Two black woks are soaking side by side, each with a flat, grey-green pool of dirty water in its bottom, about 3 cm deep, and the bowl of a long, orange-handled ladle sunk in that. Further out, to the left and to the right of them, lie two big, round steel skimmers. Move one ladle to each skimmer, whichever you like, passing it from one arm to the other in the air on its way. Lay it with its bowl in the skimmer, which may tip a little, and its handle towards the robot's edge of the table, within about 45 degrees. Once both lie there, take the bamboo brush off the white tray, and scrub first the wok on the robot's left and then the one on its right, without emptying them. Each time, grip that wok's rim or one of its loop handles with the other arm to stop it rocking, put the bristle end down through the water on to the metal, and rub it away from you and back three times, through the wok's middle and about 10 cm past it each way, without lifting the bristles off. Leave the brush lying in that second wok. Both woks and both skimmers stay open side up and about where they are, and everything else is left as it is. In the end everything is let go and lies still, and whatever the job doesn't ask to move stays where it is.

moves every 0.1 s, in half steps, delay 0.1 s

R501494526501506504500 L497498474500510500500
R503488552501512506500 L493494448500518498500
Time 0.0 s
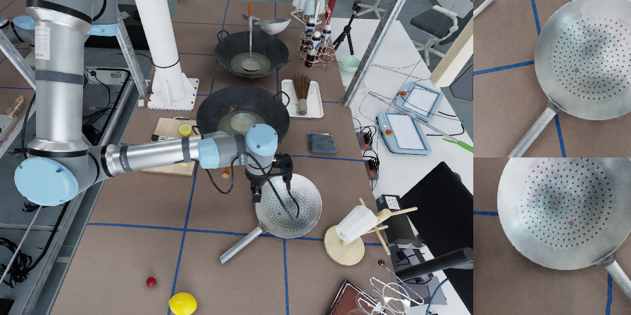C556 R516694351501599511497511401087 L540685726505600495473497404088

R504478596503522512492 L487490401498536498492
R507468634504528516492 L483486363498550496492
R507460666506536519487 L478484329498562496486
R506454691507542523487 L475484306497570494486
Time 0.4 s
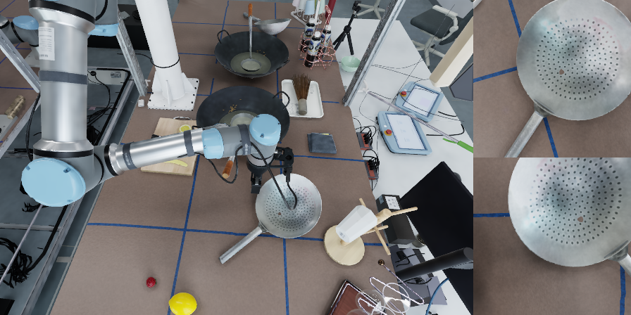C556 R516692361498599512489512401084 L539684716505600494461497408084

R505452703507546525488 L472488294497574494486
R506450711507548525489 L469494286497578494488
R507450713507548525488 L467506284497578494487
R505448715507548525489 L465514283496578497488
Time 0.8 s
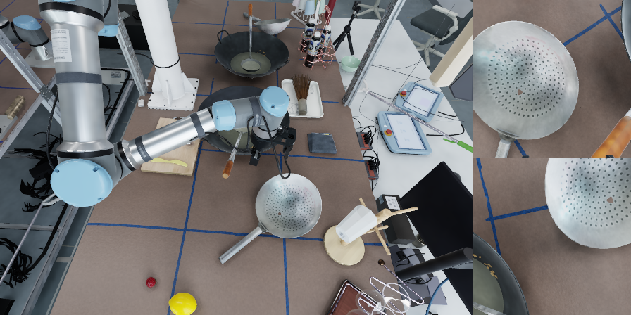C556 R517686384491598516470513406072 L536683692505600492436497424071

R505448715507548527488 L465526283495578495487
R505448717509548527490 L463536283495576495488
R505448717509550527488 L461544285495576495487
R505448717509550527490 L459548285495576495488
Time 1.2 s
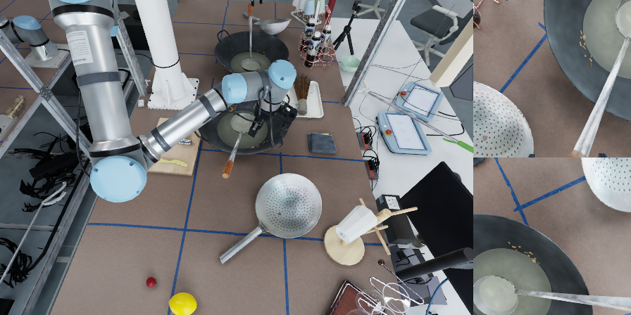C556 R518680410484596522450511414061 L532686666504599489415497448059

R505448717507550527489 L459560289497574494487
R505448717507548527489 L460568293497572494489
R507448713507546527489 L462592311498566496490
R506450709507546525490 L466612329498560496491
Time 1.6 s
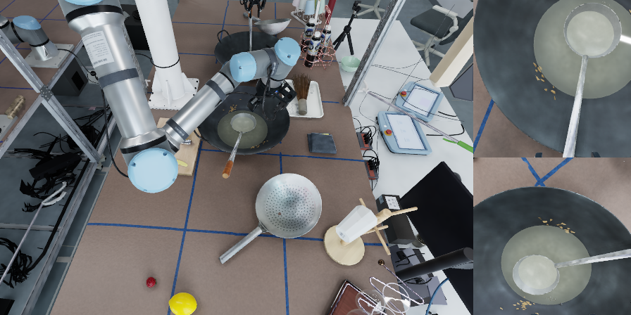C556 R519674436479593529432507427051 L527693641502599487403499477047

R505456685507540523491 L474622374498544498495
R505460665506536519492 L483624413498530498500
R503472617504524514500 L490594449498518498500
R502482576503516510500 L495564472498510498500
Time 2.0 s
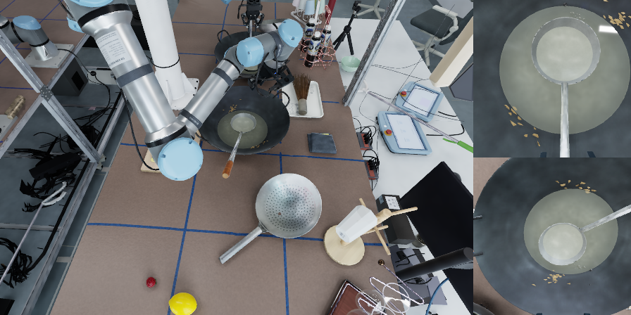C556 R520669458476590536420502440041 L524707625500599486400500497041

R499490542501508506500 L496536486
R499494522 L499518492
R500496512 L499508496
R499498506 L500504498
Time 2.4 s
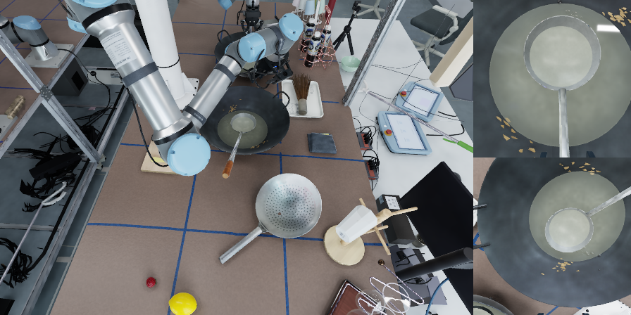C556 R520667465475589537417500444040 L524713623500599485400500500040

hold
hold
hold
hold
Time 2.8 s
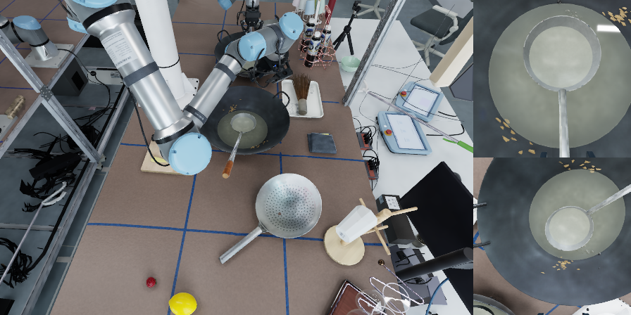C556 R520667466474589538417499445040 L524713622500599485400500500040

hold
L501520496500498502500
L501542490500496502500
L502570486
L502590482500494502500
L502598482
L500602482
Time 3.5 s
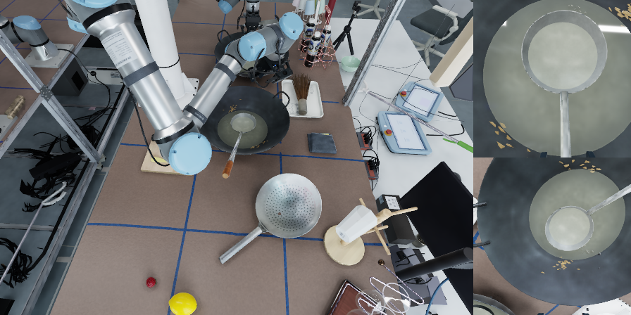C556 R520667466474589538417499444040 L524720621500599485400499498040

L500576488
L499552492
L499530496500500500460
L500514498500500500460
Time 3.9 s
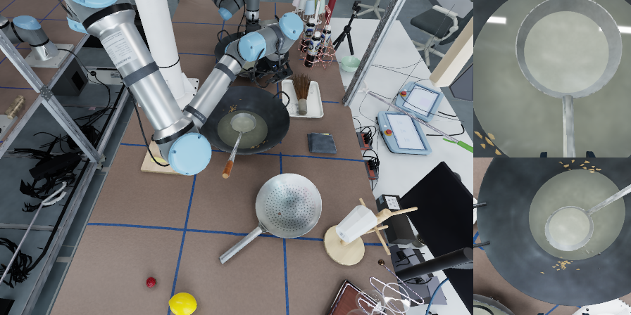C556 R520667466474589538417499444040 L524730619499599485400499497040

L500508498500500500460
hold
L500502498500500500473
L500500500500500500486
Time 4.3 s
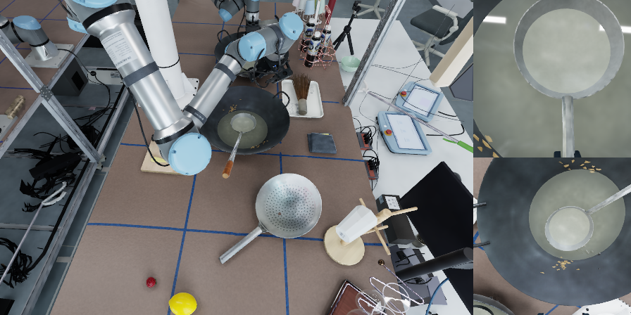C556 R520667466474589538417499444040 L524732619500599485400499497015

L500500500500500500486
L500500500500500500486
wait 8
R501502510 L496474501496496499490
R503504522 L494450501494490497490
R503506538 L488404498485480496490
R503510552 L485364496479472495490
R505514568 L481336474473464493490
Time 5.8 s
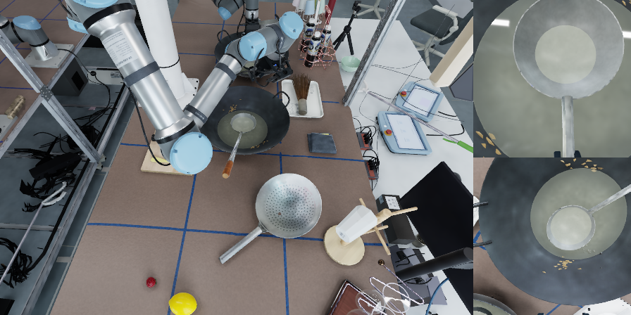C556 R520667468475589538417500445040 L523727619501598483400500493015

R504516582 L478318456469458494490
R506520594 L477328416469458494490
R507522604 L477342384469458494490
R506522608 L479378349475462493490
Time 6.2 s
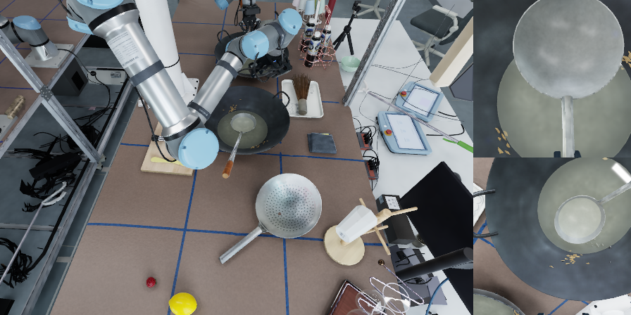C556 R521669476475589537417500445040 L521707614507596472403501477015

R506522612 L482408323479466493490
R506522614 L481440305483472494490
R507522616 L484460296485476494490
R507522616 L484474290487478496490
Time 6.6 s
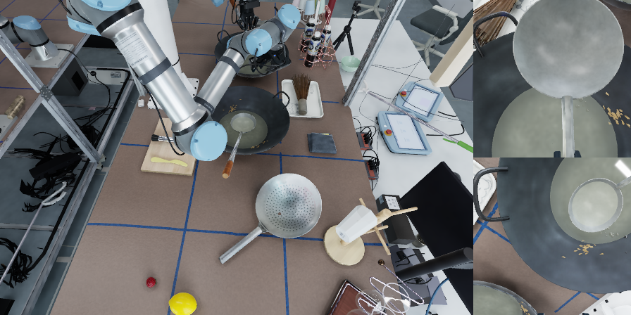C556 R522671489475589537417499445040 L519696594515592465407501463015

R507524616 L485482288489480495490
R506522614 L485486288489480495490
R506522612 L485490288491480495490
R505520602 L486490292491480495490
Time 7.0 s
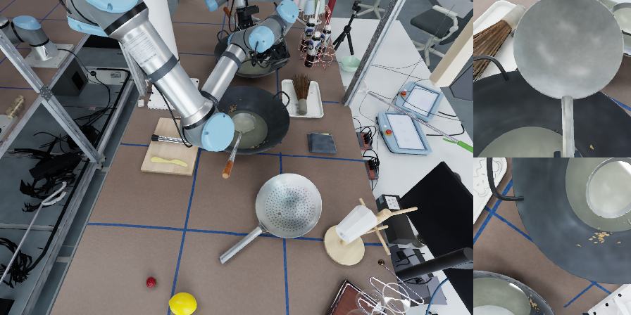C556 R523674503475589537417499445040 L517694568520590462411501455015

R504518594 L486490294491480495490
R502516580 L489490318492482497490
R501514570 L490490342494484497490
R500510550 L494492390496490499490
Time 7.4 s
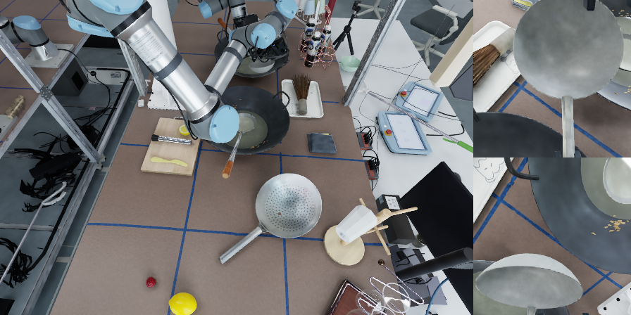C556 R524676514475589537417499445040 L516693544525589461415501448015

R498508534 L495494430498494498490
R499506520 L497496462
R498504512 L500496482
R497502506 L499496492
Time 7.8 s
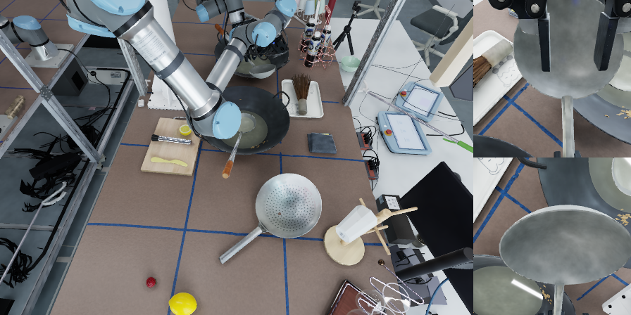C556 R524677519475589537417500445040 L515692533527588460417500445015

R497502504 L499496496
R497502504
hold
hold
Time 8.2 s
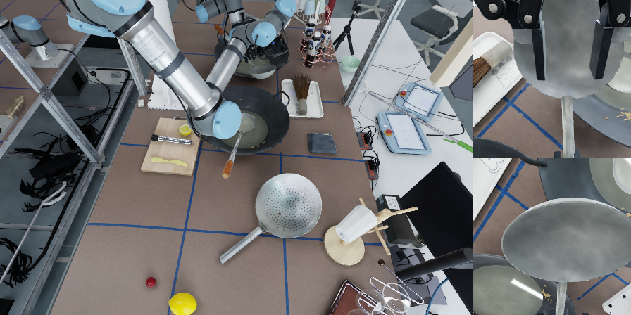C556 R524677519474589537417499444040 L515692533527588460417501445015

hold
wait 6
R495518505500500498500
R490536513
R483560522
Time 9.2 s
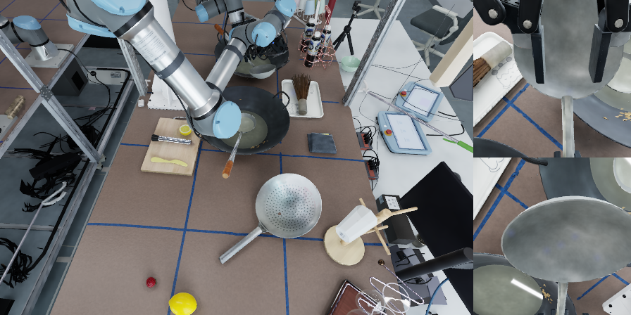C556 R524677520475589538417500444040 L515692533527588460417500445015

R477580529
R476588533
R474590534
R479568525
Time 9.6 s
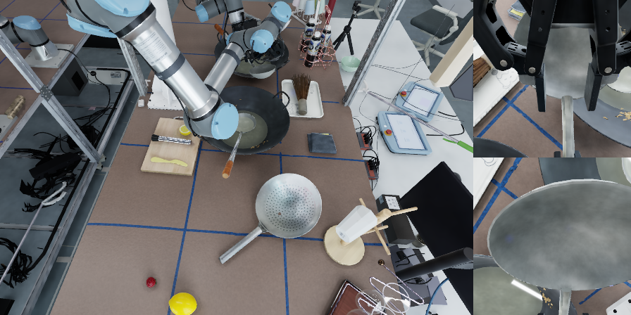C556 R522685523475589538417500444040 L515692533527588460417500445015

R486548516
R491528509500502500460
R494516503500502500460
R498510500500502500460
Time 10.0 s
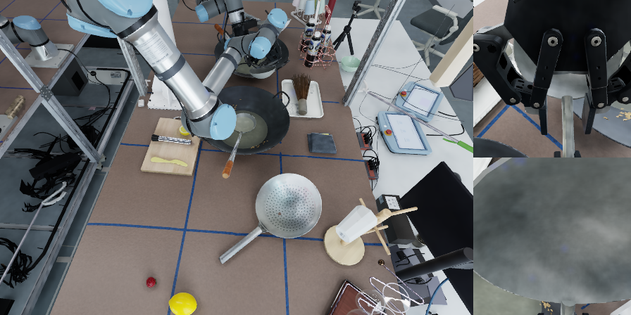C556 R520692526475589538417500444040 L515692533527588460417501445015

R498506498
R500504498500500500473
R500502500500500500486
R500502500500500500486
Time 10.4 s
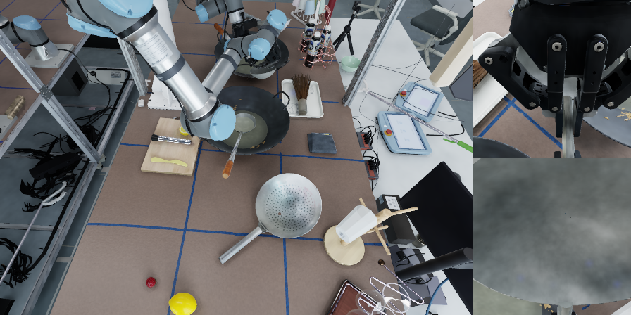C556 R520692526476589538417501445014 L515692533527588461417501445015

R500500498500500500486
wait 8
L500500500500500500528
L500500500500500500528
L500500500500500500528
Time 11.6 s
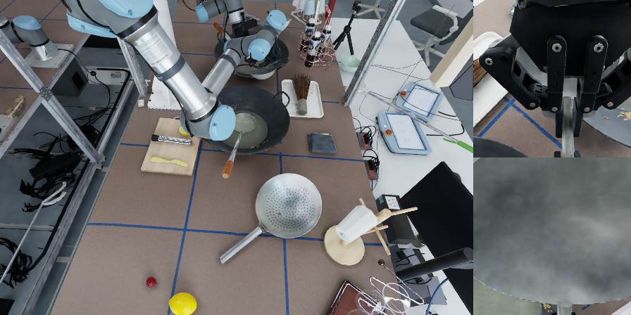C556 R519693526476589538417501445014 L515692533527588460417501445015

L500500500500500500528
L500502502500500500519
hold
hold
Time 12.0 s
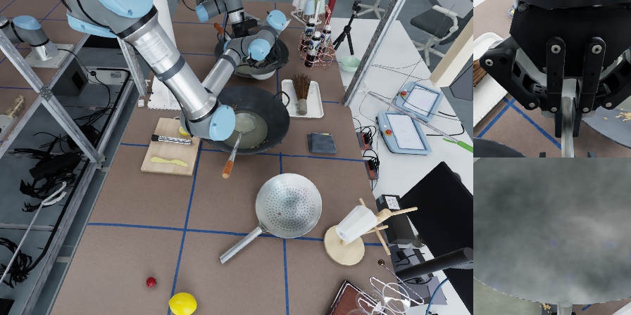C556 R519693526476589538416500445014 L515692532527588460417500445043

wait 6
L495478509
L488456518
R503498475500494498490 L479418545500496502500
R505496447498488498490 L475390570501492504500
R511492398498478498490 L483386609500480514500
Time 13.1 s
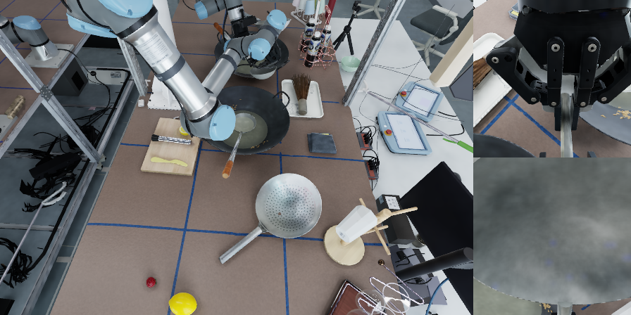C556 R520692525476589538417501444014 L514688535527588460417500445042

R514490357498472496490 L494392642501468522500
R518486322498464496490 L509412670502454530500
R521484300498460496490 L522428687503444536500
R521482286498456496490 L530442688504434544500
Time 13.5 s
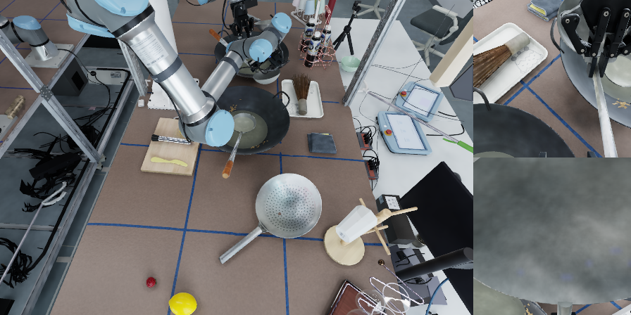C556 R522691510473590534424502435014 L513675550524590464424494435042

R523482279498454496490 L535450683504426548500
R522482275498452496490 L535462653503420552500
R520480276498452496490 L536470624503416554500
R520480274497452494490 L533480587503414556500
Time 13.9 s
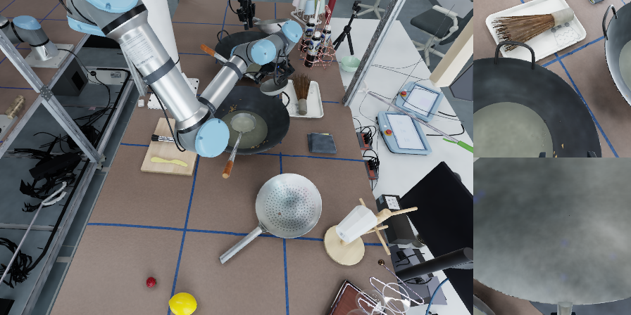C556 R525688484469591527438502422014 L517669572515594471448483416042

R520480274497452494490 L532488559503412558500
R520480274497452494490 L531492538503412558500
R522480272498450496490 L531494524503412558500
R522480272498450496490 L531494518505412558500
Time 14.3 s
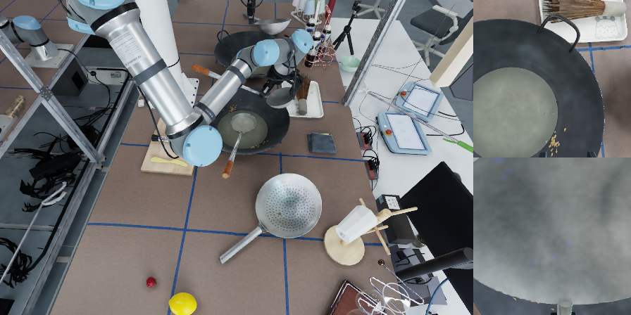C556 R528686458467592520455503411014 L520668581502597476487476404042

R522480272498450496490 L530494516505412558500
R520480272498450496490 L530494514505412558500
R520482272498450496490 L530494514505412558500
R520482272498452496490 L530494514503412558500
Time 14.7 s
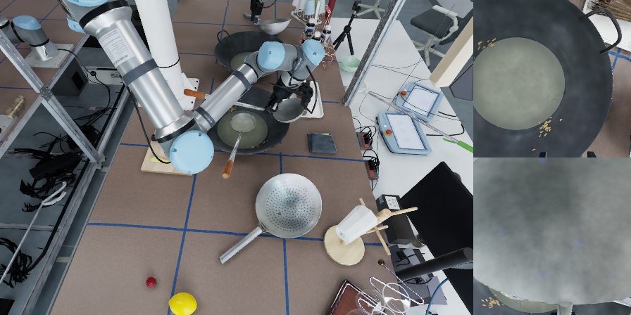C556 R531683431466593512475503403014 L524668583487596476528480406042

R520482272498452496490 L532494512503414556500
R522480272498452496490 L530496510502424550500
R521480270498452496490 L525496509504434544500
R519484270498452496490 L519496506502454530500
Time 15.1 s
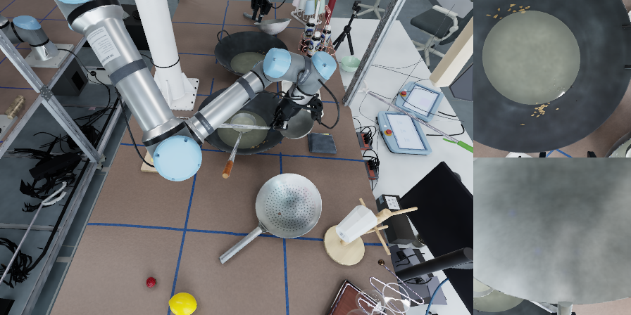C556 R534680404466594504496503400014 L527668585474592470562492422042

R519488270498452496490 L513496504503470520500
R514512274496456499490 L508496503501484510500
R510534277496458499490 L506498503501492506500
R499580303496468502490 L504498501
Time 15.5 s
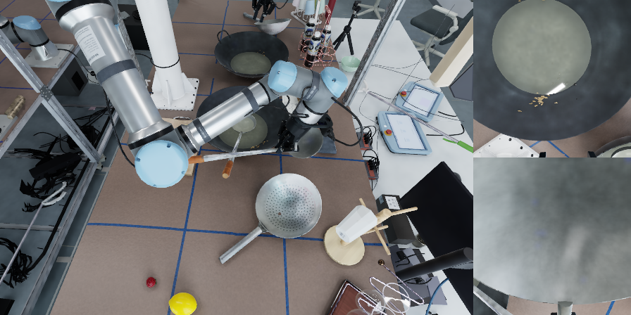C556 R537679377468595496516502401014 L529667585470589467573499432042

R490620328497476506490
R478660376495490511490
R469688413496500513490
R460708451496508515490
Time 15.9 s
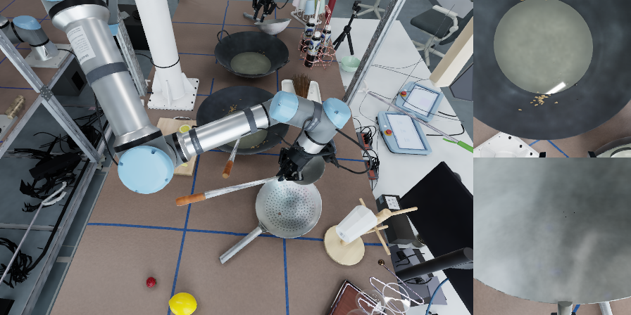C556 R537691356467594492526501404014 L529667585469589466574500433042

R457718475496514515490
R454710490496516515490
R457698497496516515490
R464666501498512512490
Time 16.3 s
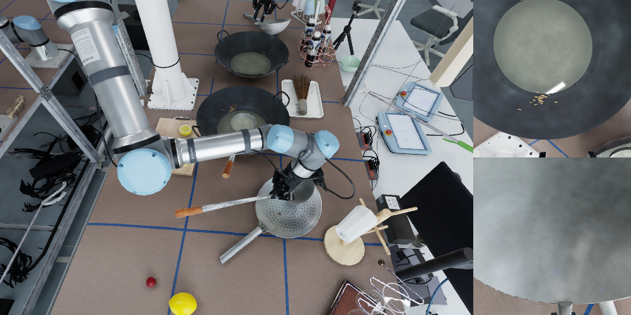C556 R533715352462592492522500402014 L529667585469589466574500433042

R470636500497510508490
R478608499497506506490
R484590498499504506490
R488564498
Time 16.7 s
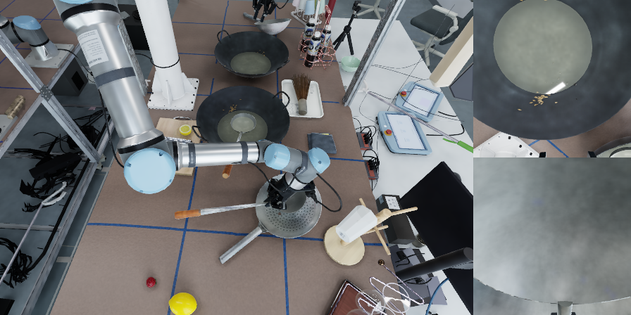C556 R530733352458590492518500402014 L529667585469589466574500433042

R492542499
R494524501500500502540
R496514501498500502540
R496508501498500500540
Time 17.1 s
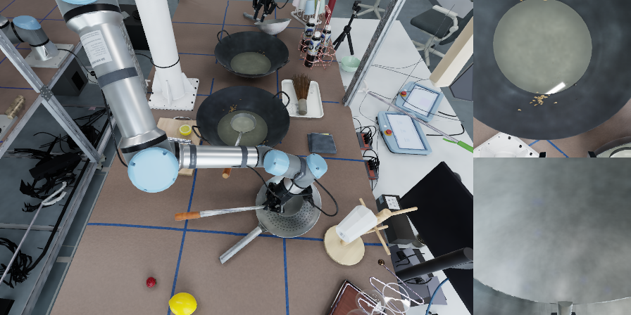C556 R529739352457590493517500401014 L529667585469589466574500433042

R498502500498500500540
R498500498500500500531
R498498498500500500516
R498496498
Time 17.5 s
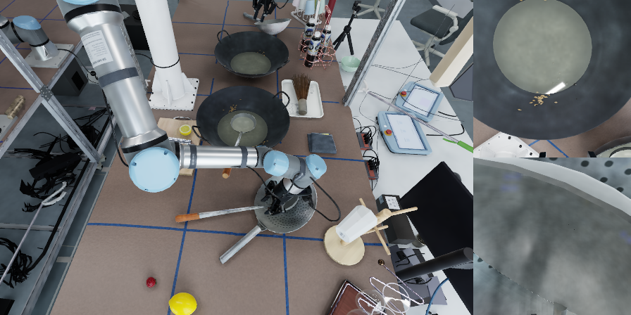C556 R529740352456590492517500401054 L529667585469589466574500433042

R498496498
hold
hold
hold
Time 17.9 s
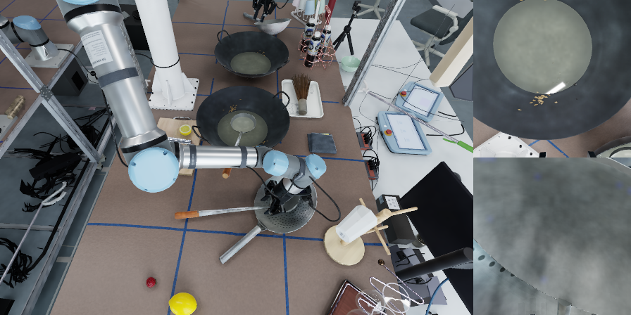C556 R529739352456590492517500402055 L529667585469589466574500433042

hold
hold
hold
hold
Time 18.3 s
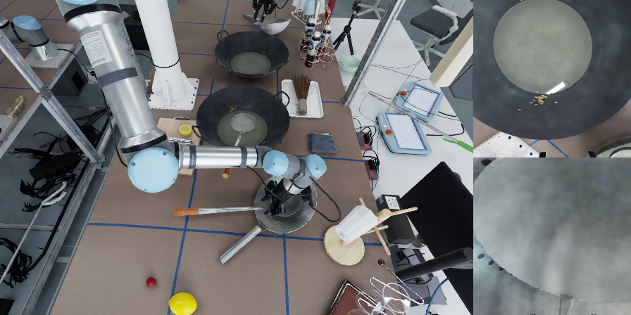C556 R529739352456590492517500401055 L529667585469589466574500433042

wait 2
R512478502
R523456505
R535410508502494498500
R543370509503488496500
R537334509509476491500
R528310511512466486500
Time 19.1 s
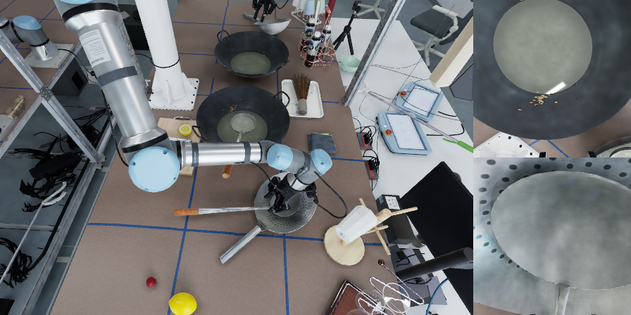C556 R532730352457590492519501402055 L529667585469589466574500433042

R504316546518450480500
R480330579523440475500
R455368621525432473500
R439400653527428472500
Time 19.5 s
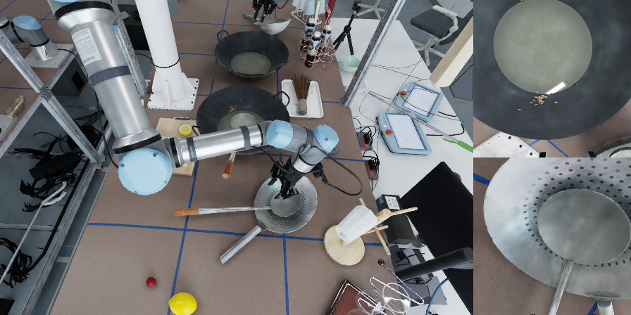C556 R534709357465593492537505407055 L529667585469589466574500433042

R427436676529428472494
R420462694529426472494
R416478700527428472491
R413488703527428472491
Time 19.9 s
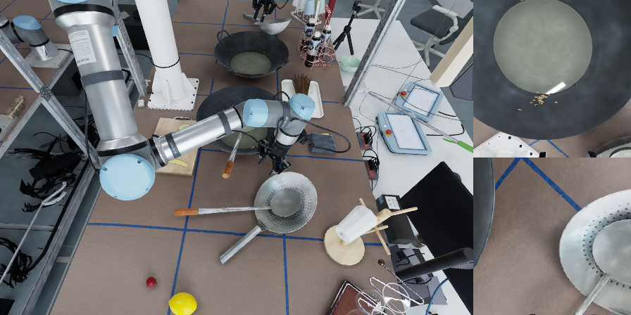C556 R526699377479598494563509423053 L529667585469589466574500433042

R413494704527430472494
R413496704527430474495
R413504704527432474495
R413510704527432474495
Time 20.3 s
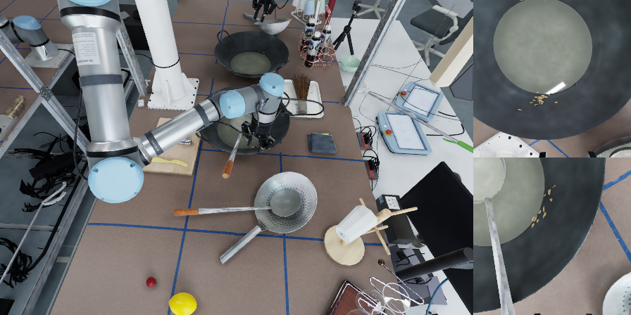C556 R517699401491600501584508446045 L529667585469589466574500433042

R418536694525436477495
R422560681523442477495
R439582639518456484500
R456598598513470488500
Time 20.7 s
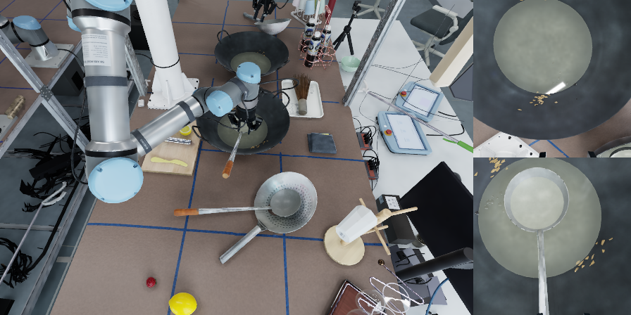C556 R507702424500599510596503471041 L529667585469589466574500433042

R471578558507482493500
R484556530503490496500
R490534515
R495518507
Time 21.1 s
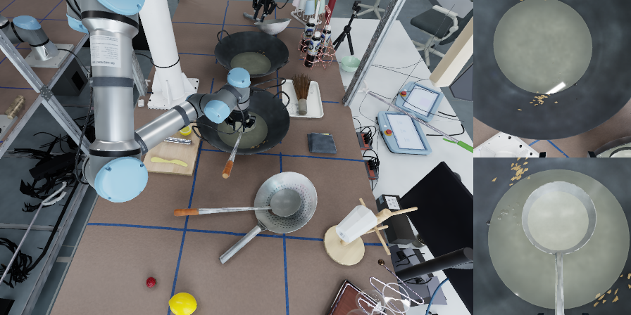C556 R503712433503599514598500481040 L529667585469589466574500433042

R496510502
R498504502
hold
hold
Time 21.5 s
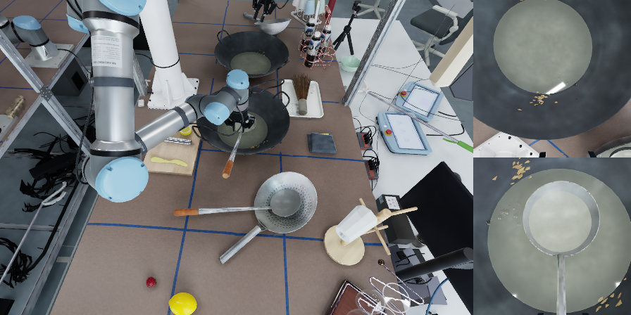C556 R503713434503599514598500482040 L529667585469589466574500433042

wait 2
R500522498
R500544498
R500572500
R500590502
R501598506
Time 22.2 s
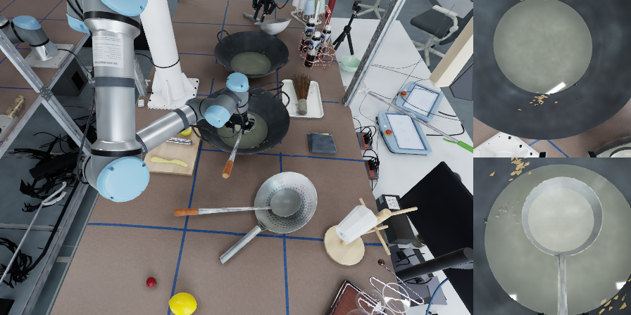C556 R503718434503599514598500482040 L529667585469589466574500433042

R503600510
R503574510
R503550508
R503528506500500502460
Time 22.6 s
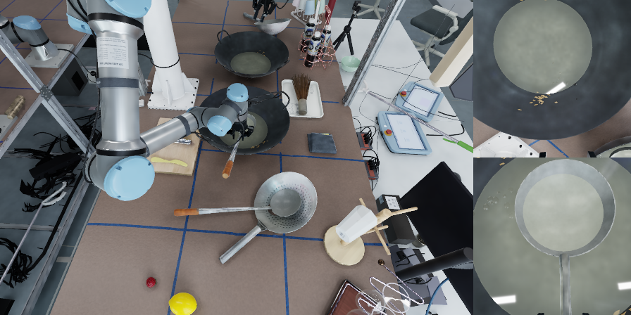C556 R503729435503599514598500482040 L529667585469589466574500433042

R501514504500500502460
R501506504500500502460
hold
R500498502502500500474
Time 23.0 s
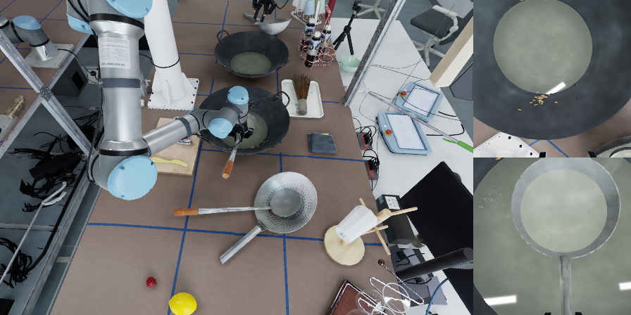C556 R503732435502599514598500482020 L529667585469589466574500433042

R500498500500500500485
R500498500500500500485
R500498498500500500485
hold
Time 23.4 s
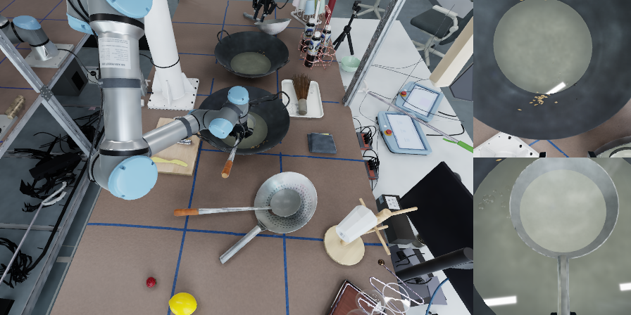C556 R503732435502599515598501482015 L529667585469589466574500433042

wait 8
R500476502504502499490 L499502490
R500450502508502497490 L497504478502500498500
R499406504516504496490 L495508462
R497370506522506495490 L493510446504500498500
R499340524527510493490 L493512430503500496500
R502322544531514492490 L491514416505500495500
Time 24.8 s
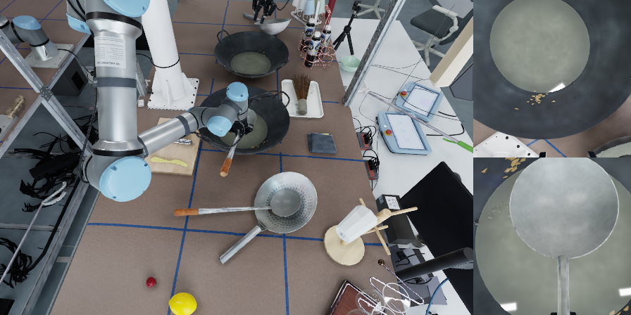C556 R503722435504598520598500480015 L529668582470590467574500433042

R507332584531520490490 L490516405505500495500
R511346616529526490490 L489518395505500495500
R517384651525530491490 L488518389505500495500
R522414677521532491490 L488518387505500495500
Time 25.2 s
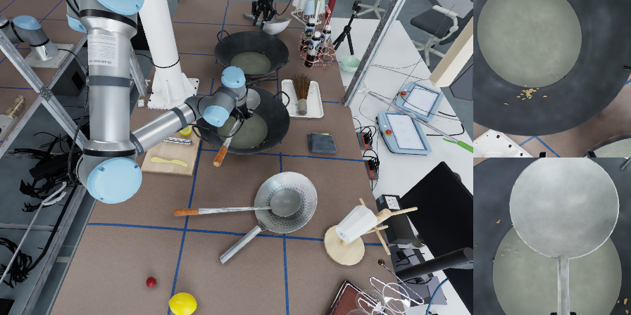C556 R504702444510595531596499473015 L528670571472591469574500433042

R524446692515534494490 L487518385505500495500
R526468702513534494490 L487518383505500495500
R526480708511536495490 L487520383505500493500
R527488712510536497490 L487520383505500493500
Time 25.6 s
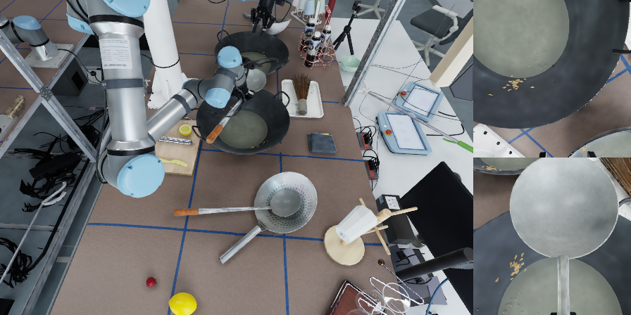C556 R507694466518592536591498459015 L527672557474592471574500433042

R527490712510536497490 L485520385505500493500
R527494712510536497490 L486518387505500495500
R527494710510534497490 L487516397505500495500
R526494706509534495490 L488514405505500495500
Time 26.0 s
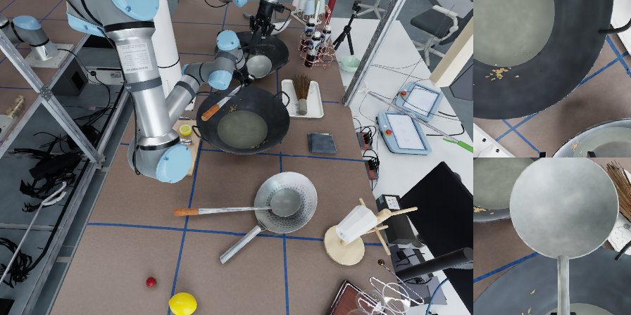C556 R511693491525590537584499446015 L525674544476593473574500433042

R521496683508530497490 L490512419506500497500
R518496661508526497490 L491512429
R510498614504518498490 L494508450
R505498574504512498490 L494506469
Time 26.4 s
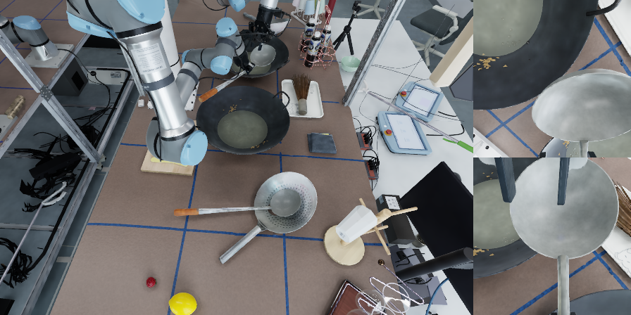C556 R514692513531588536577499436015 L524676534478594476574500433042

R501500542502506500490 L496502482
R501500522 L497502490
R500502512 L497500494
R499502506 L498500496
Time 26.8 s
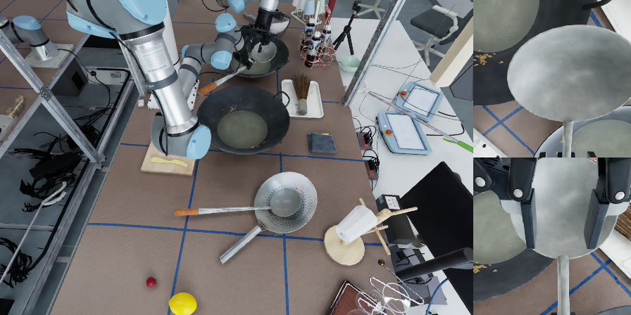C556 R515692519533587536574500433015 L524676531478595476574501433042

R497502504
hold
hold
hold
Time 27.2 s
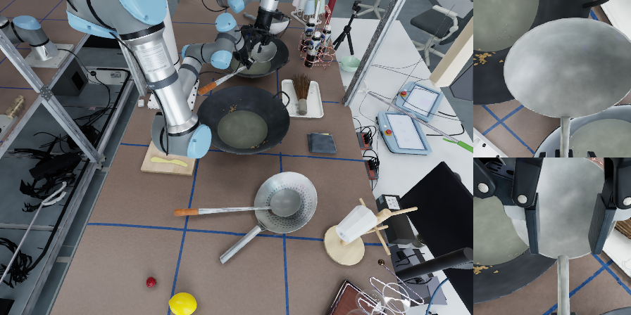C556 R515692520533587536574500433015 L524676531478595476574501433042

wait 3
L498520496500500498500
L495542495501502496500
L489568489
L486590488
L482596484
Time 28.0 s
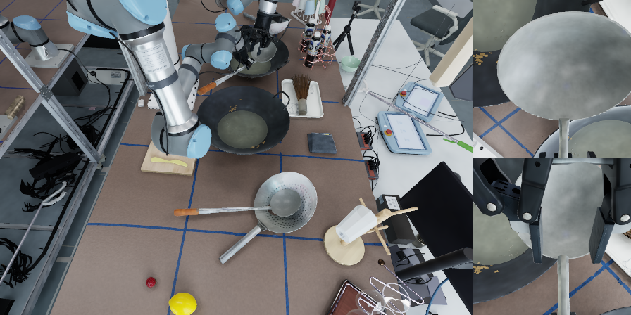C556 R514692520532588536574500433015 L523680529479595476574500433042

L482598484
L486574488
L491552493
L494530497502500500460
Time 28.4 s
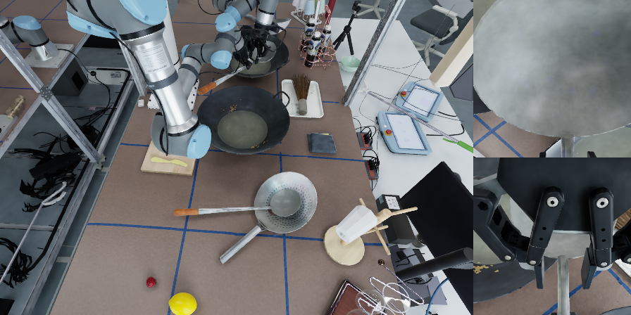C556 R514692520532588536574500433015 L521691527479595477574499432042

L496516501502500500460
L498510502502500500460
L500506502
L500504502500498500471
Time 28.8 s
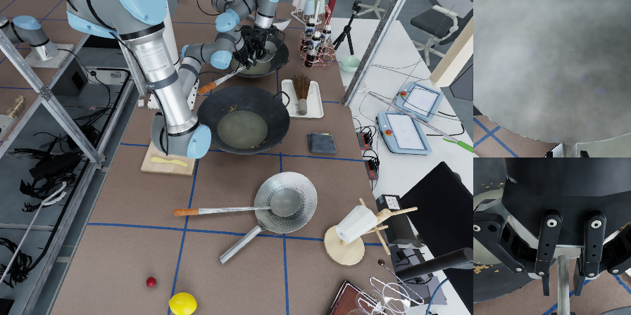C556 R514692520532588536574500433015 L520693527480595477574500432022

L500502502500498500486
L500502502500498500486
L500502502500500500486
hold
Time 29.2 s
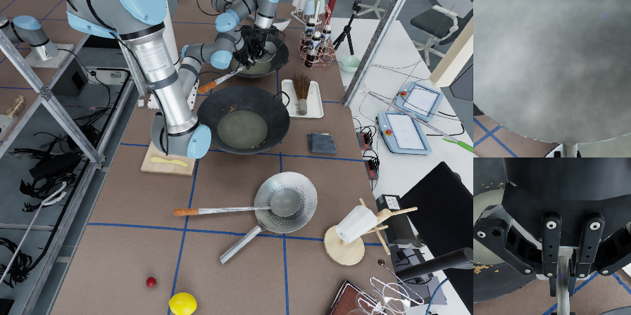C556 R514692520532588536574500433015 L520693527480595477574500433015

hold
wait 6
R502500500500500500527
R502500500500500500527
R502500500500500500527
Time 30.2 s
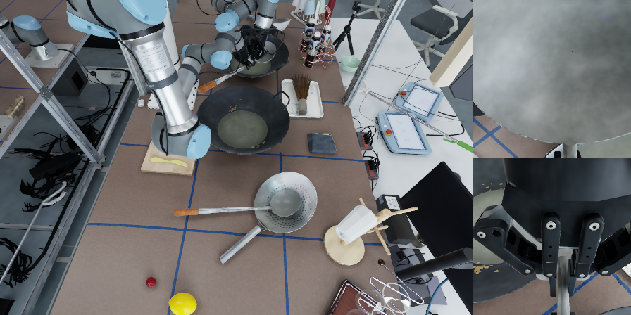C556 R514692520532588536574500433015 L520694527480595477574500433015

R502500500500500500527
R500500500500500500518
R498502502
hold
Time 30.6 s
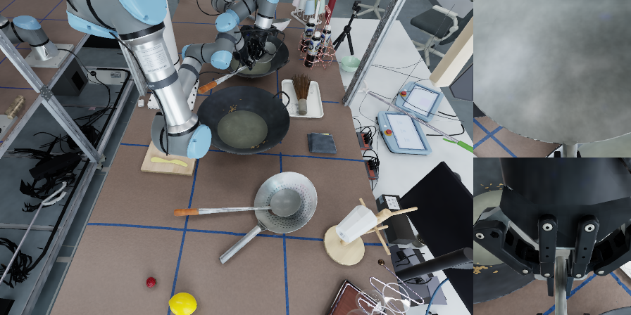C556 R515692520533587536574500433042 L520694527480595477574500433015

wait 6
R491474489
R483450478
R488412449498498500500 L505498526500504500490
R496384422496496501500 L511500553500510500490
R548396397492490501500 L519500600500520500490
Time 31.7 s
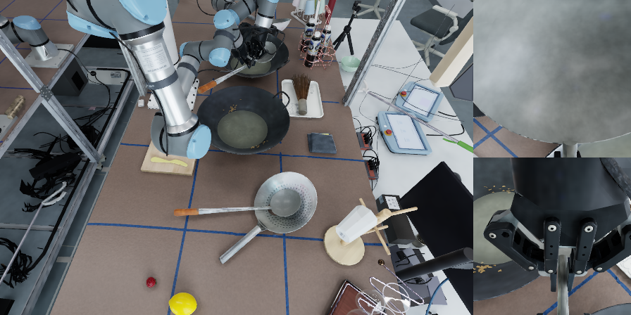C556 R513687518532587536574500433042 L520693528480595477573500432015

R592416380488484502500 L526502644500528502490
R633444370486478502500 L532502677500534502490
R661462367484476502500 L537502699500540502490
R681478372482472504500 L539502711500542502490
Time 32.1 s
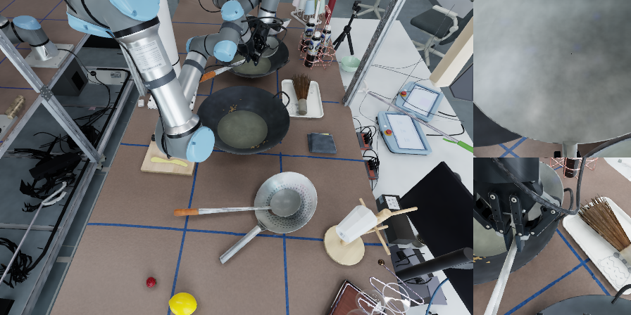C556 R522677505530589534578498438042 L524693543477595479566500425015

R695486381482470504500 L539502717500544502490
R706500408478466505506 L540500721500544502490
R713512433476462505506 L540500723500546502490
R713528479474456505514 L540500723500546502490
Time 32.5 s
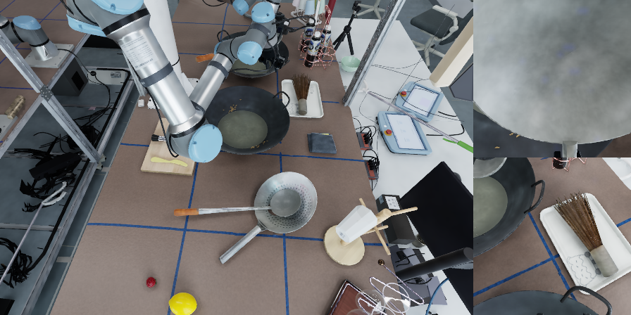C556 R544676492524592530585494448042 L529693568473595484551500414015

R710542518472454505515 L540500723500548502490
R695562556472452505517 L538500723500548502490
R680576586470452506516 L538500725500548502490
R657606595474456505515 L538500725500548502490
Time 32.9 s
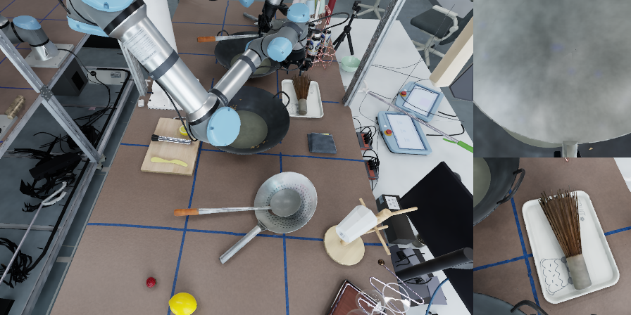C556 R569681493517596523594492466055 L534693595470595490533500406015

R637630598476460505513 L538500725500548502490
R605660583480468504509 L538500725500548502490
R579682567484474502508 L540500725500548502490
R550674544490484501500 L541502727501548504490
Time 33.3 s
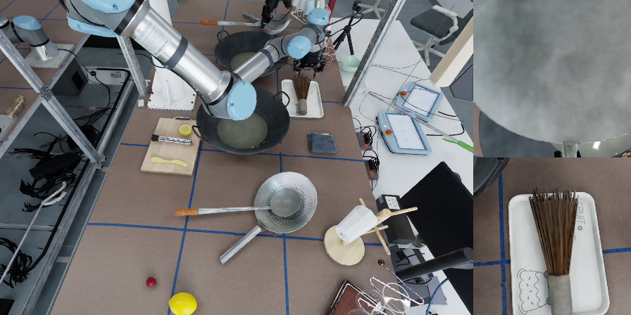C556 R587696504512598516598491483069 L539693621469595496513500401015

R530662527494490501500 L541502727501548504490
R514616514496494501500 L541502727501546504490
R507576507 L539502727501546504490
R502540504 L539502727502546502490
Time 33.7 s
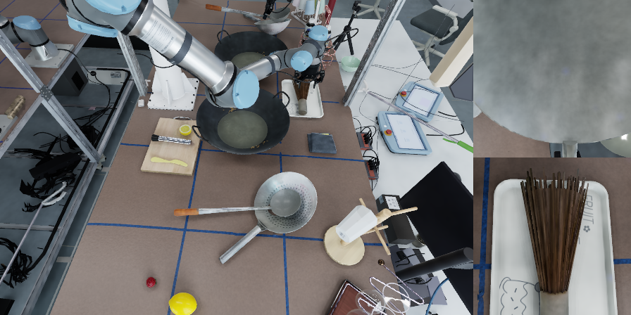C556 R592716508510599513599491489071 L544693648468595503492500400015

R500520502 L539502727502546502490
R500508500 L539504727502546502490
L539506727500546502490
L538518725501546504490
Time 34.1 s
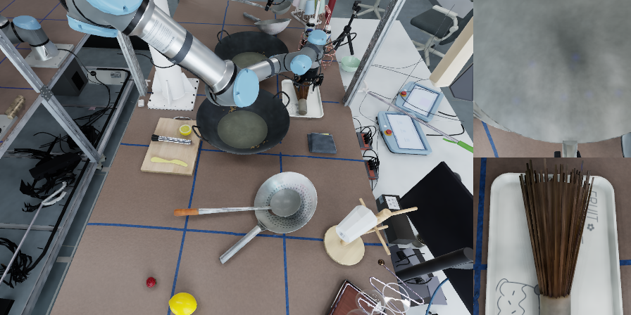C556 R592719508510599512599491490071 L550693675468594509473501404015

L538530723501544504490
L534566707501540504490
L532598691502536504490
L522640646502528504490
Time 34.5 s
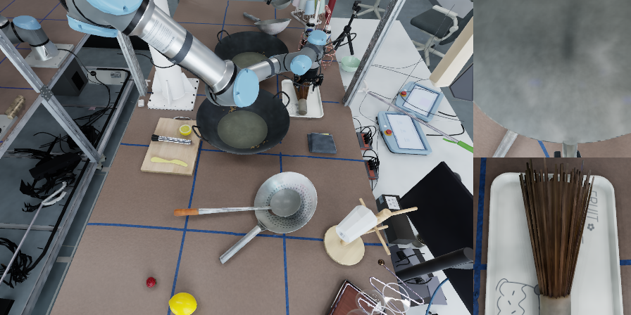C556 R592720508510599512599491490071 L555696701470594515456500410015

L513674605502518504490
L504686564502512504490
L499688536503506506490
L495660521
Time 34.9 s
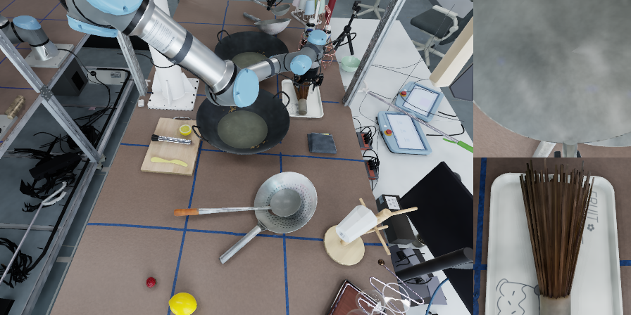C556 R592719508510599512599491490071 L558714715470594519447500415015

L493634511
L497606504
L496588501
L496562501
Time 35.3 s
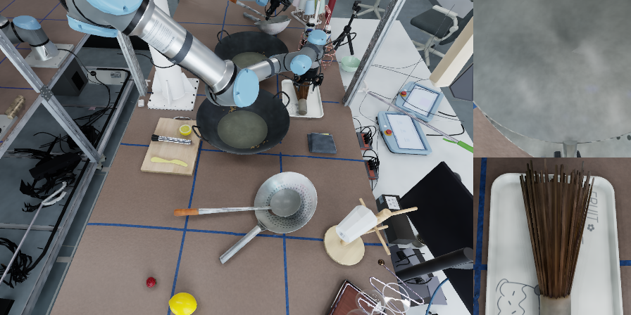C556 R592719508510599512599491490071 L557731717469593520447500415015

L496542501
L496524501502500502540
L496514501502500502540
L496508501502500502540
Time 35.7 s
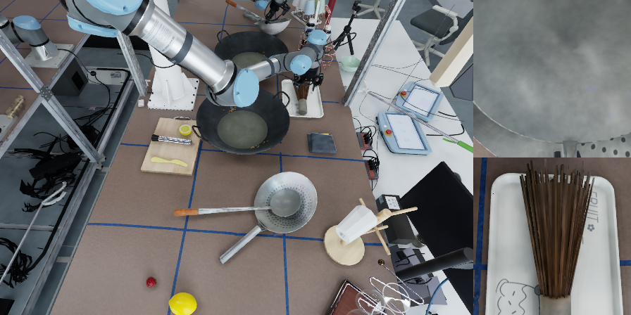C556 R592719508510599512599491490071 L557737717469593520447500415015

L498506502500500502540
L498506502500500502532
L498504502500500502517
hold
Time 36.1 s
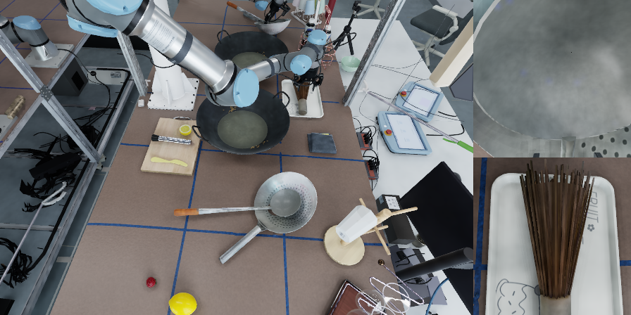C556 R592719508510599512599491490071 L557738717468593520447500415054

hold
hold
hold
hold
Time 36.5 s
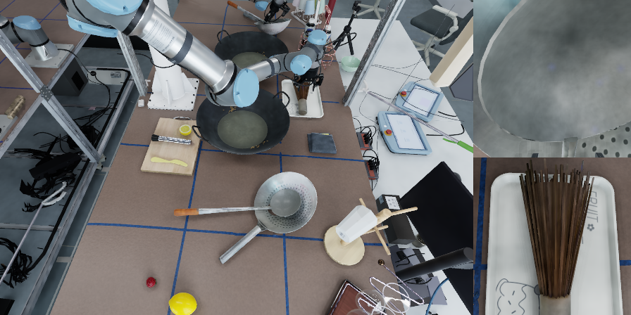C556 R592719508510599512599491490071 L557738717468593520447500415056

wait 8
L508480497
L515460492
R499522496502500498500 L528422484499496496500
R501542494501498496500 L539390477499496492500
R501572490 L544372464493484477500
R499596490501496494500 L546364452489474461500
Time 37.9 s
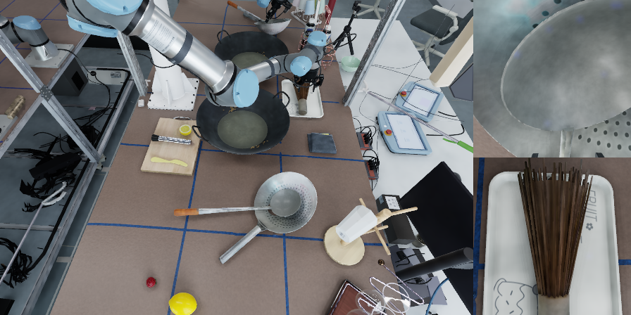C556 R592721507511599513599490490071 L560730715469593520448501415056

R497608492 L536384435480460450500
R497614494 L522408423473452443500
R496610499 L498432404462446442495
R497602504 L474448386455444445495
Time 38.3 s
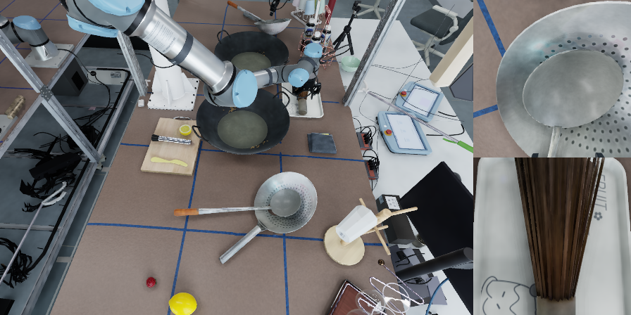C556 R593733505513598513599488491071 L565716708486598510461503408056

R495576507 L442458372448444454491
R495550507 L414460362441446463491
R495528509500500500460 L386464359440452475490
R497514508500500500460 L366466364440456485492
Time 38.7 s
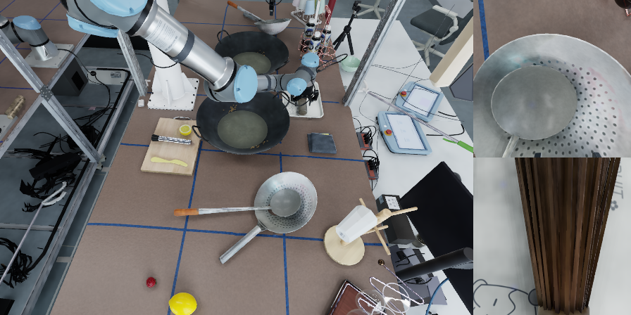C556 R592743505513598513599488491071 L560710693507599488483490402050

R497506508500500500460 L351468372441464495490
R497502508 L342470379444468503491
R497500508500498500460 L333474388447474509490
R497500506500498500460 L327478395447478515491
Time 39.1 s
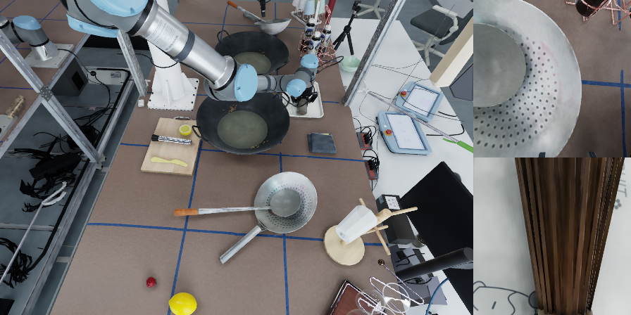C556 R592745505513598513599488491047 L544707677516593467498466406041

R497500506500498500460 L330488398452482518495
R499500504500498500460 L334498402456484522500
L366516410464488519500
L395530418472492516500
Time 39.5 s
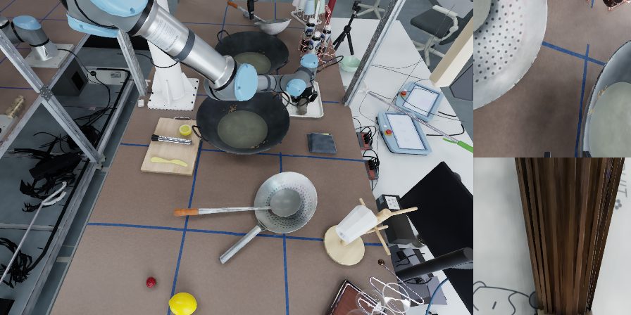C556 R592745506513598513599488491047 L524705665514585449508448415034

L432528442481496510500
L459524465489498507500
L478516483495498505500
L489510493
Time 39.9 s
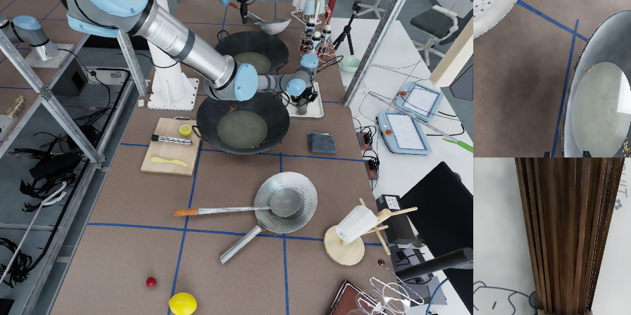C556 R592745506513598513599488491047 L514708657511581442513441420034

L494506499
L498504500
L498504502
hold
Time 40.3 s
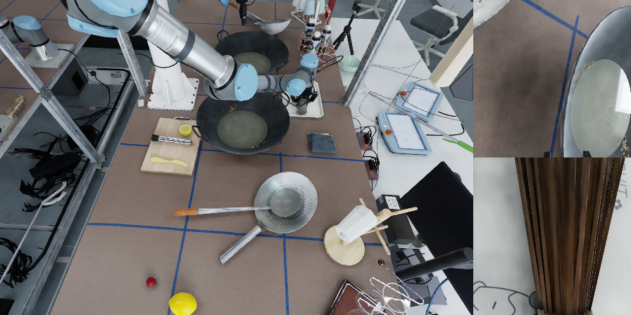C556 R592745506513598513599488491047 L513708656510580441514440421034

hold
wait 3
R506474503 L504514487
R515448506 L507530477
R524400511500500502490 L509550463
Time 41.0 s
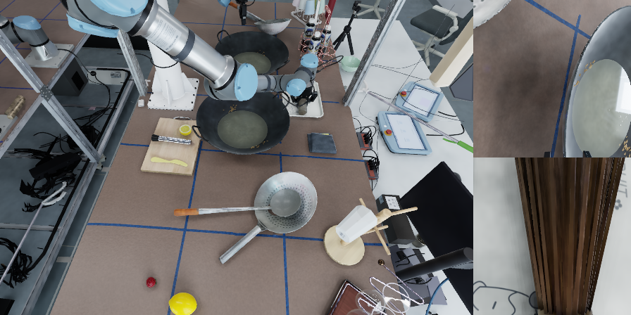C556 R592744506513598513599488492047 L513709656510580442514441421034

R533358508501502504490 L512564450500502500500
R522324511501504510490 L511570444
R506304517502506516490 L511572444
R466304531504512528490 L509556457
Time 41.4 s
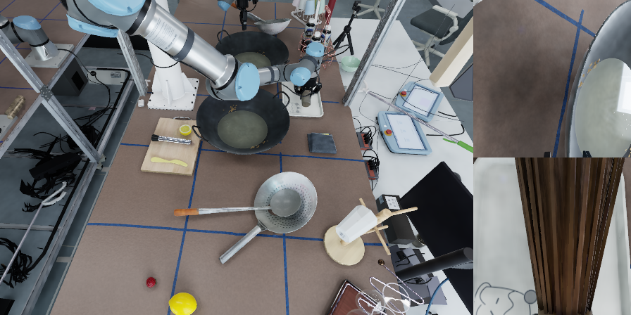C556 R595730509511598513599490491047 L514716651510581442514441421034

R431308543507516537490 L506538469
R390326558508522549490 L504520481500500500466
R362344570511526557490 L502510488500500500466
R341364579512530565490 L501504492500500500466
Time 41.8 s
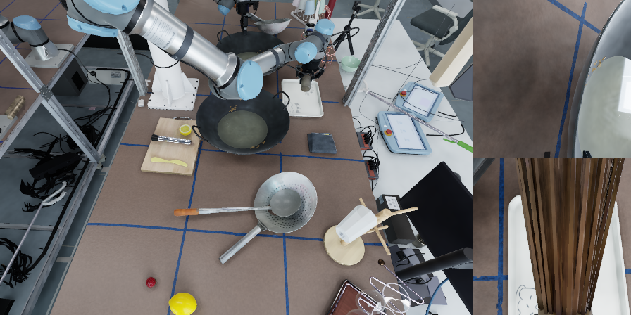C556 R588708514498599515599505486047 L515722647510581442514441420034

R329380584512534567490 L501502496
R322390591513536571490 L500500498500500500479
R320396595513540573490 L500498500500500500490
R320400603511542575490 L500498500500500500490
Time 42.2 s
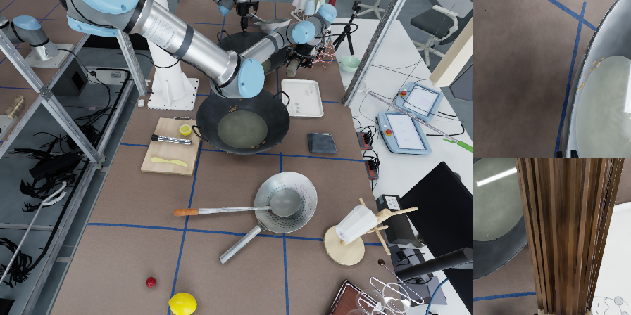C556 R567693524473594522591532474047 L515722646510581442514441421011

R318400610510544577490 L500498502500500500490
R325398615508548580490
R329396618506550582490
R338392625505554584490
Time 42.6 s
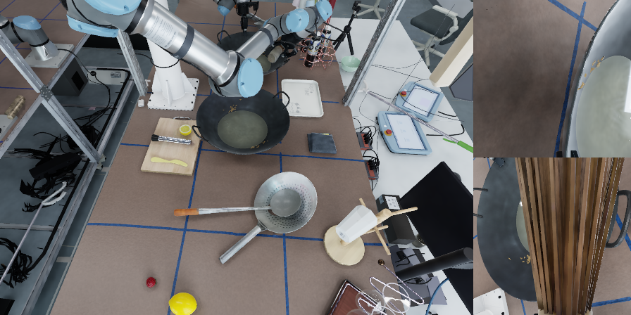C556 R545682537450580533570560461047 L515722646510581442514441421011

R347388628503556586490
R361388632501560589490
R376388635499560589490
R396392634497562589490
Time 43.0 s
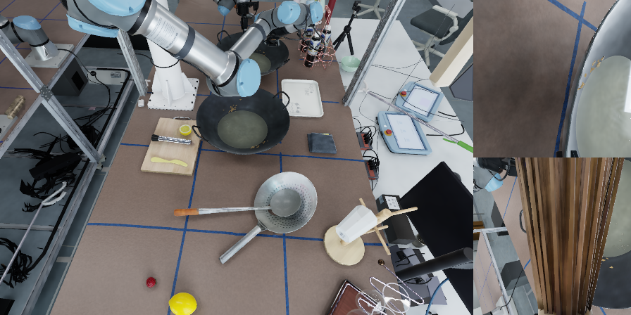C556 R526669552434558548534580450047 L515722646510581442514441421011

R412398632495564589490
R433408627493564590490
R449416623491566590490
R468430617489566590490
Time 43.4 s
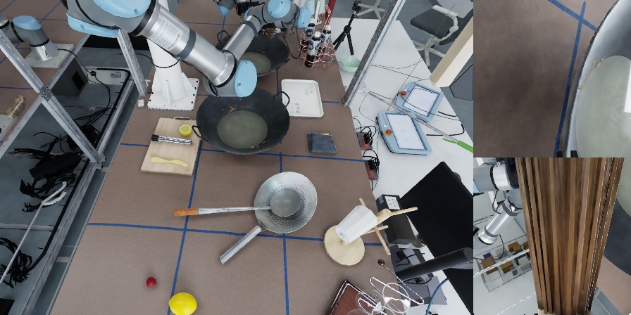C556 R514657569431533565489583445047 L515722646510581442514441421011

R484442613489566590490
R499458605487566588490
R513472599485566589490
R523492590485566587490
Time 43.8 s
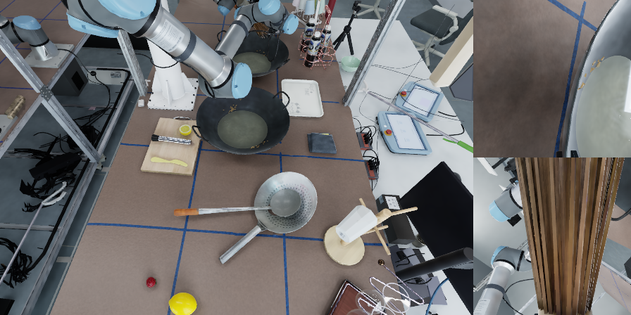C556 R511649583443512581445568451047 L515722646510581442514441421011

R532508581483566587490
R541528569483566587490
R548544558481566587490
R550568544481566587490
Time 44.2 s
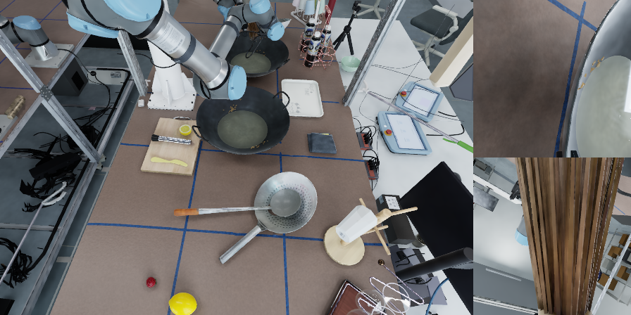C556 R514648594465501594414539467047 L515722646510581442514441421011

R553588534481566589490
R549618522481560591490
R546644512484556595490
R537670503488542594490
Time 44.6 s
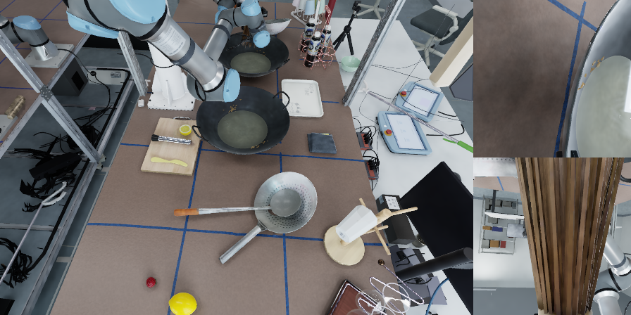C556 R520658600491501600400501491047 L515722646510581442514441421011

R530692496491530592490
R523682491496518579490
R517666488498510567490
R513620488500506546490
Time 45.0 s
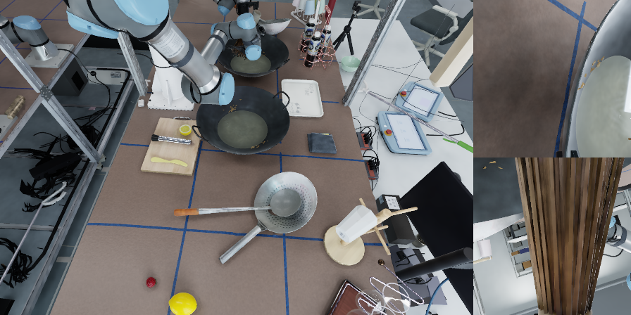C556 R523679600504504600407464505047 L515722646510581442514441421011

R509578489500504528490
R505544491500502516490
R505524491501502508490
R503514494
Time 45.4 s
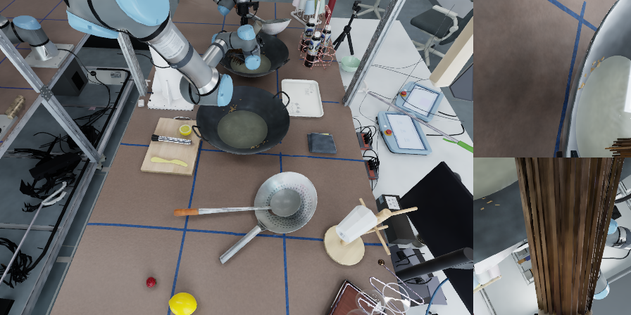C556 R524690600505505600413451507047 L515722646510581442514441421011

R503508494
R503504496
R501502496
hold
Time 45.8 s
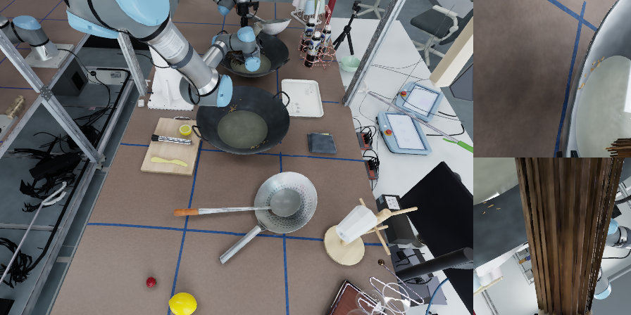C556 R525691599505504600414449507047 L515722646510581442514441421011

hold
hold
R500496502
hold
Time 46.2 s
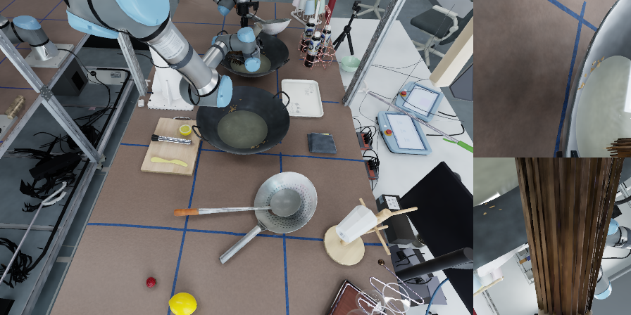C556 R525691599505504600414449507047 L515722646510581442514441421011

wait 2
R500500502
R500502502500498498490
R500504502
R500504502
R500506500
R500506500
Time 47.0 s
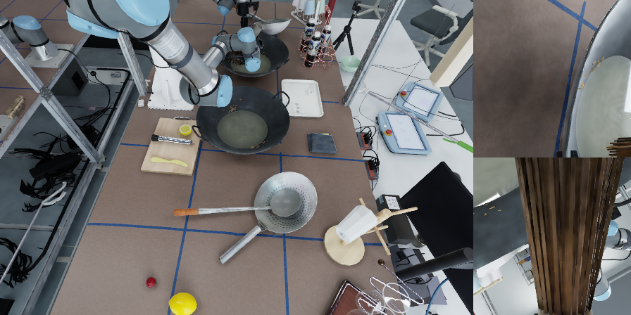C556 R524692599505505600414450507047 L515722646510581442514441421011

R500506500
R498506500
R500500500
hold
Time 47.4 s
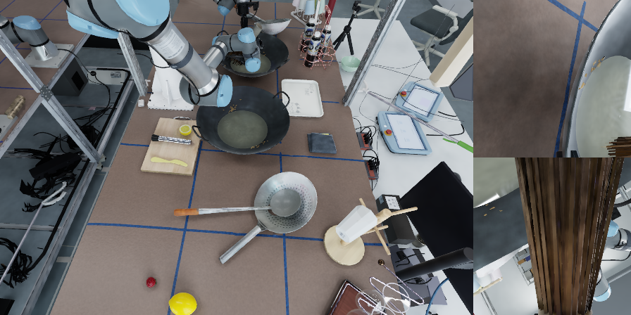C556 R524692599505505600413450506047 L515722646510581442514441421011

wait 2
R510506499499500496490
R520512497499500492490
R526516497499500490490
R535512494498500484490
R539506493497500480490
R540502495499500476490
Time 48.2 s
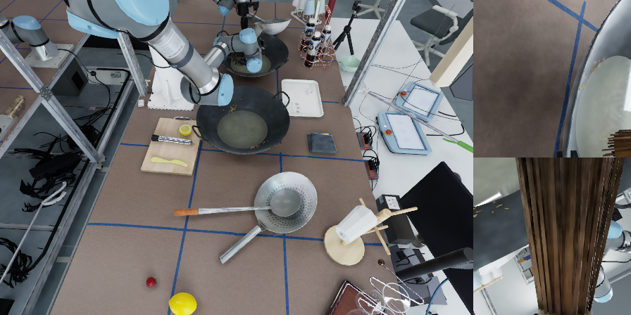C556 R527693599505505600411454506047 L515722646510581442514441421011

R542494495498500470490
R542494495498500466490
R540494495497500464490
R531496494496502472490
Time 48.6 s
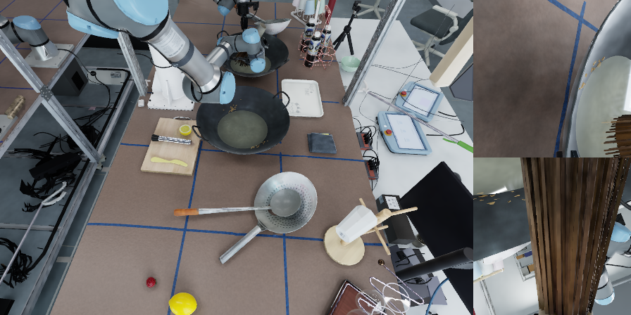C556 R531692599505505600407465506047 L515722646510581442514441421011

R535488494497502464490
R539482493496502456490
R538472495495500446490
R534466496496500438490
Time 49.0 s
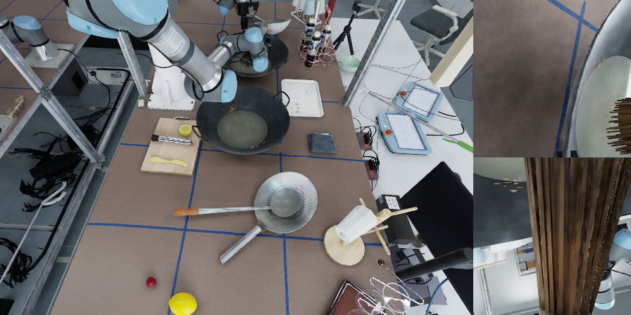C556 R535691598506505600402479507047 L515722646510581442514441421011

R526466499496500436490
R518470498496500434490
R514474496494500434490
R508478497494502436490
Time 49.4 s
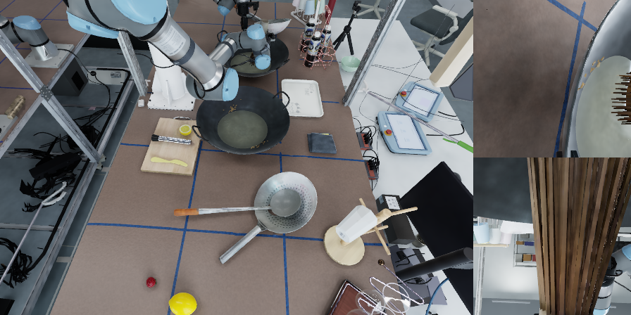C556 R538687598507505600400505507047 L515722646510581442514441421011

R506484497496502452490
R504490498498502468490
R504496498498502482490
R504502498499500490490
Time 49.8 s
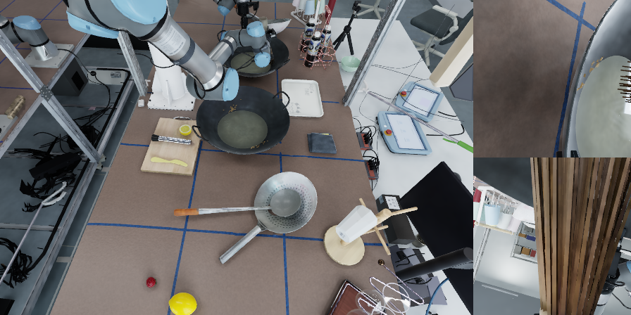C556 R539685598509505600404526507047 L515722646510581442514441421011

R501504496
R501504496
R504504498
R504504498
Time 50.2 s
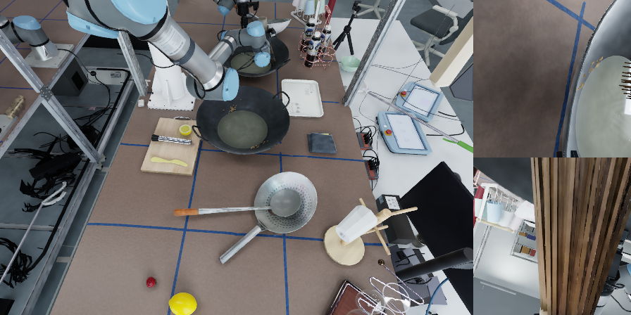C556 R539684598509505600405530507047 L515722646510581442514441421011

R504504498
R503504496
R503504496
R503504496
R494510497500502498490
R484518498499502494490
R474524499499502492490
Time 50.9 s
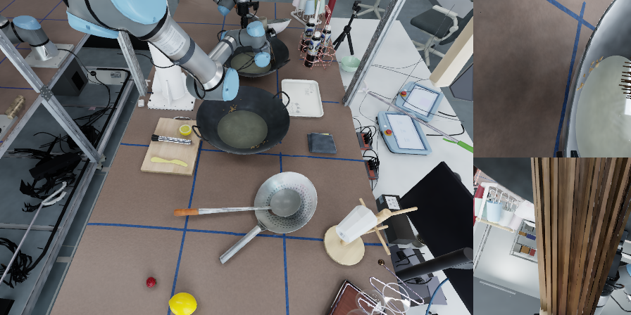C556 R539684598508505600405530507047 L515722646510581442514441421011

R464532501499500490490
R460536501499500490490
R458536499498500488490
R458536499498500488490
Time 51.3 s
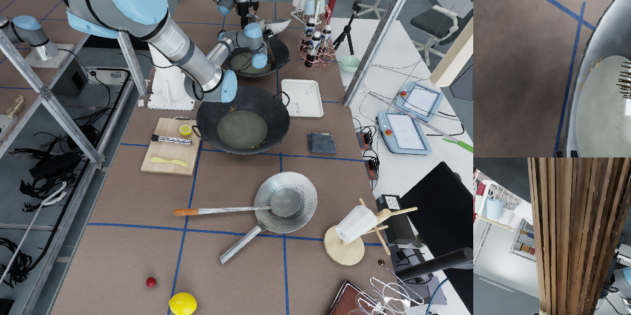C556 R535687598509504600406535507047 L515722646510581442514441421011

R464532499499500490490
R462528499
R460526499498500498490
R456522500
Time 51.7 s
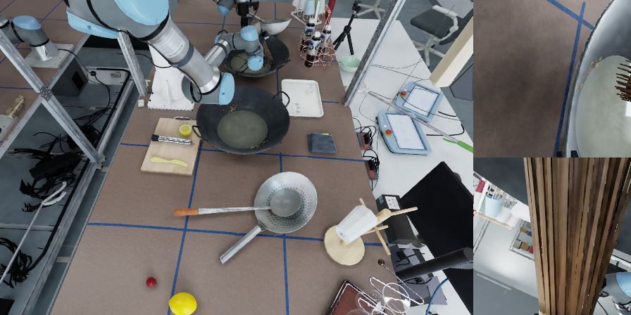C556 R531690599509504599408539507046 L515722646510581442514441421011

R454520502499500504490
R452518502
R450518502
R450518502501500506490
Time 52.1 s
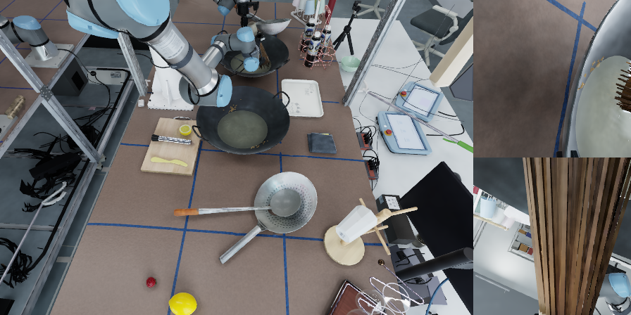C556 R525692599509505599408539506046 L515722646510581442514441421011

R448516503501500510490
R448514503500500516490
R446512503501500522490
R446508501501500524490
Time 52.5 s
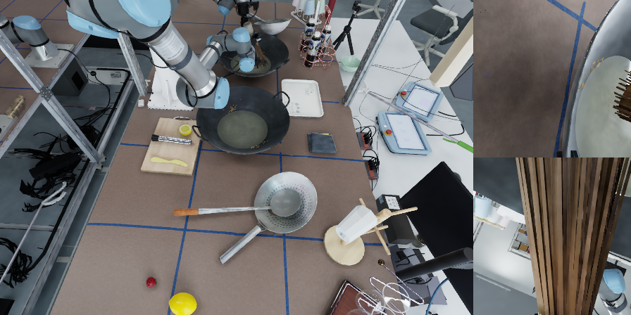C556 R520692599509504599407536507046 L515722646510581442514441421011

R450506500501500524490
R450496500502500534490
R450488500502500544490
R456478502503500556490
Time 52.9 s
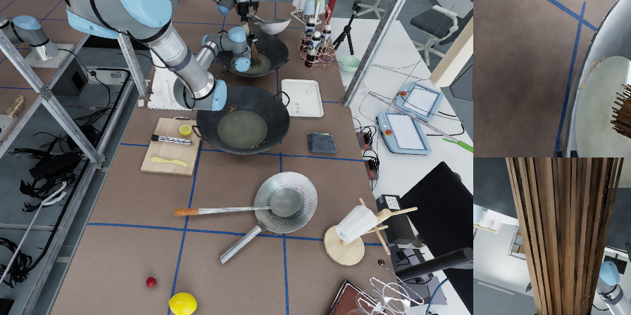C556 R514692600509505600404526507046 L515722647510581442514441421010

R464472501504500562490
R474472501504500566490
R480474501505500568490
R488480500505500568490
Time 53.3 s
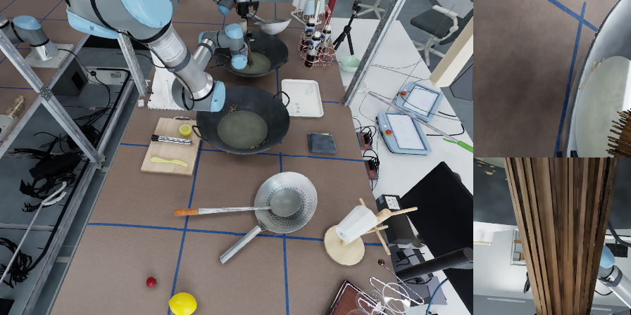C556 R510689600508505600400502508046 L515722647510581442514441421010

R492484499504500566490
R506496499505500552490
R518508498503500540490
R526518499502498530490
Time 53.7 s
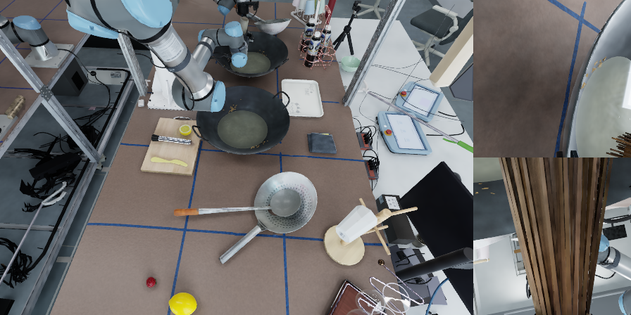C556 R509687600507505600403476508046 L515722647510581442514441421010

R532524498501498522490
R534528498500498518490
R538530497500498516490
R540530495500500516490
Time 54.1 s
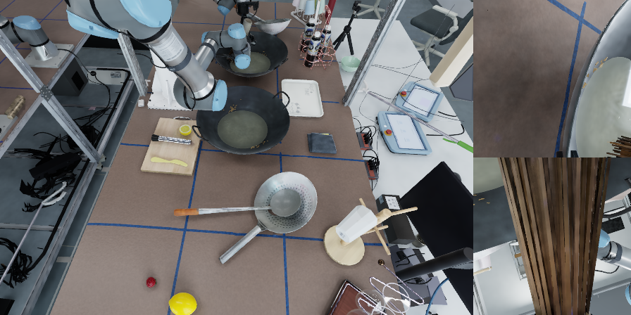C556 R513689600506505600406467507046 L515722647510581442514441421011

R534526496502500512490
R536522495501500508490
R538518497
R542516497
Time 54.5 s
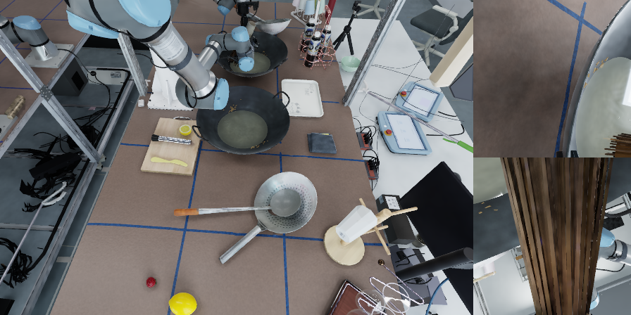C556 R517692599506505600408462507046 L515722647510581442514441421011

R546514496500500500490
R548514496
R548516496500500498490
R550516494
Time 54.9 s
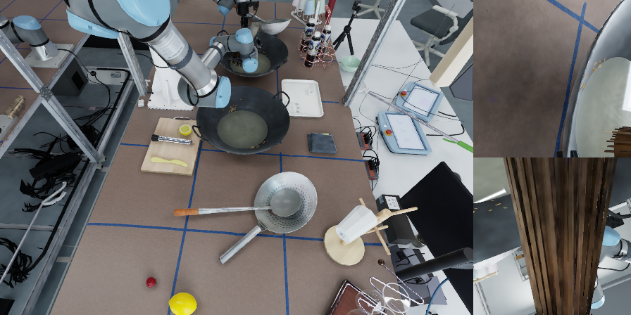C556 R522693599505504600408462506046 L515722647510581442514441421010

R539516493
R539510493497500492490
R541506493496500486490
R545502492498500482490
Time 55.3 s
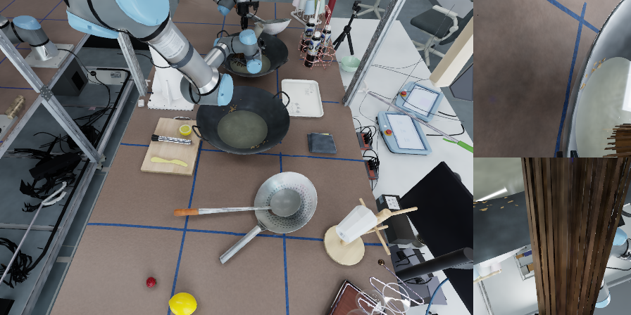C556 R527694599505504600407463506046 L515722647510581442514441421010

R550500494497500478490
R545500492497500478490
R548490494496500468490
R547482492497502458490
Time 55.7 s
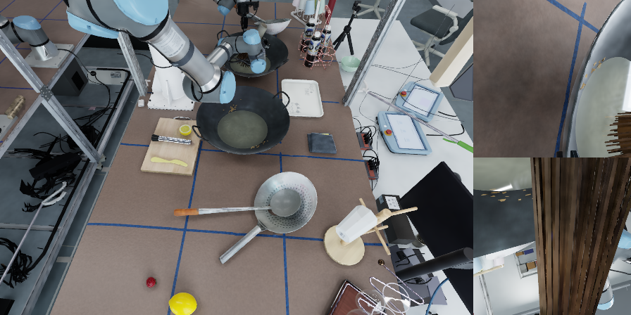C556 R533694599505505600404472507046 L515722647510581442514441421010

R541474493495502448490
R536466495494502440490
R526464499496500436490
R520466497496500434490
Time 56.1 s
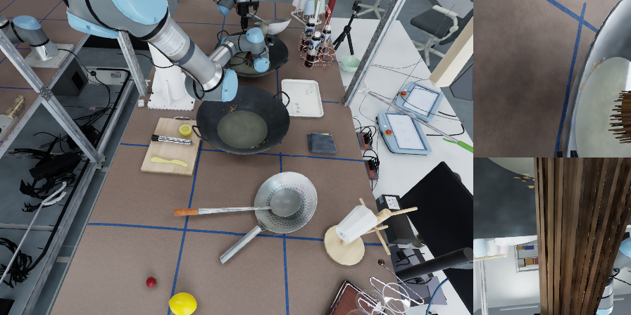C556 R537691598507505600401492507047 L515722647510581442514441421010

R514472498496500434490
R508476497494500436490
R498486498494500440490
R488494500496500436490
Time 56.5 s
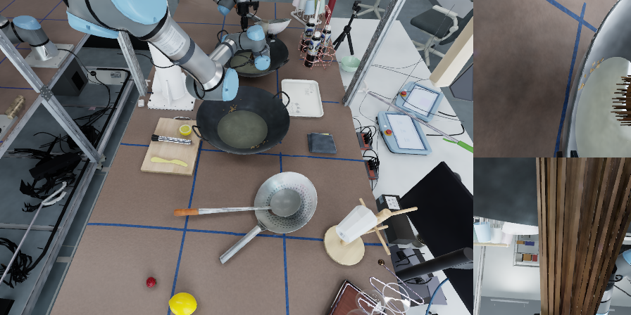C556 R538689598507505600401508507047 L516722647510581442514441421010

R478506499495500448490
R468520500497500464490
R464530499497502476490
R462534499498502482490
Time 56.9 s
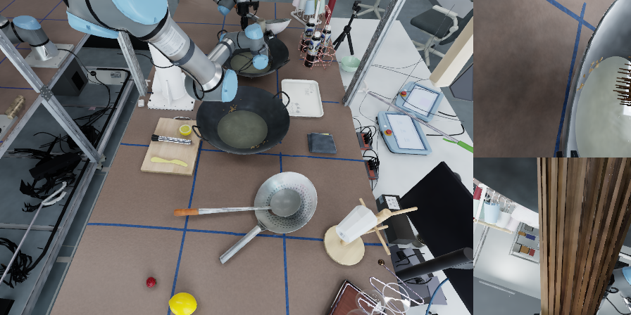C556 R536688598508505600405532506047 L515722647510581442514441421011

R460536499498502486490
R466534498499500490490
R462532499
R462528499
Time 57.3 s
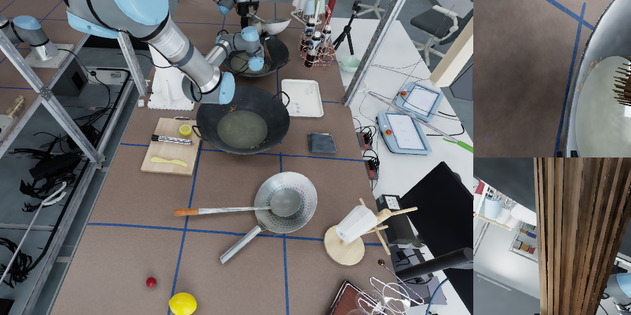C556 R531691599509504599408538507047 L515722647510581442514441421011

R458524499498500502490
R454522500
R452518502
R450518502501500506490
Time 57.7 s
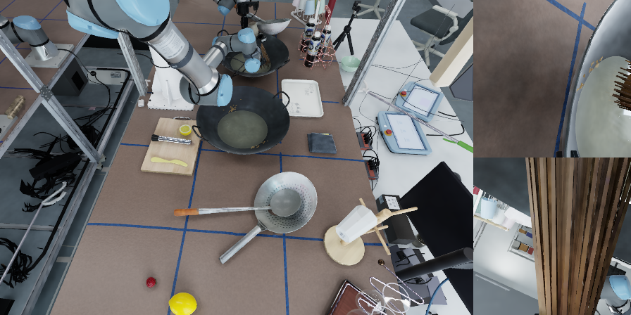C556 R527693599509505599408539506046 L515722647510581442514441421011

R450518502
R448516501500500512490
R446514501500500516490
R446512501499500522490
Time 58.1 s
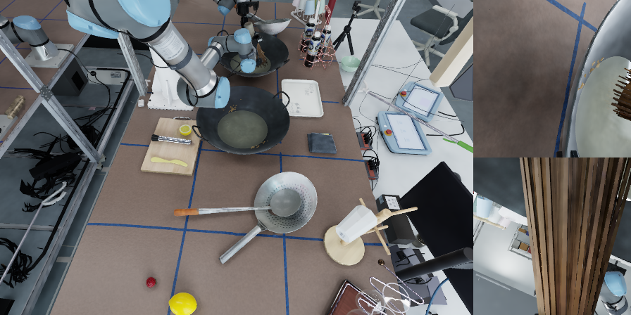C556 R522694600509504600407537507046 L515722647510581442514441421010

R446508501499500524490
R450506500501500524490
R450496500500500534490
R450486500502500544490
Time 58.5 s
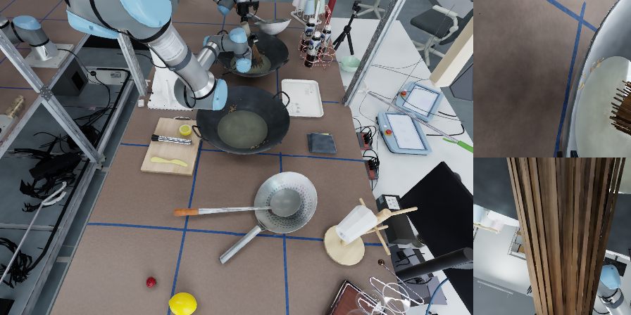C556 R516694600509505600405529507046 L515722647510581442514441421010

R456478500503500554490
R464470501504500562490
R472472500504500566490
R480474501505500568490
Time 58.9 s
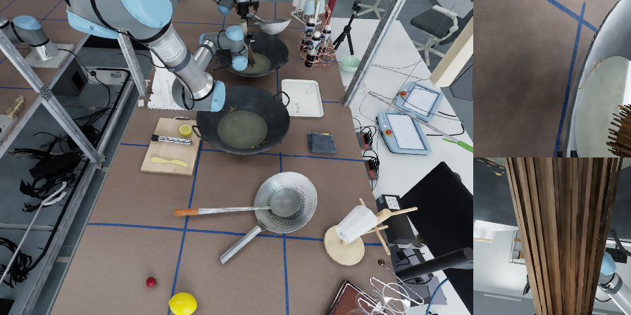C556 R511691600508505600401509507046 L515722647510581442514441421010

R486478500505500568490
R492482499506500566490
R506494499505500552490
R518506498503500540490
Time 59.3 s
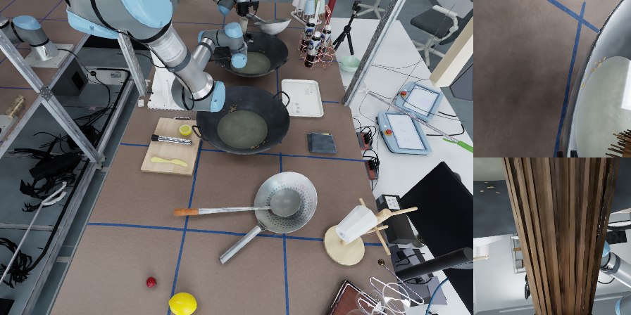C556 R509688600507505600402482508046 L515722647510581442514441421010

R528518496502500530490
R534524498501500522490
R536528497500498518490
R538530497500498516490
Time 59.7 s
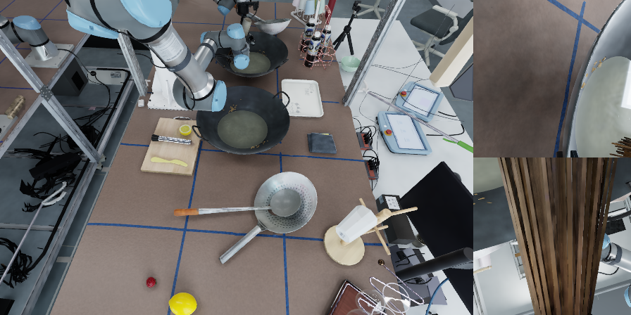C556 R512689600506505600406468507046 L515722647510581442514441421010

R540530495500500516490
R534526496502500512490
R536522495501500508490
R538518497
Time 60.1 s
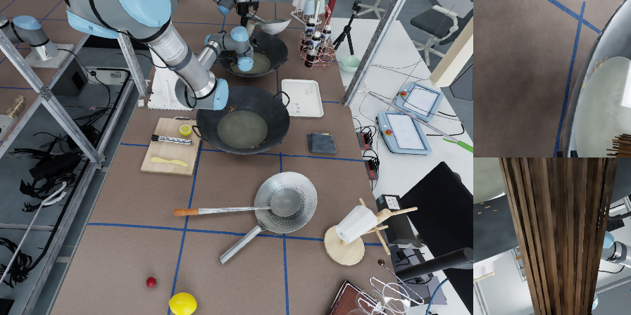C556 R516692599506505600408463507046 L515722647510581442514441421010

R542516497
R544514496500500500490
R544510496
R542512497500500498490
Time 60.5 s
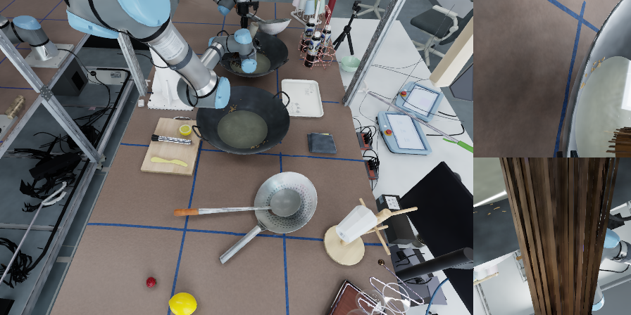C556 R521694599506505600408462507046 L515722647510581442514441421010

R538512495
R536512495
R531512494
R530510494498500496490
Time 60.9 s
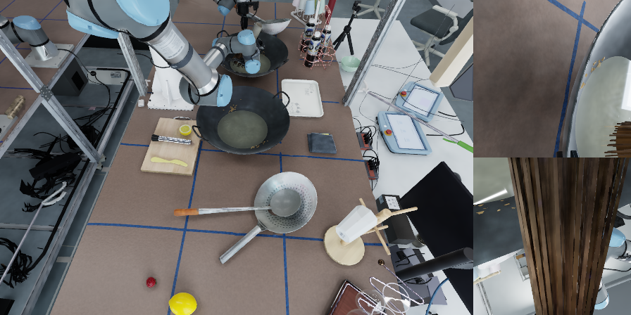C556 R525695599505504600407463507046 L515722647510581442514441421010

R528508495497500494490
R526506495497500492490
R524504495499500490490
R522504495499500492490
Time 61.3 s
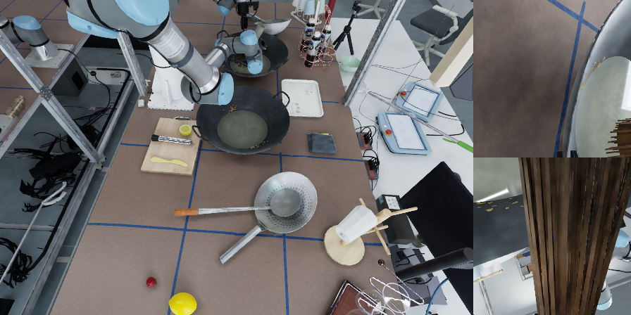C556 R528695599505505600407465507046 L515722647510581442514441421010

R519504494499500492490
R517504494499500492490
R517504494499500494490
R515504494497502494490
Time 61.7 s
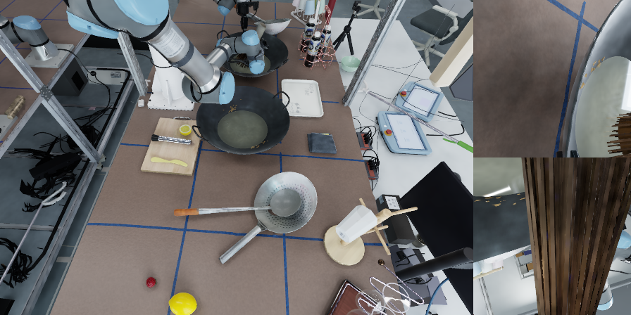C556 R530695599505504600405468506046 L515722647510581442514441421010

R516504496
R514504496498502496490
R514504496
R512504497499500496490
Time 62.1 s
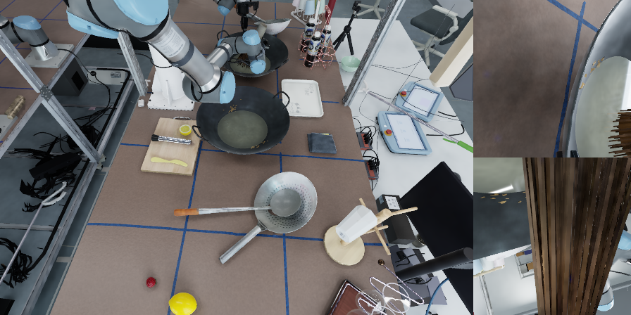C556 R532695599506505600405470507046 L515722647510581442514441421010

R511504495
R511504495499500496490
R511502495
R512502497499500496490
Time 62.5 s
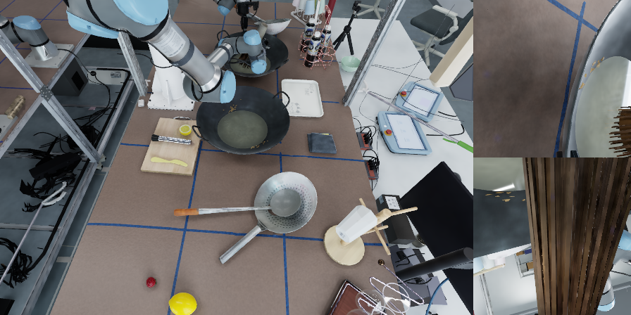C556 R533695599506504600404472507046 L515722647510581442514441421010

R512502497
R512502497499500496490
R510502497
R508502497
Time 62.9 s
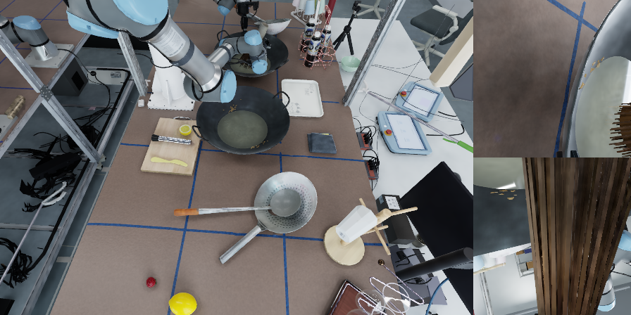C556 R534694598506504600404474507046 L515722647510581442514441421010

R506504497
R504504498
R504502498
R504502498
R504502498
R504504498
R502502498
R502502498
R502502498
R502504498
R502504498
R514494496498500484490
R526484497496500468490
R530474496496500452490
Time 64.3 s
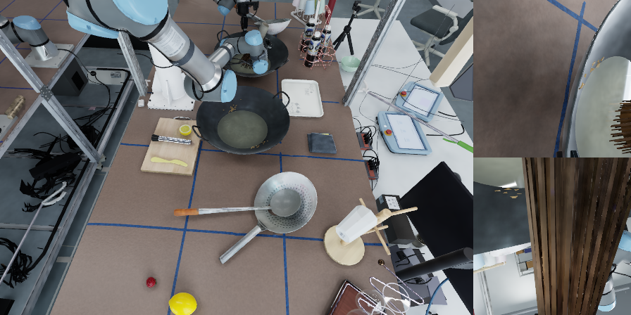C556 R535694598506505600403476507046 L515722647510581442514441421010

R528464498494500440490
R526462497494502436490
R518466498494502434490
R510472499496502434490
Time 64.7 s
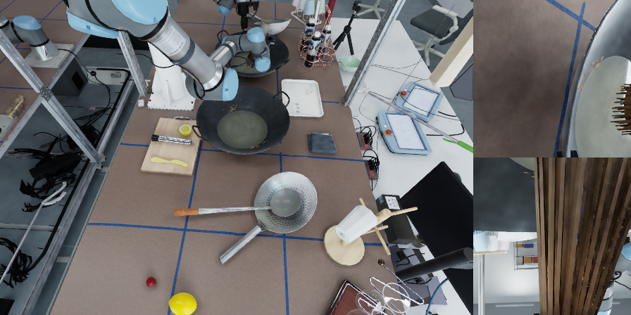C556 R538691598507505600400498507048 L515722647510581442514441421011

R506474499496502436490
R494486501497500446490
R484494502497500446490
R472506502498500456490
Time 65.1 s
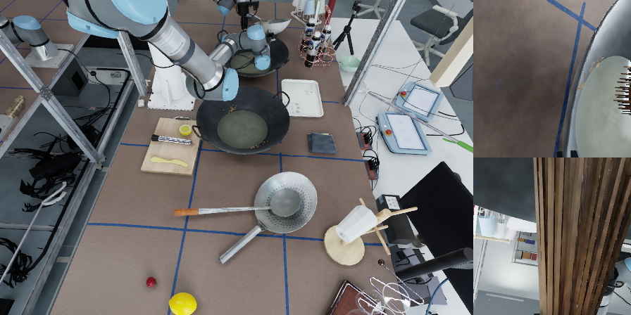C556 R539688598508505600402518507047 L515722647510581442514441421011

R464520503498500468490
R460526501497500478490
R458530501498500482490
R458532501498500486490
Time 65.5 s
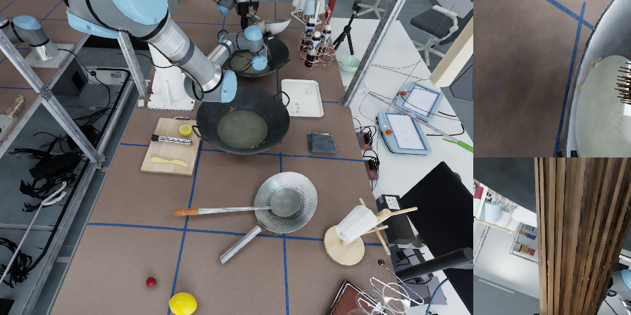C556 R535689598509505600406534507047 L515722647510581442514441421011

R462530501498500488490
R460526501499502494490
R458524501
R454520502
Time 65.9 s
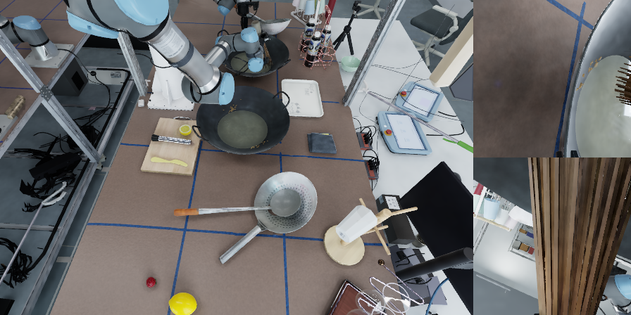C556 R531692598509505599408538507047 L515722647510581442514441421011

R450518502500500502490
R448516505
R446516505501500504490
R446516505
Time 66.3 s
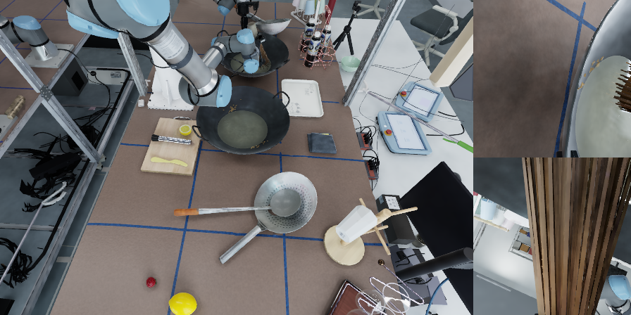C556 R526694599510504599408538507046 L515722647510581442514441421011

R444512505499500510490
R444510503500500516490
R444508503501498520490
R448504503501498522490
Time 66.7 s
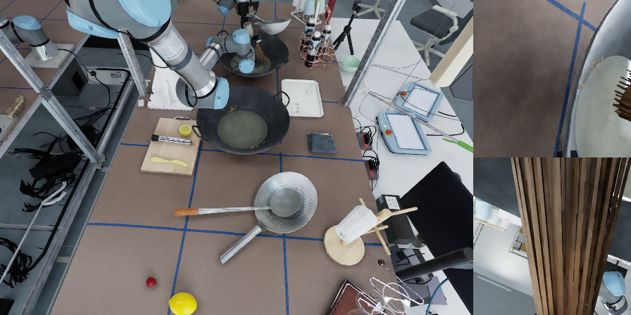C556 R520694599510504599407536508046 L515722647510581442514441421011

R450504502501498522490
R458502503500500518490
R456494504502500528490
R454484504503500540490
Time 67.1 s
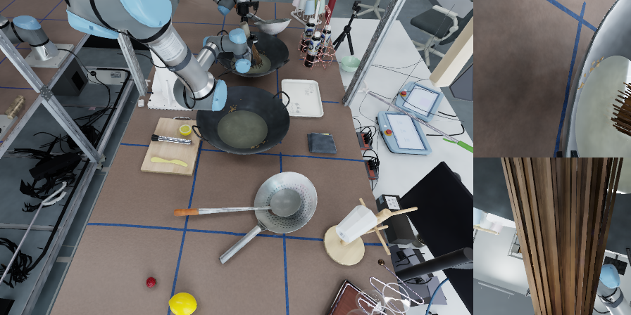C556 R515694599509505599404527507046 L515722647510581442514441421011

R458474503503500552490
R464466505506500560490
R472466504504500564490
R478470503504498566490
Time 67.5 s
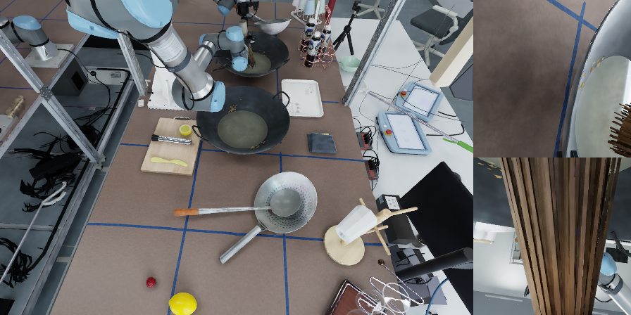C556 R511692600508505600401509508046 L515722647510581442514441421010

R484476502506498566490
R490480501506498564490
R494484501504500548490
R496490501502500534490
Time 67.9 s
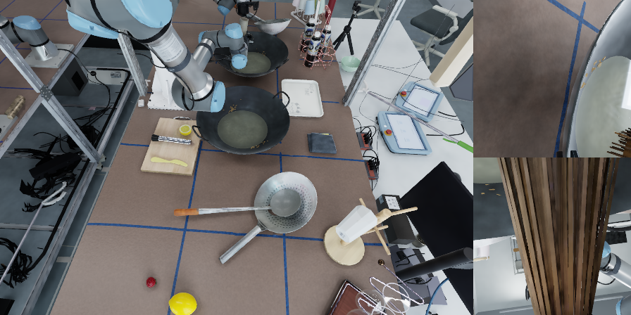C556 R509689600507505600402481507046 L515722647510581442514441421010

R494494503503500520490
R494498503501500510490
R500500500500500500490
R500500500500500500490
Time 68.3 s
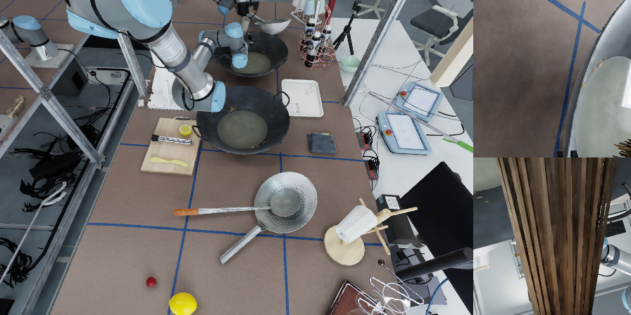C556 R509688600506505600405471508046 L515722647510581442514441421010

hold
hold
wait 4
R508474499502500498490 L500500500500500500528
R518446498503500496490 L500500500500500500528
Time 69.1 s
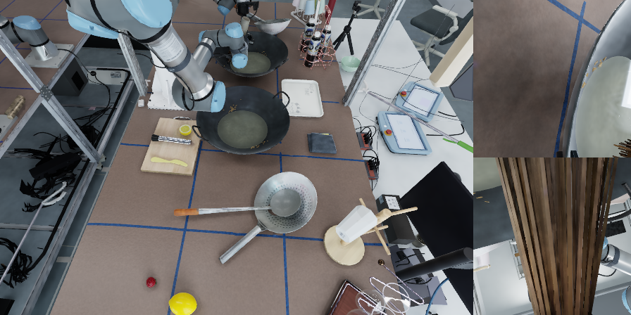C556 R509688600506505600405471508046 L515722647510581442514441421010

R533398488509502491490 L498480514500500500528
R548356478512502486490 L494458529500500500528
R552332447514502484490 L487416554500500500519
R550322415514502484490 L483382571
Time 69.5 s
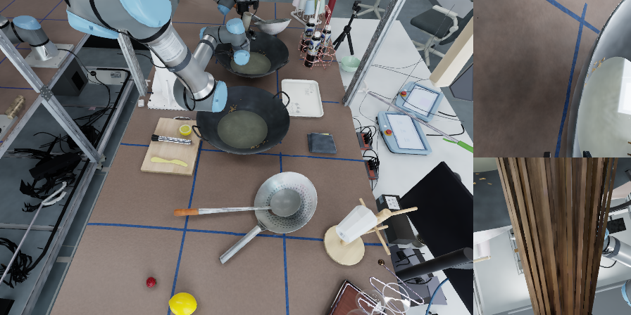C556 R513679598507503600404474507046 L515720648510581442514441420036

R536344370512502486490 L470368530500498498500
R523372334511502489490 L457364481498496498500
R508410306507502491490 L451396411498494498500
R493440287505502495490 L448428357498494500500
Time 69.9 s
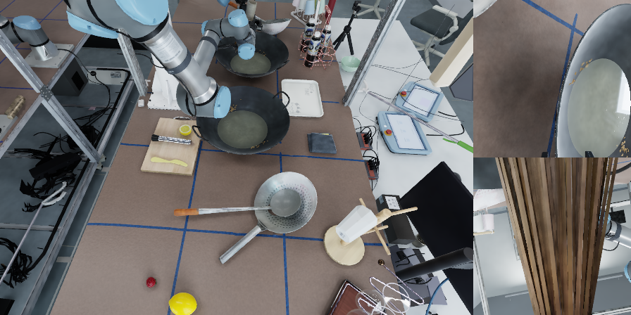C556 R518660585508497600402480507046 L512706653511581442515441421038

R484466278 L449458321500492500500
R477480273 L449476301500492500500
R475488271 L449486291500492500500
R473490272 L449492287498492500500
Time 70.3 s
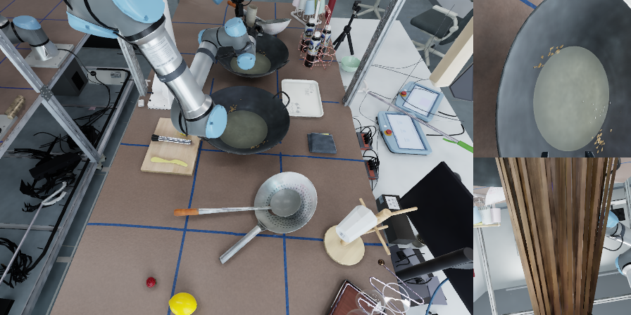C556 R516655558508495600402481507046 L507700634513581442517441421038

R471492270 L448492281498492500500
R471492270 L448494281498492500500
R471494270 L448494281498492500500
R471494270 L448494281498492500500
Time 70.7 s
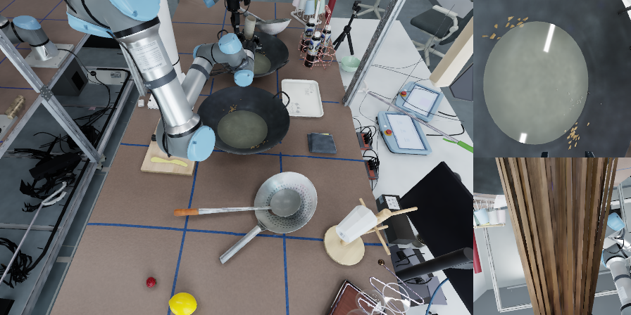C556 R513654531508495600402481507046 L501700608515581443520441422038

R469494272 L448494281498490500500
R469494272 L448494281498490500500
R469502272 L448492281498490500500
R470510274 L448492281498492500500
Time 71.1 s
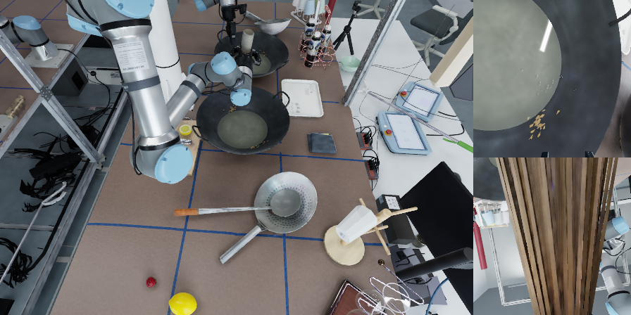C556 R510654503508495600402481507046 L495700582517581444523441423038

R469538282501500504490 L448492281498492498500
R468566292501500506490 L448492281498492498500
R470608326501500510490 L448496281500492500500
R474646358502500514490 L450500282500490500500
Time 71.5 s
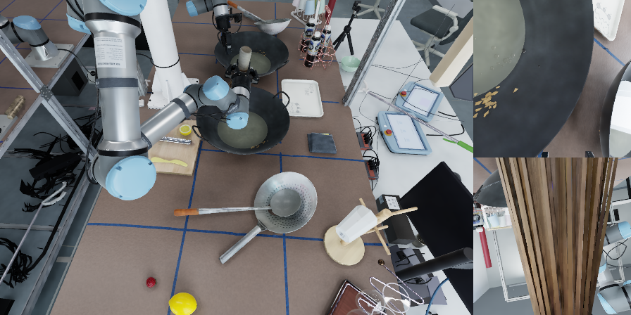C556 R507659477508495600402480507046 L490699556519580444526440424038

R480652404502500516490 L459516287500492500500
R483650442502500516490 L466532293500492500500
R488610467502500512490 L482550323
R492572485501500508490 L494562354
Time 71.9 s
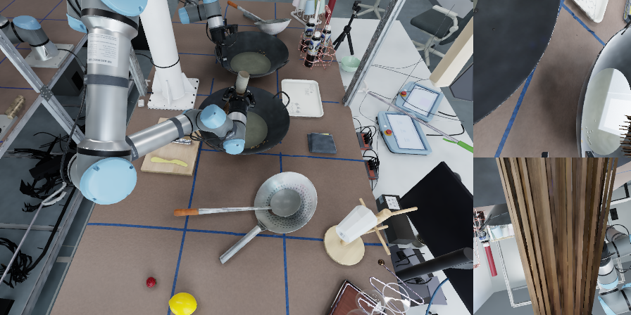C556 R504676463509495599404474507046 L485702531522581445529441425038

R495540493 L500550401
R498520496 L500534437
R498508498 L500518466
L500508482
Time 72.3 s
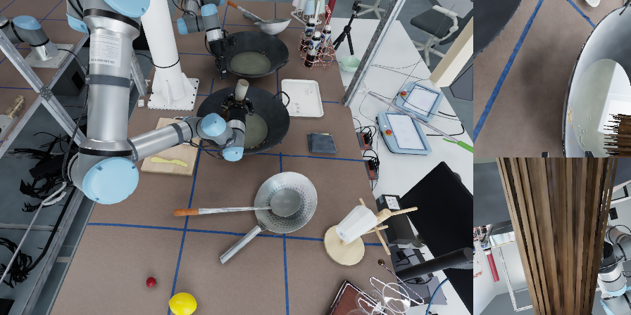C556 R504683462509495599404472507046 L485708517522581445529441425038

L498502488
L497498492
L497498494
L498498496
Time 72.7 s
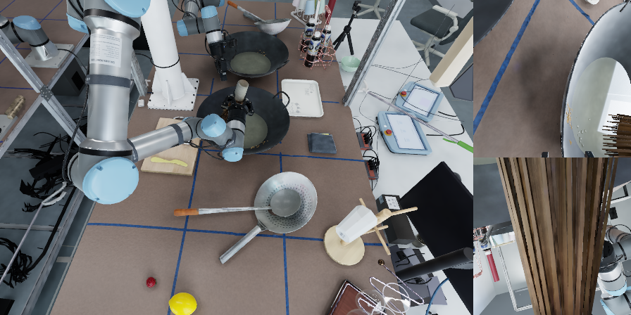C556 R503683462509495599404472507046 L485709516522581445530441425038

hold
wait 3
R502504502500500502490 L507514495
R506508501501500506490 L515530488
R508512501501500510490 L521550475
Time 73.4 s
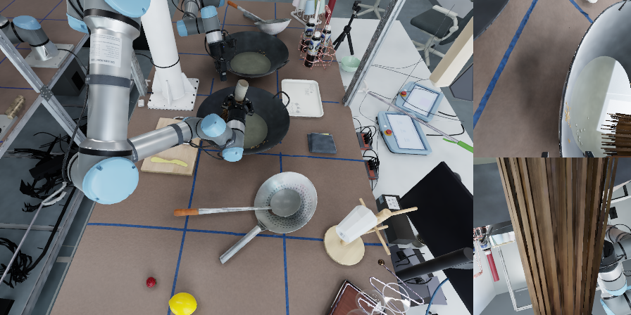C556 R503683462509495599404471507046 L484709515522580445530441425038

R512516500502500514490 L528564466
R514520502502500516490 L527568460
R516524502503500520490 L525570457
R516528502501500522490 L520552465
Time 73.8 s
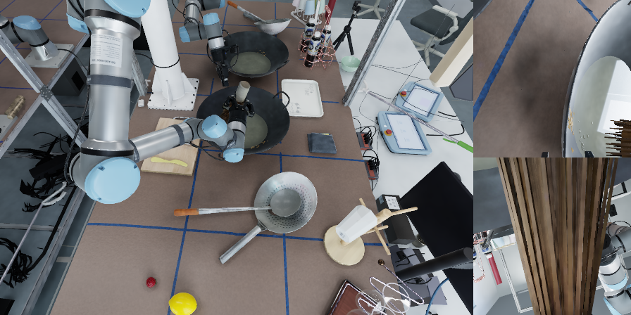C556 R505685462509495599406467507046 L487716511522580445530441425038

R518530502501500524490 L513536476
R518528502501500524490 L508520487498500500462
R516526502503500522490 L505510493498500500462
R516524502503500520490 L504504498500500500462
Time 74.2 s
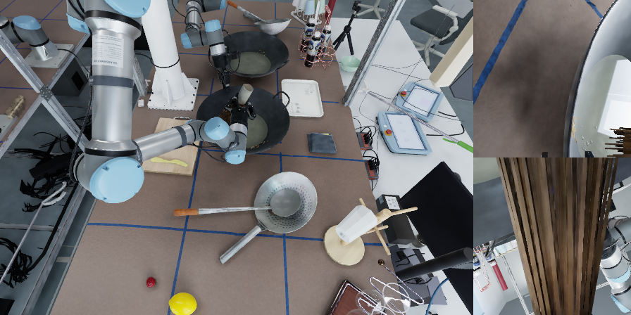C556 R507688462510496599410458507046 L489721508522580445530440425038

R514522500502500518490
R510516501502500512490 L502500500500500500475
R506510501501500508490 L500500502500500500489
R504506501 L500500502500500500489
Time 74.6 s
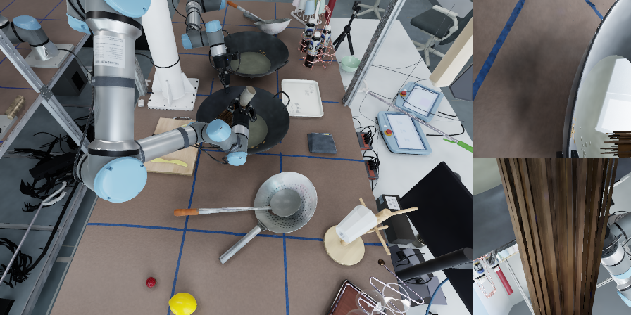C556 R508690462510495599413451507046 L489722507522580444530440426011

R502504502 L498500502500500500489
hold
hold
hold
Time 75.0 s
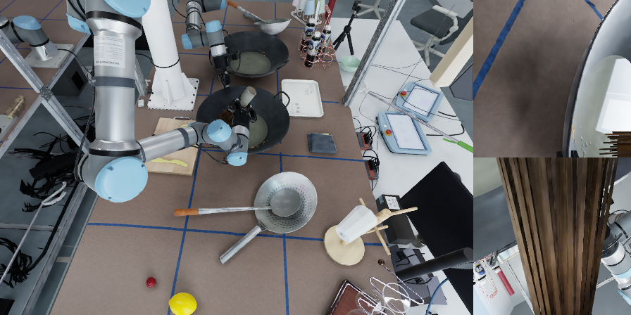C556 R509691462510495599414450507046 L489722507522580444530440426011

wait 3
R498500500
R498502498
R496504499
R496506499
R496508497
R496508497
R496508497
R496508499
R496508499
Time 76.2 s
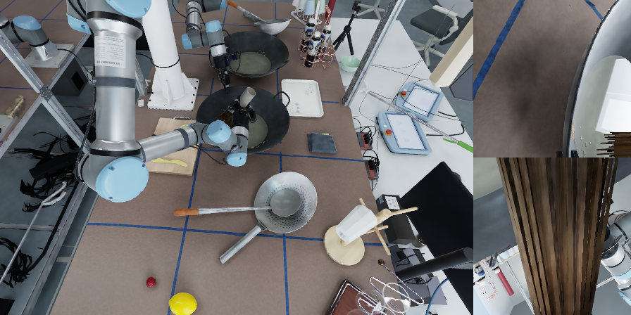C556 R508692462510495599414450506046 L489722507522580444530440426011

R498506498
R498506498
R498506498
R496508499
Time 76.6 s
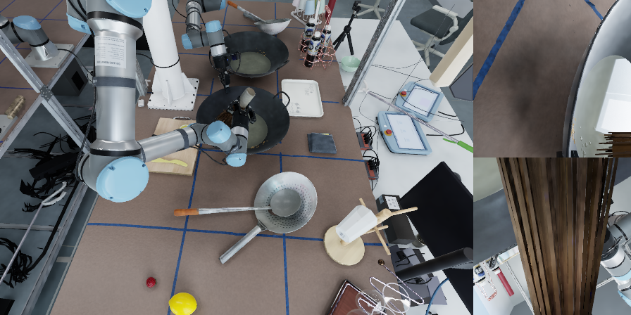C556 R508693462510495599414450506046 L489722507522580444530440426011

R496508499
R496508499
R498506498
R498506498
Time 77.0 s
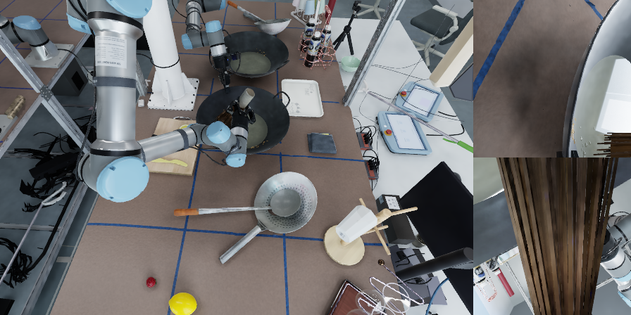C556 R507694462510495599414450506046 L489722507522580444530440426011

R498506498
R498506498
R498506498
R500500500
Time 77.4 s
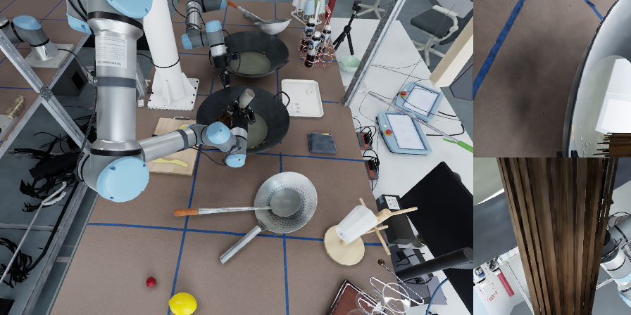C556 R507694462510495599414450506046 L489722507522580444530440426011

hold
R500498500
hold
R510504497499500496490
R520512496499500492490
R528514495499500490490
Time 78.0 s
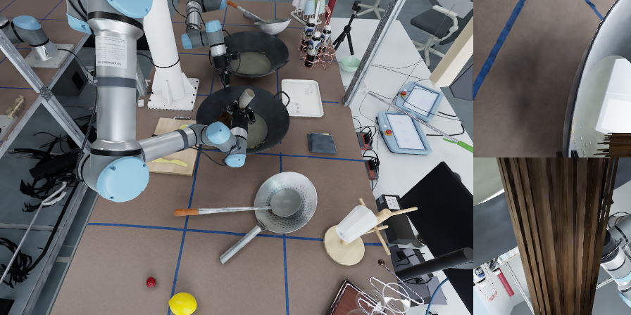C556 R507694462510495599414450506046 L489722507522580444530440426011

R535510494498500482490
R541506493497500478490
R543500493497500474490
R546496494496500468490
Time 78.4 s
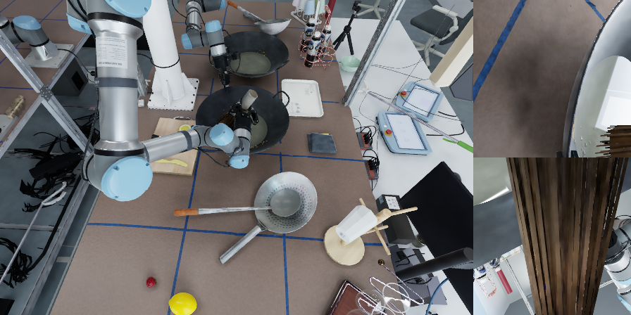C556 R511695462510495599411456506046 L489722508522580444530440426011

R548492494495500464490
R544490494495500462490
R548484494494500456490
R549476492495500448490
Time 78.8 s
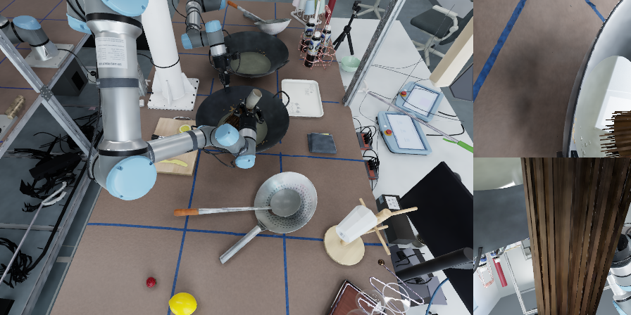C556 R516694461509495599405469507046 L489722508522580444530440426011

R545470492495500442490
R540462495494500436490
R530464496496500434490
R524468497495500432490
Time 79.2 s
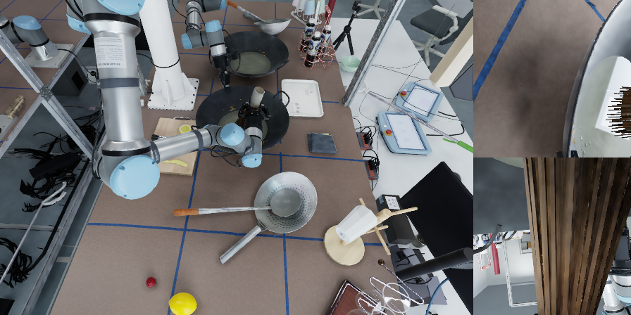C556 R521691461508495600401491507046 L489722508522580444530440426011

R516474496494500434490
R512478497494500436490
R498490498495500448490
R486500500497502460490
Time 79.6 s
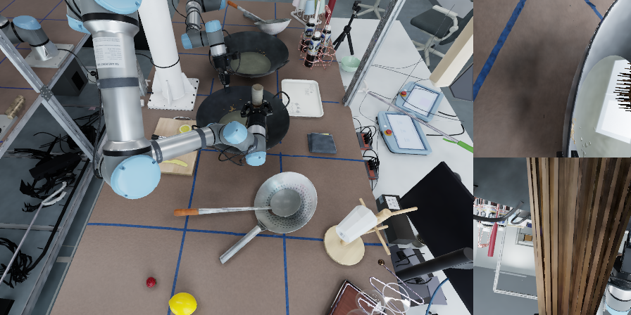C556 R523688461506495600402517507047 L489722508522580444530440426011

R478510499497502464490
R468518500497502460490
R466522498498502468490
R464526499497502476490
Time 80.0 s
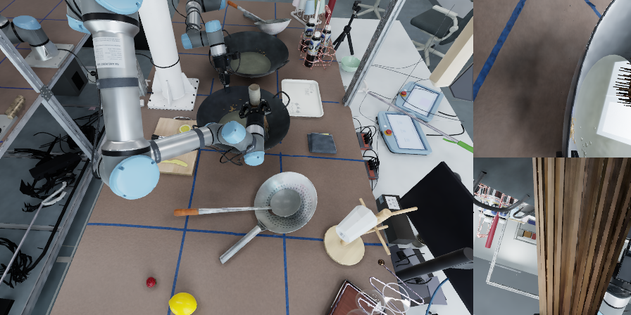C556 R521689461505495600405529507048 L489722508522580444530440426012

R462528499498502482490
R466526498498500486490
R464524499497500492490
R462522499
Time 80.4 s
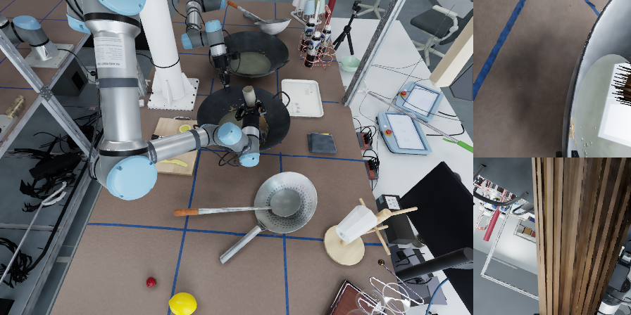C556 R516691461505494600408538507047 L489721508522580444530440426012

R458518499498500500490
R456516502
R454514502499500504490
R452514502
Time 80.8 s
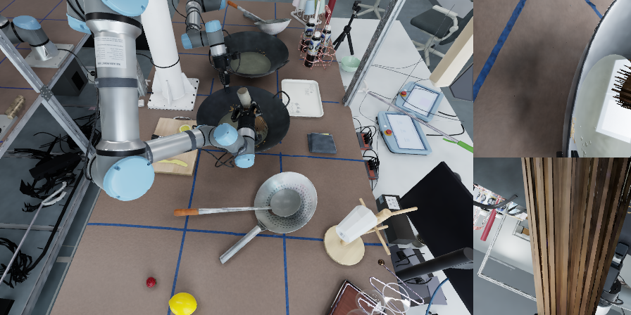C556 R511693461505495600408539506046 L489722508522580444530440426011

R452514504
R460514503501500504490
R458512501499500508490
R458510499500500514490
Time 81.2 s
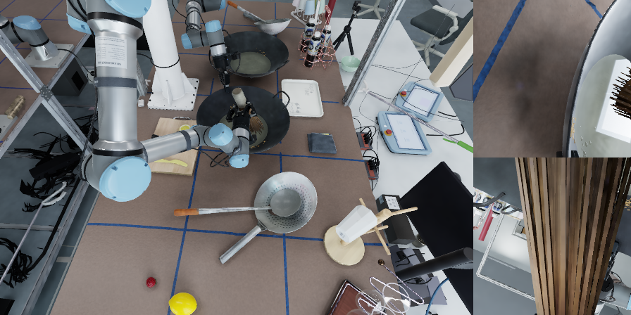C556 R506694462505495600408538507046 L489722508522580444530440426011

R454506500500500518490
R452502500501500522490
R450500500501500524490
R448490501500500534490
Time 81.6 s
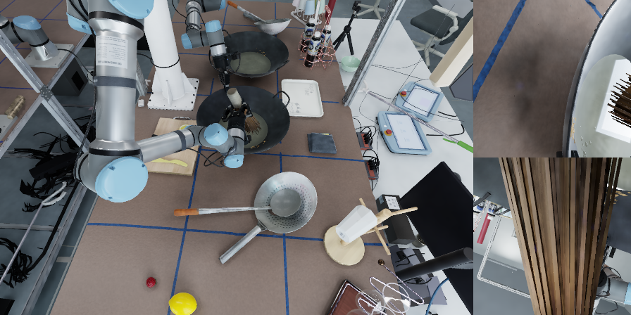C556 R501695463506494600405532507046 L489722508522580444530440426011

R446482501502500544490
R452474502503500556490
R460466501504500562490
R470466502504500566490
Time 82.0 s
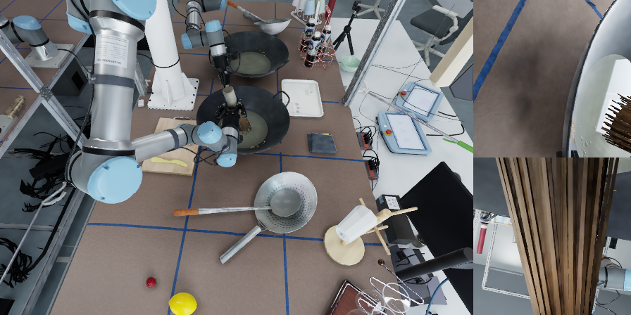C556 R495693463507494600401516507046 L489722508522580444530440426011

R478470499503500568490
R484474500502500566490
R492476499504500564490
R504490499503500552490
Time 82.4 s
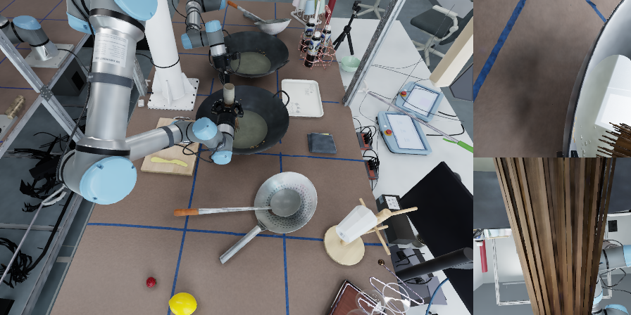C556 R492689463508495600401488507046 L489722508522580444530440426011

R516504498503500540490
R526514497502500528490
R536522495501500520490
R540524497502500516490
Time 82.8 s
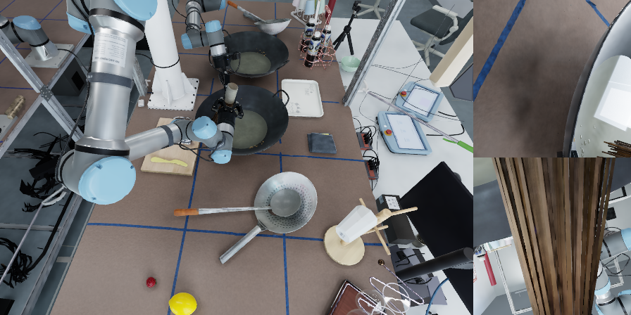C556 R493689463509495599405469507046 L489722508522580444530440426010

R542526497502500514490
R542526497502500514490
R536522495500500512490
R538520495499500508490
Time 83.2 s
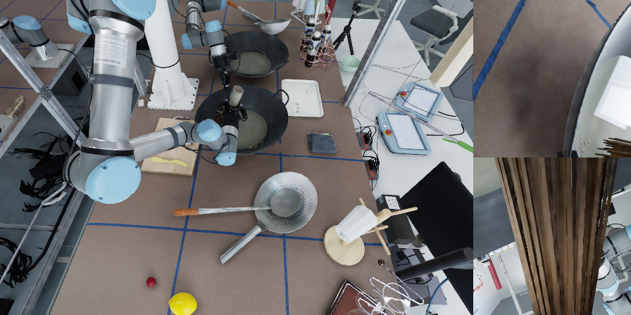C556 R498692463509495599407463507046 L489722508522580444530440426010

R540516495498500502490
R544514496
R548512496
R550512496499500496490
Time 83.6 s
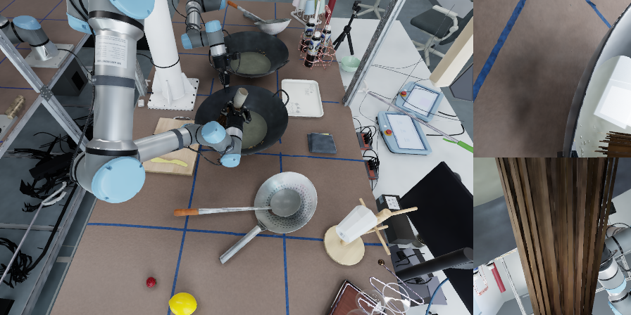C556 R502694462510496599408461507046 L489722508522580444530440426010

R550512496
R550514494
R542512495
R541508493499500492490
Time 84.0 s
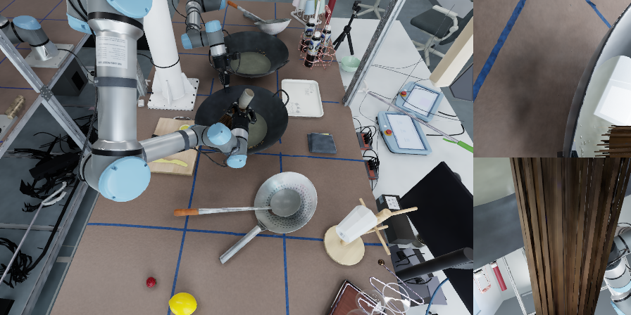C556 R508695462509495599408463507046 L489722508522580444530440426010

R543504493498500488490
R545502492498500482490
R549500492497500478490
R549498492497500478490
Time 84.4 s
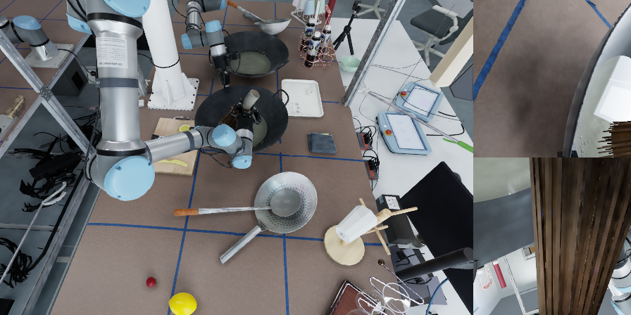C556 R513695462509494599406466506048 L489722508522580444530440426010

R551490492496500466490
R553480491494502456490
R555472491493502442490
R559462491493502426490
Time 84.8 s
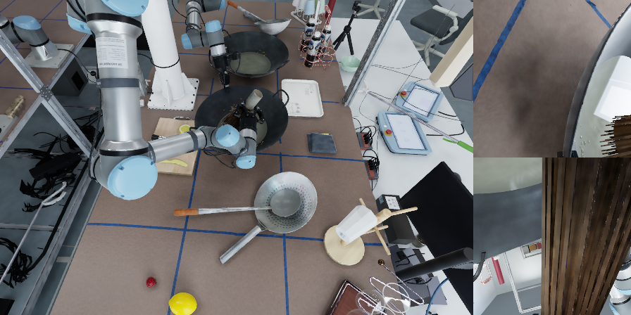C556 R517694462508494599404474507050 L489722508522580444530440426010

R549464492492502424490
R545462490491502414490
R535464492491500416490
R523470493492500424490
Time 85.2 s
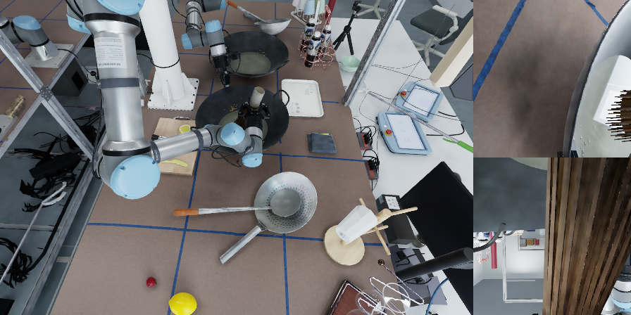C556 R522691461507494600400502507050 L489722508522580444530440426011

R503486496495500442490
R488502498497500458490
R480508499497500458490
R471518498496500466490
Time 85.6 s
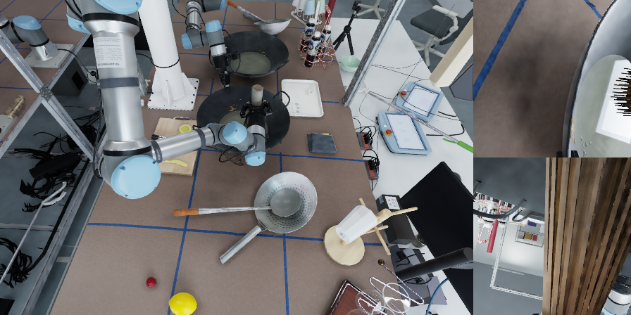C556 R522688461506494600403522507049 L489722508522580444530440426011

R462524499496500468490
R460530499497502474490
R460530499497502480490
R468528498498502486490
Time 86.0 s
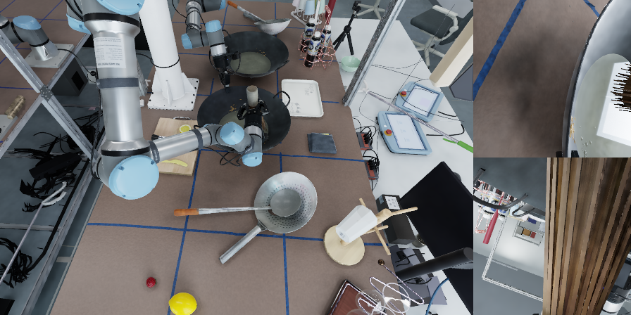C556 R518690461505494600406535506049 L489721507522580444530440426012

R466526498497502492490
R461524497
R457522497498502500490
R455518498
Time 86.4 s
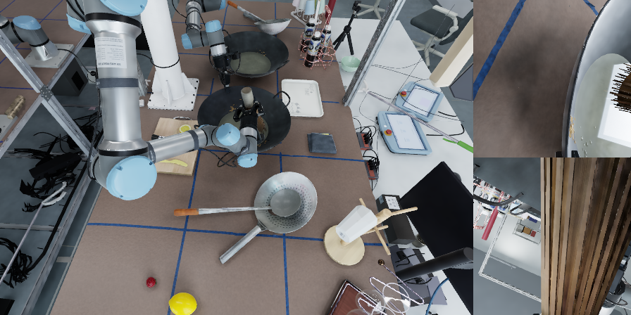C556 R514693462505495600408539507049 L489721507522580444530440426012

R456516500499500504490
R458514499
R460514499
R464514499
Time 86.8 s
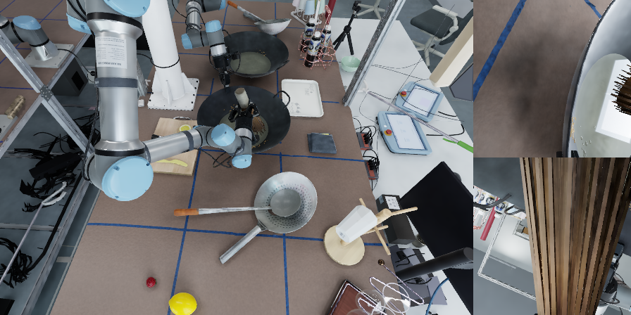C556 R509694462505494600408539507046 L489722508522580444530440426011

R468514500499500504490
R470510500499500506490
R472508500499500508490
R474506499499500510490
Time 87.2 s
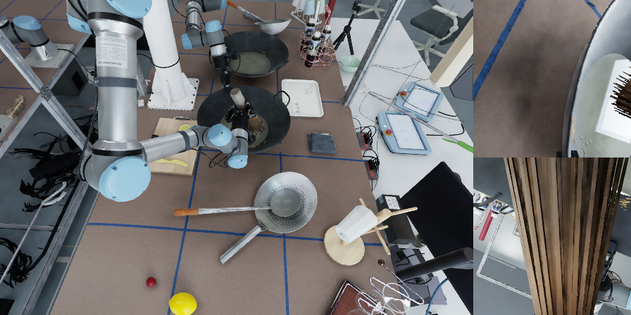C556 R505695462505494600408538507046 L489722508522580444530440426011

R476504499499500510490
R478504499499500510490
R480504499497500510490
R482504498497500510490
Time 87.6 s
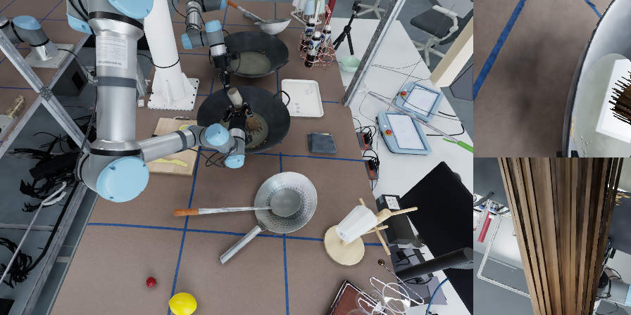C556 R502695462506494600406534507046 L489722508522580444530440426011

R484504498497500508490
R486504498499500508490
R486504498499500508490
R488504498499500506490
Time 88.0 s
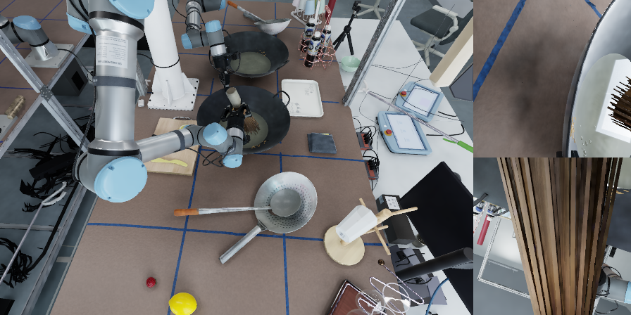C556 R501695463506494600405531507046 L489722508522580444530440426011

R488504498499500506490
R488504498
R488504498
R490504497499500506490
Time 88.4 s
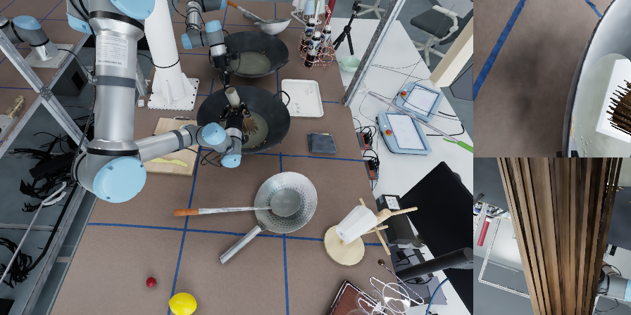C556 R499694463506494600405529507046 L489722508522580444530440426011

R490504497
R490504497499500506490
R490504497
R490504497
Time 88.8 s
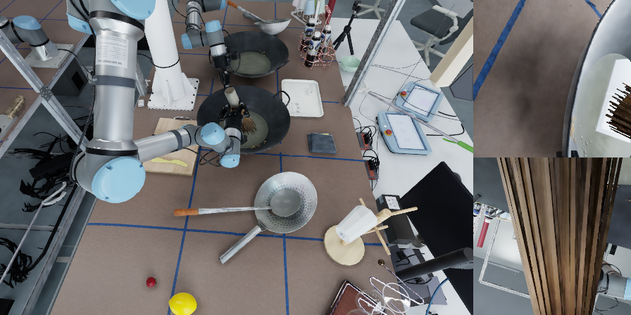C556 R498694463506494600404528508046 L489722508522580444530440426011

R490504499499500506490
R490504499
R492504499
R494504499
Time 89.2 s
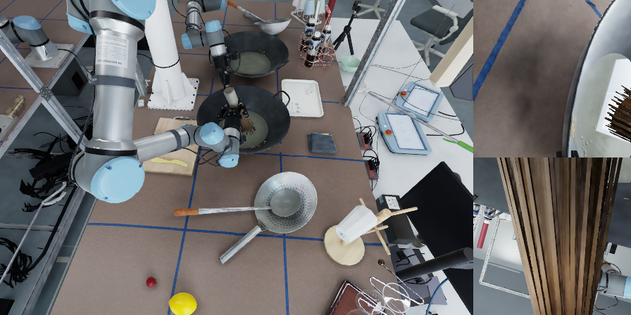C556 R498694463506494600404526508046 L489722508522580444530440426011

R496504497
R498504496
R498504496
R498504498
R498504498
R498504498
R498504498
R498504498
R498504498
R498504498
R486494498500500516490
R472484500502500532490
R468474500502500548490
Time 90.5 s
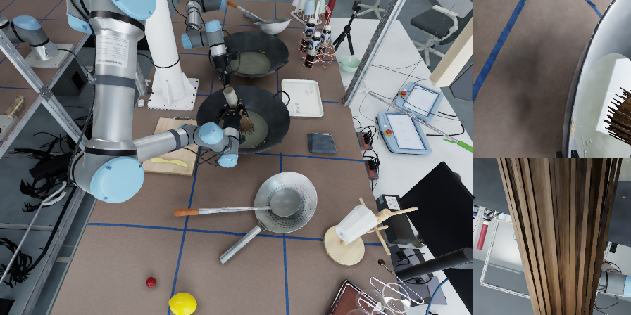C556 R497694463506495600403524508046 L489722508522580444530440426011

R466466500503500558490
R472468500504498564490
R478470499504498566490
R484472500505498570490
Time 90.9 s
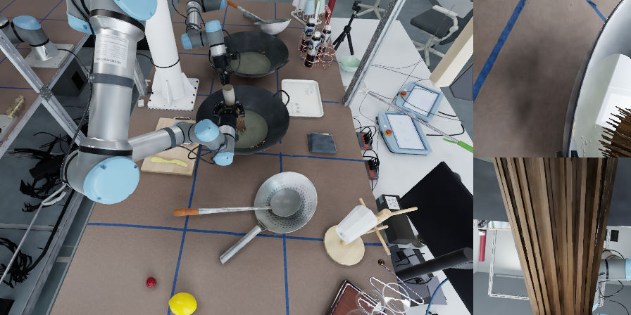C556 R494691463507495600401507508046 L489722508522580444530440426011

R484468500507498584490
R498482498505500572490
R512496497503500552490
R524512497501500536490
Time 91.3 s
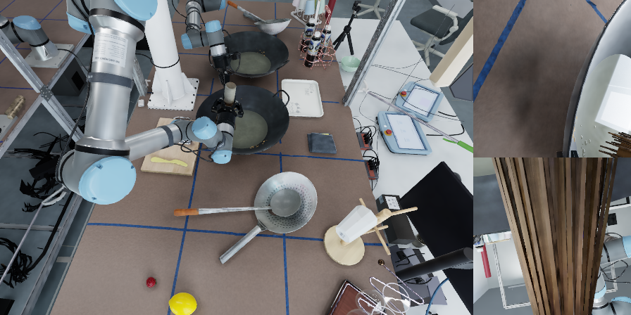C556 R492688463509494599403478507046 L489722508522580444530440426011

R532520496501500524490
R540524495500500518490
R540526497500500516490
R542526497502500514490
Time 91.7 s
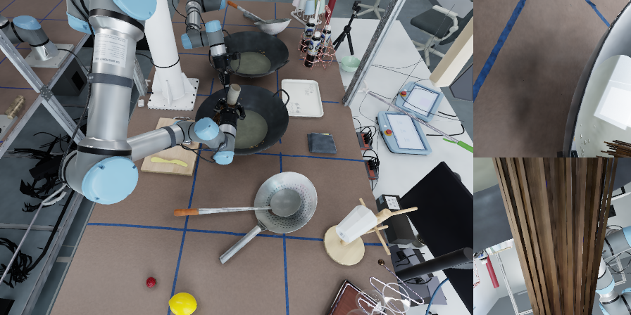C556 R496690463509495599406466507046 L489722508522580444530440426010

R536524497502500512490
R538520495501500506490
R540516495
R544514494
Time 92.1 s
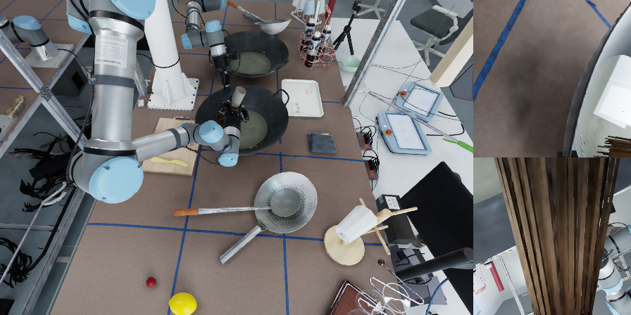C556 R500693462509495599408461507046 L489722508522580444530440426010

R548512496
R550512496499500496490
R550512496
R550512496
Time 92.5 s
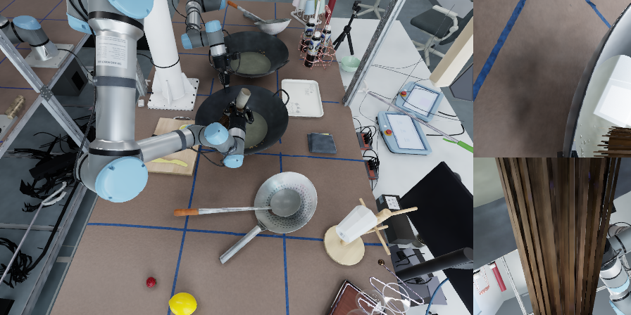C556 R505695462509495599408462507046 L489722508522580444530440426010

R542512495
R541508493497500492490
R543504493496500486490
R545502492496500482490
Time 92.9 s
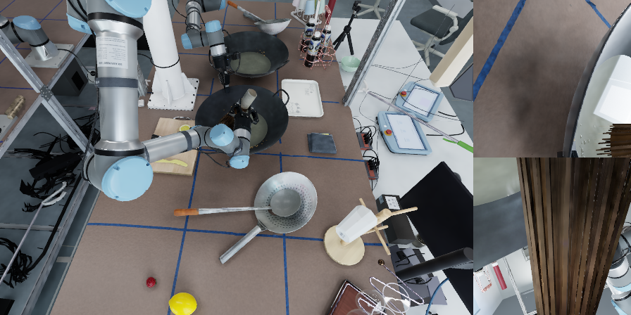C556 R510695462509494599407463506046 L489722508522580444530440426010

R549498492497500478490
R549498492497500478490
R551488492496500466490
R555480491494502456490
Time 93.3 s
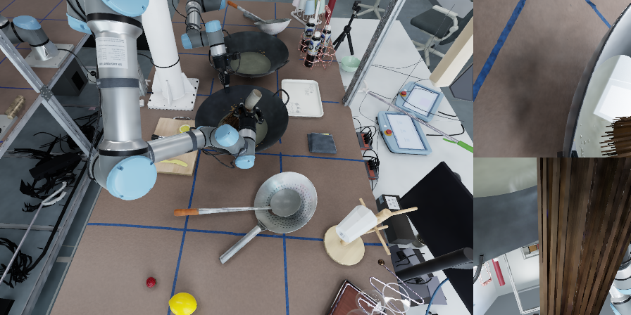C556 R515695462508494599405470506049 L489722508522580444530440426010

R561470490494502440490
R553466491494502434490
R539466493493502432490
R539460493494500420490
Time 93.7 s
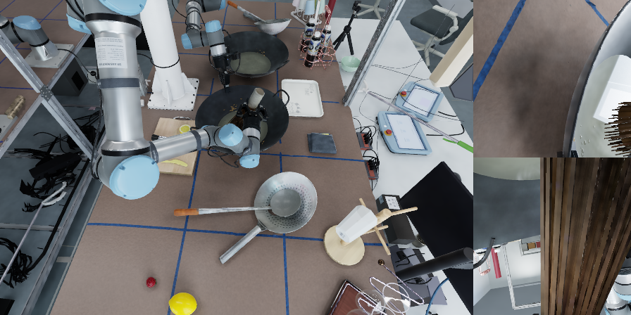C556 R520693461508495600401486507049 L489722508522580444530440426010

R530464494494500422490
R519472494493500428490
R501488496495500444490
R486504498497502458490
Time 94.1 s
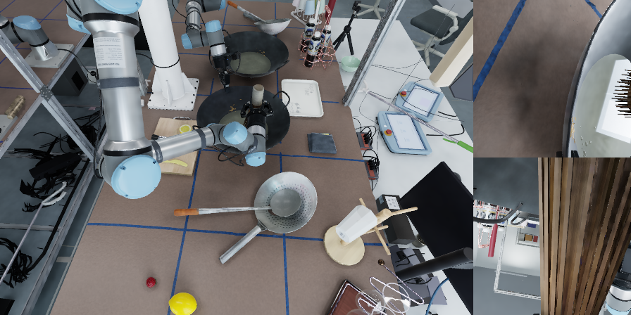C556 R523689461506495600402518507049 L489722508522580444530440426011

R476514499496502470490
R468522498497502478490
R464528499498502482490
R462530499498502486490
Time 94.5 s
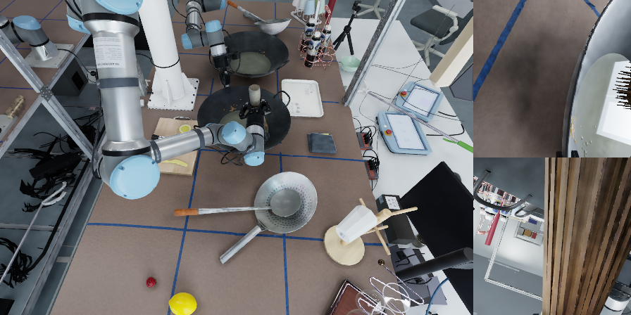C556 R521689461505494600406533507049 L489721508522580444530440426012

R462532499496500486490
R466530498497500490490
R464526499497500494490
R461522497
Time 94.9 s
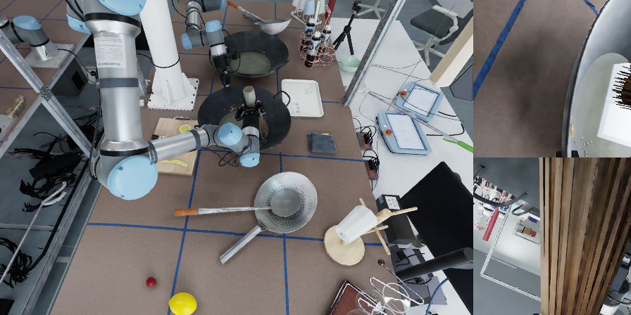C556 R516692462505494600408538507049 L489721507522580444530440426012

R457520497
R456516500498502502490
R454514500
R454514502499502504490
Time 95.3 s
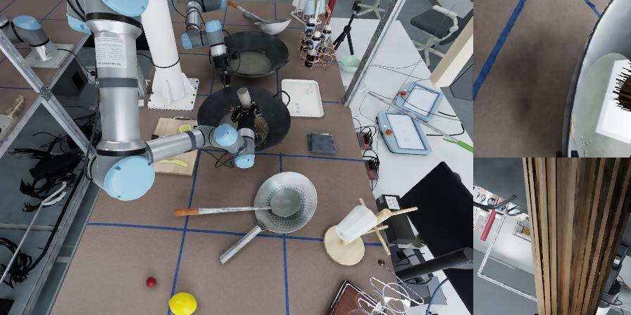C556 R511694462505495600408539507046 L489721508522580444530440426012

R452516502
R460514501
R458512499499500510490
R458508499500500514490
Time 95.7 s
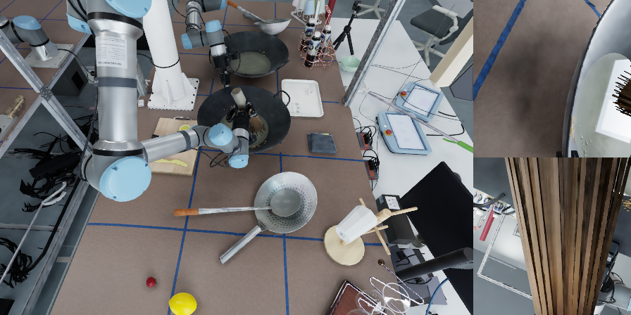C556 R506695462506495600408538507046 L489722508522580444530440426012

R454504500501500520490
R454502500501498522490
R454502500499498522490
R460502499498498518490
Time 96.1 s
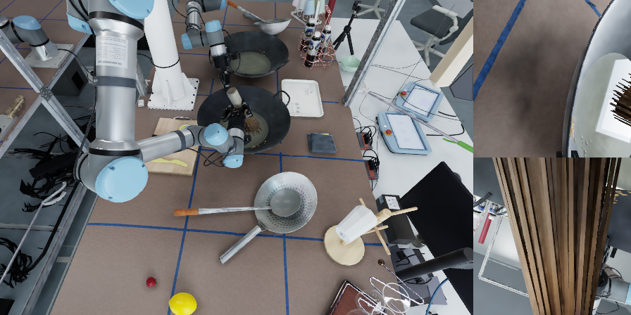C556 R501694463506494600406532508046 L489722508522580444530440426012

R456494500500500530490
R444484501502500544490
R450474500501500556490
R450466500503500570490
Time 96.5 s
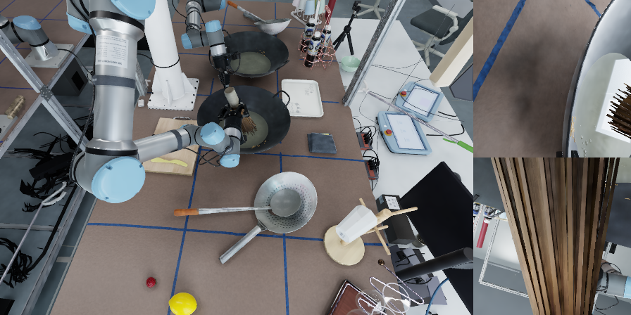C556 R497694463506494600403524507046 L489722508522580444530440426012

R462464501505500572490
R472470500505500572490
R482476498505500568490
R490476499504500566490
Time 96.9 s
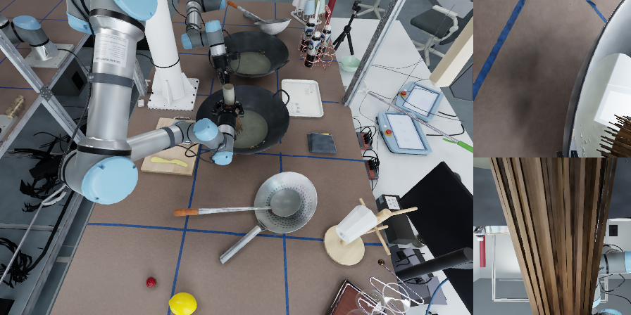C556 R492690463508495600400495507047 L489722508522580444530440426011

R494484501502500548490
R496490501502500534490
R498496500500500518490
R498498498499500510490
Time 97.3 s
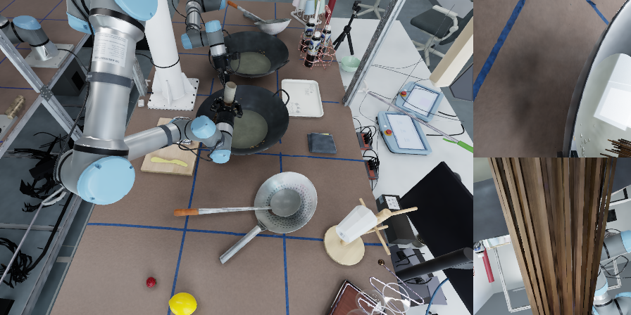C556 R492688463509495599404473507047 L489722508522580444530440426010

R500500500500500500490
R500500500500500500490
hold
hold
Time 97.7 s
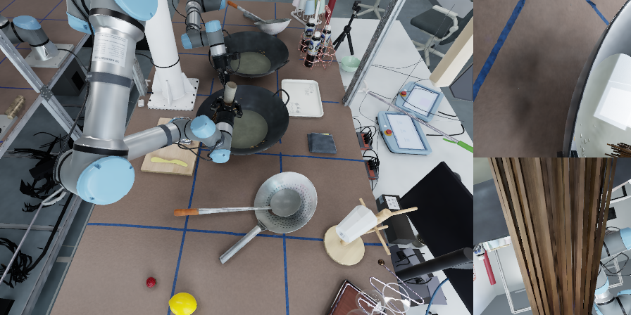C556 R492687463509495599405471507047 L489722508522580444530440426010

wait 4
R518504502499506510490
R539508503497512521490
R571516505495526541490
R600522508493536557490
R621528503493544571490
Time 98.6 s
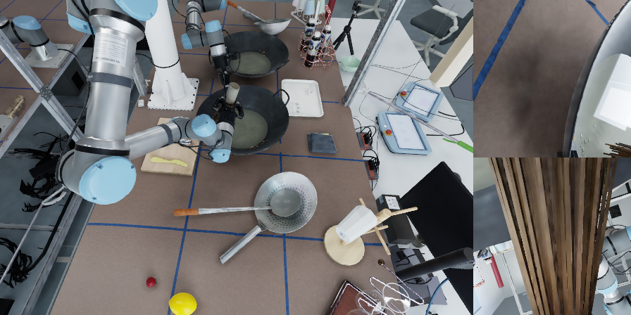C556 R495689463514497599408464512047 L489722508522580444530440426010

R633536499492550580490
R632548489491554586490
R627558484491556588490
R614570474491556590490
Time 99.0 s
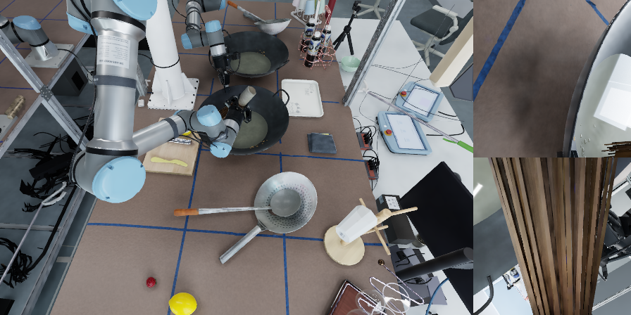C556 R510694464532509594428438530046 L489722508522580444530440426010

R601580467491556590490
R582592459491558590490
R567604453489558590490
R544606450491556586490
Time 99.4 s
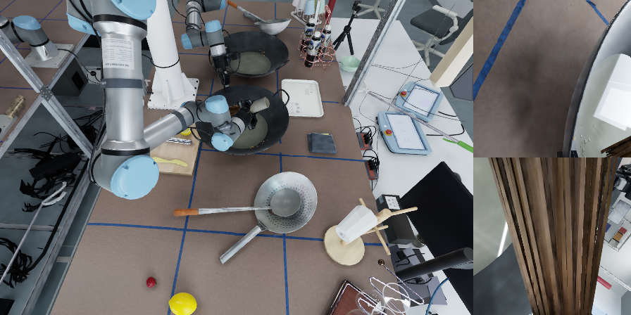C556 R522703460546528584464419546046 L489722508522580444530440426010

R528604450490552582490
R512598452491548574490
R500592456493544569490
R493584459494540561490
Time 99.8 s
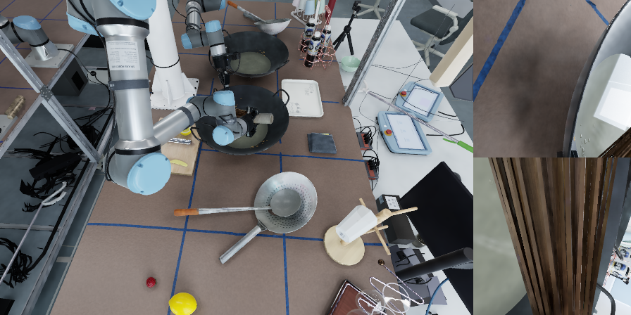C556 R526716455550548572505415553046 L489722508522580444530440426010

R489578463493536557490
R491556473495526541490
R492538483497516527490
R497520490498510514490
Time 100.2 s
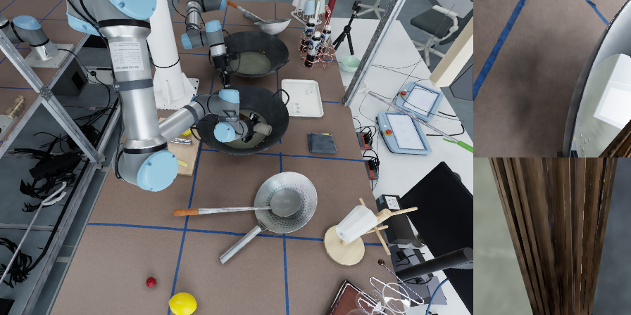C556 R525726450547561563532421553046 L489722508522580444530440426010

R499508494499506508490
R500504498
hold
hold
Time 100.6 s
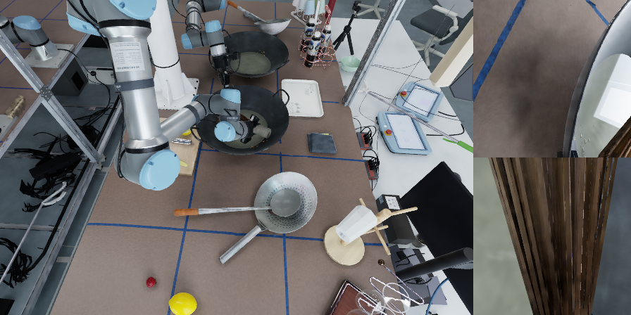C556 R525728449546564562537423552046 L489722508522580444530440426010

R500498500500500500525 L502500500500500500532
R500498500500500500525 L502500500500500500532
R500498500500500500525 L502500500500500500532
R502498500500500500525 L502500500500500500532
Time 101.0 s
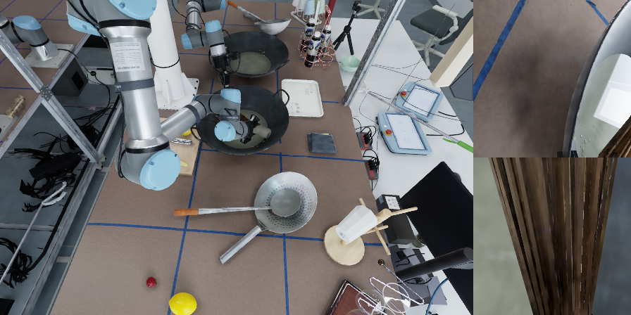C556 R525728449546564561538423552048 L489722508522580444530440426015

R502498500500500498523 L502498500500500500522
R502498500500500498507 L500498500500500500507
hold
hold
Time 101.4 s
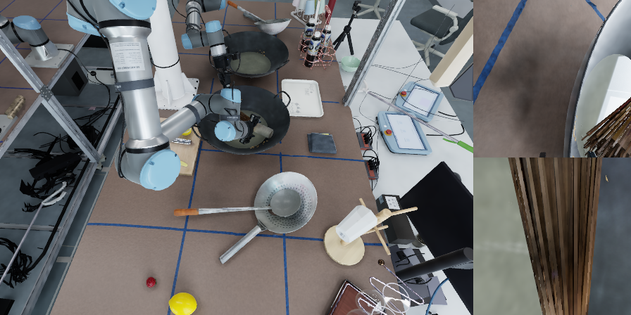C556 R525727449546564561538423552071 L489722508522580445530440425042

hold
hold
hold
hold
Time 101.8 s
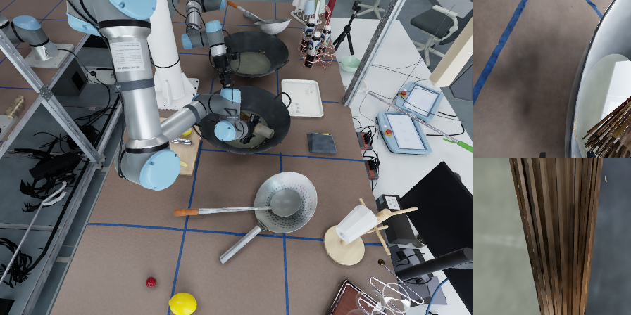C556 R525727449547564561537423552072 L489722508522580445530440425042

hold
R486486486 L494480513
R476470471 L489462528
R461436448 L482424547
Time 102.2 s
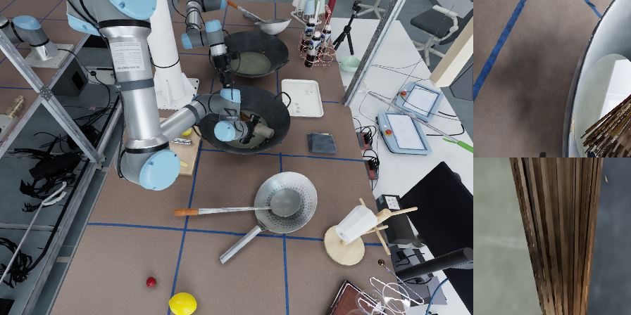C556 R525727449547564561537423552072 L489721508522580444530440426042

R449408430 L474394566
R451372430 L476360564
R456348437 L477338559
R468350454 L483344544
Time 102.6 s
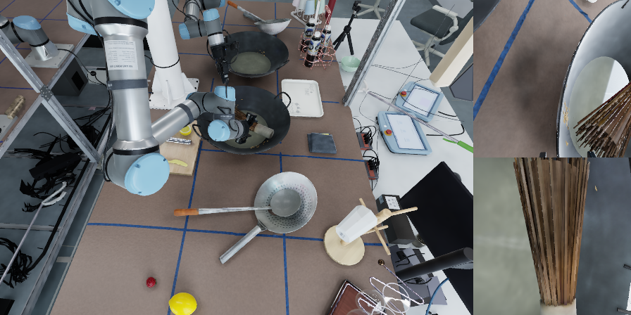C556 R519717442546564561537423552072 L486709514522580444530440426042

R478358467 L488356532
R485398480 L495398521
R492432487 L498434512
R497462492 L499464506
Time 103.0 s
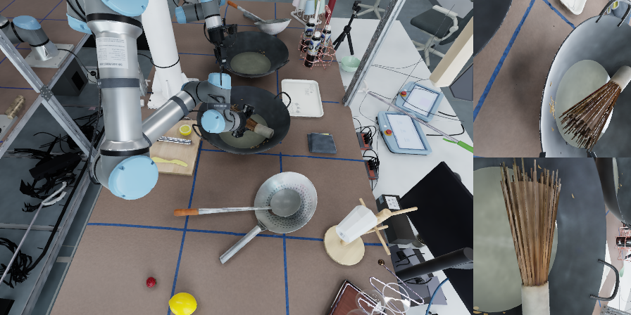C556 R516701438546564561537423552072 L485692518522580444530440426042

R499480496 L501482504
R499490496 L500492502
R502494498
hold
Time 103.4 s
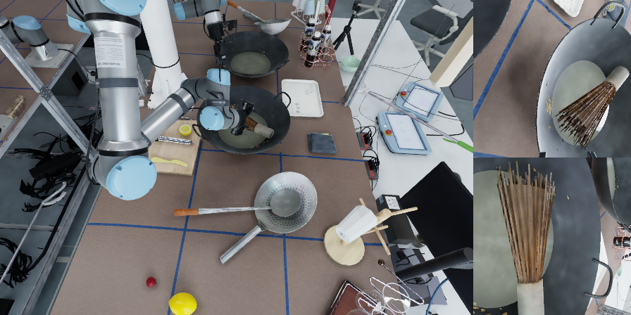C556 R516697437546564561537423552072 L484688519522580444530440426042

hold
hold
hold
hold
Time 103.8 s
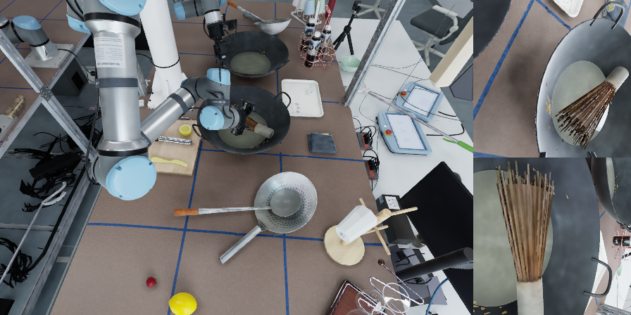C556 R516697437546564561537423552072 L484688519522580445530440425042

hold
hold
hold
hold
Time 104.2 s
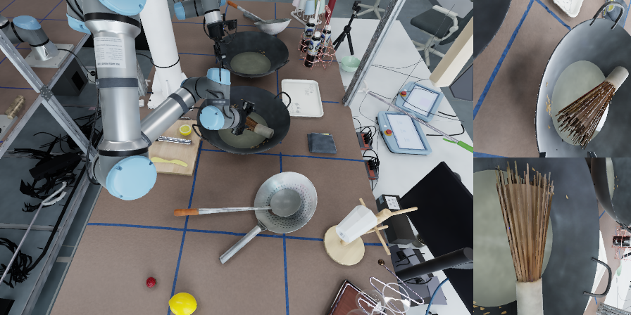C556 R516697437546564561537423552072 L484688519522580444530440426042

hold
hold
hold
hold
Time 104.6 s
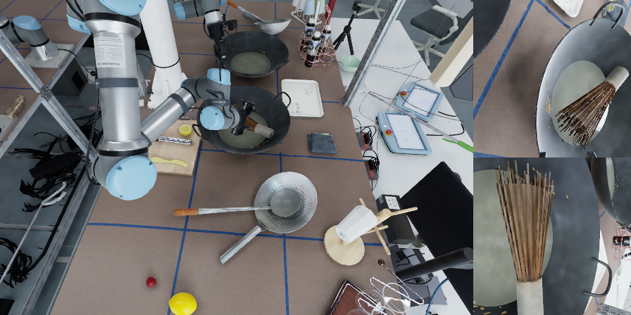C556 R516697437547564561537423552072 L484688519522580444530440426042

hold
hold
hold
hold
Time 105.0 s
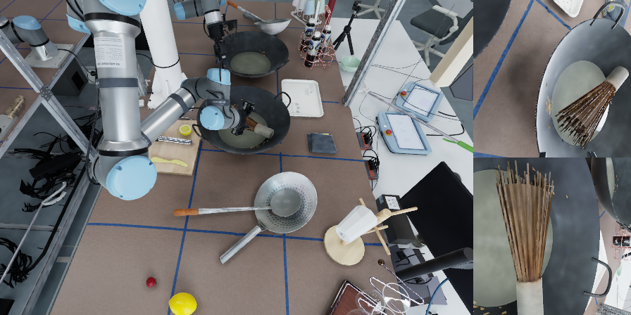C556 R516697437546564561537423552072 L484688519522580444530440426042

done
